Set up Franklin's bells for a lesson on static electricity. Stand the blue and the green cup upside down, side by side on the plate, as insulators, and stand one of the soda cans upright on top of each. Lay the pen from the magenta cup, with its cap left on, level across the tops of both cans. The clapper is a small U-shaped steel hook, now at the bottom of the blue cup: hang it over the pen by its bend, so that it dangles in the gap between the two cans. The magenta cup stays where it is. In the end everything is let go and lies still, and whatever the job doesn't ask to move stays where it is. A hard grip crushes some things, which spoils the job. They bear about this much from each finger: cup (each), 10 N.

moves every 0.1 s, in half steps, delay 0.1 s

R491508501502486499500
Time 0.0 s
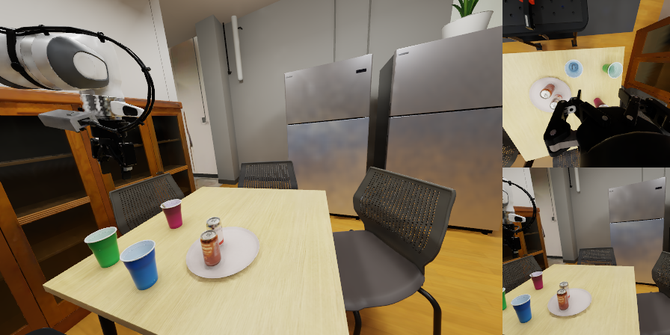C514 R396529371483598504409483538087e415427254

R484518501504472499500
R462538502510438498500
R445558504517412496500
R426578505521384495500
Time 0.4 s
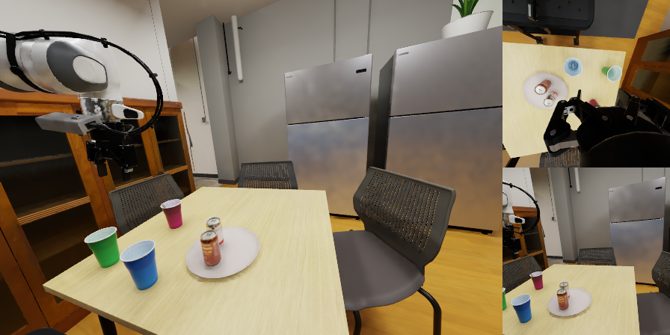C514 R392532371483598504403483515087e415427256

R416588505524368496500
R411594505524358496500
R411594508525356495500
R411594508525354495500
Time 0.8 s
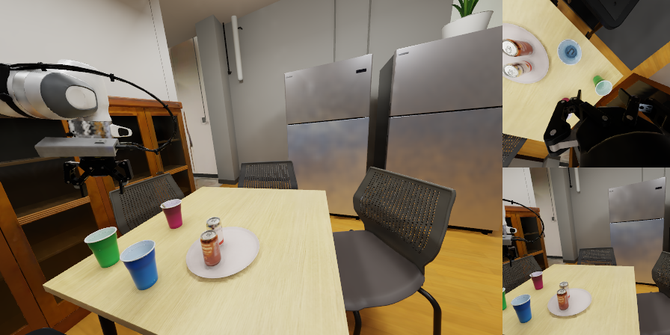C514 R379545371483599503416488447087e414428264

R412592510527352496500
R413590511526354492500
R416590512525358487500
R418586515525370473500
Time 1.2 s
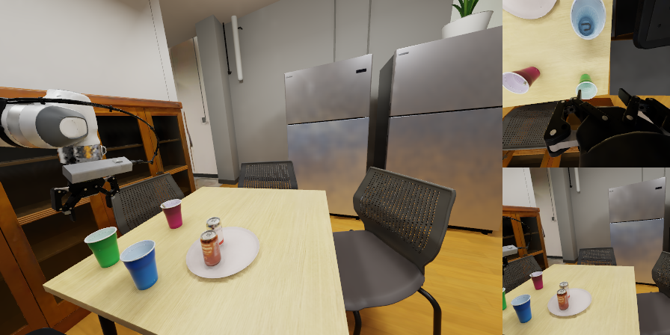C514 R366561371486599504483501401087e410432276

R419580520527382462500
R418576523526398446500
R418572523526412436500
R421570526526436426500
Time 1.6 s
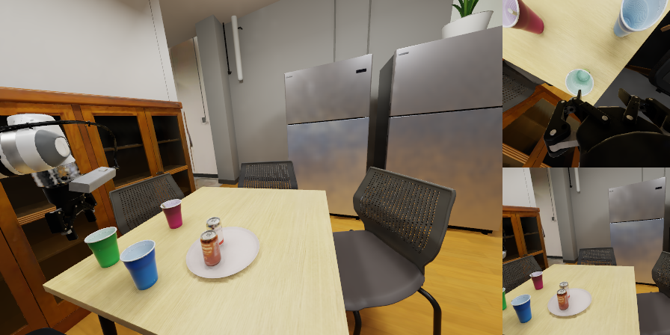C514 R356571371506599513534511406087e404436285

R426572527527456420500
R430570532532480417500
R430570539538496415500
R443572544544506416500
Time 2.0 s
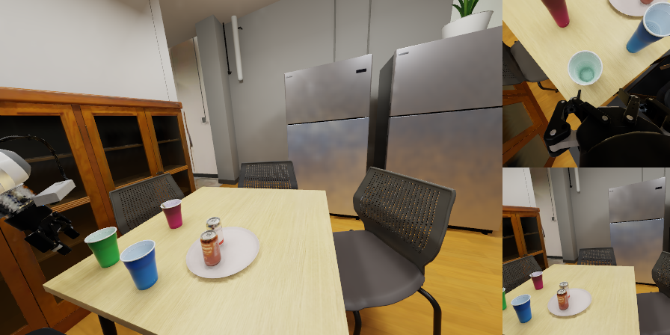C514 R347581370541586530554503416087e388447293

R456578550548510415500
R484580555547510421500
R504578558547510424500
R513562554539508441500
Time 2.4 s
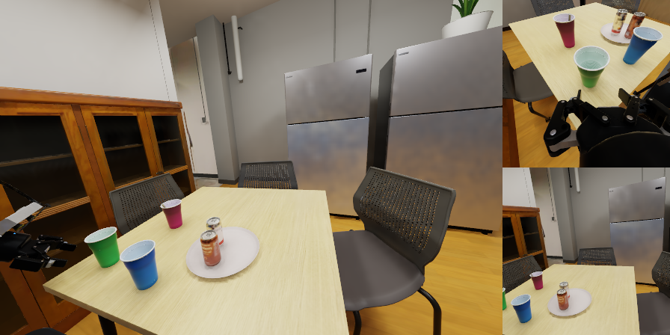C514 R344592373572555543552498415087e367467297

R511546548533508456500
R503520539522506472500
R494500531515504487500
R492486523511502495500
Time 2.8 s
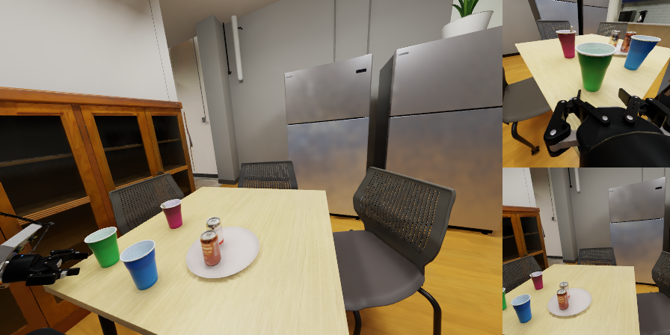C514 R347600377582536545549497413087e356484299

R491480516509500496500
R494480512507500495500
R496484508507500495500
R496490505
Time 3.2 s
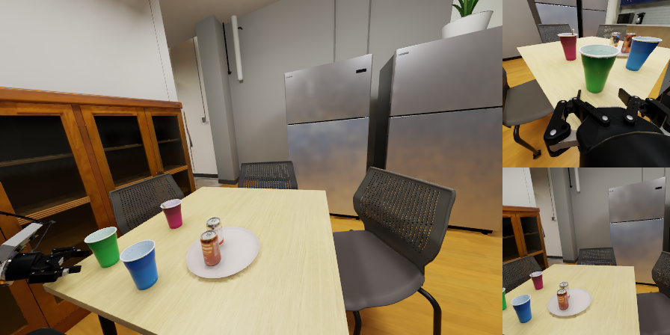C514 R346598378582535546549499413087e356486299

R497496502
hold
hold
hold
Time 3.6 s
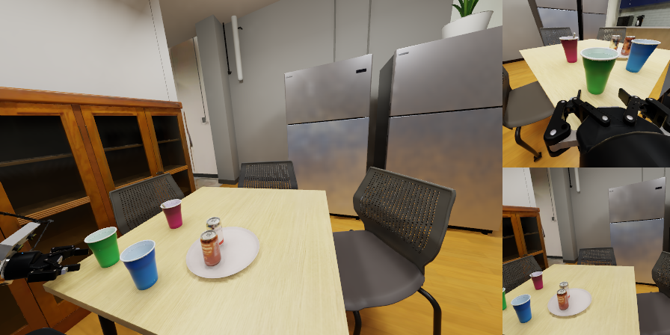C514 R345597379582533546549499413087e355487298

hold
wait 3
R509502503
R516506506
R536512517
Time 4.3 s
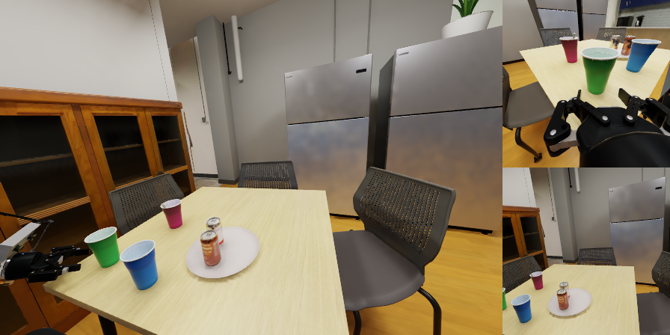C514 R346597379582532546549500413087e355487298

R551520525
R568528531
R574536534
R569534530496498505500
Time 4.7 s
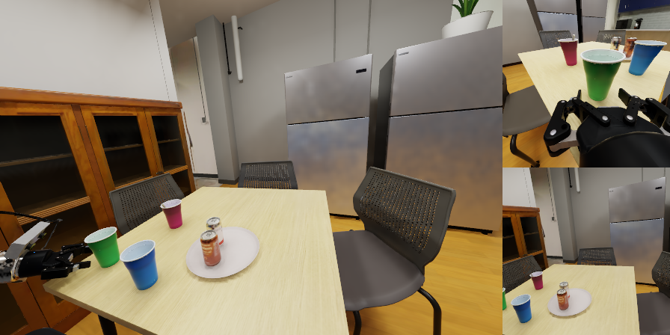C514 R353599384583530546548500413087e356488300

R560532524495498506500
R542524515495498506500
R528520505495498506500
R514514500496498505500
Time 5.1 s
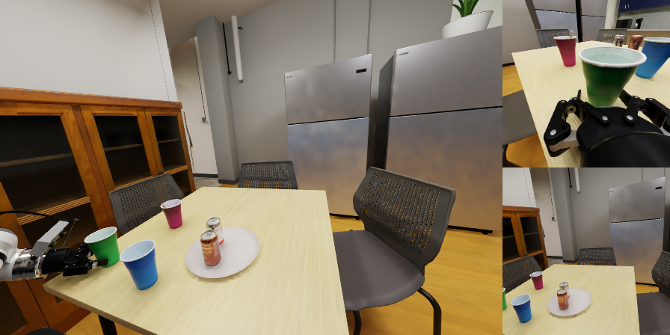C514 R361602388584530546548500412087e359488303

R507512495497498507500
R504510495497498507481
R504510495496498505481
R504510495496498505483
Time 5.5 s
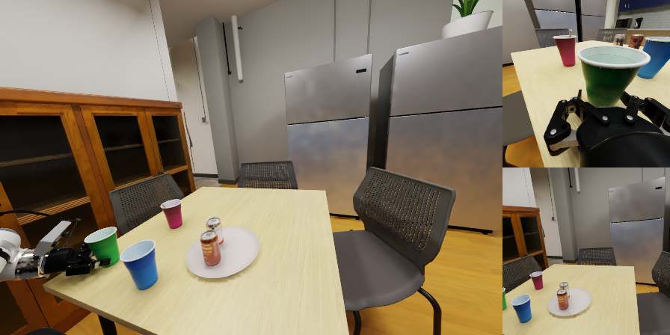C514 R361602388584531546548500412075e359488304

R504510495496498505493
R505508497496498505500
R505504497
R506498498
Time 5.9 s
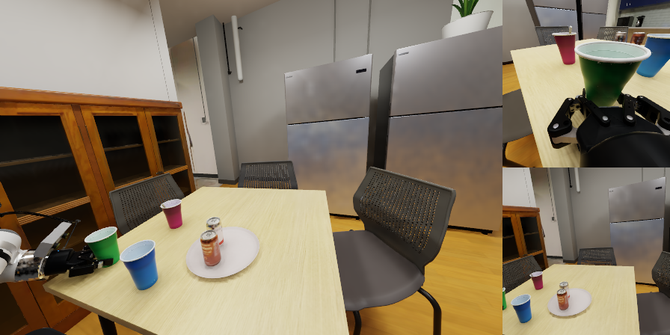C514 R361604388583532546549499413068e359488304

R503494498
R501492497
R499494498
hold
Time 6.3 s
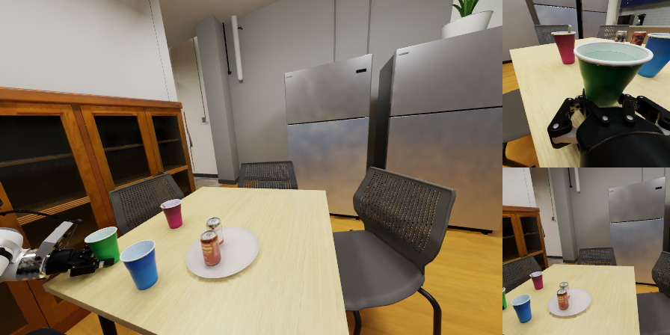C514 R362603388582533546549500413068e360487304

R499498498501500497500
R499498498
R499490498504500492500
R500482500506500488500
R499474498508500487500
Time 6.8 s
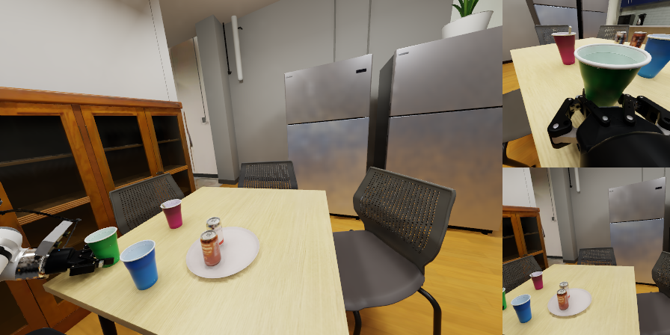C514 R362603388582533546549500413068e360486304

R499468498507500485500
R496460498506500488500
R497454499506500491500
R497442499504502492500
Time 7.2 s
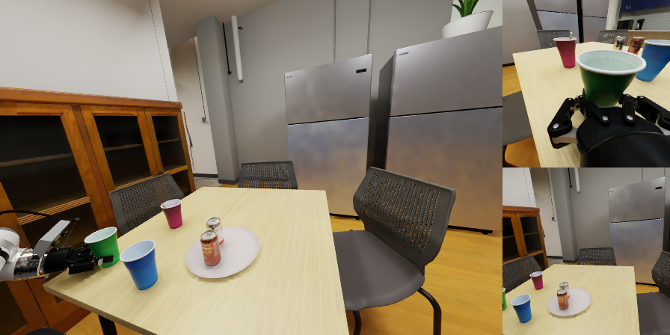C514 R362600388583529547550500413068e360485303

R501432497504502492500
R501434497502500492500
R502438496502500492500
R501454494499500491500
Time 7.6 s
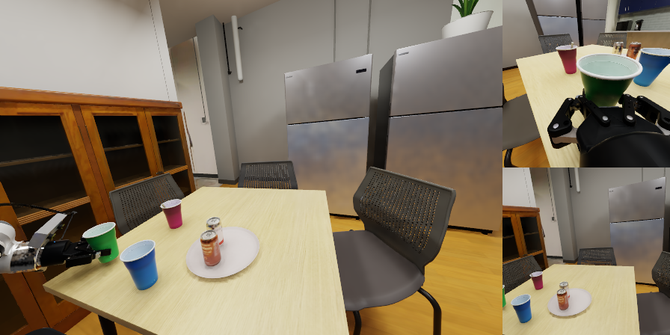C514 R362592388583529547549502413068e360481302

R501468494499500491500
R502480496499500491500
R502486496499500491500
R501488497499500491500
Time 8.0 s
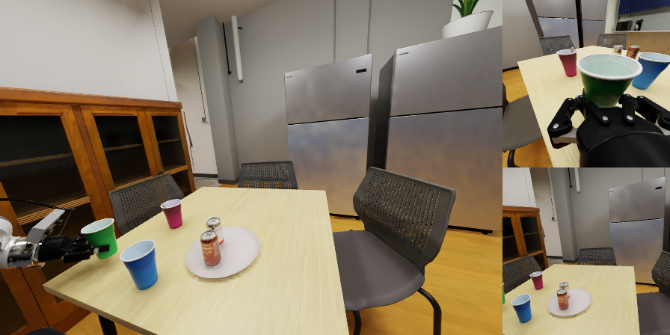C514 R362590388583529547549502413068e361478301

R501488497499500491500
R499488498500500493500
R497492499
hold
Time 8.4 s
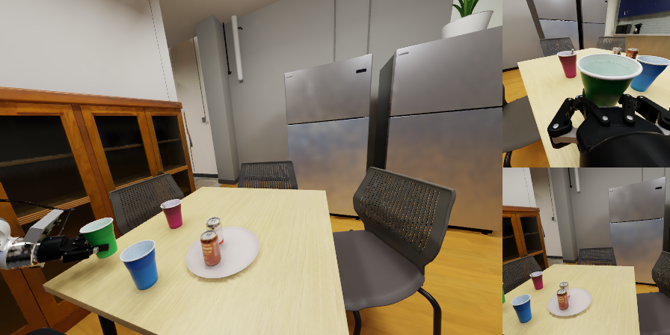C514 R362588387584526548549500413068e360478300

hold
R499504503
R501504502
R498506501
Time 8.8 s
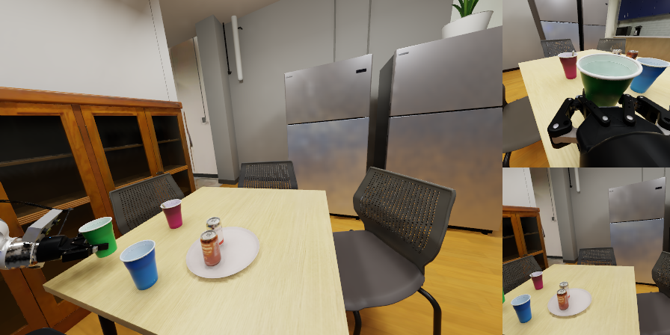C514 R362588387584525548550500413068e360478300

R498506501
R497506499
R498506501
R498506501
R498506501
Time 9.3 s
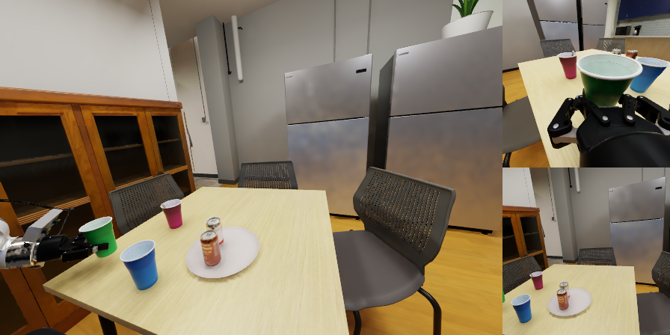C514 R362588387584526547549500413068e360479300

R500504500
hold
hold
hold
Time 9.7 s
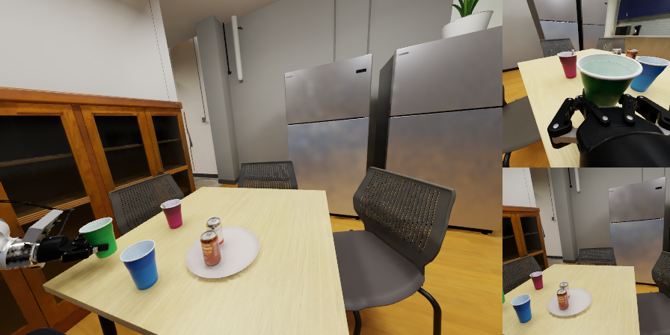C514 R362588388584526547548502413068e360479300

hold
R503496505511504505500
R505494511522508511500
R512490524553518527500
R515488536579526540500
R520488547602532553500
R520490554617536560500
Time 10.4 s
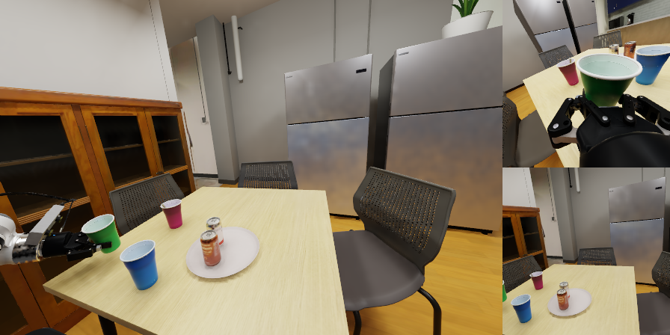C514 R364586392586524545536535413068e360480301

R517494556625538564500
R514500559629538567500
R512504560632536567500
R512508562633536566500
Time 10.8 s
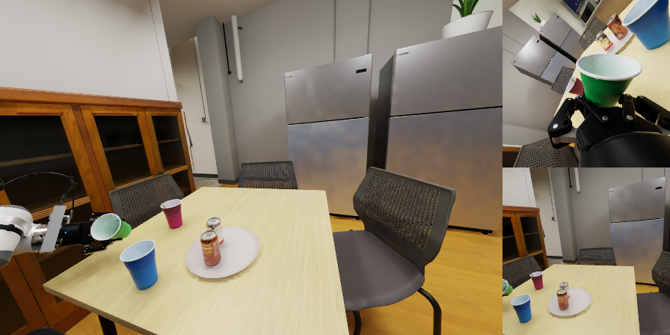C514 R368583400587524542501587450068e360483302

R514512559634536563500
R514514556635536562500
R516512540634534560500
R519508524633532561500
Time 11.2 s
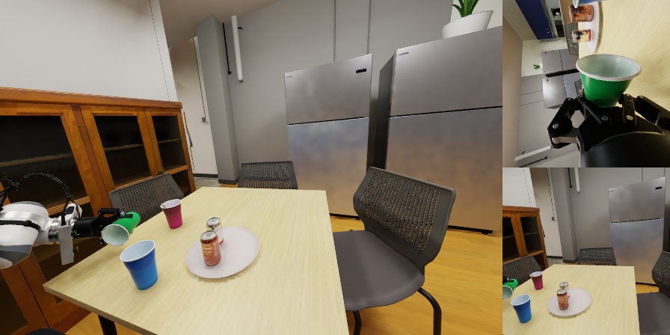C514 R372583407589523540468593518068e359487303

R522504497630530561500
R526500475626528559500
R530502452616524551500
R534504437607522545500
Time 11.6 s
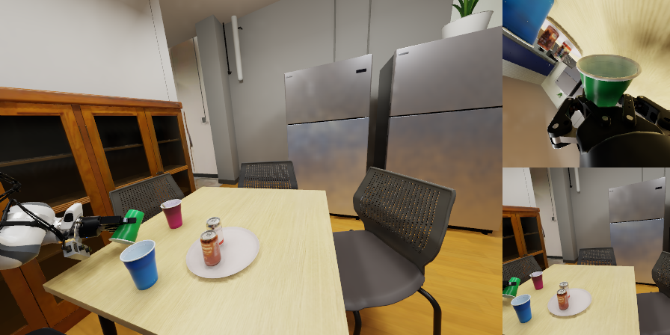C514 R375584407589521540454550574068e357489301

R534510433587516537500
R532512437572512530500
R525514449549508522500
R519514460534504518500
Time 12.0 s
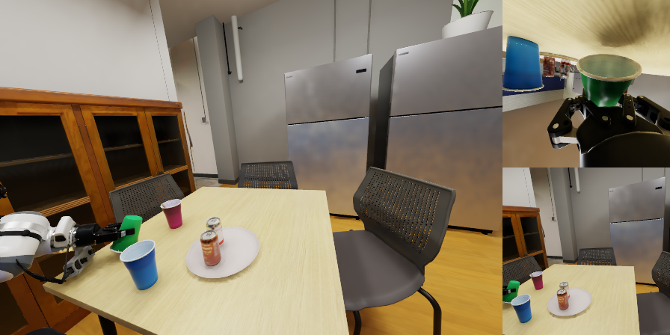C514 R378586399590517541457510590068e354489297

R507514471517502515500
R498512480508500512500
R490512482502500510500
R485512481500498510500
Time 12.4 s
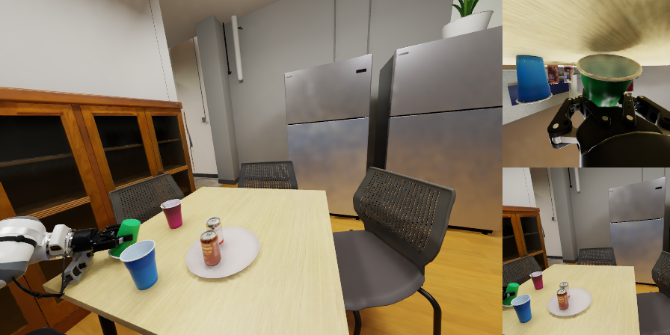C514 R378588396590517541458502591068e352489295

R482514481500498510500
R480514482500498510500
R484514484500498510500
R488512486500500510500
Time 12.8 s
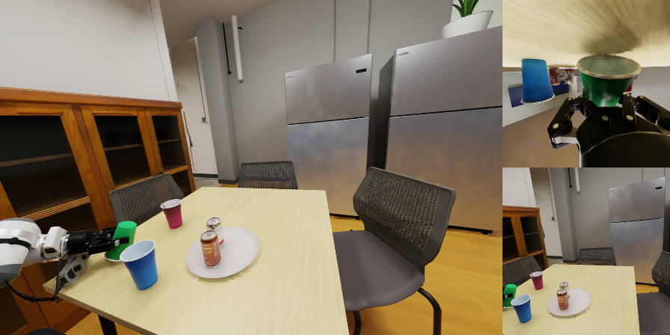C514 R374589395589519542457501590068e352489294

R495510489498500508500
R499510491498500508500
R500508493498500508500
R501508494500500507500
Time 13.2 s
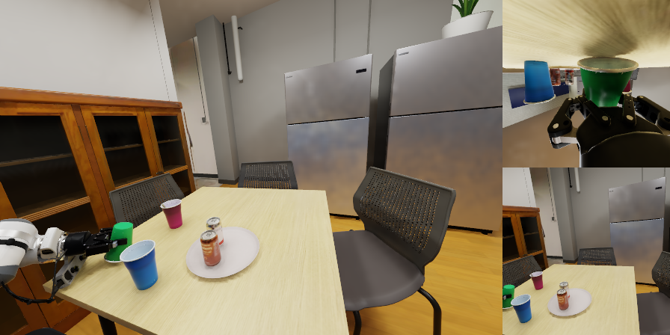C514 R374589394589520541458501591068e352489294

R501508494500500507500
R503506493499500506500
R505504494
R508504494
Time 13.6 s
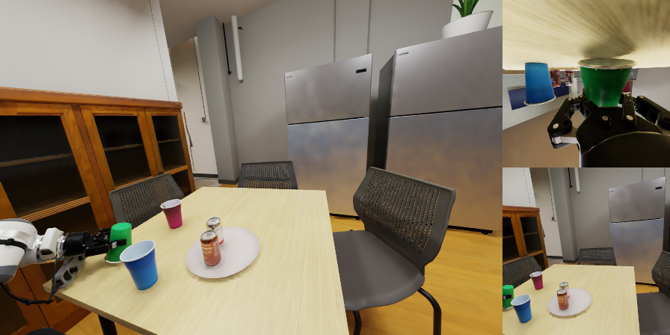C514 R373590394588521542457500590068e352488294

R507502495
R506498498
hold
hold
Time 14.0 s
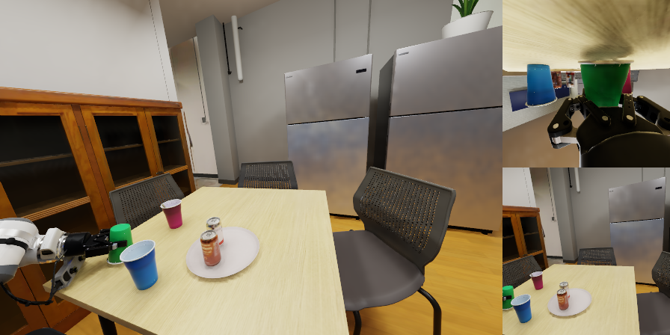C514 R374591393588523541458500591068e352487295

R498496501
hold
hold
hold
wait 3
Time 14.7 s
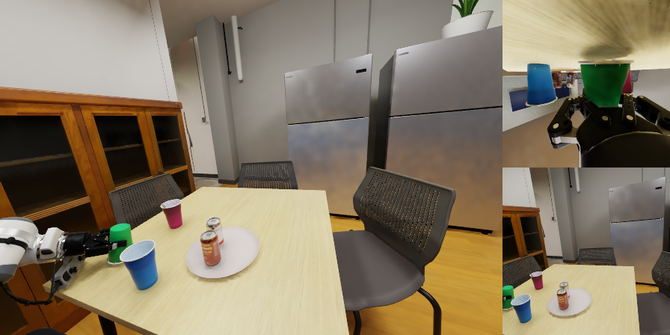C514 R374590393588523541458500591068e352487295

hold
hold
R500500500500500500519
R500500500500500500519
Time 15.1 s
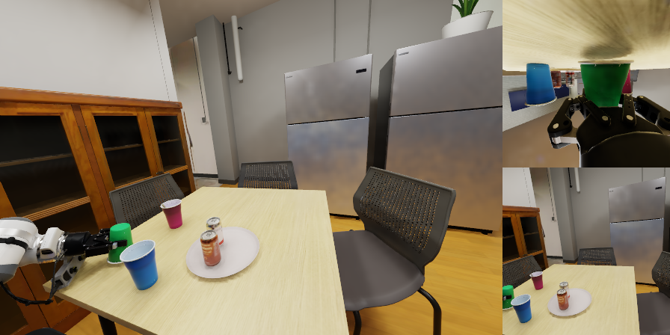C514 R374590393588523541457500591070e352487295

R500500500500500500517
R500500500500500500508
hold
hold
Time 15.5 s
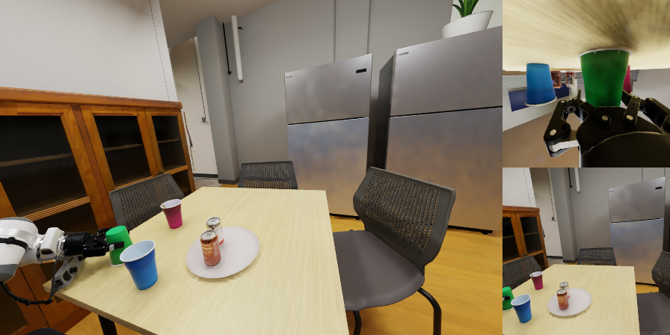C514 R374590393588523541457500591087e353486294

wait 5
R497496499498500504500
R493492497496500508500
R489486495490500521500
R484480491484500533500
R484476487474500550500
R487474482467502562500
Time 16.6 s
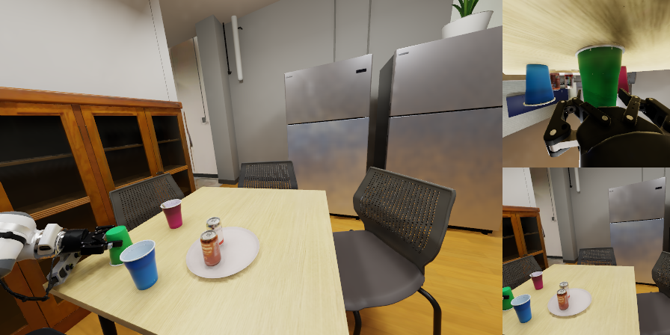C514 R371589394584534542456498590087e356479295

R491474480463504569500
R493474476460504572500
R493478476460502572500
R492482474460500572500
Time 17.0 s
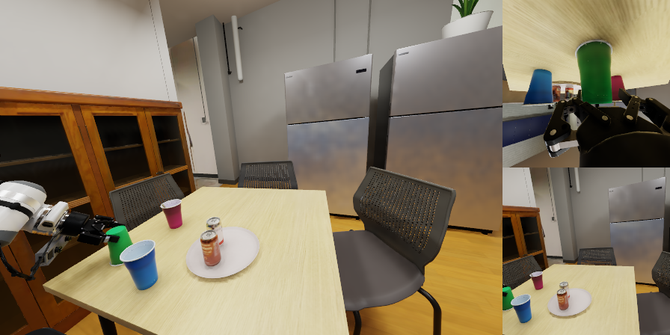C514 R369586393564570531457499590087e371461296

R490486475461500571500
R490488478464498571500
R490490482464498571500
R493492486466498570500
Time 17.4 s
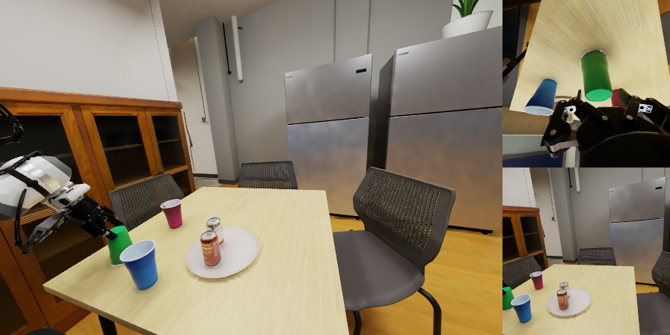C514 R367585391539590518458500591087e385451298

R496492491470498565500
R495492493473498560500
R495494496479498546500
R493496497483498536500
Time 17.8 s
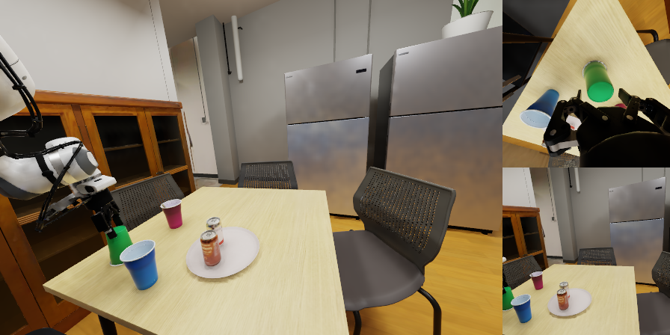C514 R367583390510599504458501591087e397447301

R492498498490498521500
R490500500495498513500
R493502500498500508500
R494502502499500506500
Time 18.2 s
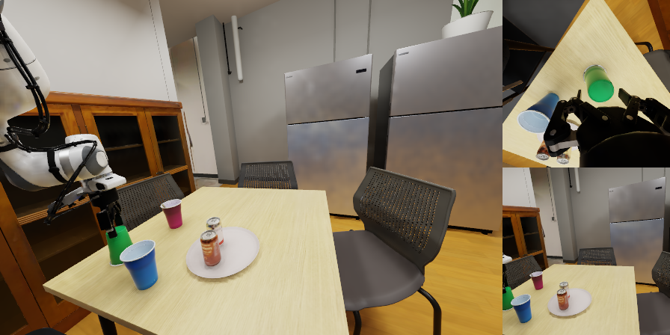C514 R366583389502600500457501590087e401447302

hold
R502500506
R502500506498500504478
R503500505499500503478
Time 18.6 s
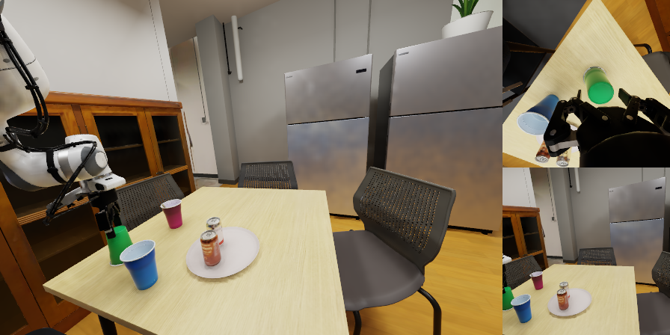C514 R366583389501600500457500590086e401447302

R502500506499500503480
R499500503500500500490
hold
hold
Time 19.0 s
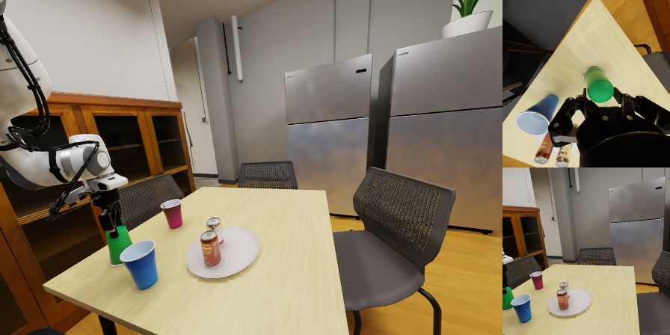C514 R366583389500600500457500590065e401447302

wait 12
R501506502
R501510502
R501520502
R501528502
R499536503
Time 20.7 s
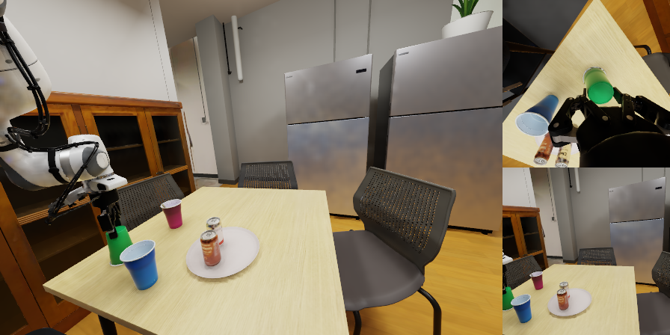C514 R366584389500600499457501590065e401448302

R499540503
R499538506
R498534508
R500524510
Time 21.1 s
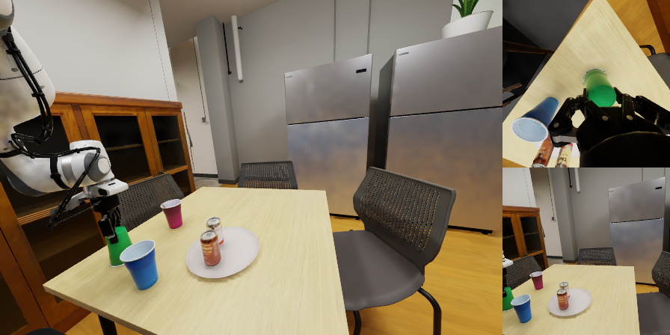C514 R366589388500600498457502590065e400449304

R500516510
R500510510
R500510510
R500510507
R500508507
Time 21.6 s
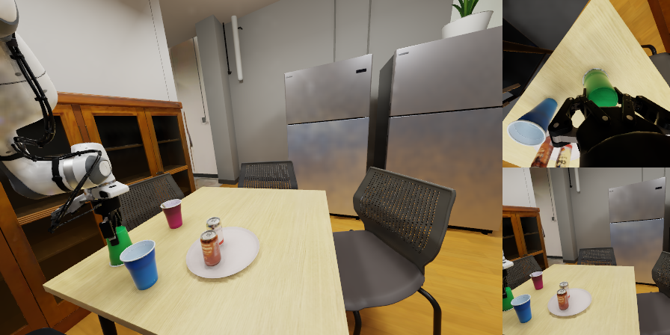C514 R366590389500600499457501590065e400450305

R499508506
R501508504
R501506502
R500506500
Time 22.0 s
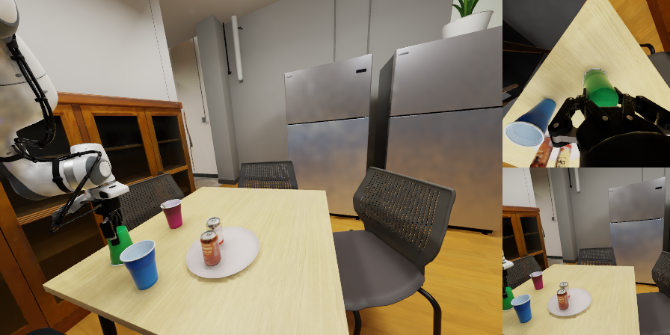C514 R365590389500600500457500590066e399451305

R500506500
R500504500
R500504500
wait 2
R500506500
R500508500
R500508500
R500508500
R500506500
R500506500
R500506500
R500506500
R500506500
R500506500
R500504500
R500504500
R500504500
R500504500
R500504500
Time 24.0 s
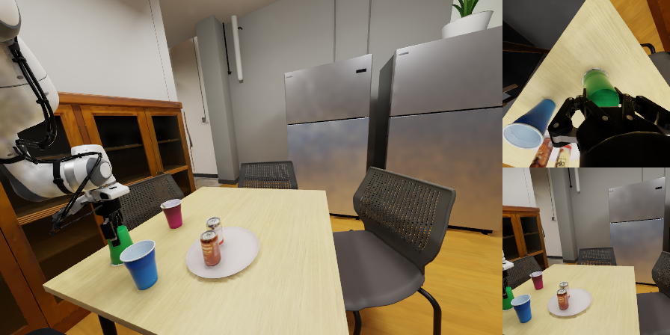C514 R366591389500600500457500590066e399451305

R500506500
R500510500
R500510500
R500508500
R500508500
R500508500
R500500500
R500492500
R504474499500502500500
R509454499
R534430496500504500500
R556408493500506500500
R592390482498508501500
R620380470497508502500
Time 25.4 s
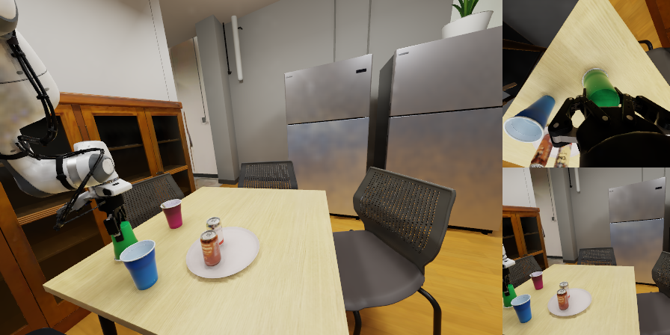C514 R371586393501600502461499592066e402448303

R640380459495506503500
R645382453495504503500
R642384448493504505500
R635388446495504506500
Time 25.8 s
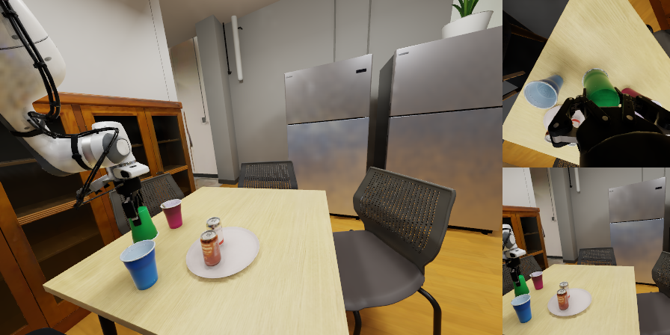C514 R393572393502600502465499594066e409441295

R629390447495504506500
R627394448496502505500
R627410448496502505500
R630426449496502508500
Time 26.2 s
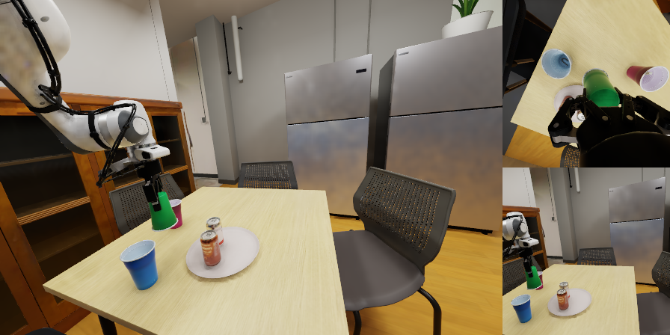C514 R414560391503600502469500595066e416436287

R636452450496502508500
R637472452496502508500
R638490453496502508500
R636498457497504509500
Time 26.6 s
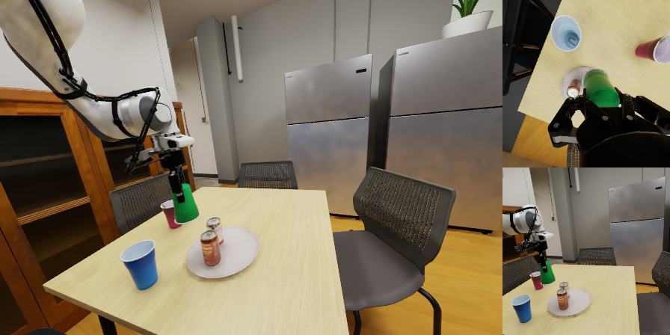C514 R438557388504600501473500596066e421434284

R635502463498504508500
R635506470498502508500
R628506477500502507500
R620506487502502506500
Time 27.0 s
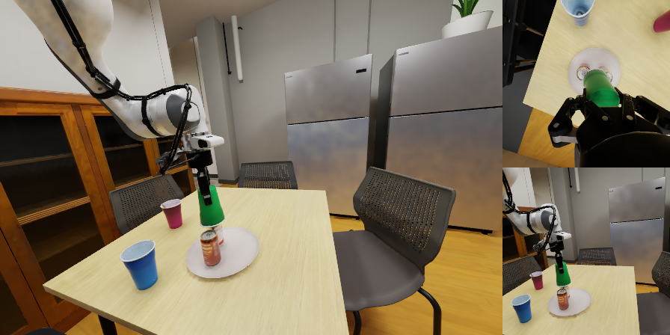C514 R461559382503600499477502597066e426435285

R591502495503500508500
R564498502503498508500
R531494506503496508500
R507488507503496508500
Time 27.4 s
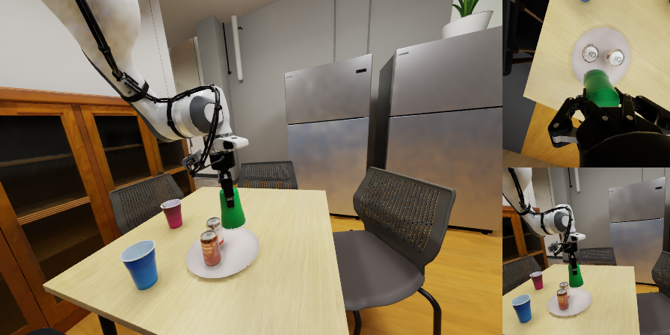C514 R475561381503600498480502598066e429437288

R493486505502496506500
R490484502502496506500
R488484501503496508500
R488484501503496508500
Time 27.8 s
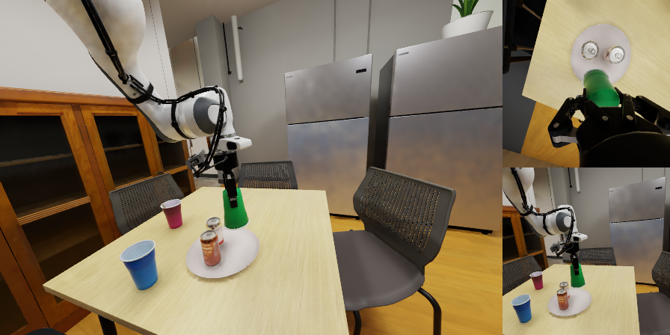C514 R476562382502600499479502598066e430437289

R489484498502496506500
R491486494
R494488492
R496490491
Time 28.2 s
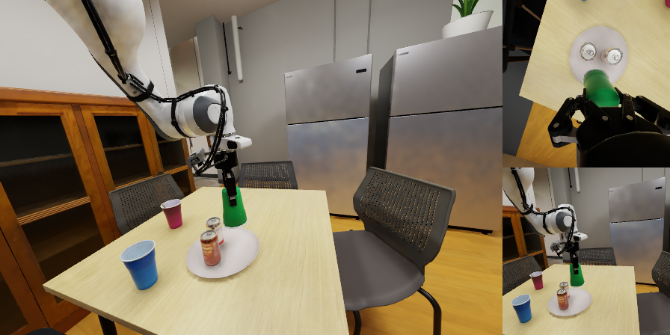C514 R475560383501600500478500597066e430437288

R497492492
R497498492
R497500495
R498504497
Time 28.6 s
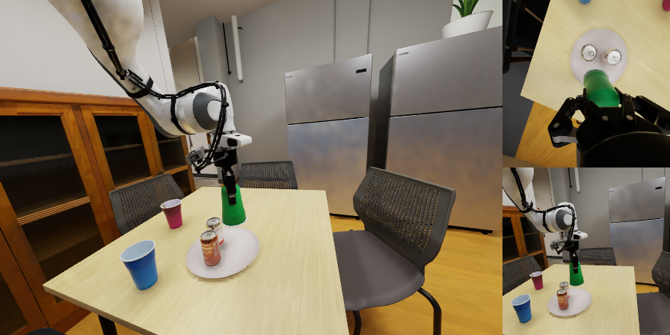C514 R475559382500600500478500597066e430437287

R498504497
R499504496
hold
hold
hold
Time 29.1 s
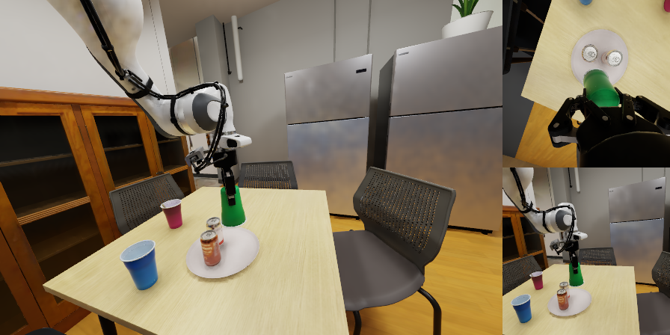C514 R474560381499600499477501597066e430437287

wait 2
R501508502
R501516502
R502536503
R503556508
R504578509
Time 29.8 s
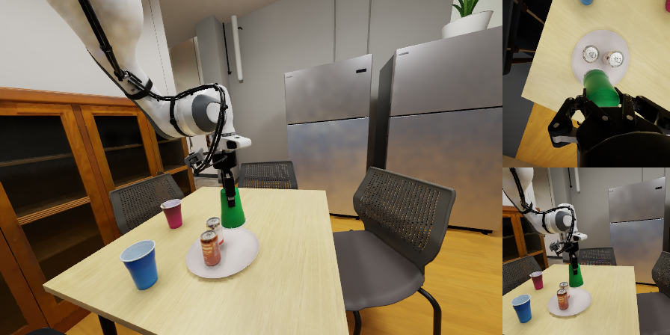C514 R474562381499600499478501597066e430437288

R506594513
R507602514
R507598514
R507578514
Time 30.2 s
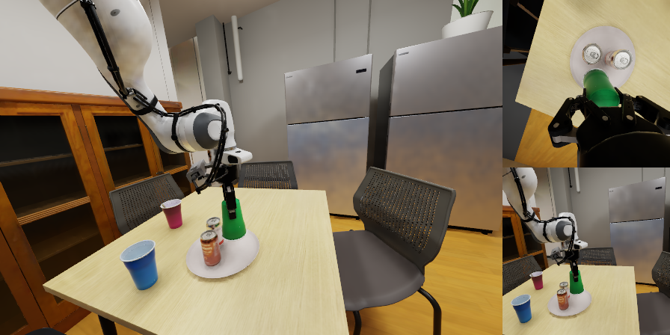C514 R474574380499600499478501598066e431440293

R506566515
R507556517
R507548517
R507544517
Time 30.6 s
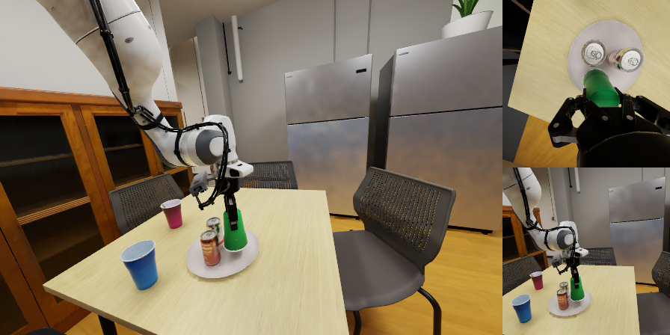C514 R474582380499600499478501598066e432443298

R509534516
R507532517
R507530517
R507530517
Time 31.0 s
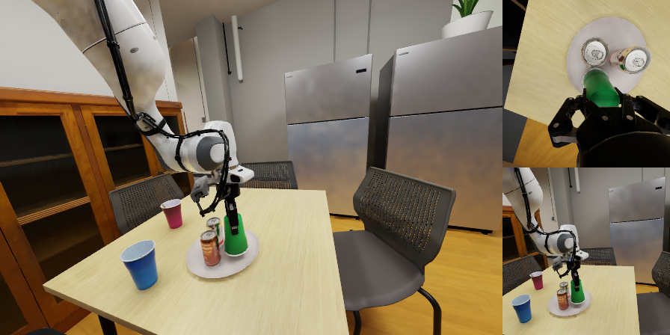C514 R474585380499600499478501598066e433445300

R507532517
R507530517
R508528519
R508524519
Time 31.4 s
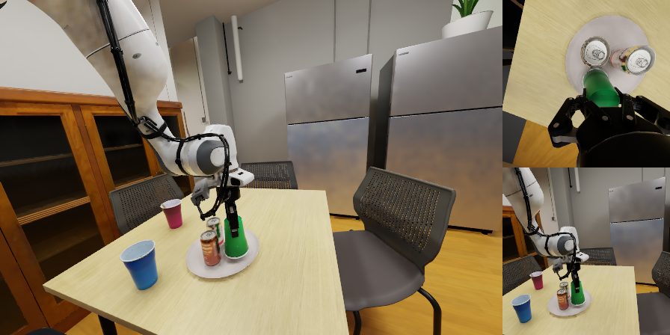C514 R474587380499600499478501598066e433446301

R508520519
R508518519
R508516519
R508514519
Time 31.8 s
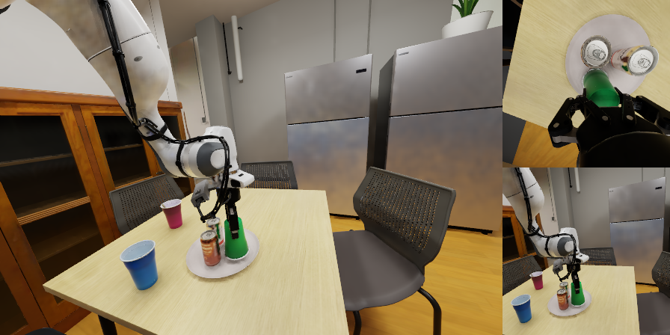C514 R474588381500600499478501598066e433447302

R509514516
R506512513
R505506507
hold
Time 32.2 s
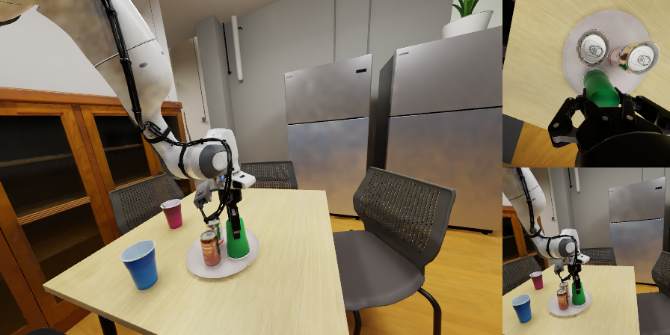C514 R475590382500600499478500597066e434448303

hold
R498496497
R498498497
R498498497
R498498497
R498498497
R498498497
R498498497
R498498497
R498498497500500500513
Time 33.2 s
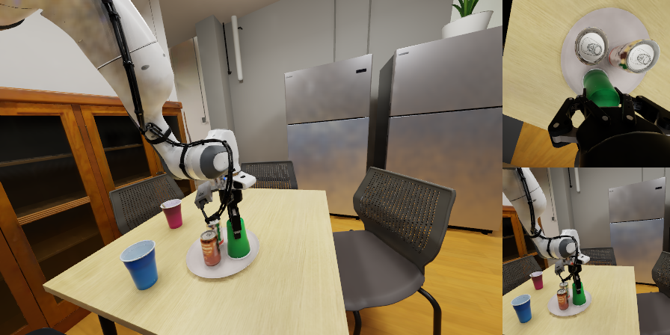C514 R475590383500600500478500597066e434448304

R498498497500500500513
R498498497500500500512
R498498497
R498498497
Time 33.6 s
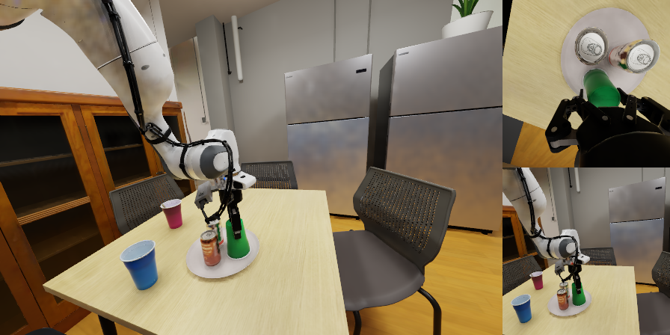C514 R475590383500600500478500597079e434448304

R498498497
R498498497
R499496498
R499496498
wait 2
R500492500500510500500
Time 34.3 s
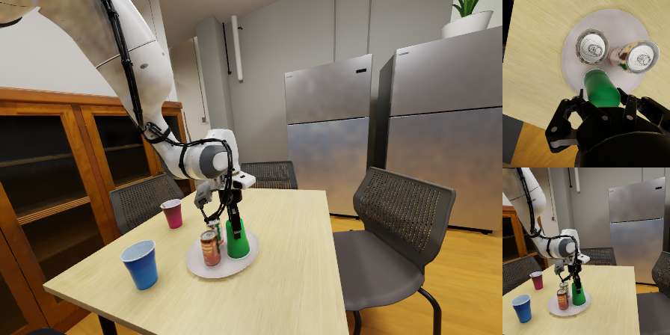C514 R475590382500600500478500597079e434448303

R500484500500518500500
R500462500500540500500
R501442497500558500500
R488428501497580499500
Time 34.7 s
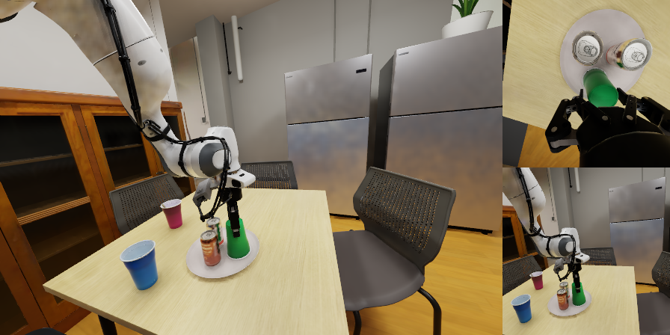C514 R475586383500600501491499600079e432446301

R473422504496596501500
R443436520497612502500
R421452533497624502500
R406474543497626502500
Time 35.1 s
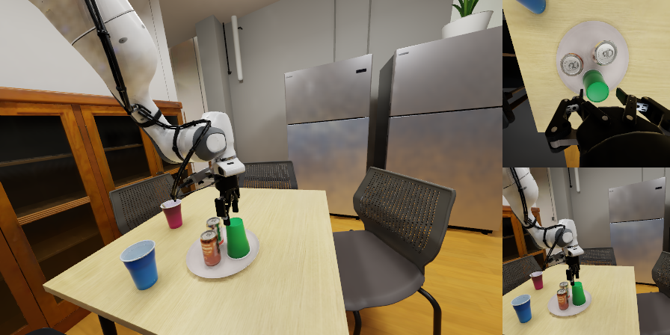C514 R469576386500600502542498591079e427443298

R402488548496624501500
R423496544494600499500
R449500538494578499500
R481504528496548498500
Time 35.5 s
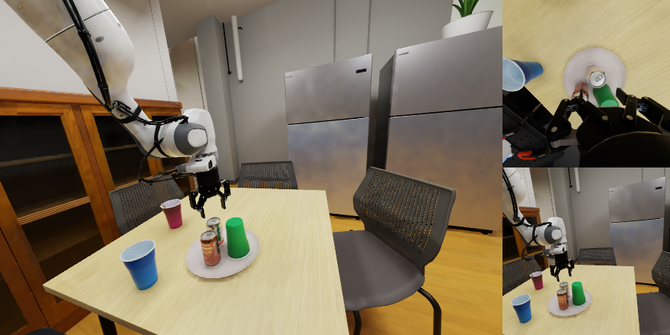C514 R454573391499600502582500558079e421442298

R502506520496530498500
R512508514495516496500
R512506514495510496500
R507506514496508498500
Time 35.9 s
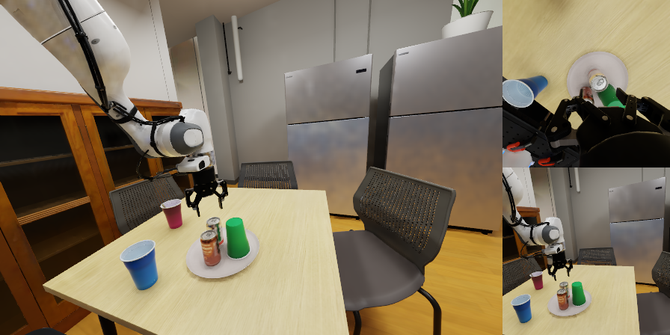C514 R453573391499600502587500549079e420442298

R506506515496506498500
R505506514496504498500
R504506509
R502504506
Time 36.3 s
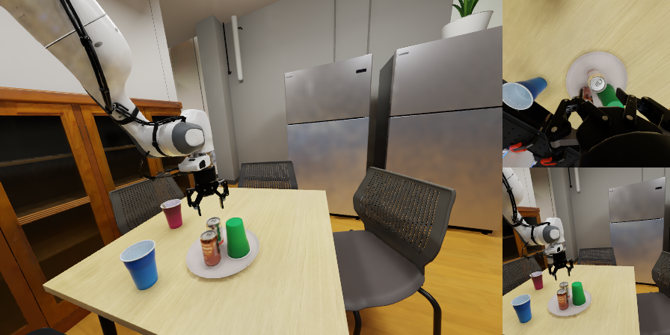C514 R454574393500600501588499547079e419443300

hold
hold
hold
R501496497
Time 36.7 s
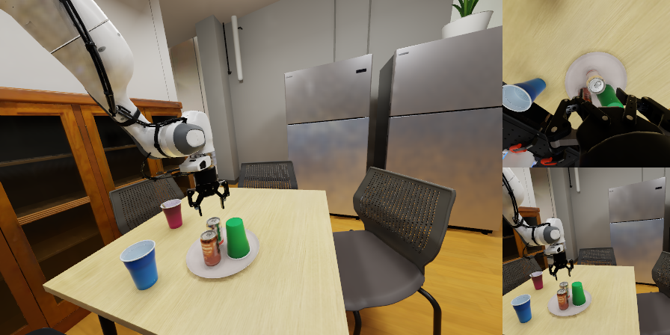C514 R454574394501600500588499547079e419444301

R499498496
R498498497
R498498497
R498498497
R498498497
R498498497
R498508497
R498516497
R496542498
R496564498
R498582501
R503590505
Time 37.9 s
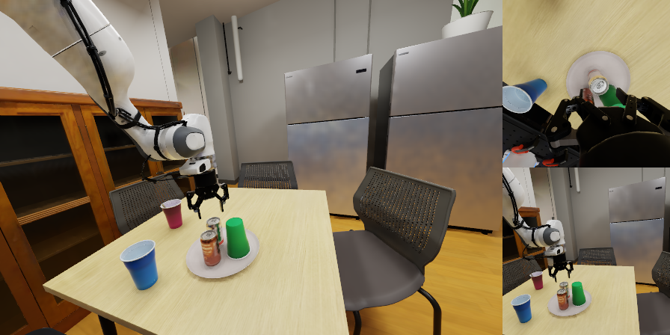C514 R453579392499600499589501546079e419446303

R507576507
R511558509
R511534512
R509518513
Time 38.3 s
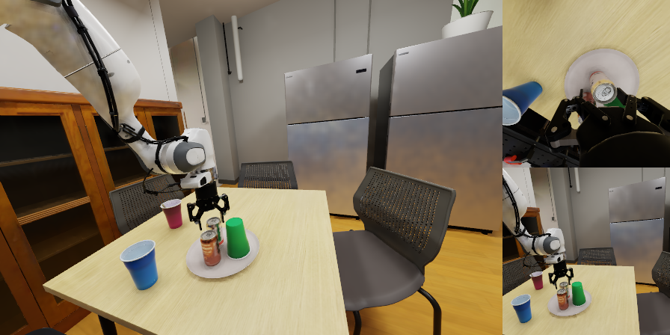C514 R453588392500600498589501546079e418449307

R509510516
R509508516
R507508514504496499460
R507508514504496499460
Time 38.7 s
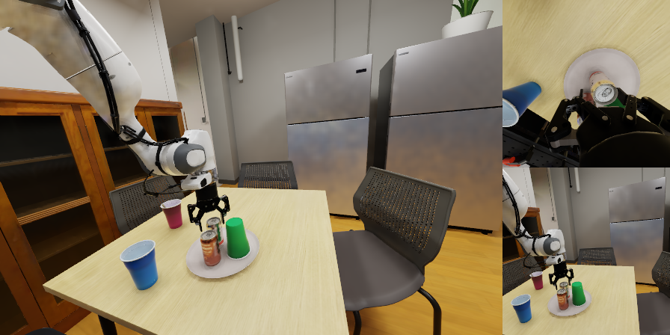C514 R453588392500600499589501546077e418450308

R508510512503498501460
R506508508502498499460
R503508505500500500460
R502508503500500500460
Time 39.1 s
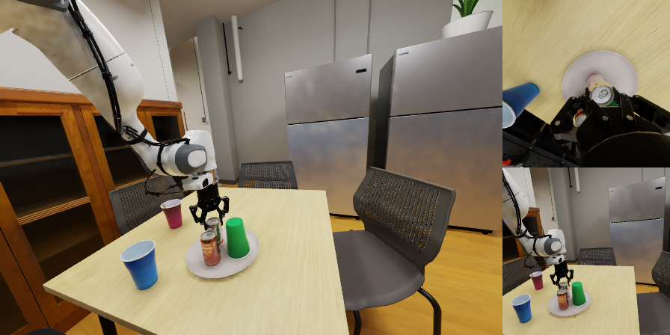C514 R453589393500600500588500547057e419450308

R501508502500500500460
R501508502
R501508502
R501508502
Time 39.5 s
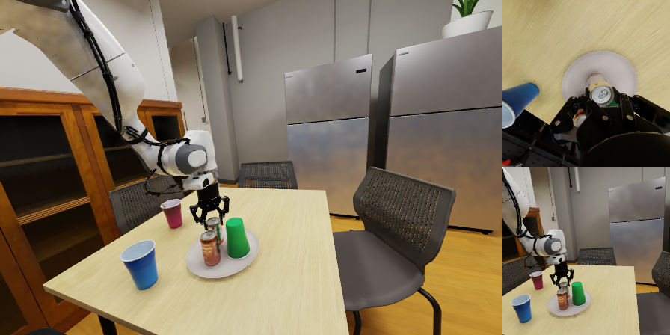C514 R453589394499600500588500547057e419450308

R500508500
R502498499
R502486499499498498490
R502460499499494498490
R502432499499490498490
R501396497499488498490
R499366491497486499490
R497346482497484499490
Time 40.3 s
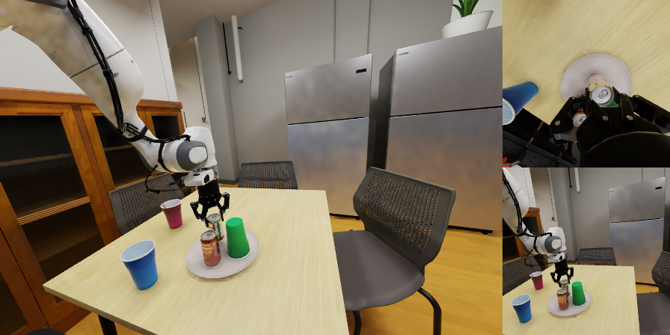C514 R454582396501600501586499551057e420448305

R497338475497482502490
R514352461497482502490
R529368451496482501490
R559394435496482501490
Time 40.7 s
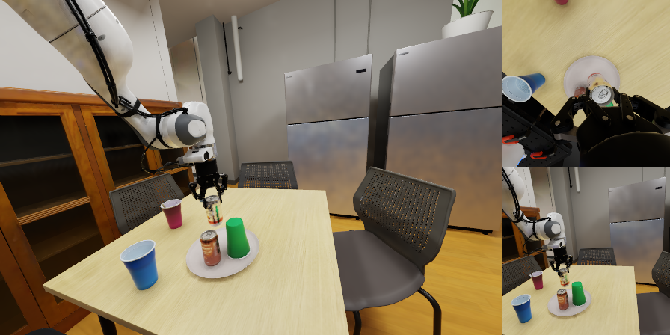C514 R456564396500600502581499558057e421442297

R579414424496482501490
R587434418496484501490
R586448416496484501490
R562460425496488501490
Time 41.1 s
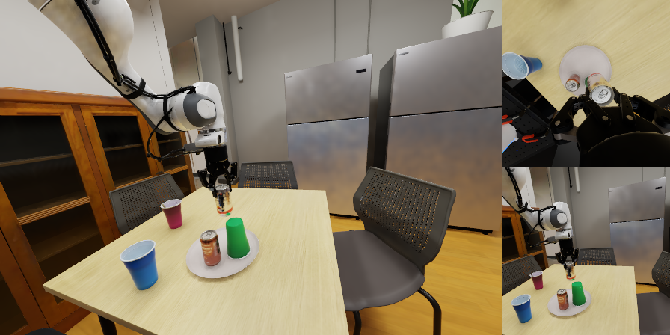C514 R470555390501600502576498565057e424438292

R539468437496490501490
R513472452496492501490
R497474461496494501490
R489474466
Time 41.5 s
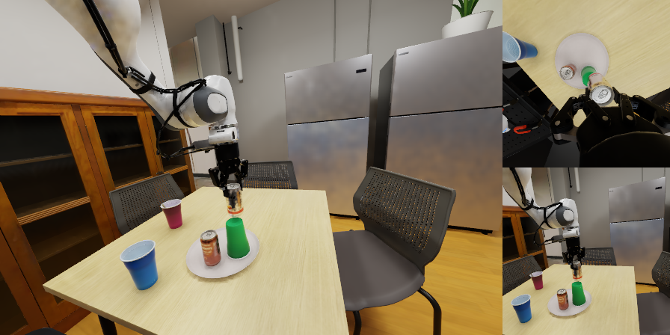C514 R477555386501600501574498567057e427437290

R487474467
R488474469
R488474469
R489474474
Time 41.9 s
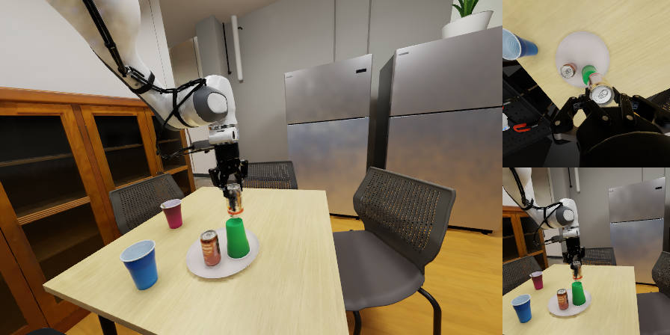C514 R477554384501600500573499568057e427437288

R490478482
R493484490
R497494495
hold
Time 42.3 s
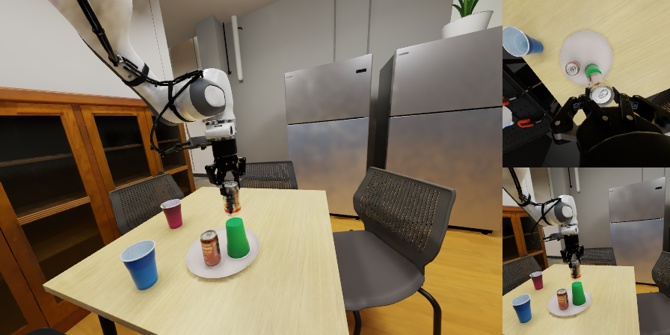C514 R475551382500600500572500569057e427435285

R502506503
R505506507
R505504507
R506504508
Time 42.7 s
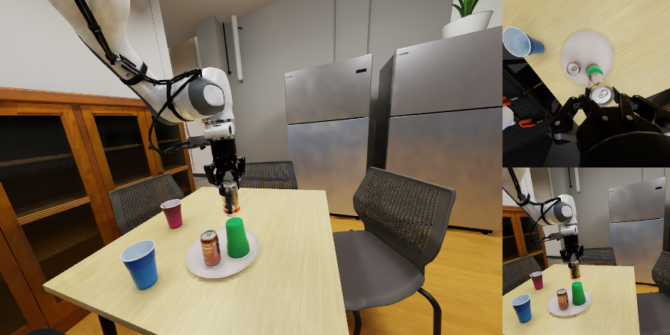C514 R475551381500600500573500569057e427435284

R506504508
R506504508
R506504508
R506502508
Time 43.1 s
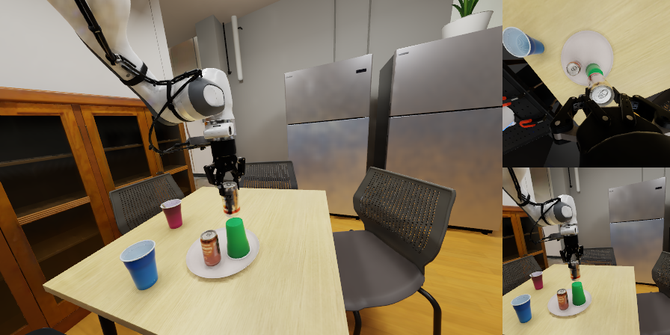C514 R475551381500600499573501568057e426435285

R506500508
R505498507
R503498505
hold
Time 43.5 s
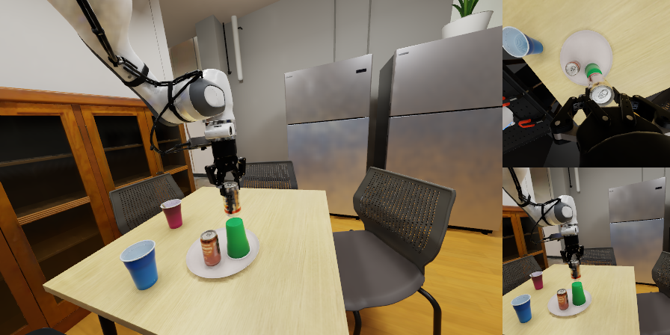C514 R475551382500600499573500568057e426435285

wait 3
R498506501
R497510502
R495522503
R493528505
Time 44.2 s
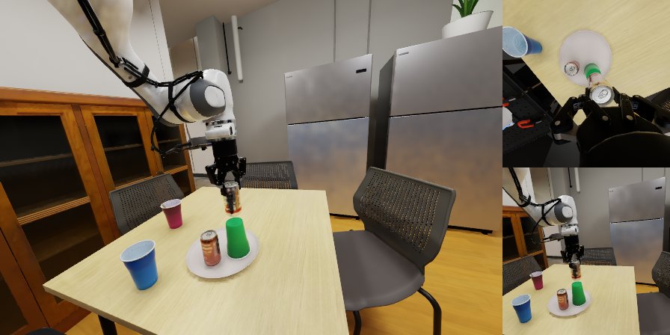C514 R476552382501600500573500568057e426436286

R492532506
R491530504
R488526504
R487524502
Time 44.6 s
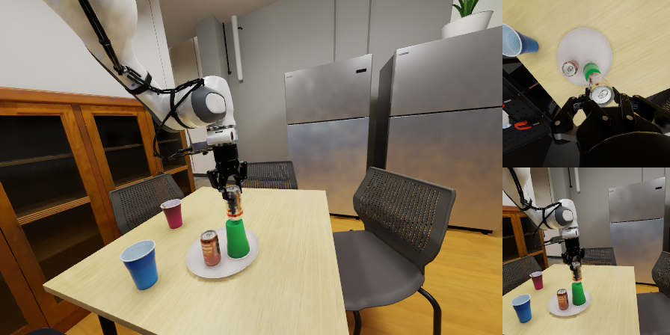C514 R476556383502600499573499568057e426437289

R487522502503502505490
R487516502503502505490
R486514500503500505490
R486514497
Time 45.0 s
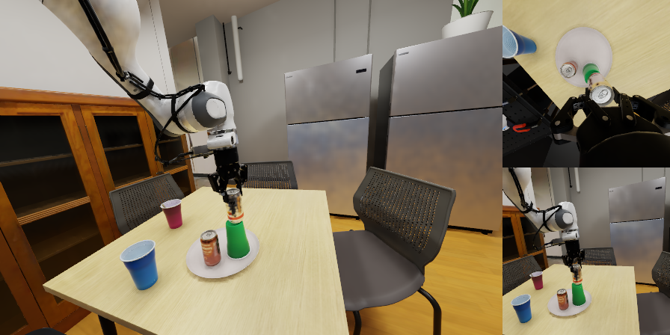C514 R476558383503600499573499568057e426438290

R486510497502500506490
R485508496502500506490
R488506496502500506490
R488506496
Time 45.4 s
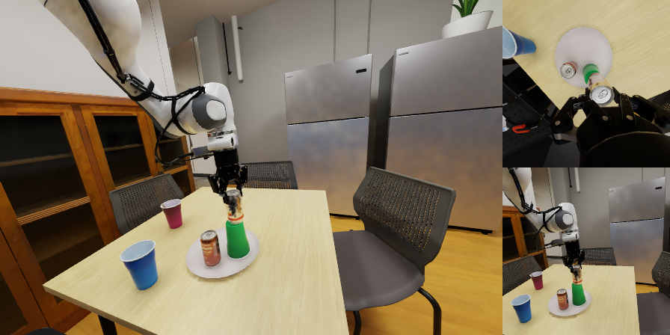C514 R476559384503600499573499568057e426438291

R488506496
R489506495
R492504496
R495504493
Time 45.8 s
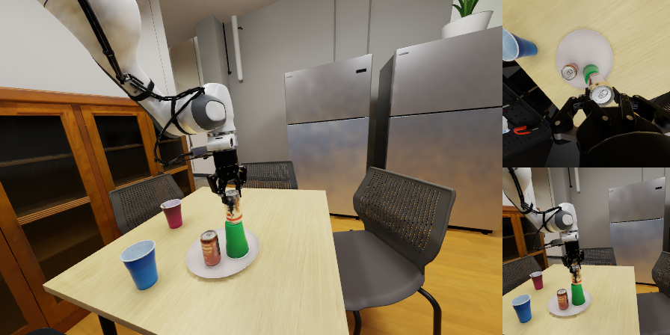C514 R475559384501600500574500567057e426438291

R495504493
R495504493
R495504493
R495504493
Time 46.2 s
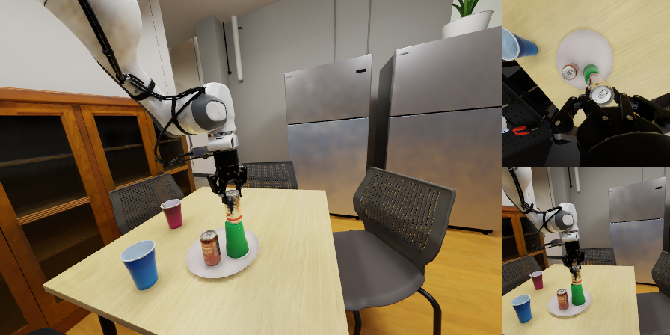C514 R475559384500600500573500568057e426438290

R495504493
R497504495
R497504495
R497504495
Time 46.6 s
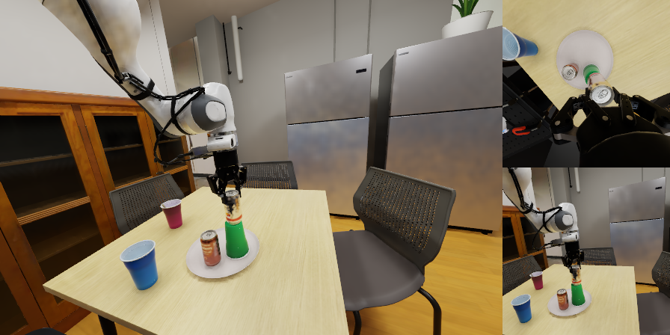C514 R475560383500600500573500568057e426438290

R498502497
R498502497
R498502497
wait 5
R501502497500500500522
R501502497500500500522
R501502497500500500522
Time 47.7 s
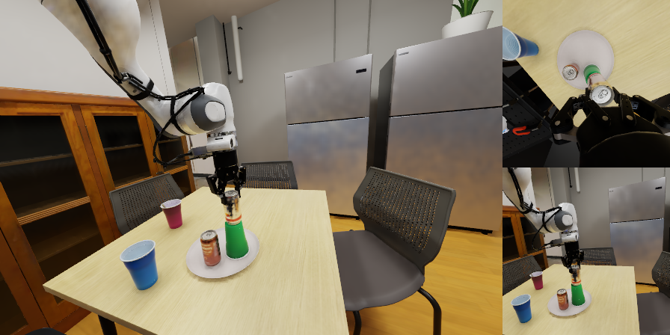C514 R474561382499600499573501568067e426437290

R502498503500500500516
R507488514503500498507
R508484519
R508484519
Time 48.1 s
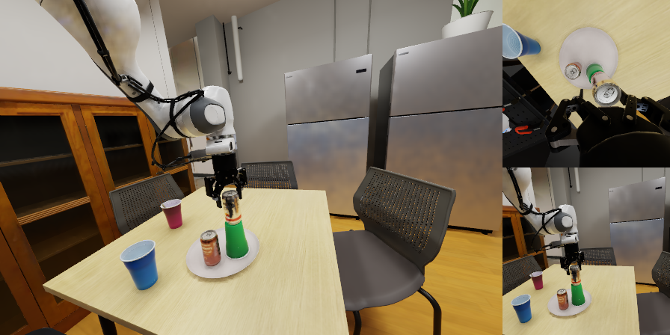C514 R474561381499600499573501568079e426437290

R507488514
R506492508
R502498503
R503500501
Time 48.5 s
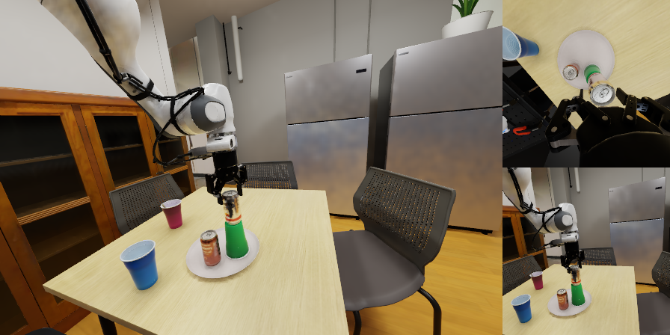C514 R474560383500600500573500568079e426437290

hold
R502490499501492497500
R502480499499484496500
R502452499499462488500
R498428497499444481500
R472414488497420475508
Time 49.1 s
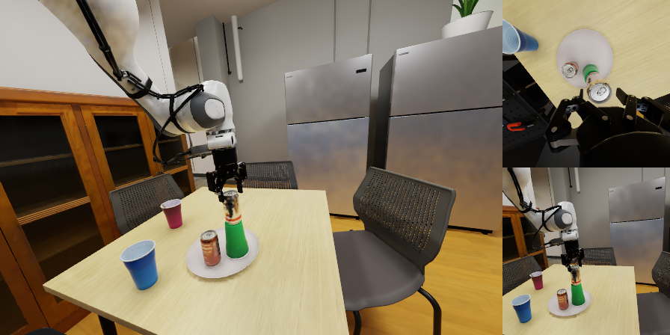C514 R476556384505600501563496577079e426436287

R446412474492404471508
R400430455486388469507
R366448437481380465500
R341462425474372462500
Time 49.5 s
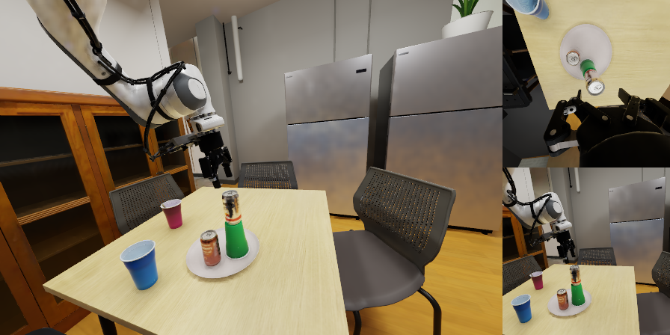C514 R466544384521598503515493599087e424432276

R332470419467370460500
R333470416460370457500
R341470418455372453500
R348470421447376452500
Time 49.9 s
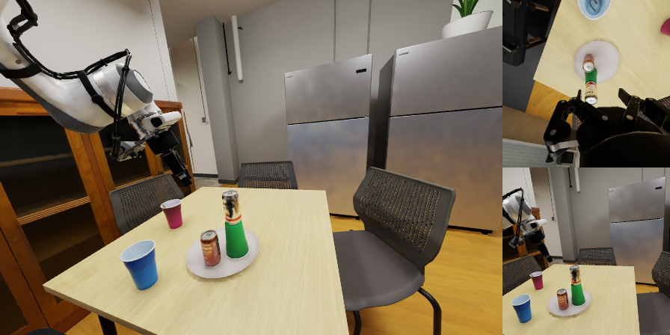C514 R439540375539592507451514586087e421428264

R354472426443378449500
R368494436436382447500
R381518444431384446500
R403564455424388443500
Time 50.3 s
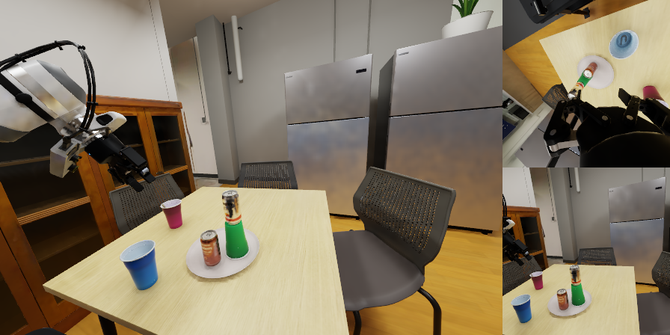C514 R415537365555583510420549535087e417428261

R420602468419392442500
R432636476412398439500
R437654483408404437500
R433660488402410436500
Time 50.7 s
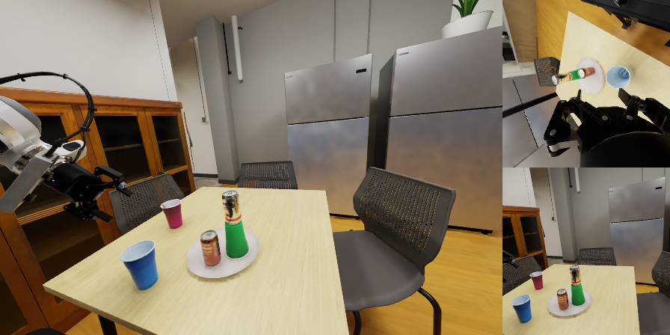C514 R403554358570570513436570468087e406432272

R426660495400414436500
R429658503396420434500
R436660506393424433500
R462652512395434436500
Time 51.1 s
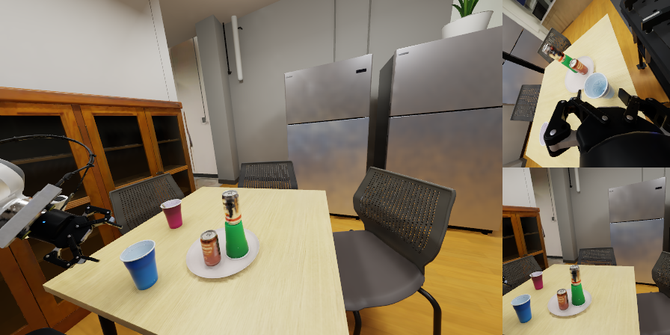C514 R393576354584553515482551416087e390445292

R485646517397442440500
R506614523420458451500
R518586526438470463500
R512548524464482476500
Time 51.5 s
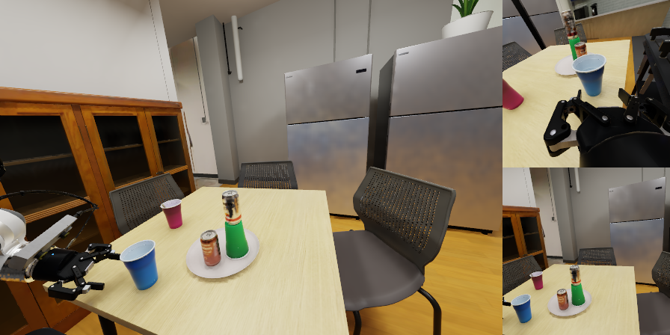C514 R394596354592536516515507401087e378463306

R505520521481490486500
R498502518492494491500
R496494515497494495500
R498496511497496495500
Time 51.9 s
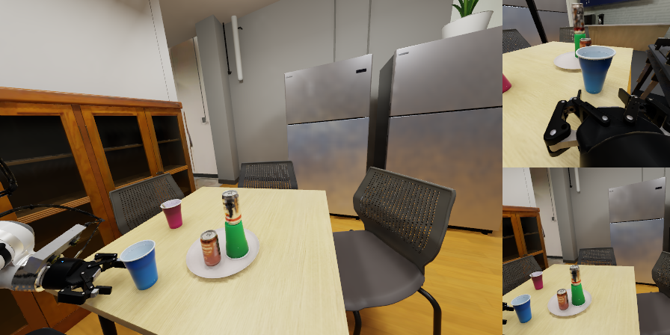C514 R394598356592534516517501401087e376468308

R500498510498496497500
R500500507
R499502503
hold
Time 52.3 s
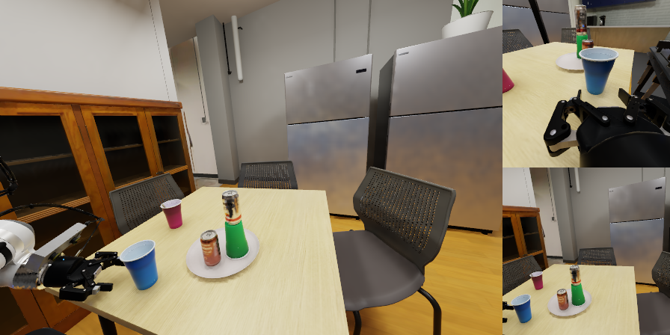C514 R394597357593534517518500402087e376469308

hold
hold
hold
hold
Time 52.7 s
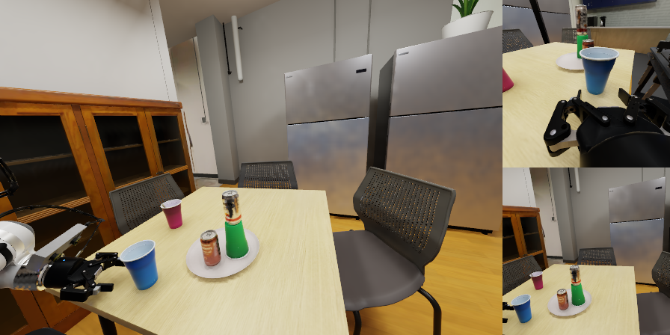C514 R394598357593533518519500402087e376469309

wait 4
R508502502
R517504503
R539512507
R558518511
R577526510
R584532510
R578534507
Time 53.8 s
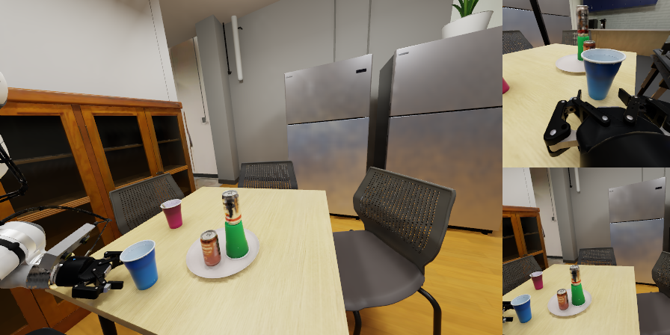C514 R402599359593531517519499402087e378470311

R567530502
R546524500502500506500
R531520496503500505500
R515514494505500507500
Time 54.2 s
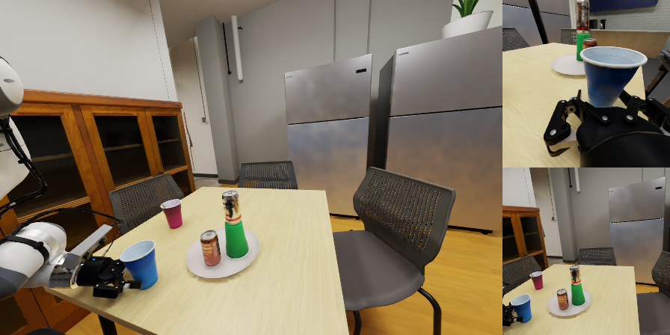C514 R411602361594531517518498402087e381471313

R510512493505500507500
R507510493503500508481
R507510493503500508481
R507510493503500508483
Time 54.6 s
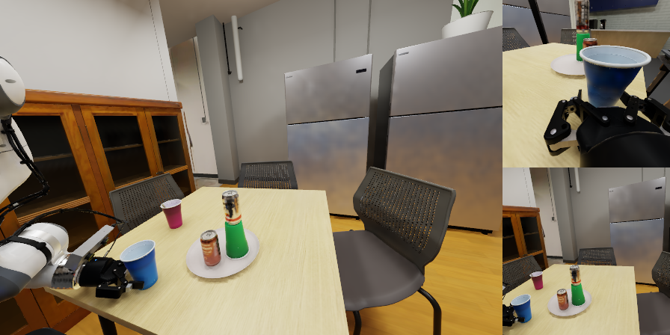C514 R411603361593531517518498402075e381471313

R507506493503500505493
R505500497
R502496499
R498492501
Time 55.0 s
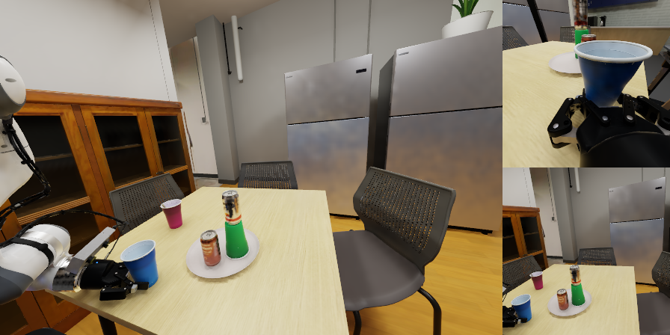C514 R412604360593533517518500402068e381471313

R498492501
R497494499
hold
hold
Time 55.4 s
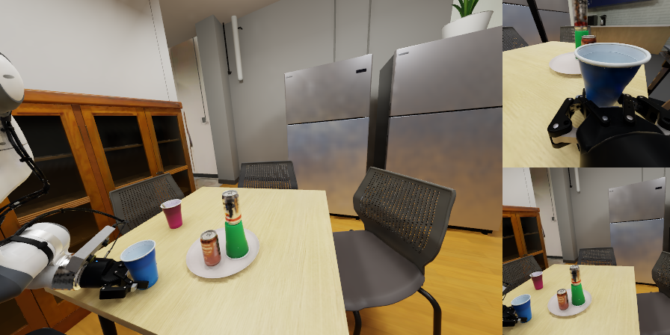C514 R412603360593533517518500402068e381470313

R499498498499500498500
R499496498499500496500
R500488500502500492500
R500480500501500487500
R500472500501500484500
R498466501501500484500
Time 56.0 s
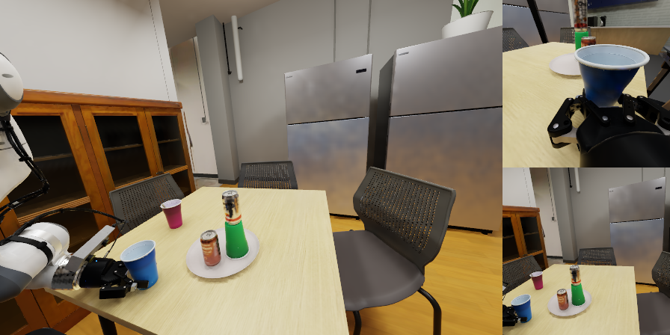C514 R412602360593531518519500402068e381470312

R497460502503500486500
R497456502502500489500
R498444501502502492500
R499434498500502493500
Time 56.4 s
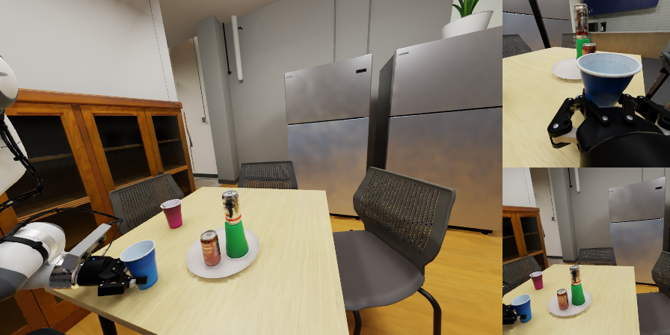C514 R412598361594528519519501402068e381468311

R501434494498502494500
R500436493497502495500
R500454490494502495500
R499468488494502495500
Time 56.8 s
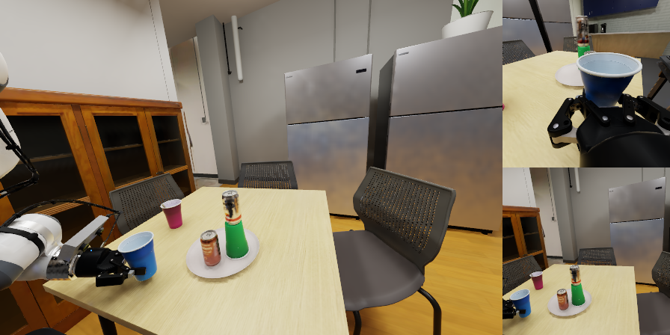C514 R412590361594528520520503402068e382464309

R499480488494504495500
R498486490494504495500
R498490490494504495500
R496490491495504493500
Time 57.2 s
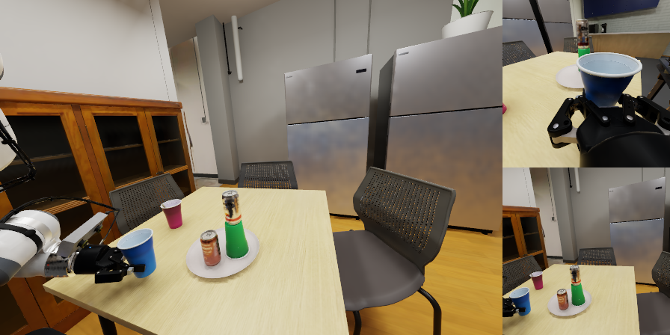C514 R412590361594528519520502402068e382462308

R495490493497502495500
R494492499
R497496502
R498498504
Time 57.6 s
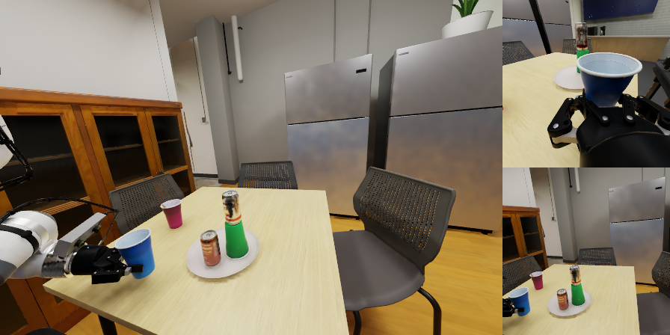C514 R412588359595526518519500402068e382462307

R498500504
hold
hold
hold
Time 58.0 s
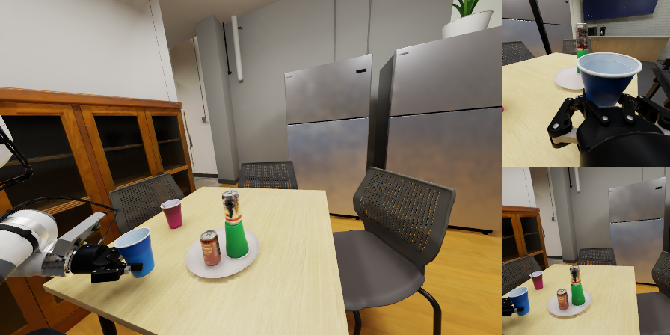C514 R412588360595526518519500402068e382462307

hold
R502504499
R502504499
hold
R502504499
R497502509511504502500
R494500519524508503500
R485496545555516508500
R478494566582524514500
R470494587609530517500
R463496601625534518500
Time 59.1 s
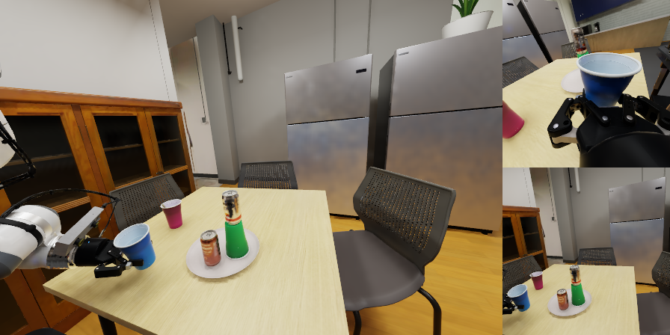C514 R409586368595527517508533406068e381464308

R457500607635536519500
R454504610637538519500
R454510612640538520500
R453512615640538520500
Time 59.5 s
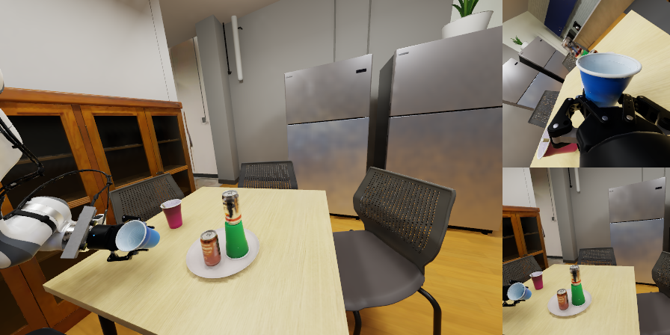C514 R403584383595527517485584448068e377470310

R455516614640538520500
R456520613639538521500
R464520593631538521500
R475520576624536521500
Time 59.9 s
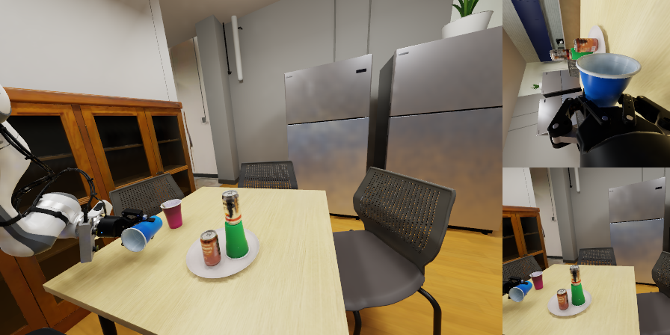C514 R397585398595528516469594517068e373480312

R486516544606532519500
R496512519589526516500
R501508502574520512500
R504506492565516509500
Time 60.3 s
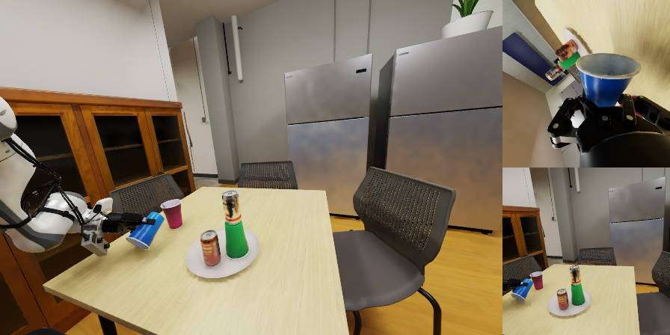C514 R396586402595529515468571562068e371485313

R507504485558512506500
R511504480554512504500
R511502473556512503500
R512500468557512502500
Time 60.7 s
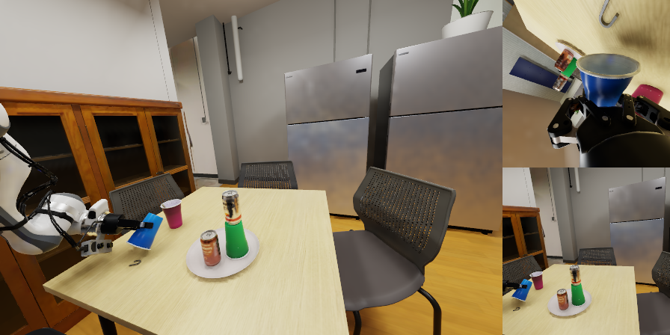C514 R396586400595527515473550582068e369485312

R510500459559510501500
R509498450560510500500
R508498438558510499500
R507496429557510497500
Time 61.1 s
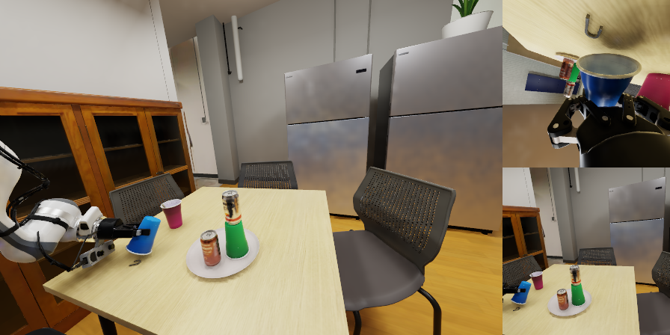C514 R396587394596523516478524595068e366485309

R506494435549508497500
R505494443539506497500
R499496460526504499500
R496498473517502500500
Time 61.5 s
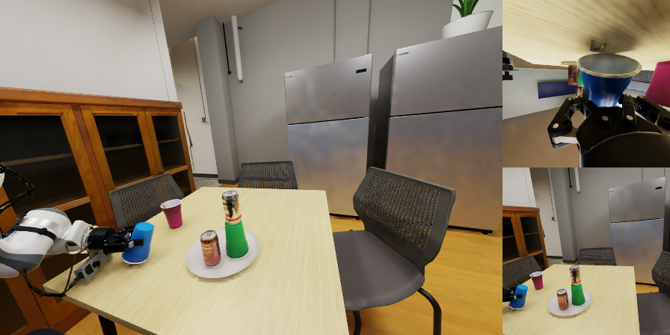C514 R395588386597518517482505598068e362485306

R492500481509500503500
R488502486505500504500
R486504487503500505500
R485506489503500505500
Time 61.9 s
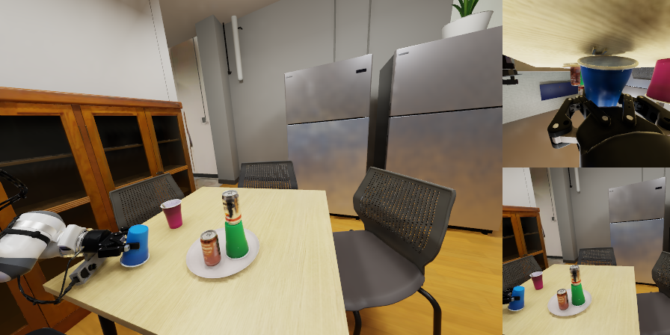C514 R393589385597519517483502598068e361485304

R485506493e489498488
R488506496e489500488
R493504500
R498502504
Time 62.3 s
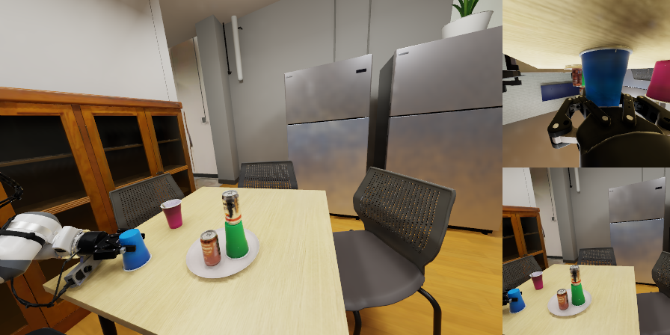C514 R391589383597520516483502599068e360485304

R502504506
R502504506
R502504506
R502506506
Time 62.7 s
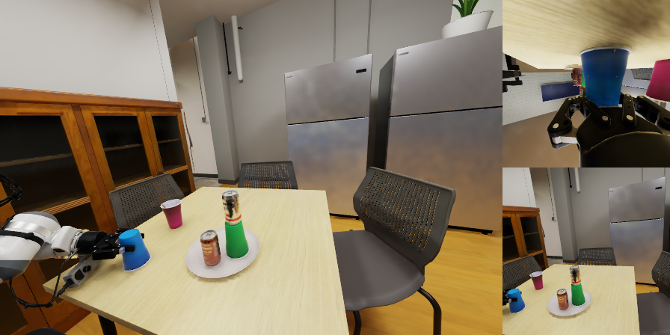C514 R391589383597520516483501599068e360485303

R501506504
R501504502
R502504499
hold
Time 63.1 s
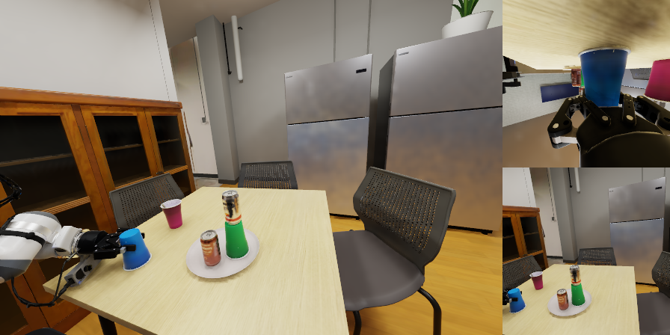C514 R391590384596520517483500598068e359485303

hold
hold
R502498499500500500519
R502498499500500500519
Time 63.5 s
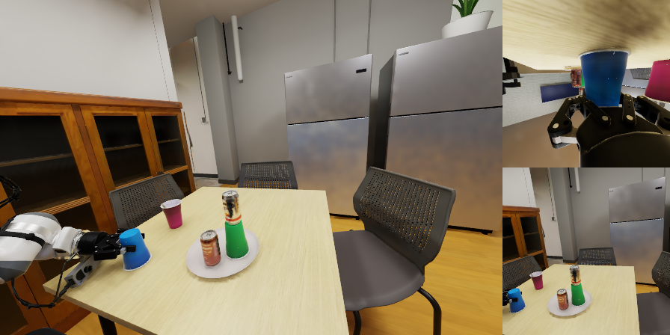C514 R391590384596520517483500598070e359485303

R502498499500500500518
R499498498500500500508
R499498498
hold
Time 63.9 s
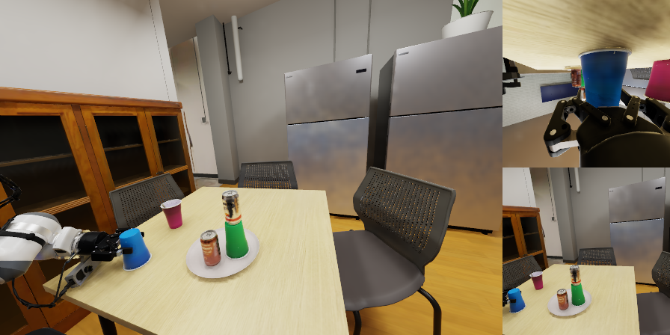C514 R391590384596520517482500598087e360484303

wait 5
R497496499499500506500
R494492499498500511500
R489486498495500525500
R484478494493502539500
R483474493490502556500
R486470490485502566500
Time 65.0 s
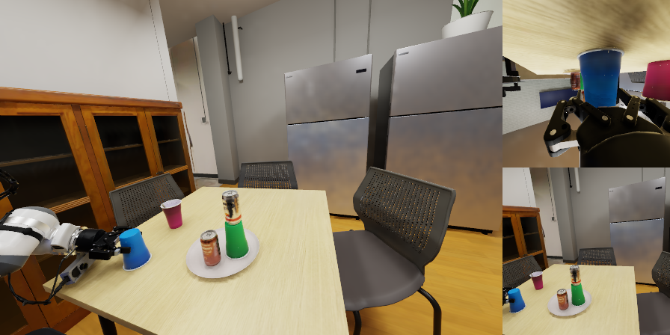C514 R387589385591537518482497598087e365475302

R488470486481500574500
R490470482479500578500
R491472480480498580500
R490474478481498579500
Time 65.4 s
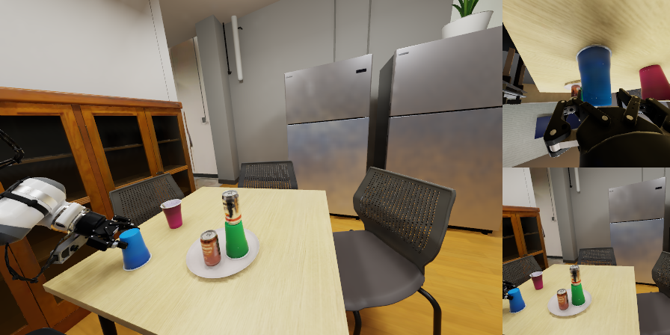C514 R385587385574566514484498599087e376460301

R488476479482496576500
R489480481482496576500
R489482484484496575500
R492484488485494573500
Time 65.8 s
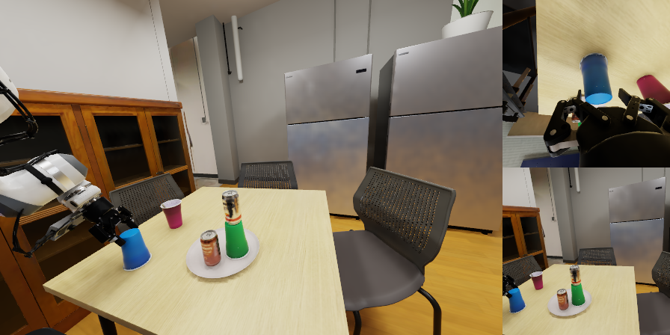C514 R383586383542591507485499599087e392448298

R496484491487494570500
R495486493490494563500
R495486493493494549500
R494488495495494535500
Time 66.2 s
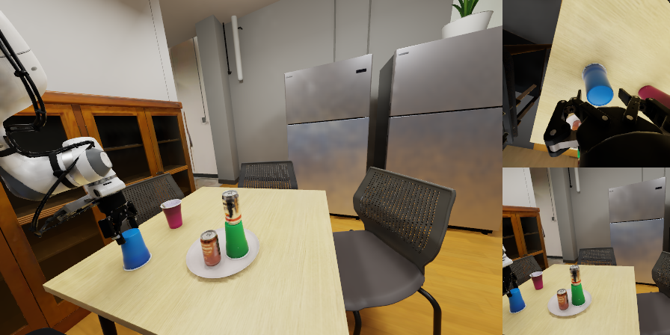C514 R383585382507600501486500599087e404443297

R492490496498494521500
R491492497498494511500
R492492498499494506500
R494492502499494503500
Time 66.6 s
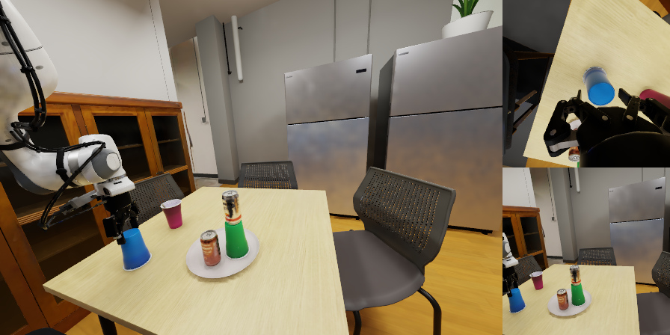C514 R382585382501600500485500599087e407442297

R497492502499494503500
R499492503
R501492504499496503478
R502494503499498503478
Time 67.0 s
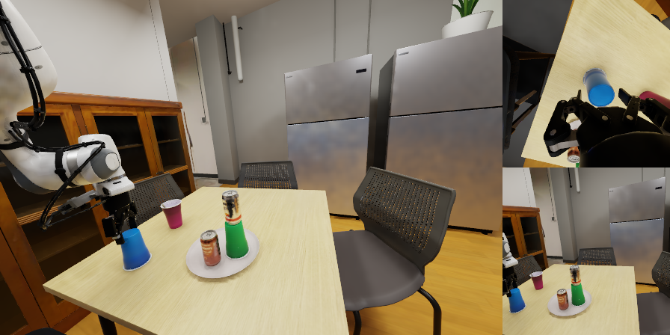C514 R382584382500600500483500599085e407442297

R501496502500500500480
R500498500500500500490
hold
hold
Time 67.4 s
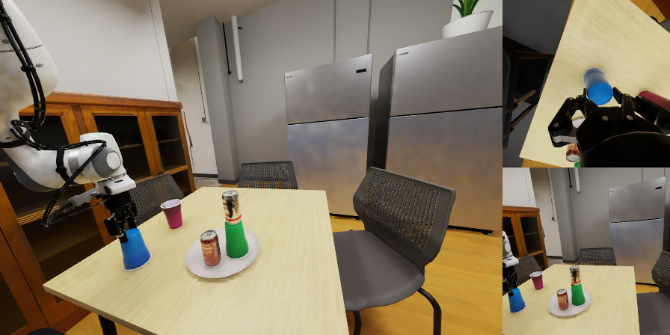C514 R382584382500600500483500598065e408442297

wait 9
R503506501
R503512501
R504524502
R505536504
R506542508
R505546511
R504540512
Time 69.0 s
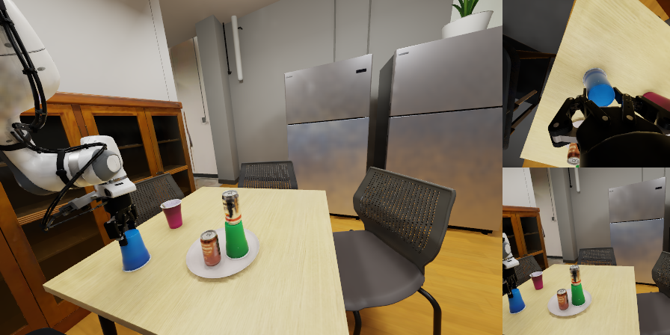C514 R383587381500600499483501599065e407443298

R502534513
R500524514
R501516516
R500512517
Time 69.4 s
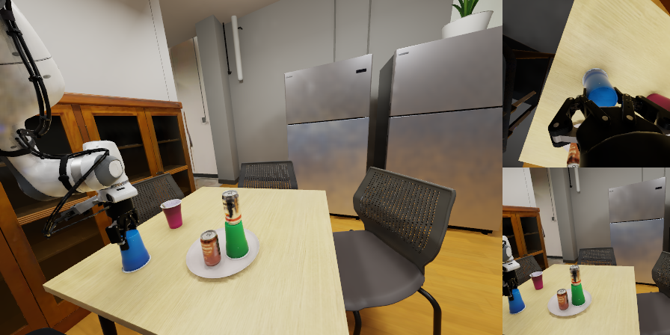C514 R383589380500600499483501599065e407444300

R500512517
R500512514
R501510512
R501508509
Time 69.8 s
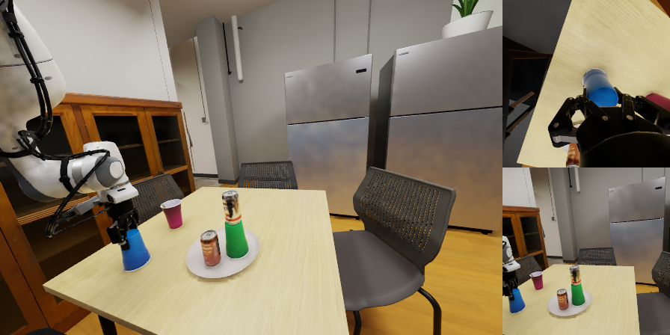C514 R383590382499600500483500599065e407445300

R500506507
R499506503
R500506500
R499504498
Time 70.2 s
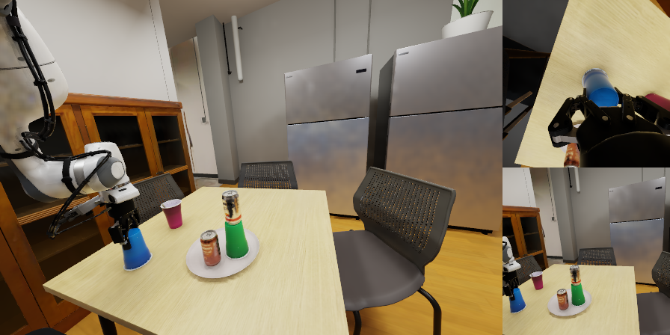C514 R383591383500600501483499598065e407445301

R501504497
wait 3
R501506497
R501510497
R501508497
R501508497
R501508497
R501508497
R501508497
R501506497
R501506497
R501506497
R501506497
R501506497
R501506497
R501506497
R501506497
R501498497
R501490497
R506470498499502498500
R512452499499506498500
R539432504497518499500
R565414509497528499500
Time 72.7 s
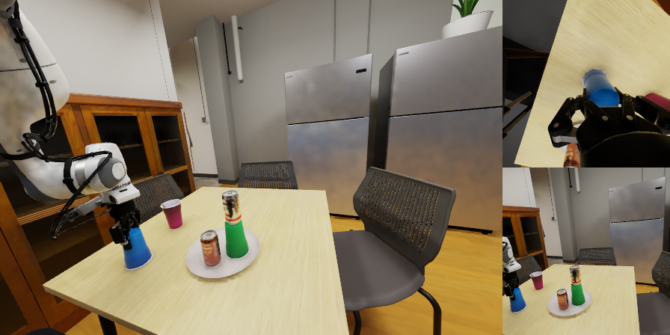C514 R384590383500600501485499599066e408445301

R600402511498544501500
R624400514499554503500
R637404512498562504500
R639408508498566504500
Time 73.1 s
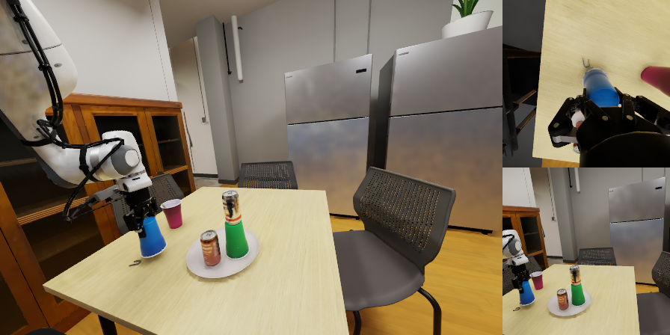C514 R403581388502600501508498600066e412442297

R635412509498566504500
R631412509497566507500
R627414512497568507500
R627414514497568507500
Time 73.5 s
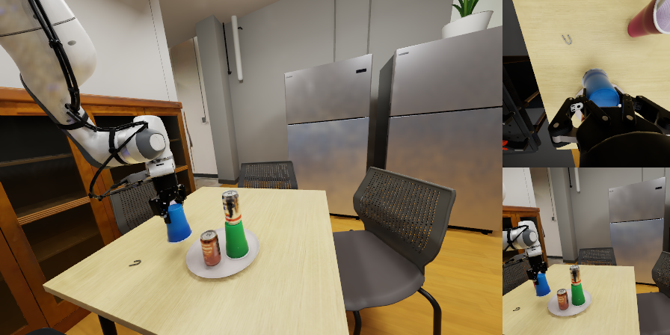C514 R427573391503600501541498591066e418440295

R618418516499564506500
R608420515500560507500
R576432511498548508500
R549444507498536508500
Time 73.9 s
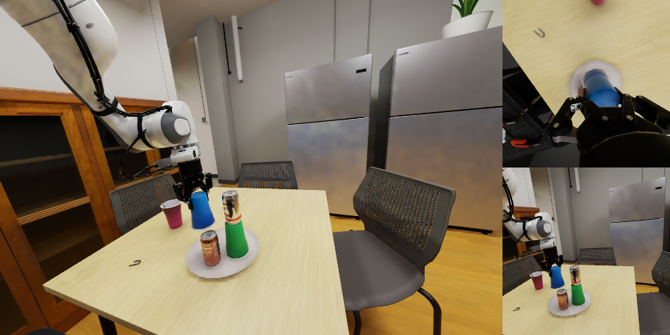C514 R449564395504600501568497574066e422439294

R517460503498522508500
R494470502498514508500
R483478500498508508500
R482480498498506508500
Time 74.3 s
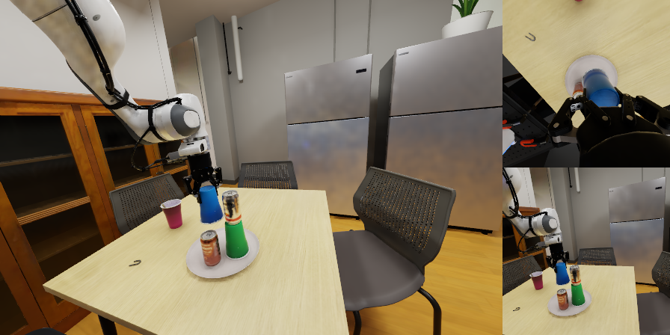C514 R452562395504600501572497569066e423439294

R482480498498504508500
R482478498498504508500
R484478499499502506500
R488482496
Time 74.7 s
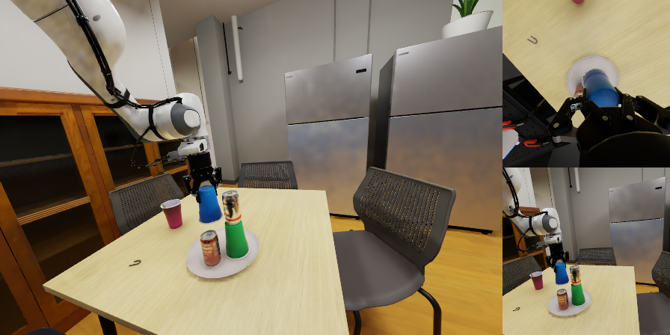C514 R451561396501600500574499568066e423439294

R491486494
R494492495
R498494494
R498498494
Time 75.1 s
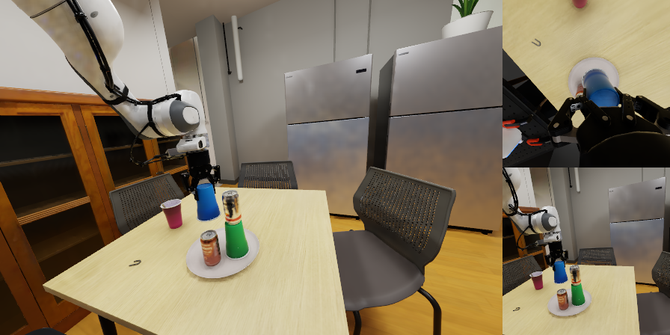C514 R450559396500600500574500568066e423439293

R501502494
R501504494
R501504494
R499502496
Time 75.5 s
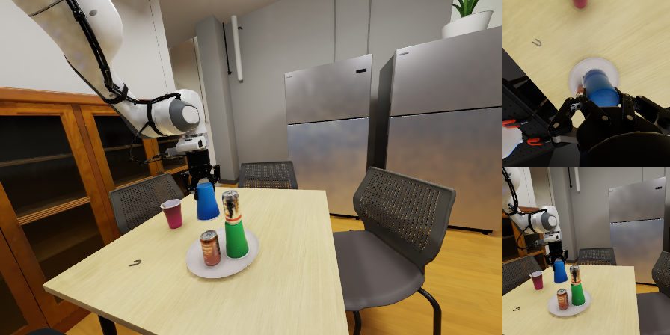C514 R450559395500600500574500568066e423439293

hold
hold
hold
hold
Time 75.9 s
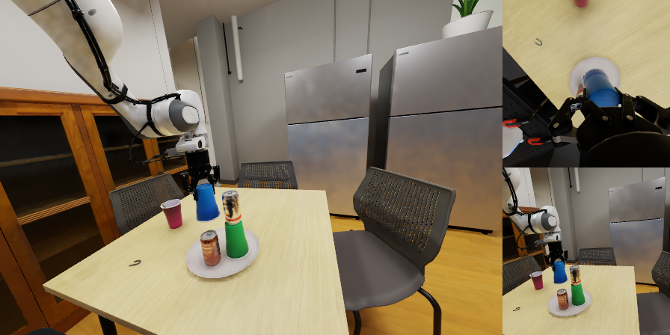C514 R450559395500600499574500568066e423439293

hold
R502502503
R502502503
R502510503
R502518503
R501538502
R501556504
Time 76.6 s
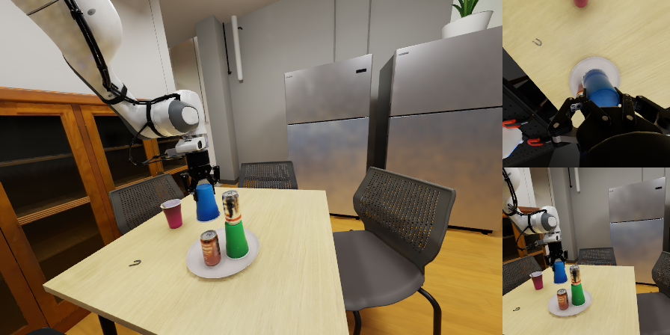C514 R449561394500600500574500568066e423439294

R502578506
R501594509
R501600509
R502596510
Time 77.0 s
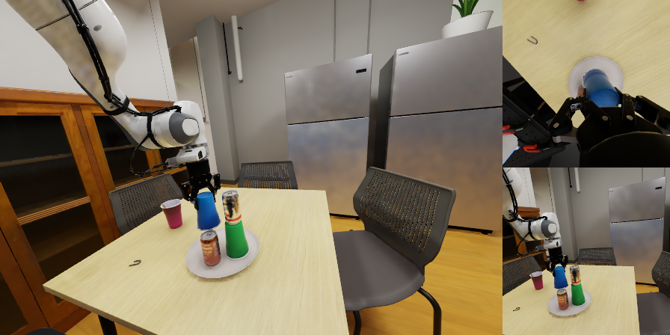C514 R449570394501600500574499567066e423441297

R505576511
R505564511
R505552511
R504546512
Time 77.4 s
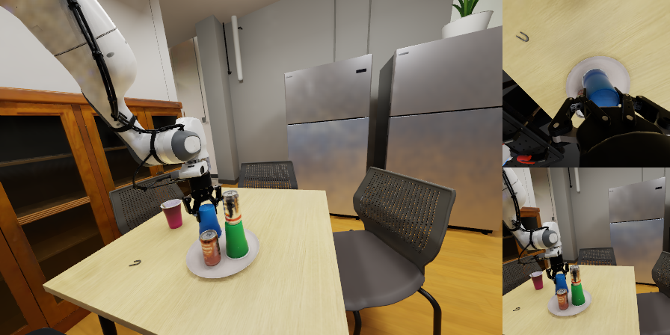C514 R449580394501600500574499567066e423445302

R504542512
R504532512
R505530511
R506528513
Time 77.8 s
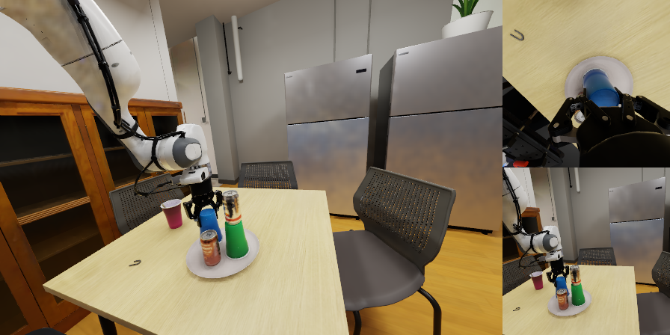C514 R449584393501600500574499567066e423447304

R505530514
R504532512
R504528512
R505526514
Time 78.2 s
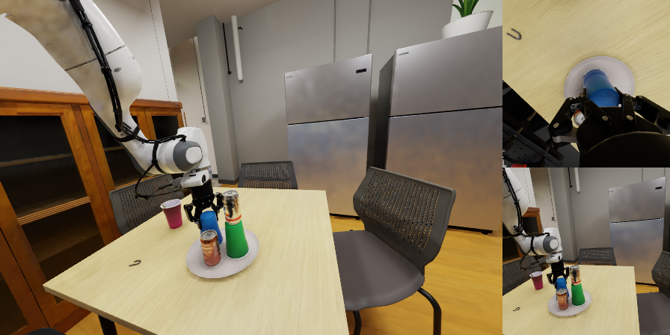C514 R449587393501600500574499567066e423448305

R505522514
R505518514
R505516514
R505514514
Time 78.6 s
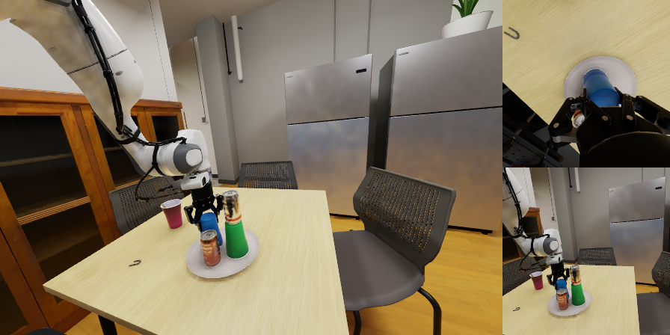C514 R449588393501600500574499567066e423449306

R505514514
R505512514
R505510511
R503506508
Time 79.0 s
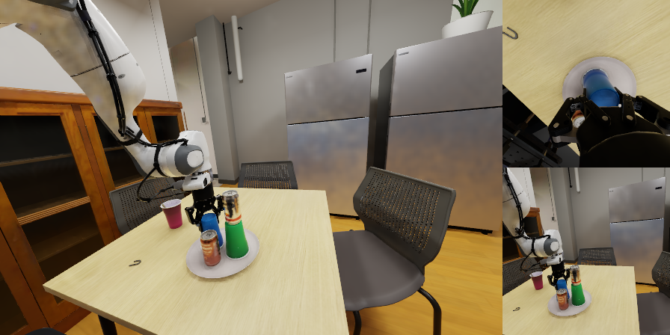C514 R449589394500600500573500568066e423450307

R501502504
hold
R499498498
R498496497
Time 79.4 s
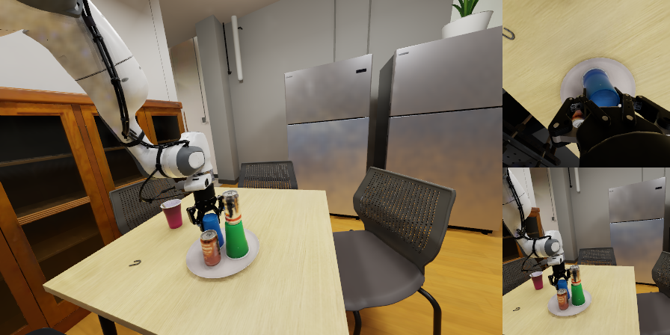C514 R450590396501600500573499568066e423451308

R499496496
R499496496
R499496496
R499496496
R499498496
R499498496
R499498496498500501513
R499498496498500501513
R499498496498500501512
R499498496
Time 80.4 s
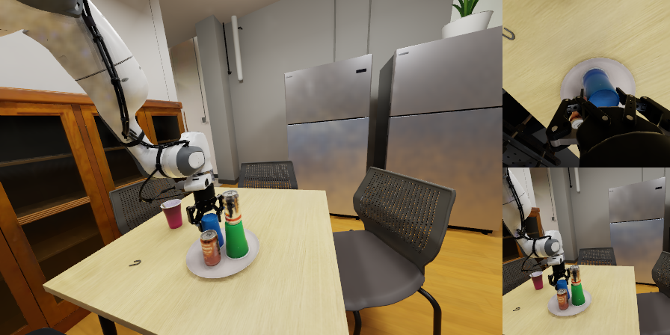C514 R450590395500600500573500568079e423450308

R498496497
R499496498
R499496498
hold
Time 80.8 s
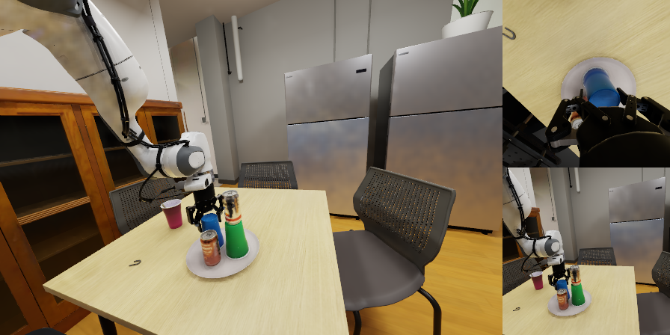C514 R449590395500600500573500568079e423450308

hold
hold
hold
R500492500500488500500
R500484500500478500500
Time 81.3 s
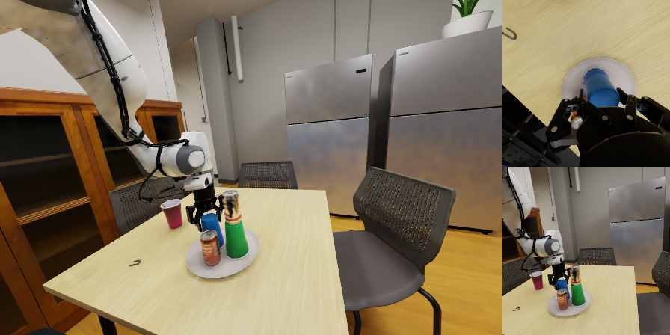C514 R449589395500600500572500569079e424450307

R500462500500450500500
R500442500502428499500
R505426489502402499500
R508416480501386497500
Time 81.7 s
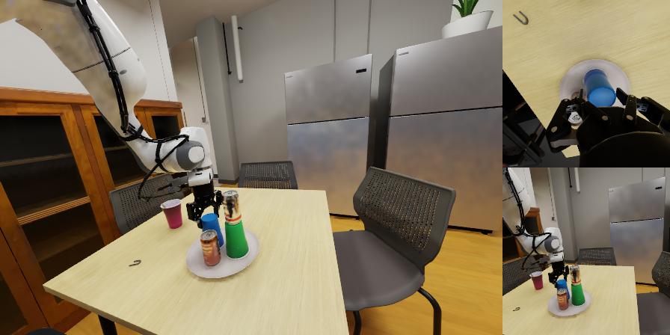C514 R449583396499600500547500588079e425447304

R513424455501374497500
R516434435499366496500
R519458411499362496500
R520478399499360496500
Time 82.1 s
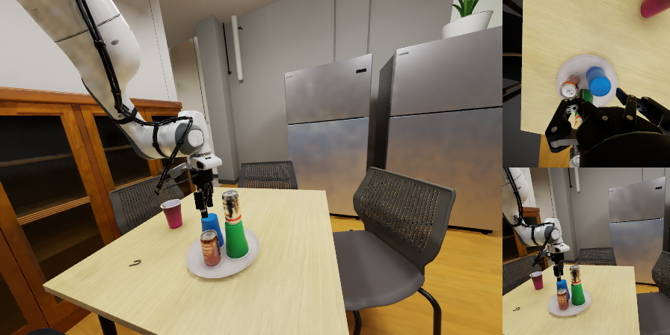C514 R451572391498600500483500598079e428441295

R519502397501368497500
R519516404502376496500
R516520428505402497500
R512520448507424495500
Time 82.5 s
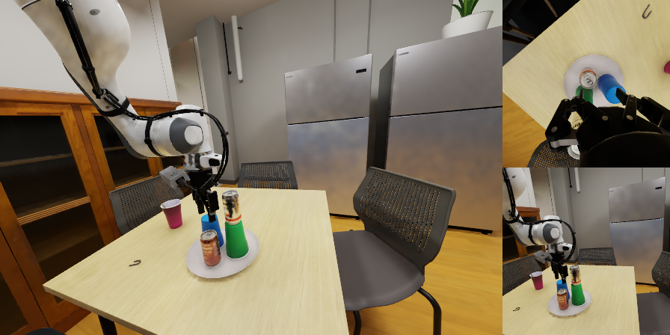C514 R454573376497600497428500569079e429437288

R507512471505454494500
R504506488505474494500
R503502498505488494500
R505500504505494494500
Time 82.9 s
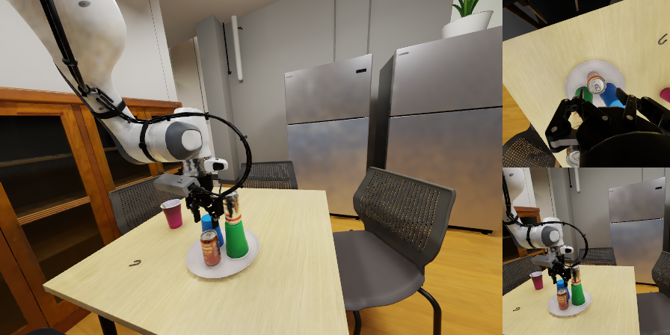C514 R454574372497600497416499555079e429435285

R505500504505496494500
R508500504505496494500
R504502502504498495500
hold
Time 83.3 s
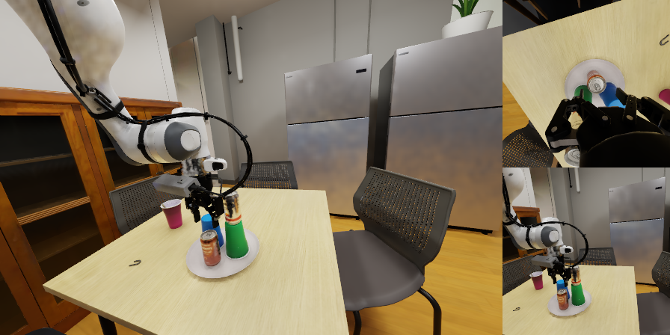C514 R454574373499600499415500552079e429435285

hold
hold
hold
hold
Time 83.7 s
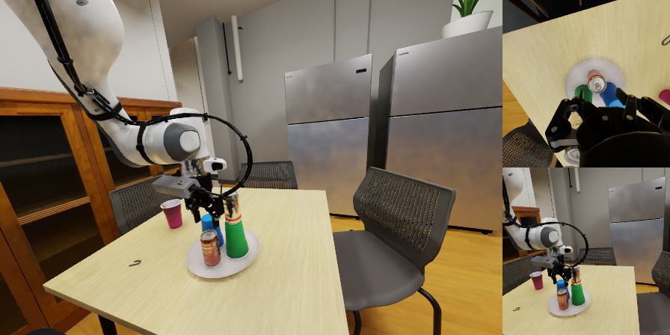C514 R455574373500600500415500552079e429435285

hold
hold
hold
R500510500
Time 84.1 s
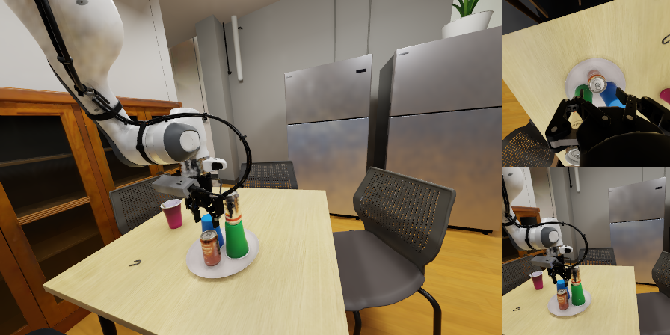C514 R455574373500600500415500553079e429435285

R500520500
R499544498
R500566500
R500582500
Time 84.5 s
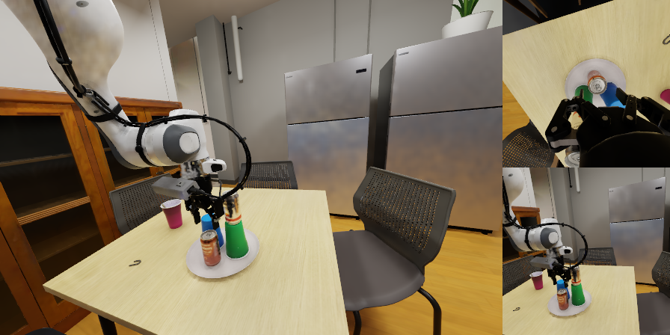C514 R454577372500600500415500553079e430436286

R502590503
R503574505
R505558507
R506536508
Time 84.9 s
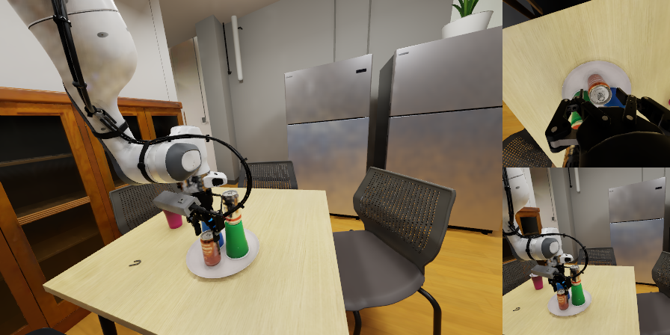C514 R453587371500600500415500553079e431439291

R508520512
R508512512
R508508512
R508508512500500500460
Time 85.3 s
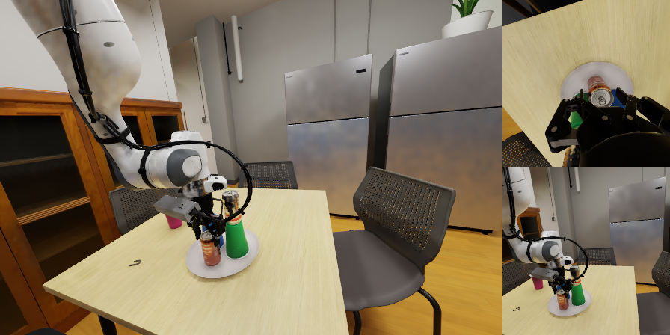C514 R453589371500600500415500553079e432440293

R508510512500500500460
R508510512500500500460
R507510507500500500460
R505508504500500500460
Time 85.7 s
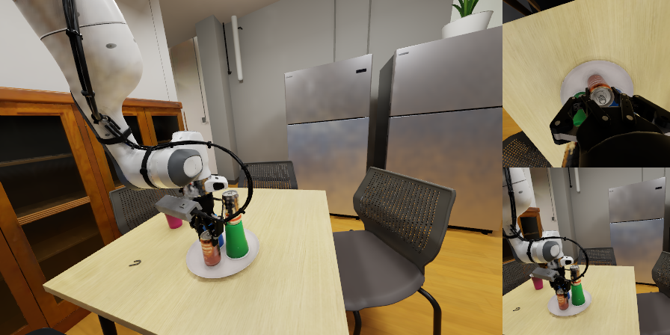C514 R454589372500600500415500553057e432440294

R503508501498500501460
R502508499498500501460
R502508499
R501508497
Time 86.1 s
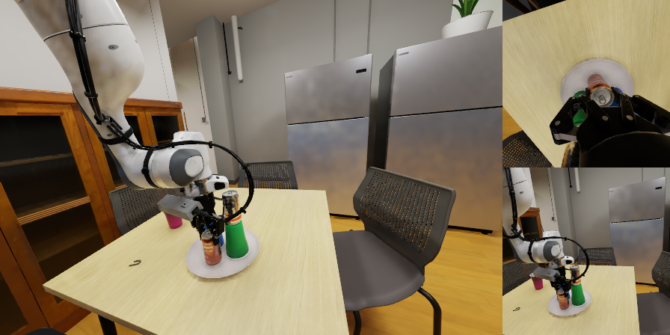C514 R454589373500600501415500553057e432441294

R499508496
R499508496
R499496496
R499486496
R499458496
R499430496
R498394497
R497362495
R494340495
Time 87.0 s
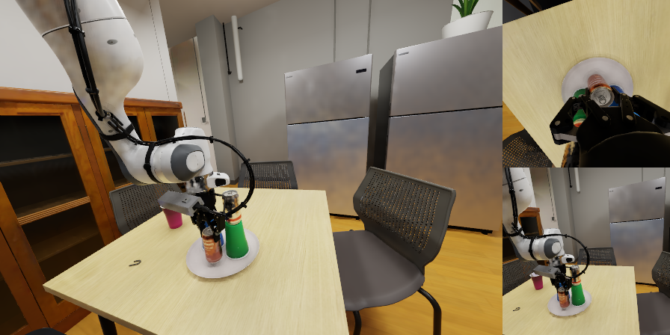C514 R456583374500600499416501554057e431439290

R490332492
R482340505
R476354519
R465382548
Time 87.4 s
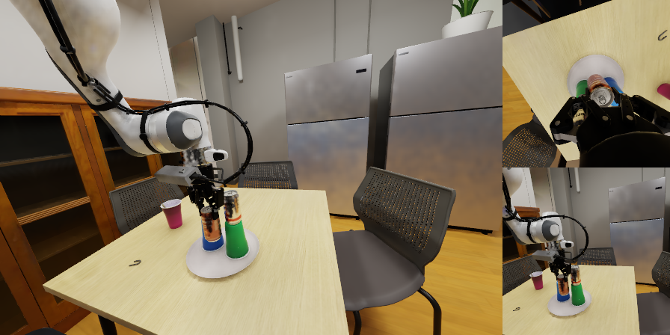C514 R457564376501600500416501554057e428434282

R457406576
R455436590
R455458597
R462474582
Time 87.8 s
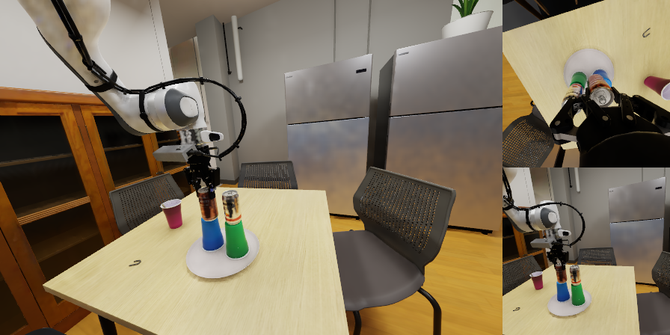C514 R453554388501600501415501552057e427434283

R470482565
R477482540
R482476520
R483470507
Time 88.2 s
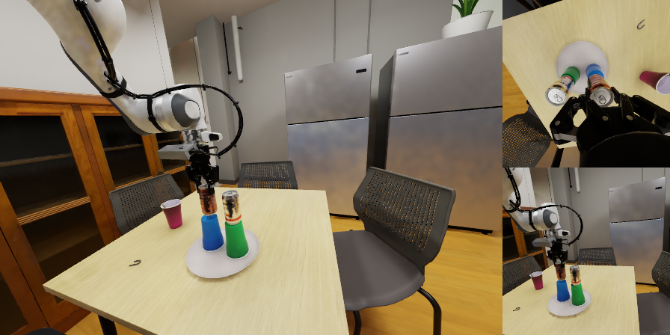C514 R451556396501600500415501552057e428437290

R483466500
R482466498
R481466496
R482470495
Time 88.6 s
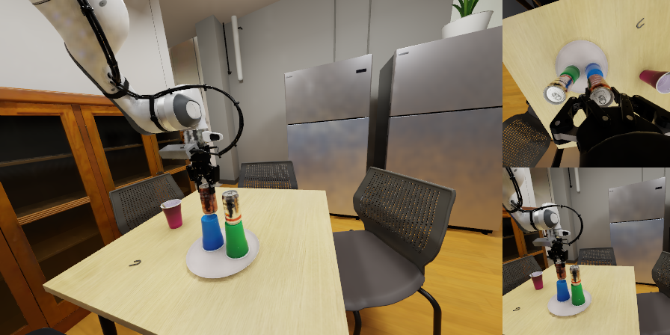C514 R451555397500600500415501553057e428438290

R485476493
R493484493
R497492492
R500500493
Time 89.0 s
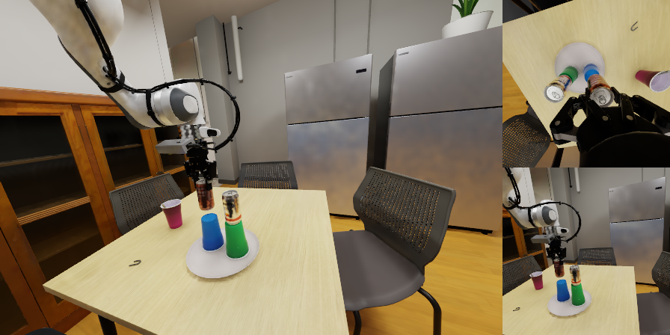C514 R449551397500600500415500553057e427437289

R501506494
R501508494
R502506496
R502504499
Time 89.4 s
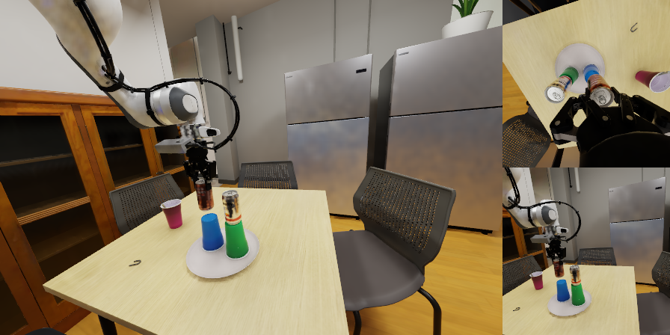C514 R449552396499600499415500553057e427437289

hold
R502500503
R502498503
R502498503
R502500503
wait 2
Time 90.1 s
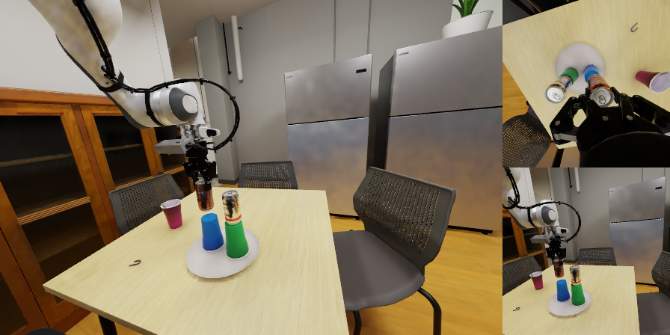C514 R449552396500600500415500553057e427437289

hold
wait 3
R502506499
R503512498
R502522496
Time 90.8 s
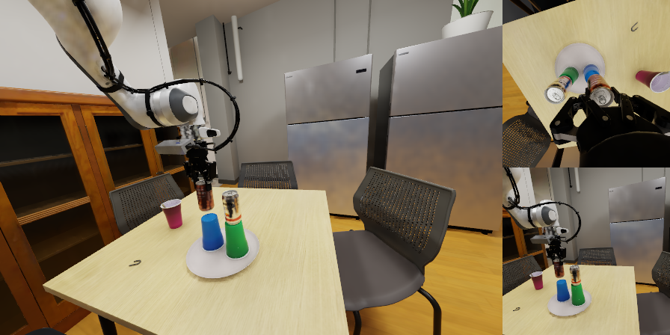C514 R449553396500600500415500553057e427437289

R502528496
R502530499
R503526501
R502524503
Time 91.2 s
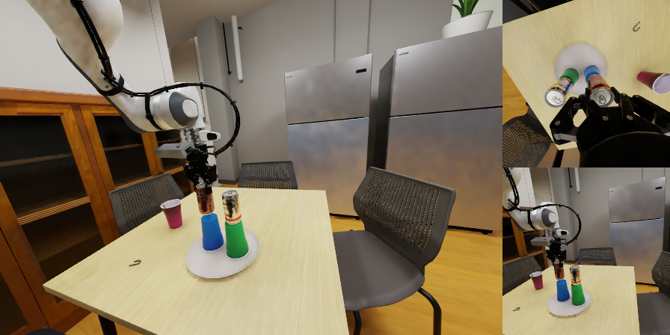C514 R449555394500600500416500554057e427437289

R503526505
R503528508
R503526508
R503524508
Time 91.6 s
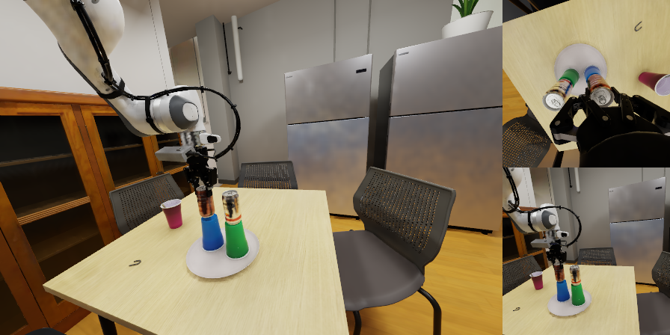C514 R449557394500600500416500554057e428437289

R503520508
R503516508
R503514508
R503512508
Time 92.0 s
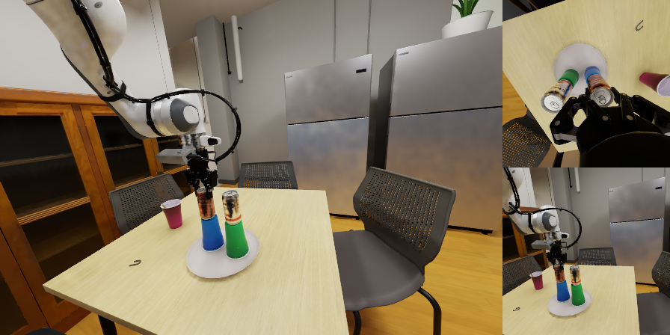C514 R449559394500600500416500554057e428438290

R503510508
R503510508
R503506508
R502506506
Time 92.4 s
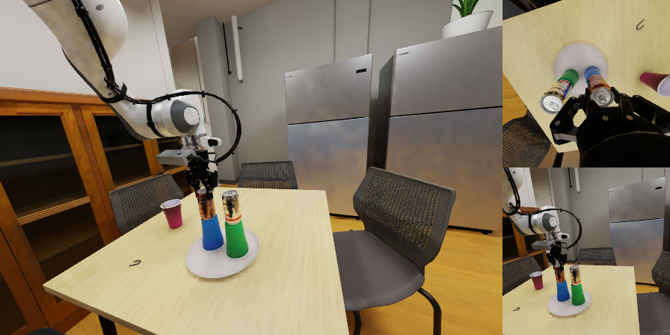C514 R449559394500600500416500554057e428438290

R502506506
R501506504
R501506502
R500506500
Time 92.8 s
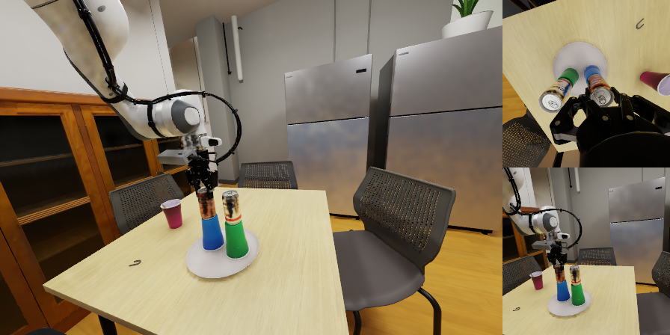C514 R449559395500600501416499554057e428438291

R499506498
R501506497
R499506496
R499506496
R499506496
R499504496
R499504496497500499522
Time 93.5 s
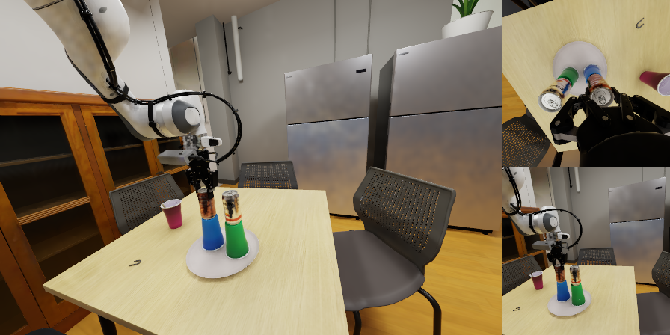C514 R450559395500600501415499553057e428438291

R499504496497500499522
R499504496497500499522
R501502497500500500516
R501490502502500499507
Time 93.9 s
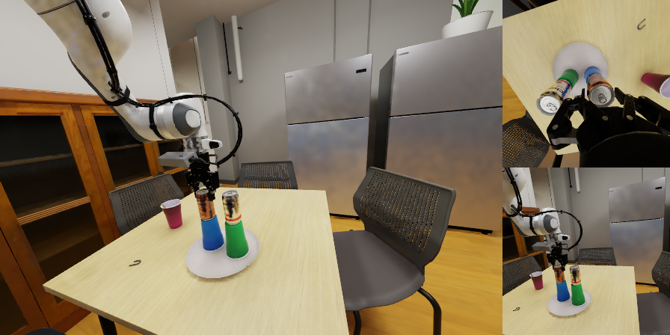C514 R449562394499600498415500553079e428439292

R502480503
R502480503
R502484499
R499490496
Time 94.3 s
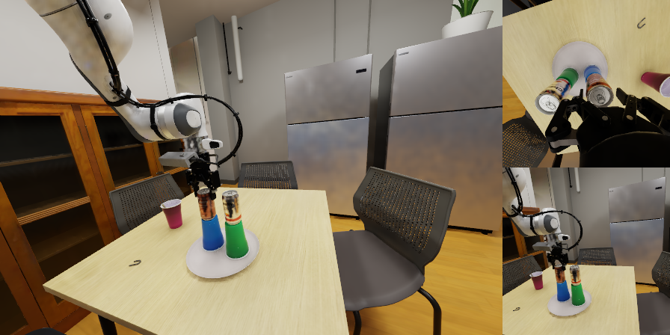C514 R450561396500600500415500553079e428439292

R500494493
R499498491
R498500490
R498492490
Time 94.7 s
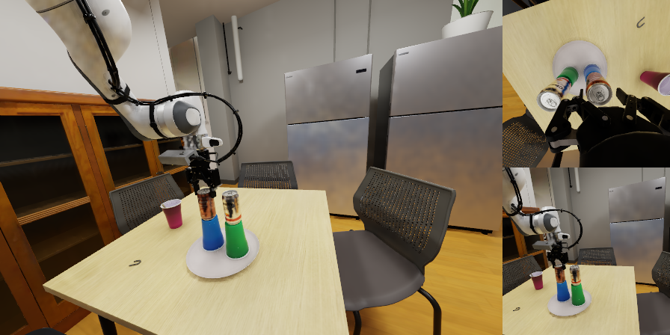C514 R450560396500600500415500553079e428439292

R497484492498498501500
R497460495
R498440497498494501500
R482422510498492501500
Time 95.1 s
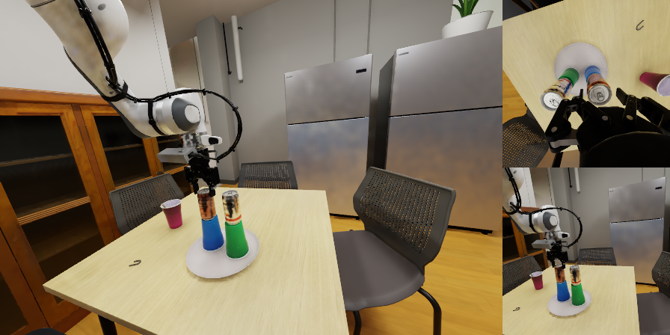C514 R450556394500600499415500553079e428437290

R470414523498490501500
R437424546498488501460
R410440563497488502460
R385472580497486502460
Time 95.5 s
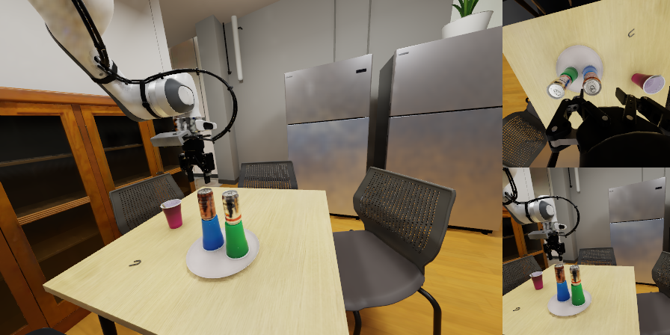C514 R443543397500600498412501547067e425436288

R374500592497488502469
R371538602495490503479
R374566606494492502489
R378586609494492502500
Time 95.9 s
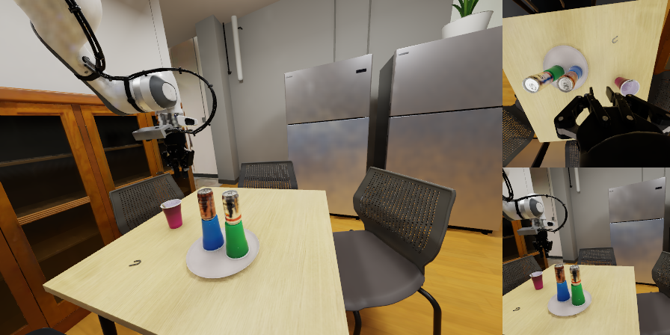C514 R423542407499600497408500540035e422440294

R379592610494492502500
R379594610494492502500
R379592610494492502500
R392592601496494501500
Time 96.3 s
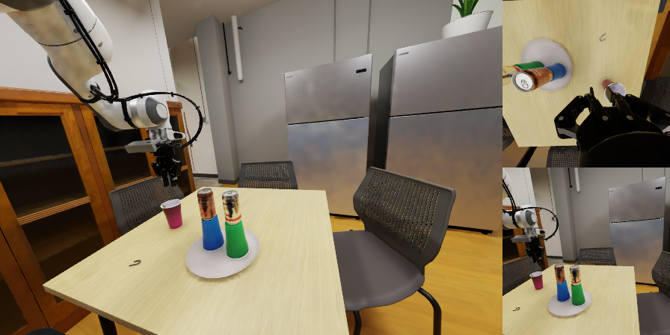C514 R405554419498600494406500533035e418450308

R407592591497496502500
R437582570
R460568555
R480546538
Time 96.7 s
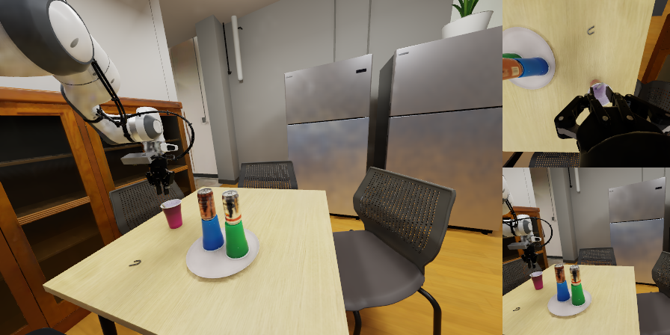C514 R394565427498600493404500529035e414461317

R491526528
R492514520
R493510517
R492512513
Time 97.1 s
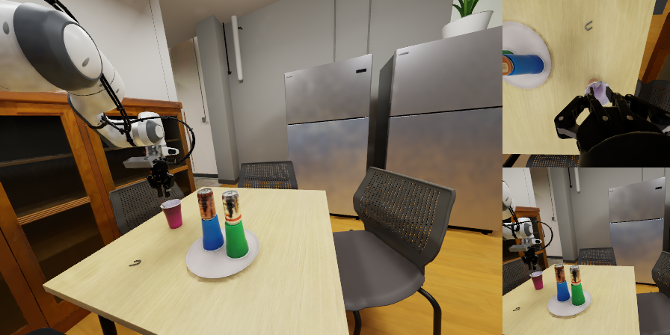C514 R394567429498600493404500529035e413465320

R492514513
R492516510
R494514509
R496508505
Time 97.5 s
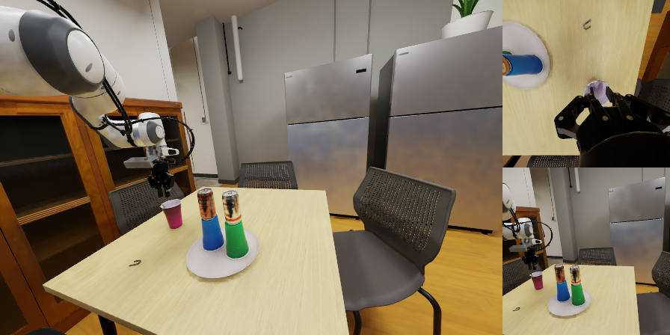C514 R393568430497600493405500531035e413467321

R498502504
hold
R500494500
R501496497
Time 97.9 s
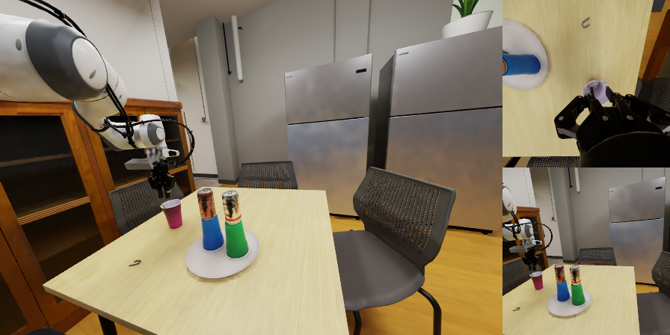C514 R392569431497600493405500532035e413468322

R501498497
R501500494
R501500494
R502500496
R502500496
R501500494
R501506494
R501512494
R498528494500504500500
R497540495500506500500
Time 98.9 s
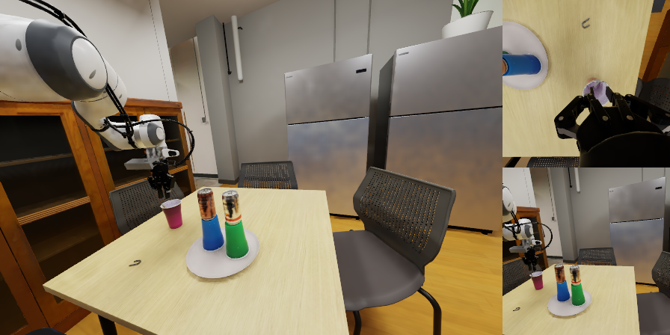C514 R392570430498600492405500532035e413468322

R496548498500508500500
R496554501503506501500
R496546505506504501500
R498534508506504501500
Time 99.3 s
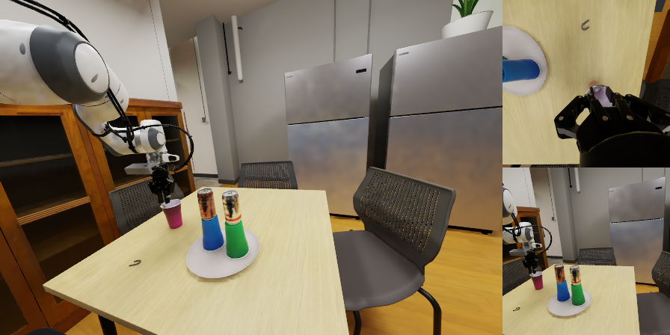C514 R392576429497599490406501534035e413470323

R498520508
R500510510
R501506512
R500506510
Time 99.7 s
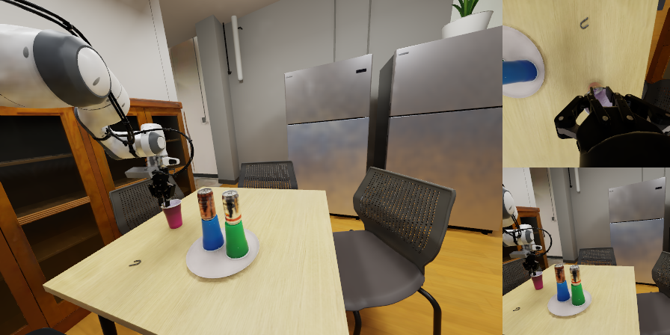C514 R392578429497600491406501535035e413470323

R500506510
R500506510
R500506507504500499464
R501504504502500499464
R502502503502500499466
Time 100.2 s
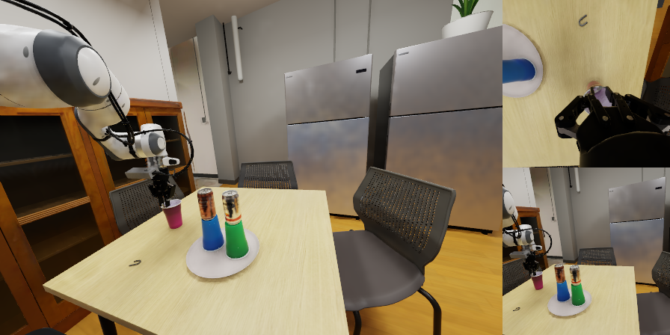C514 R392578429497600492406500535023e413470323

R501502502500500500476
R501500502500500500486
R500500500500500500494
R500500500500500500494
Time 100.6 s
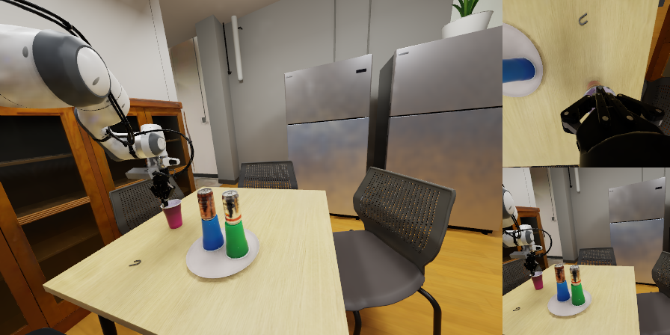C514 R392578430497600493406500535006e413470323

R500500500500500500494
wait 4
R500494500
R500486500
R500466500
R500446500
R498412497
R498384490497502499494
R499356481493514490494
R498338477490526482494
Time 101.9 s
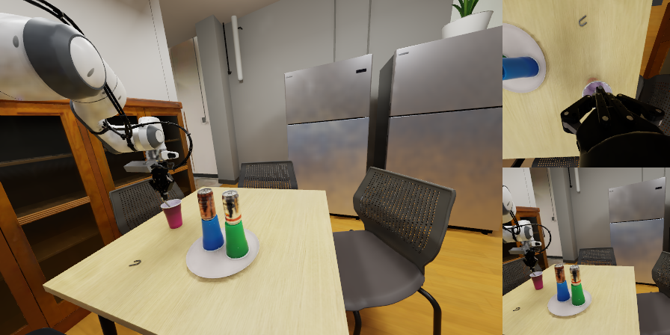C514 R392566431498600494407500537005e412466320

R519340467489548466494
R539350461487564453494
R577378447492578442495
R604402436496586435495
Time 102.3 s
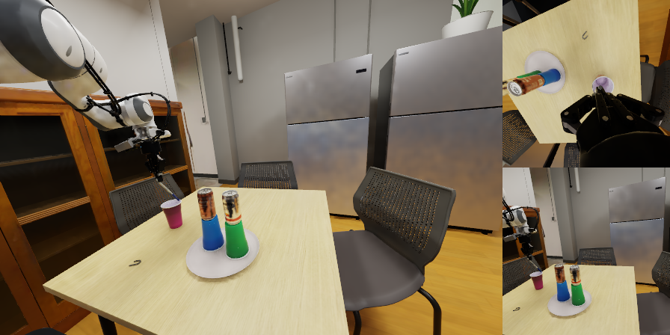C514 R396544425515598487424520561005e408461317

R630424425503588430494
R642434414508588427494
R646442406515584427495
R645450397520582423494
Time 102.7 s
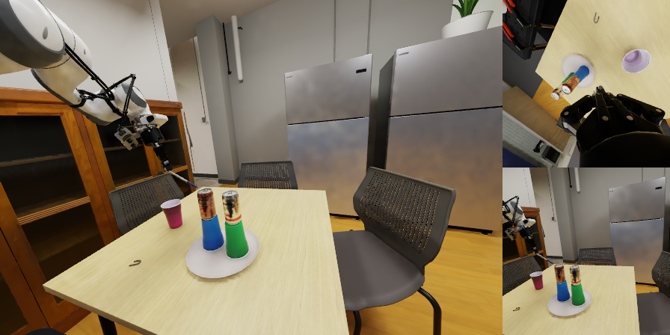C514 R417534417543588478470536588005e404458314

R640478393527576423495
R632504392530572421495
R618538396533564424495
R607562404535556427495
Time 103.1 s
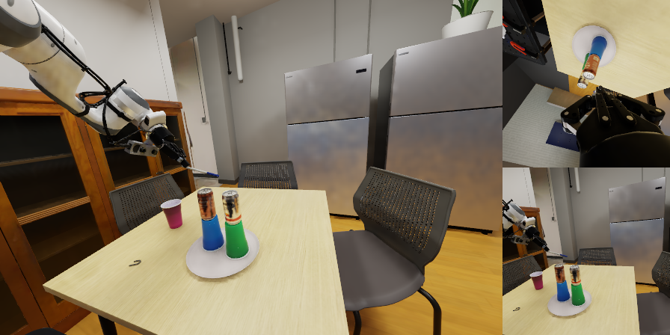C514 R439532404566569469520523595005e402456311

R580560425528540442494
R557550446523526455495
R530528470513514474495
R511512485506506488495
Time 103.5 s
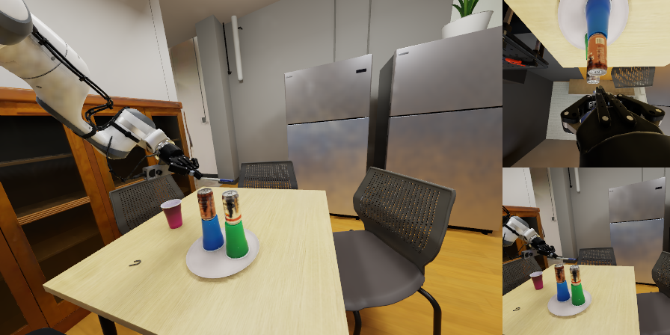C514 R450541395576554464542502591005e400456311

R501500494
R496496498
R496496498
R496498498
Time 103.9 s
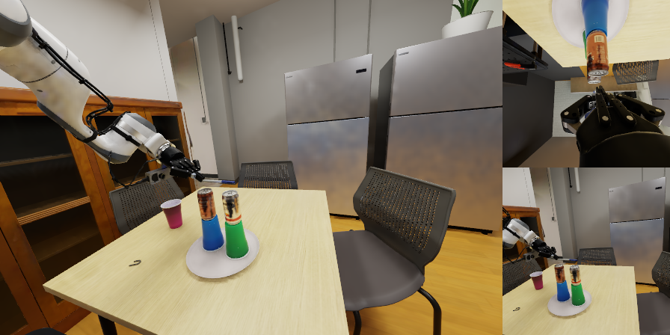C514 R450541395577552464543499590005e399456311

R496498498
R498498497
hold
hold
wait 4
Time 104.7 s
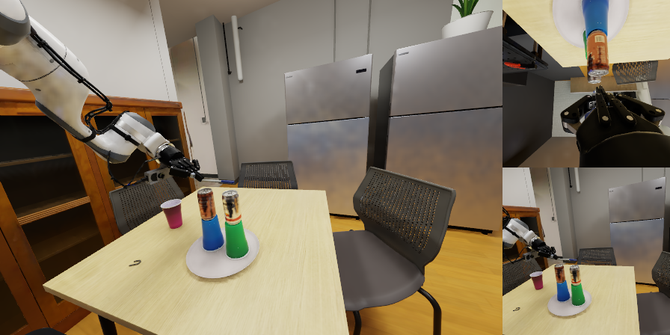C514 R450541394577553464543500590005e399456310

hold
hold
hold
hold
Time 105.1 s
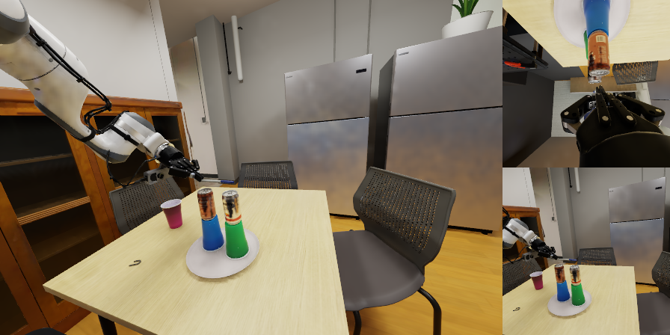C514 R450541394577553464542500591005e399456310

R502508503
R502514503
R505526504
R505536504
R505540504
R505542507
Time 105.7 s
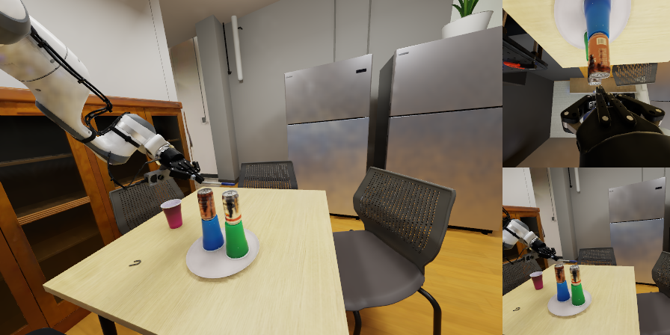C514 R451544394577553465541501591005e399456311

R502536506
R500530507
R500522507
R500516507
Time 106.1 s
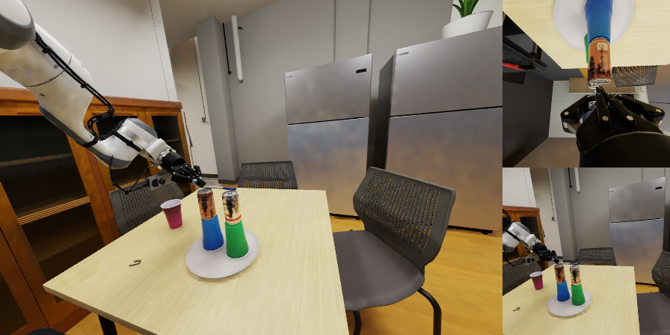C514 R451547394577553465540502591005e399457312

R500512507
R499512506505504497495
R499510506
R499508506
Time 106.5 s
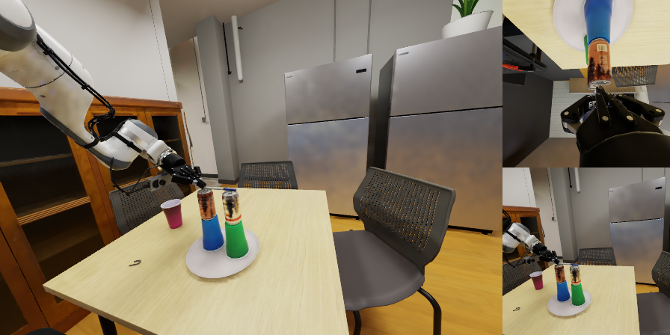C514 R451548394577553465541501591005e399458312

R499504506
R497500507
R498498504501500502517
R498498501499500503517
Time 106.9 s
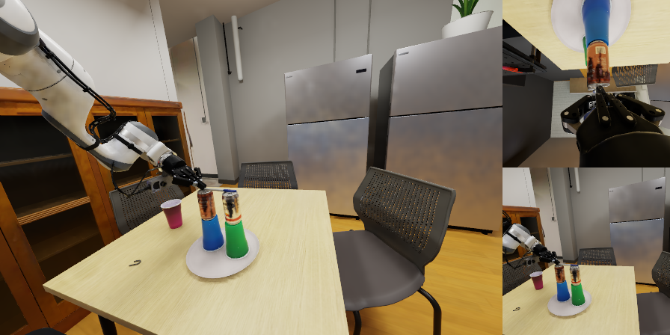C514 R451549395577553465542500591006e399459313

R499498498498500501516
R501500497498500501507
hold
hold
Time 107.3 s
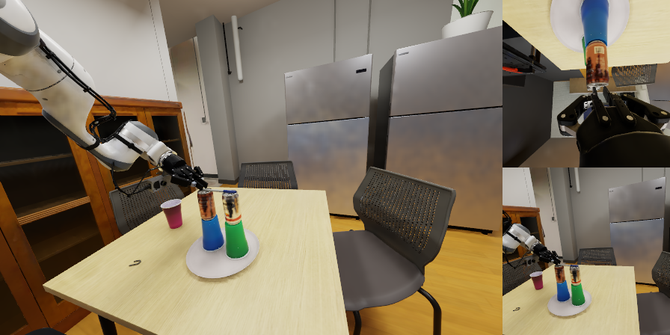C514 R451549395577553465542500591022e399459313

hold
hold
hold
hold
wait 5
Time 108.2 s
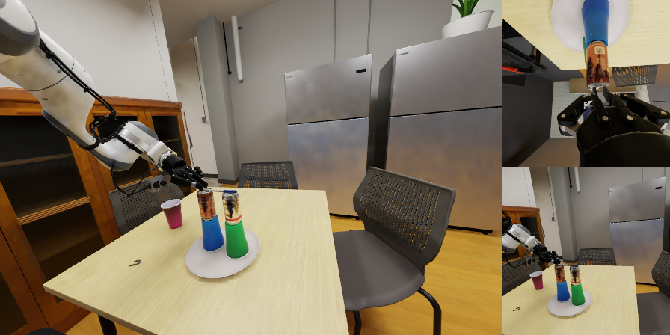C514 R451549395577553465541500591022e399458313

R499492498499500503500
R499486498500500507500
R496470498497500517500
R491452497498500526500
R465438492497498541528
R441430485496498551528
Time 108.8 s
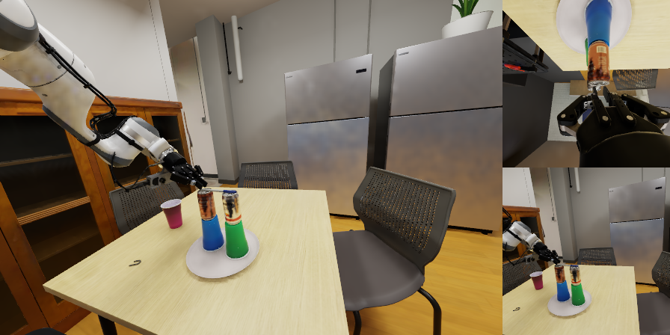C514 R450546395572560464541507591024e401456311

R404444477497494566526
R378460468497492573516
R367500463499488579507
R371538458500486580500
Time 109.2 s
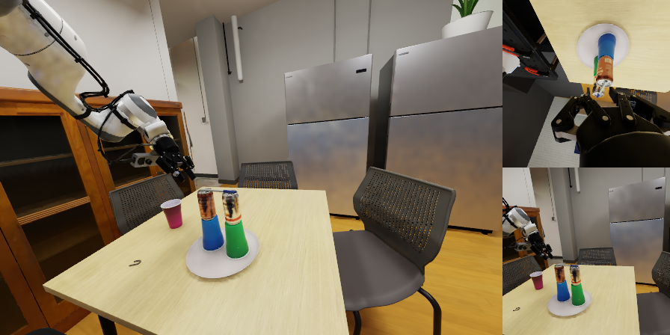C514 R431541392543583464531524592050e406448304

R382582460504484583500
R392610460508484582500
R399626460513484581500
R401628459516484579500
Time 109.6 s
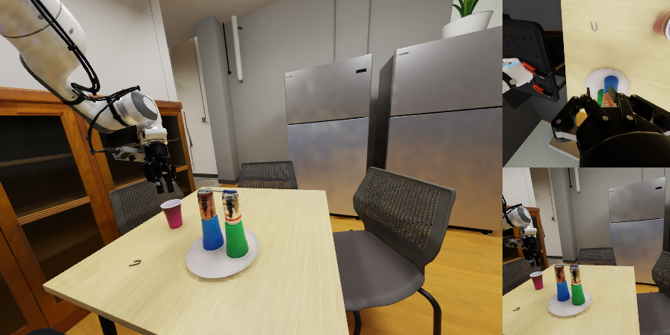C514 R415555389510594468513531594050e411445301

R398624458522482577500
R397620457525482575500
R398618458528484573500
R401620462532486570500
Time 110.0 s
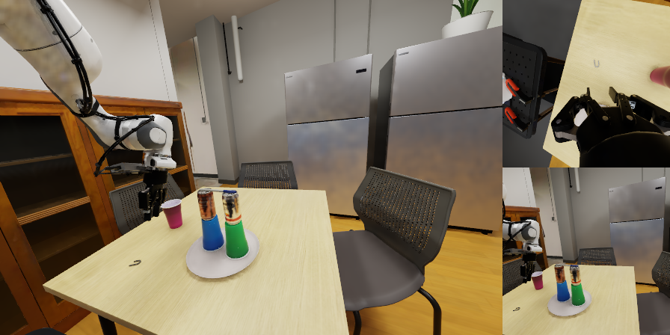C514 R398574385472593477492522597050e415445302

R418618469529488560500
R433618473527490549500
R457596484518494534500
R472574491512496521500
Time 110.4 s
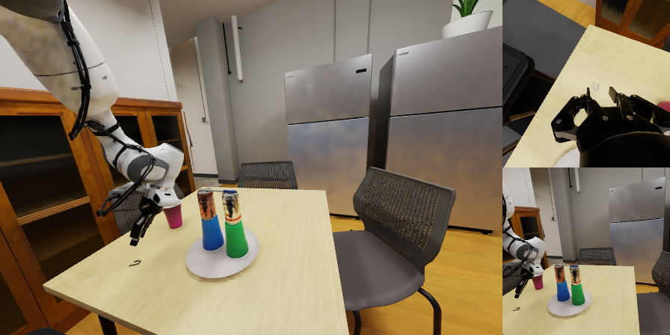C514 R386591381445583487482504598050e419449307

R486542497507500510500
R492518503
R496504508
R498498508
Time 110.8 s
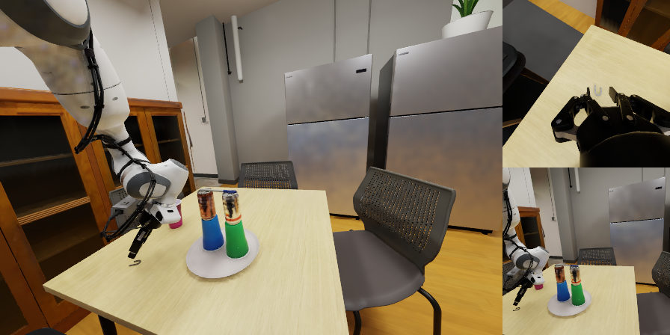C514 R384597380441580488481501598050e421453311

R499498506
hold
hold
hold
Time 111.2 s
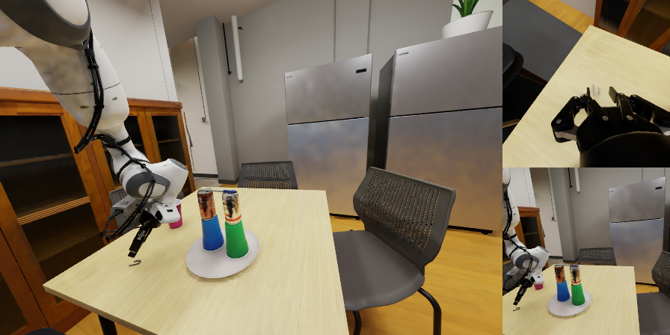C514 R384596381442580489481500598050e421453311

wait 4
R498506497
R496510498
R493522497
R489534495499502498500
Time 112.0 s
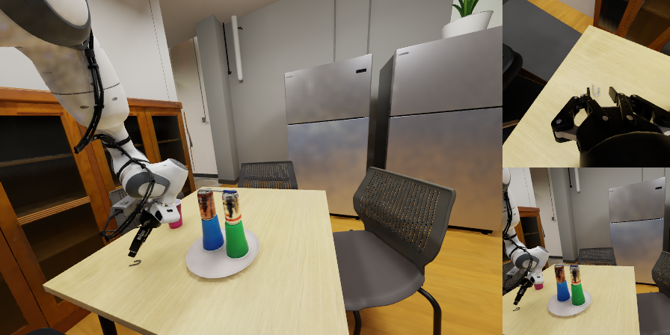C514 R384597381442581490482500598050e421454311

R488546494
R487552495499502498500
R489550495
R492544498
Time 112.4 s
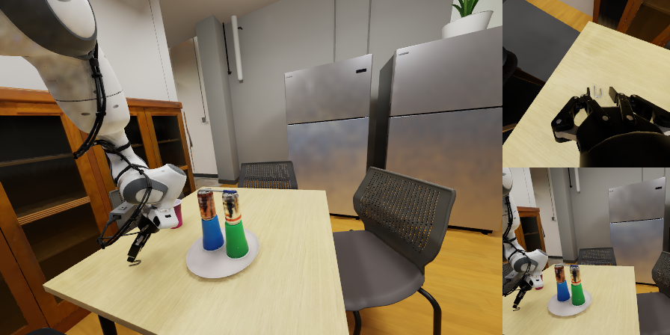C514 R382603379442581490485501599050e421456314

R495532503
R496524508
R498516511
R498512511
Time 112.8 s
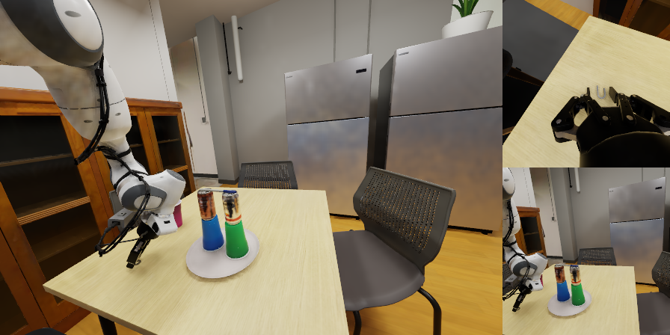C514 R382606379442581490485502599050e421458315

R498508511
R497508509
R497508507
R498508504
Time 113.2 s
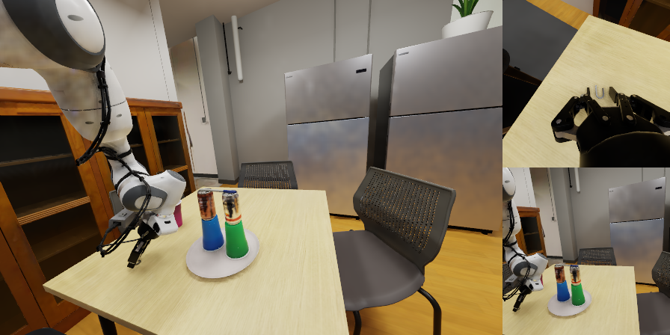C514 R381606380442581490484501599050e421459316

R498504501501500502460
R500502500500500500460
R500500500500500500460
R502498499500500500462
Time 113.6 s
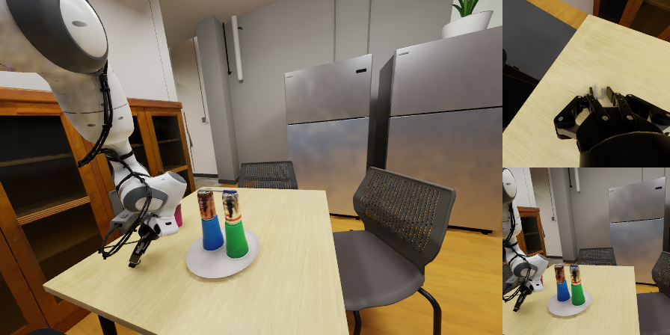C514 R381607380442581490484500599028e421460316

R502498499500500500472
R503498498500500500479
R503498498500500500479
R502498496500500500479
R501498497
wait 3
R501490497499502498490
R501482497497504499490
R509456499493510497490
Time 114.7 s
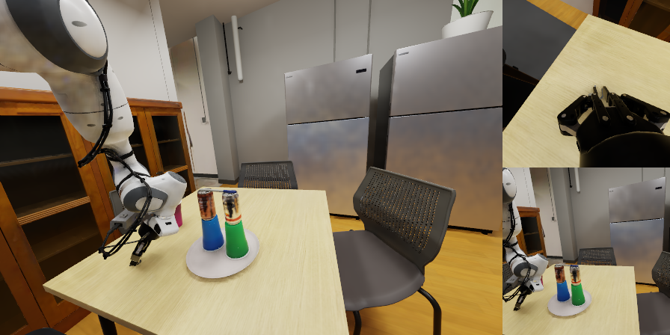C514 R381607380442581491484500599021e421459316

R516432499489514498490
R538398498483522497490
R555374496478526496490
R579358491473530492490
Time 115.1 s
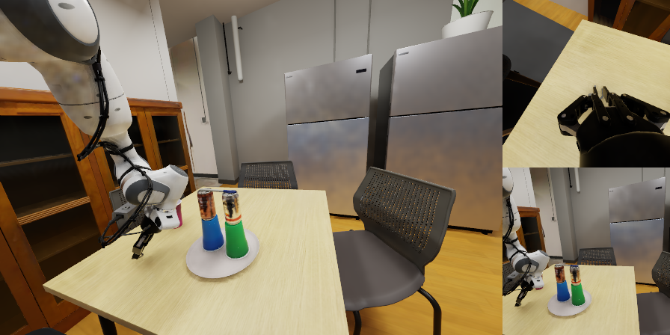C514 R385598383441581493493504600020e421454311

R594352488470532489490
R602352485470532482490
R603356484470532477490
R602360485470532467490
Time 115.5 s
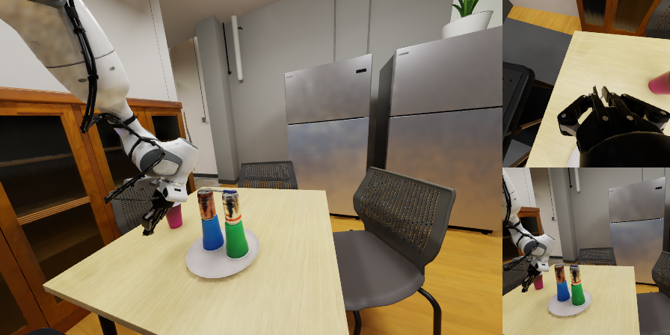C514 R401577385445583492509516598020e422445301

R600362489470532457490
R600362494474532448490
R599362499475530439490
R603364502479526434490
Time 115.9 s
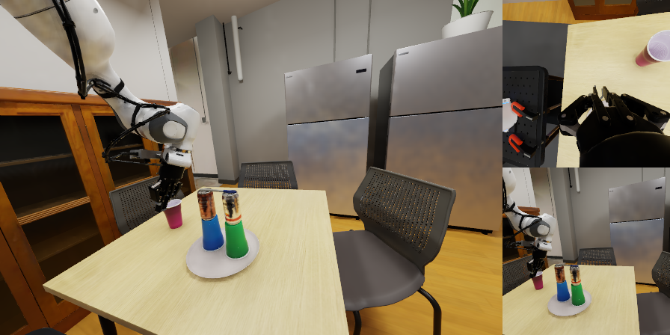C514 R416557386464593488528522593020e422437290

R607366504484522431490
R618386508488514430490
R626406510489510432490
R638448514492506432490
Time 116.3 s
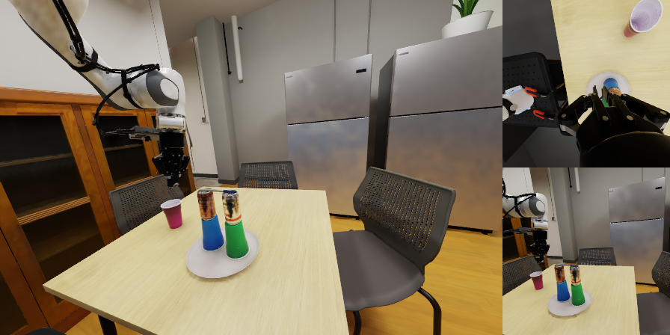C514 R432538387496599485540516590020e421434285

R650482516492502432490
R641518517492500435490
R630542519492498440490
R595548524494498453490
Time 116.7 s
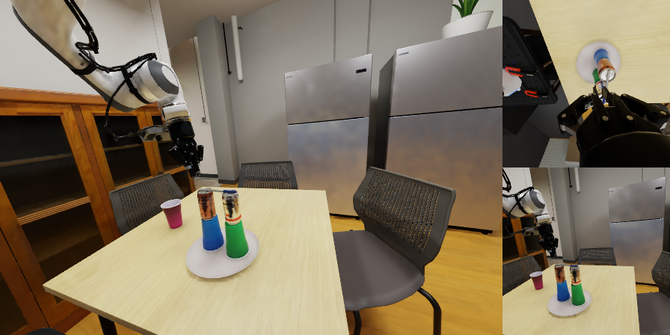C514 R452537387526595482542506590020e420435286

R566544525498498462490
R539526522500500476490
R524510520500500483490
R517498517502500489490
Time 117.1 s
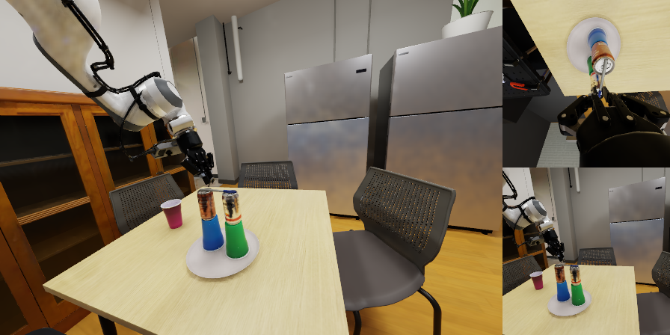C514 R459543388538590480542503591020e419438291

R516494516503500491490
R515494514503502491490
R514496513502502492490
R510498510501500494490
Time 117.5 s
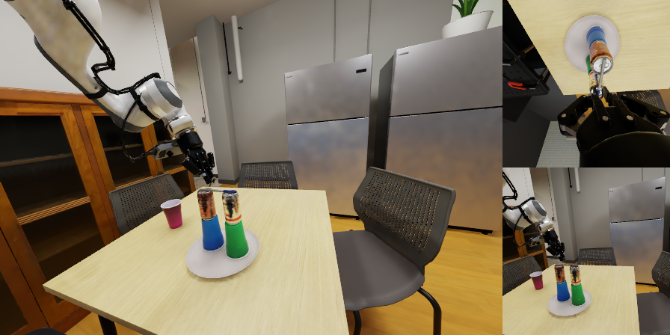C514 R460542389540590481542501591020e419438292

R506502508
R503502505
hold
hold
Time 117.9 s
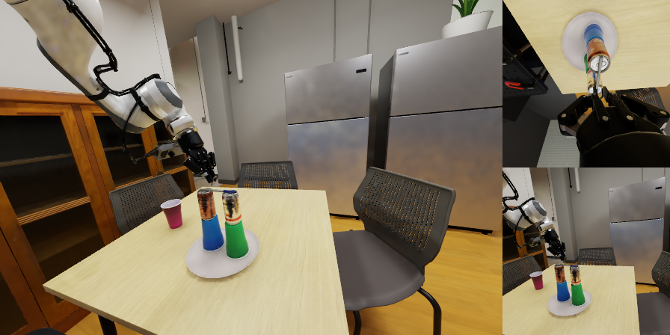C514 R461542390541589481542500591020e419438293

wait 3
R501502497
R501504497
R502508496
R504514495
R507520495
R507526495
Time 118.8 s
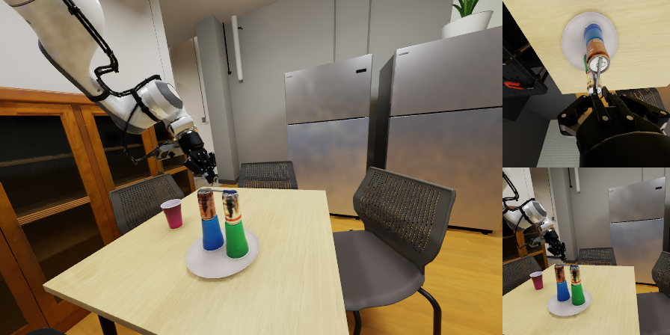C514 R461543390541589480542501591020e419439293

R505532497
R504534495
R503536493
R503534493
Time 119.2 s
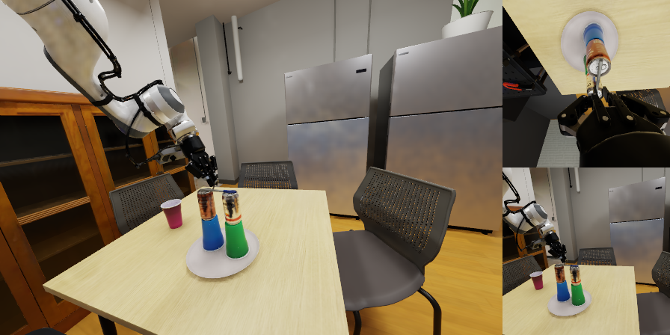C514 R461547390542589480542501591020e419440295

R503532493
R503528493
R503524493
R504518492
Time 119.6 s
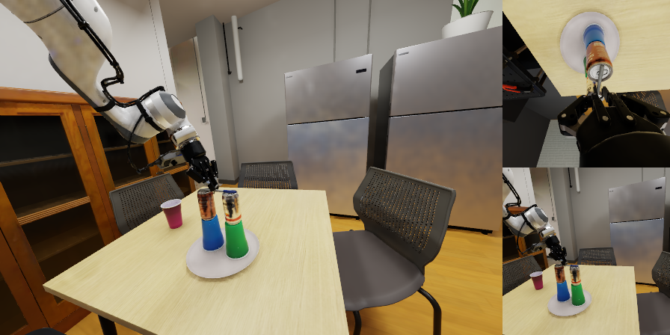C514 R461551391542589480542501591020e419441296

R504514492
R504510492
R502506492
R502506492
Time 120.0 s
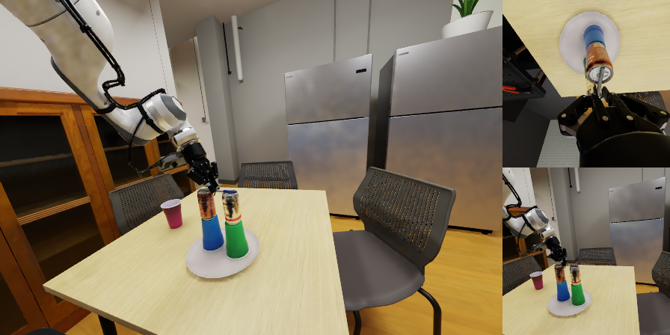C514 R461552391542589480542501591020e419441297

R502506492
R502504492
R502502492
R501498494
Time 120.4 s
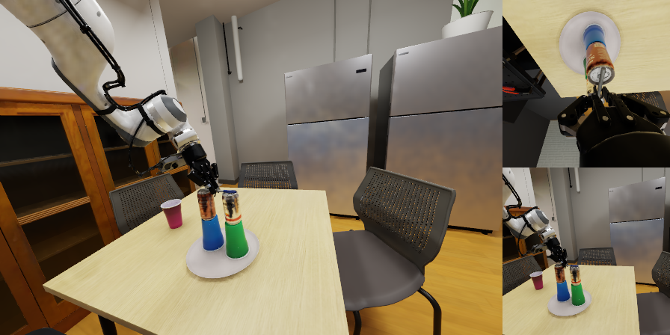C514 R462553390541589480542501591020e419441297

R499494496
R498492497
R498494497
R499496498
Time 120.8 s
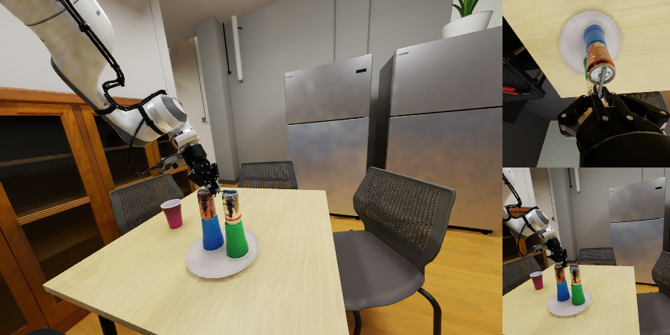C514 R462552390541589481542500591020e419441296

hold
hold
hold
hold
R498502501500498500516
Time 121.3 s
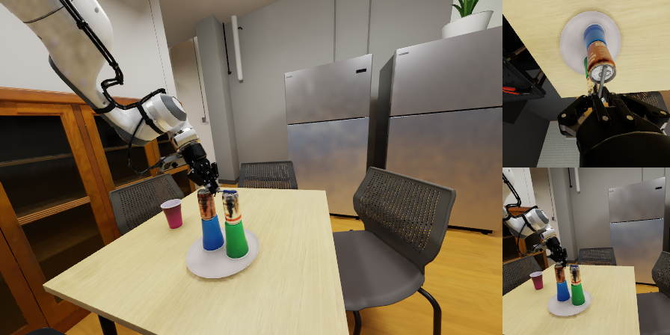C514 R462552389541589481542500591020e419440296

R498502501500498500516
R498502501500498500516
R498500501500500500509
hold
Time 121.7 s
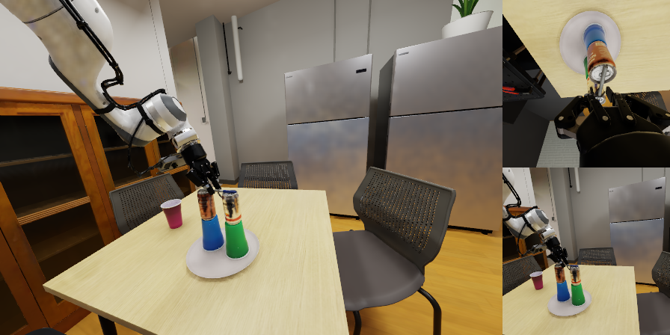C514 R462552389541589481541500591036e419440296

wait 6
R500494500
R500490500
R500478500
R500466500
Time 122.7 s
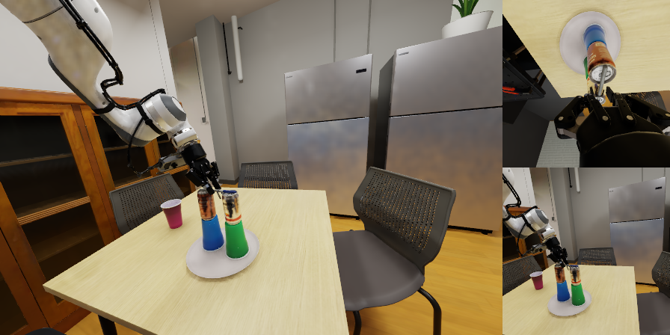C514 R461552390541589481541500591036e419440295

R502444499
R502426496
R502412496
R501404494
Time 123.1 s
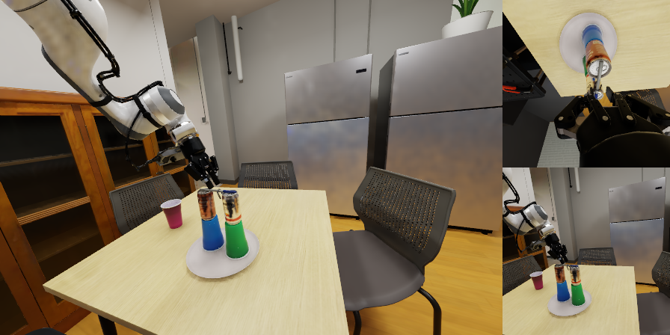C514 R461544390541589483542498591036e419438292

R501418494
R501434494
R501462494494498502500
R502480496493498500500
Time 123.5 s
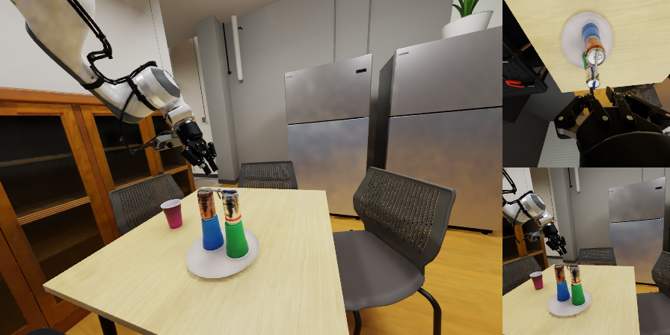C514 R461533390541590484542497591036e419436289

R502492496493498500500
R502496496493498500500
R502496496493498500500
R502496496493498500500
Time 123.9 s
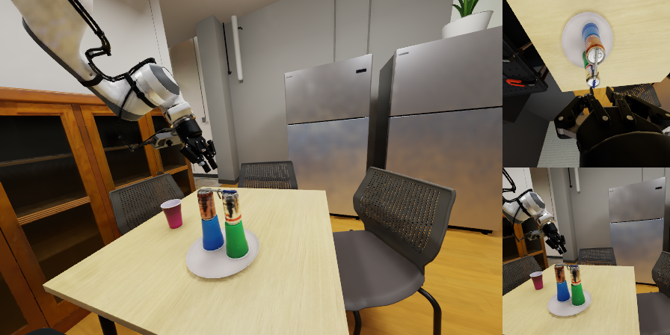C514 R461533390541589483541498591036e419436288

R503496501
R502498503
R502500503
R501504504
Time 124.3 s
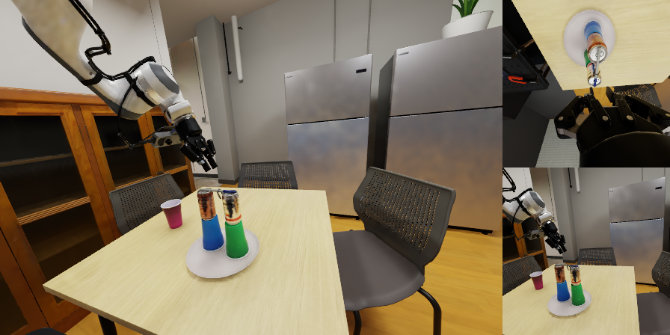C514 R462532389542589481541500591036e419436288

R499504503
R499504503
hold
hold
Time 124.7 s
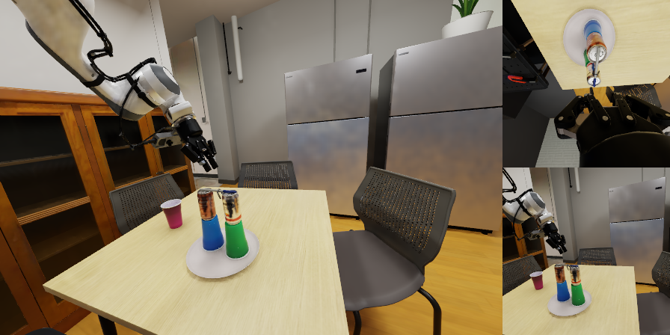C514 R462532390542589481541500591036e419437289

hold
hold
hold
hold
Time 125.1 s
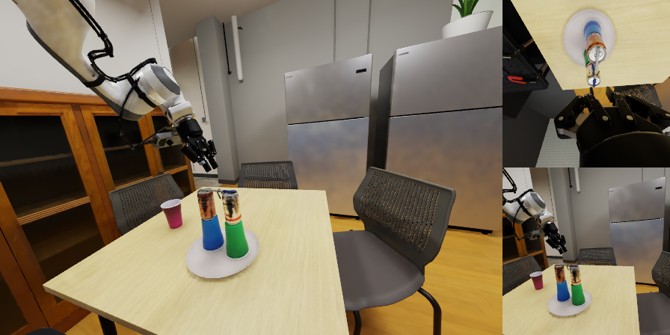C514 R462532390542589481541500591036e419437289

hold
hold
hold
hold
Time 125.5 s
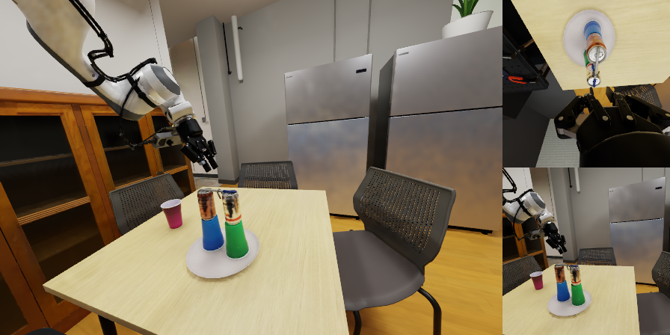C514 R462533390542589481541500591036e419437289

hold
hold
hold
hold
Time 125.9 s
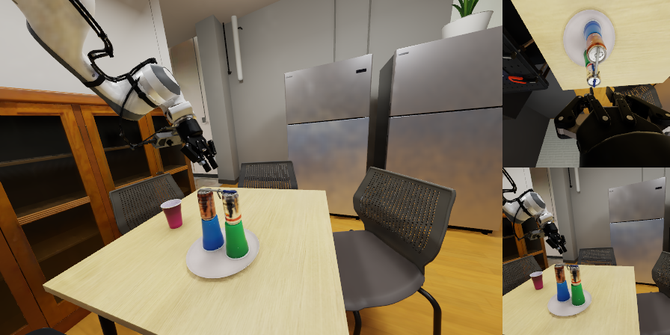C514 R462533390542589481541501591036e419437289

done
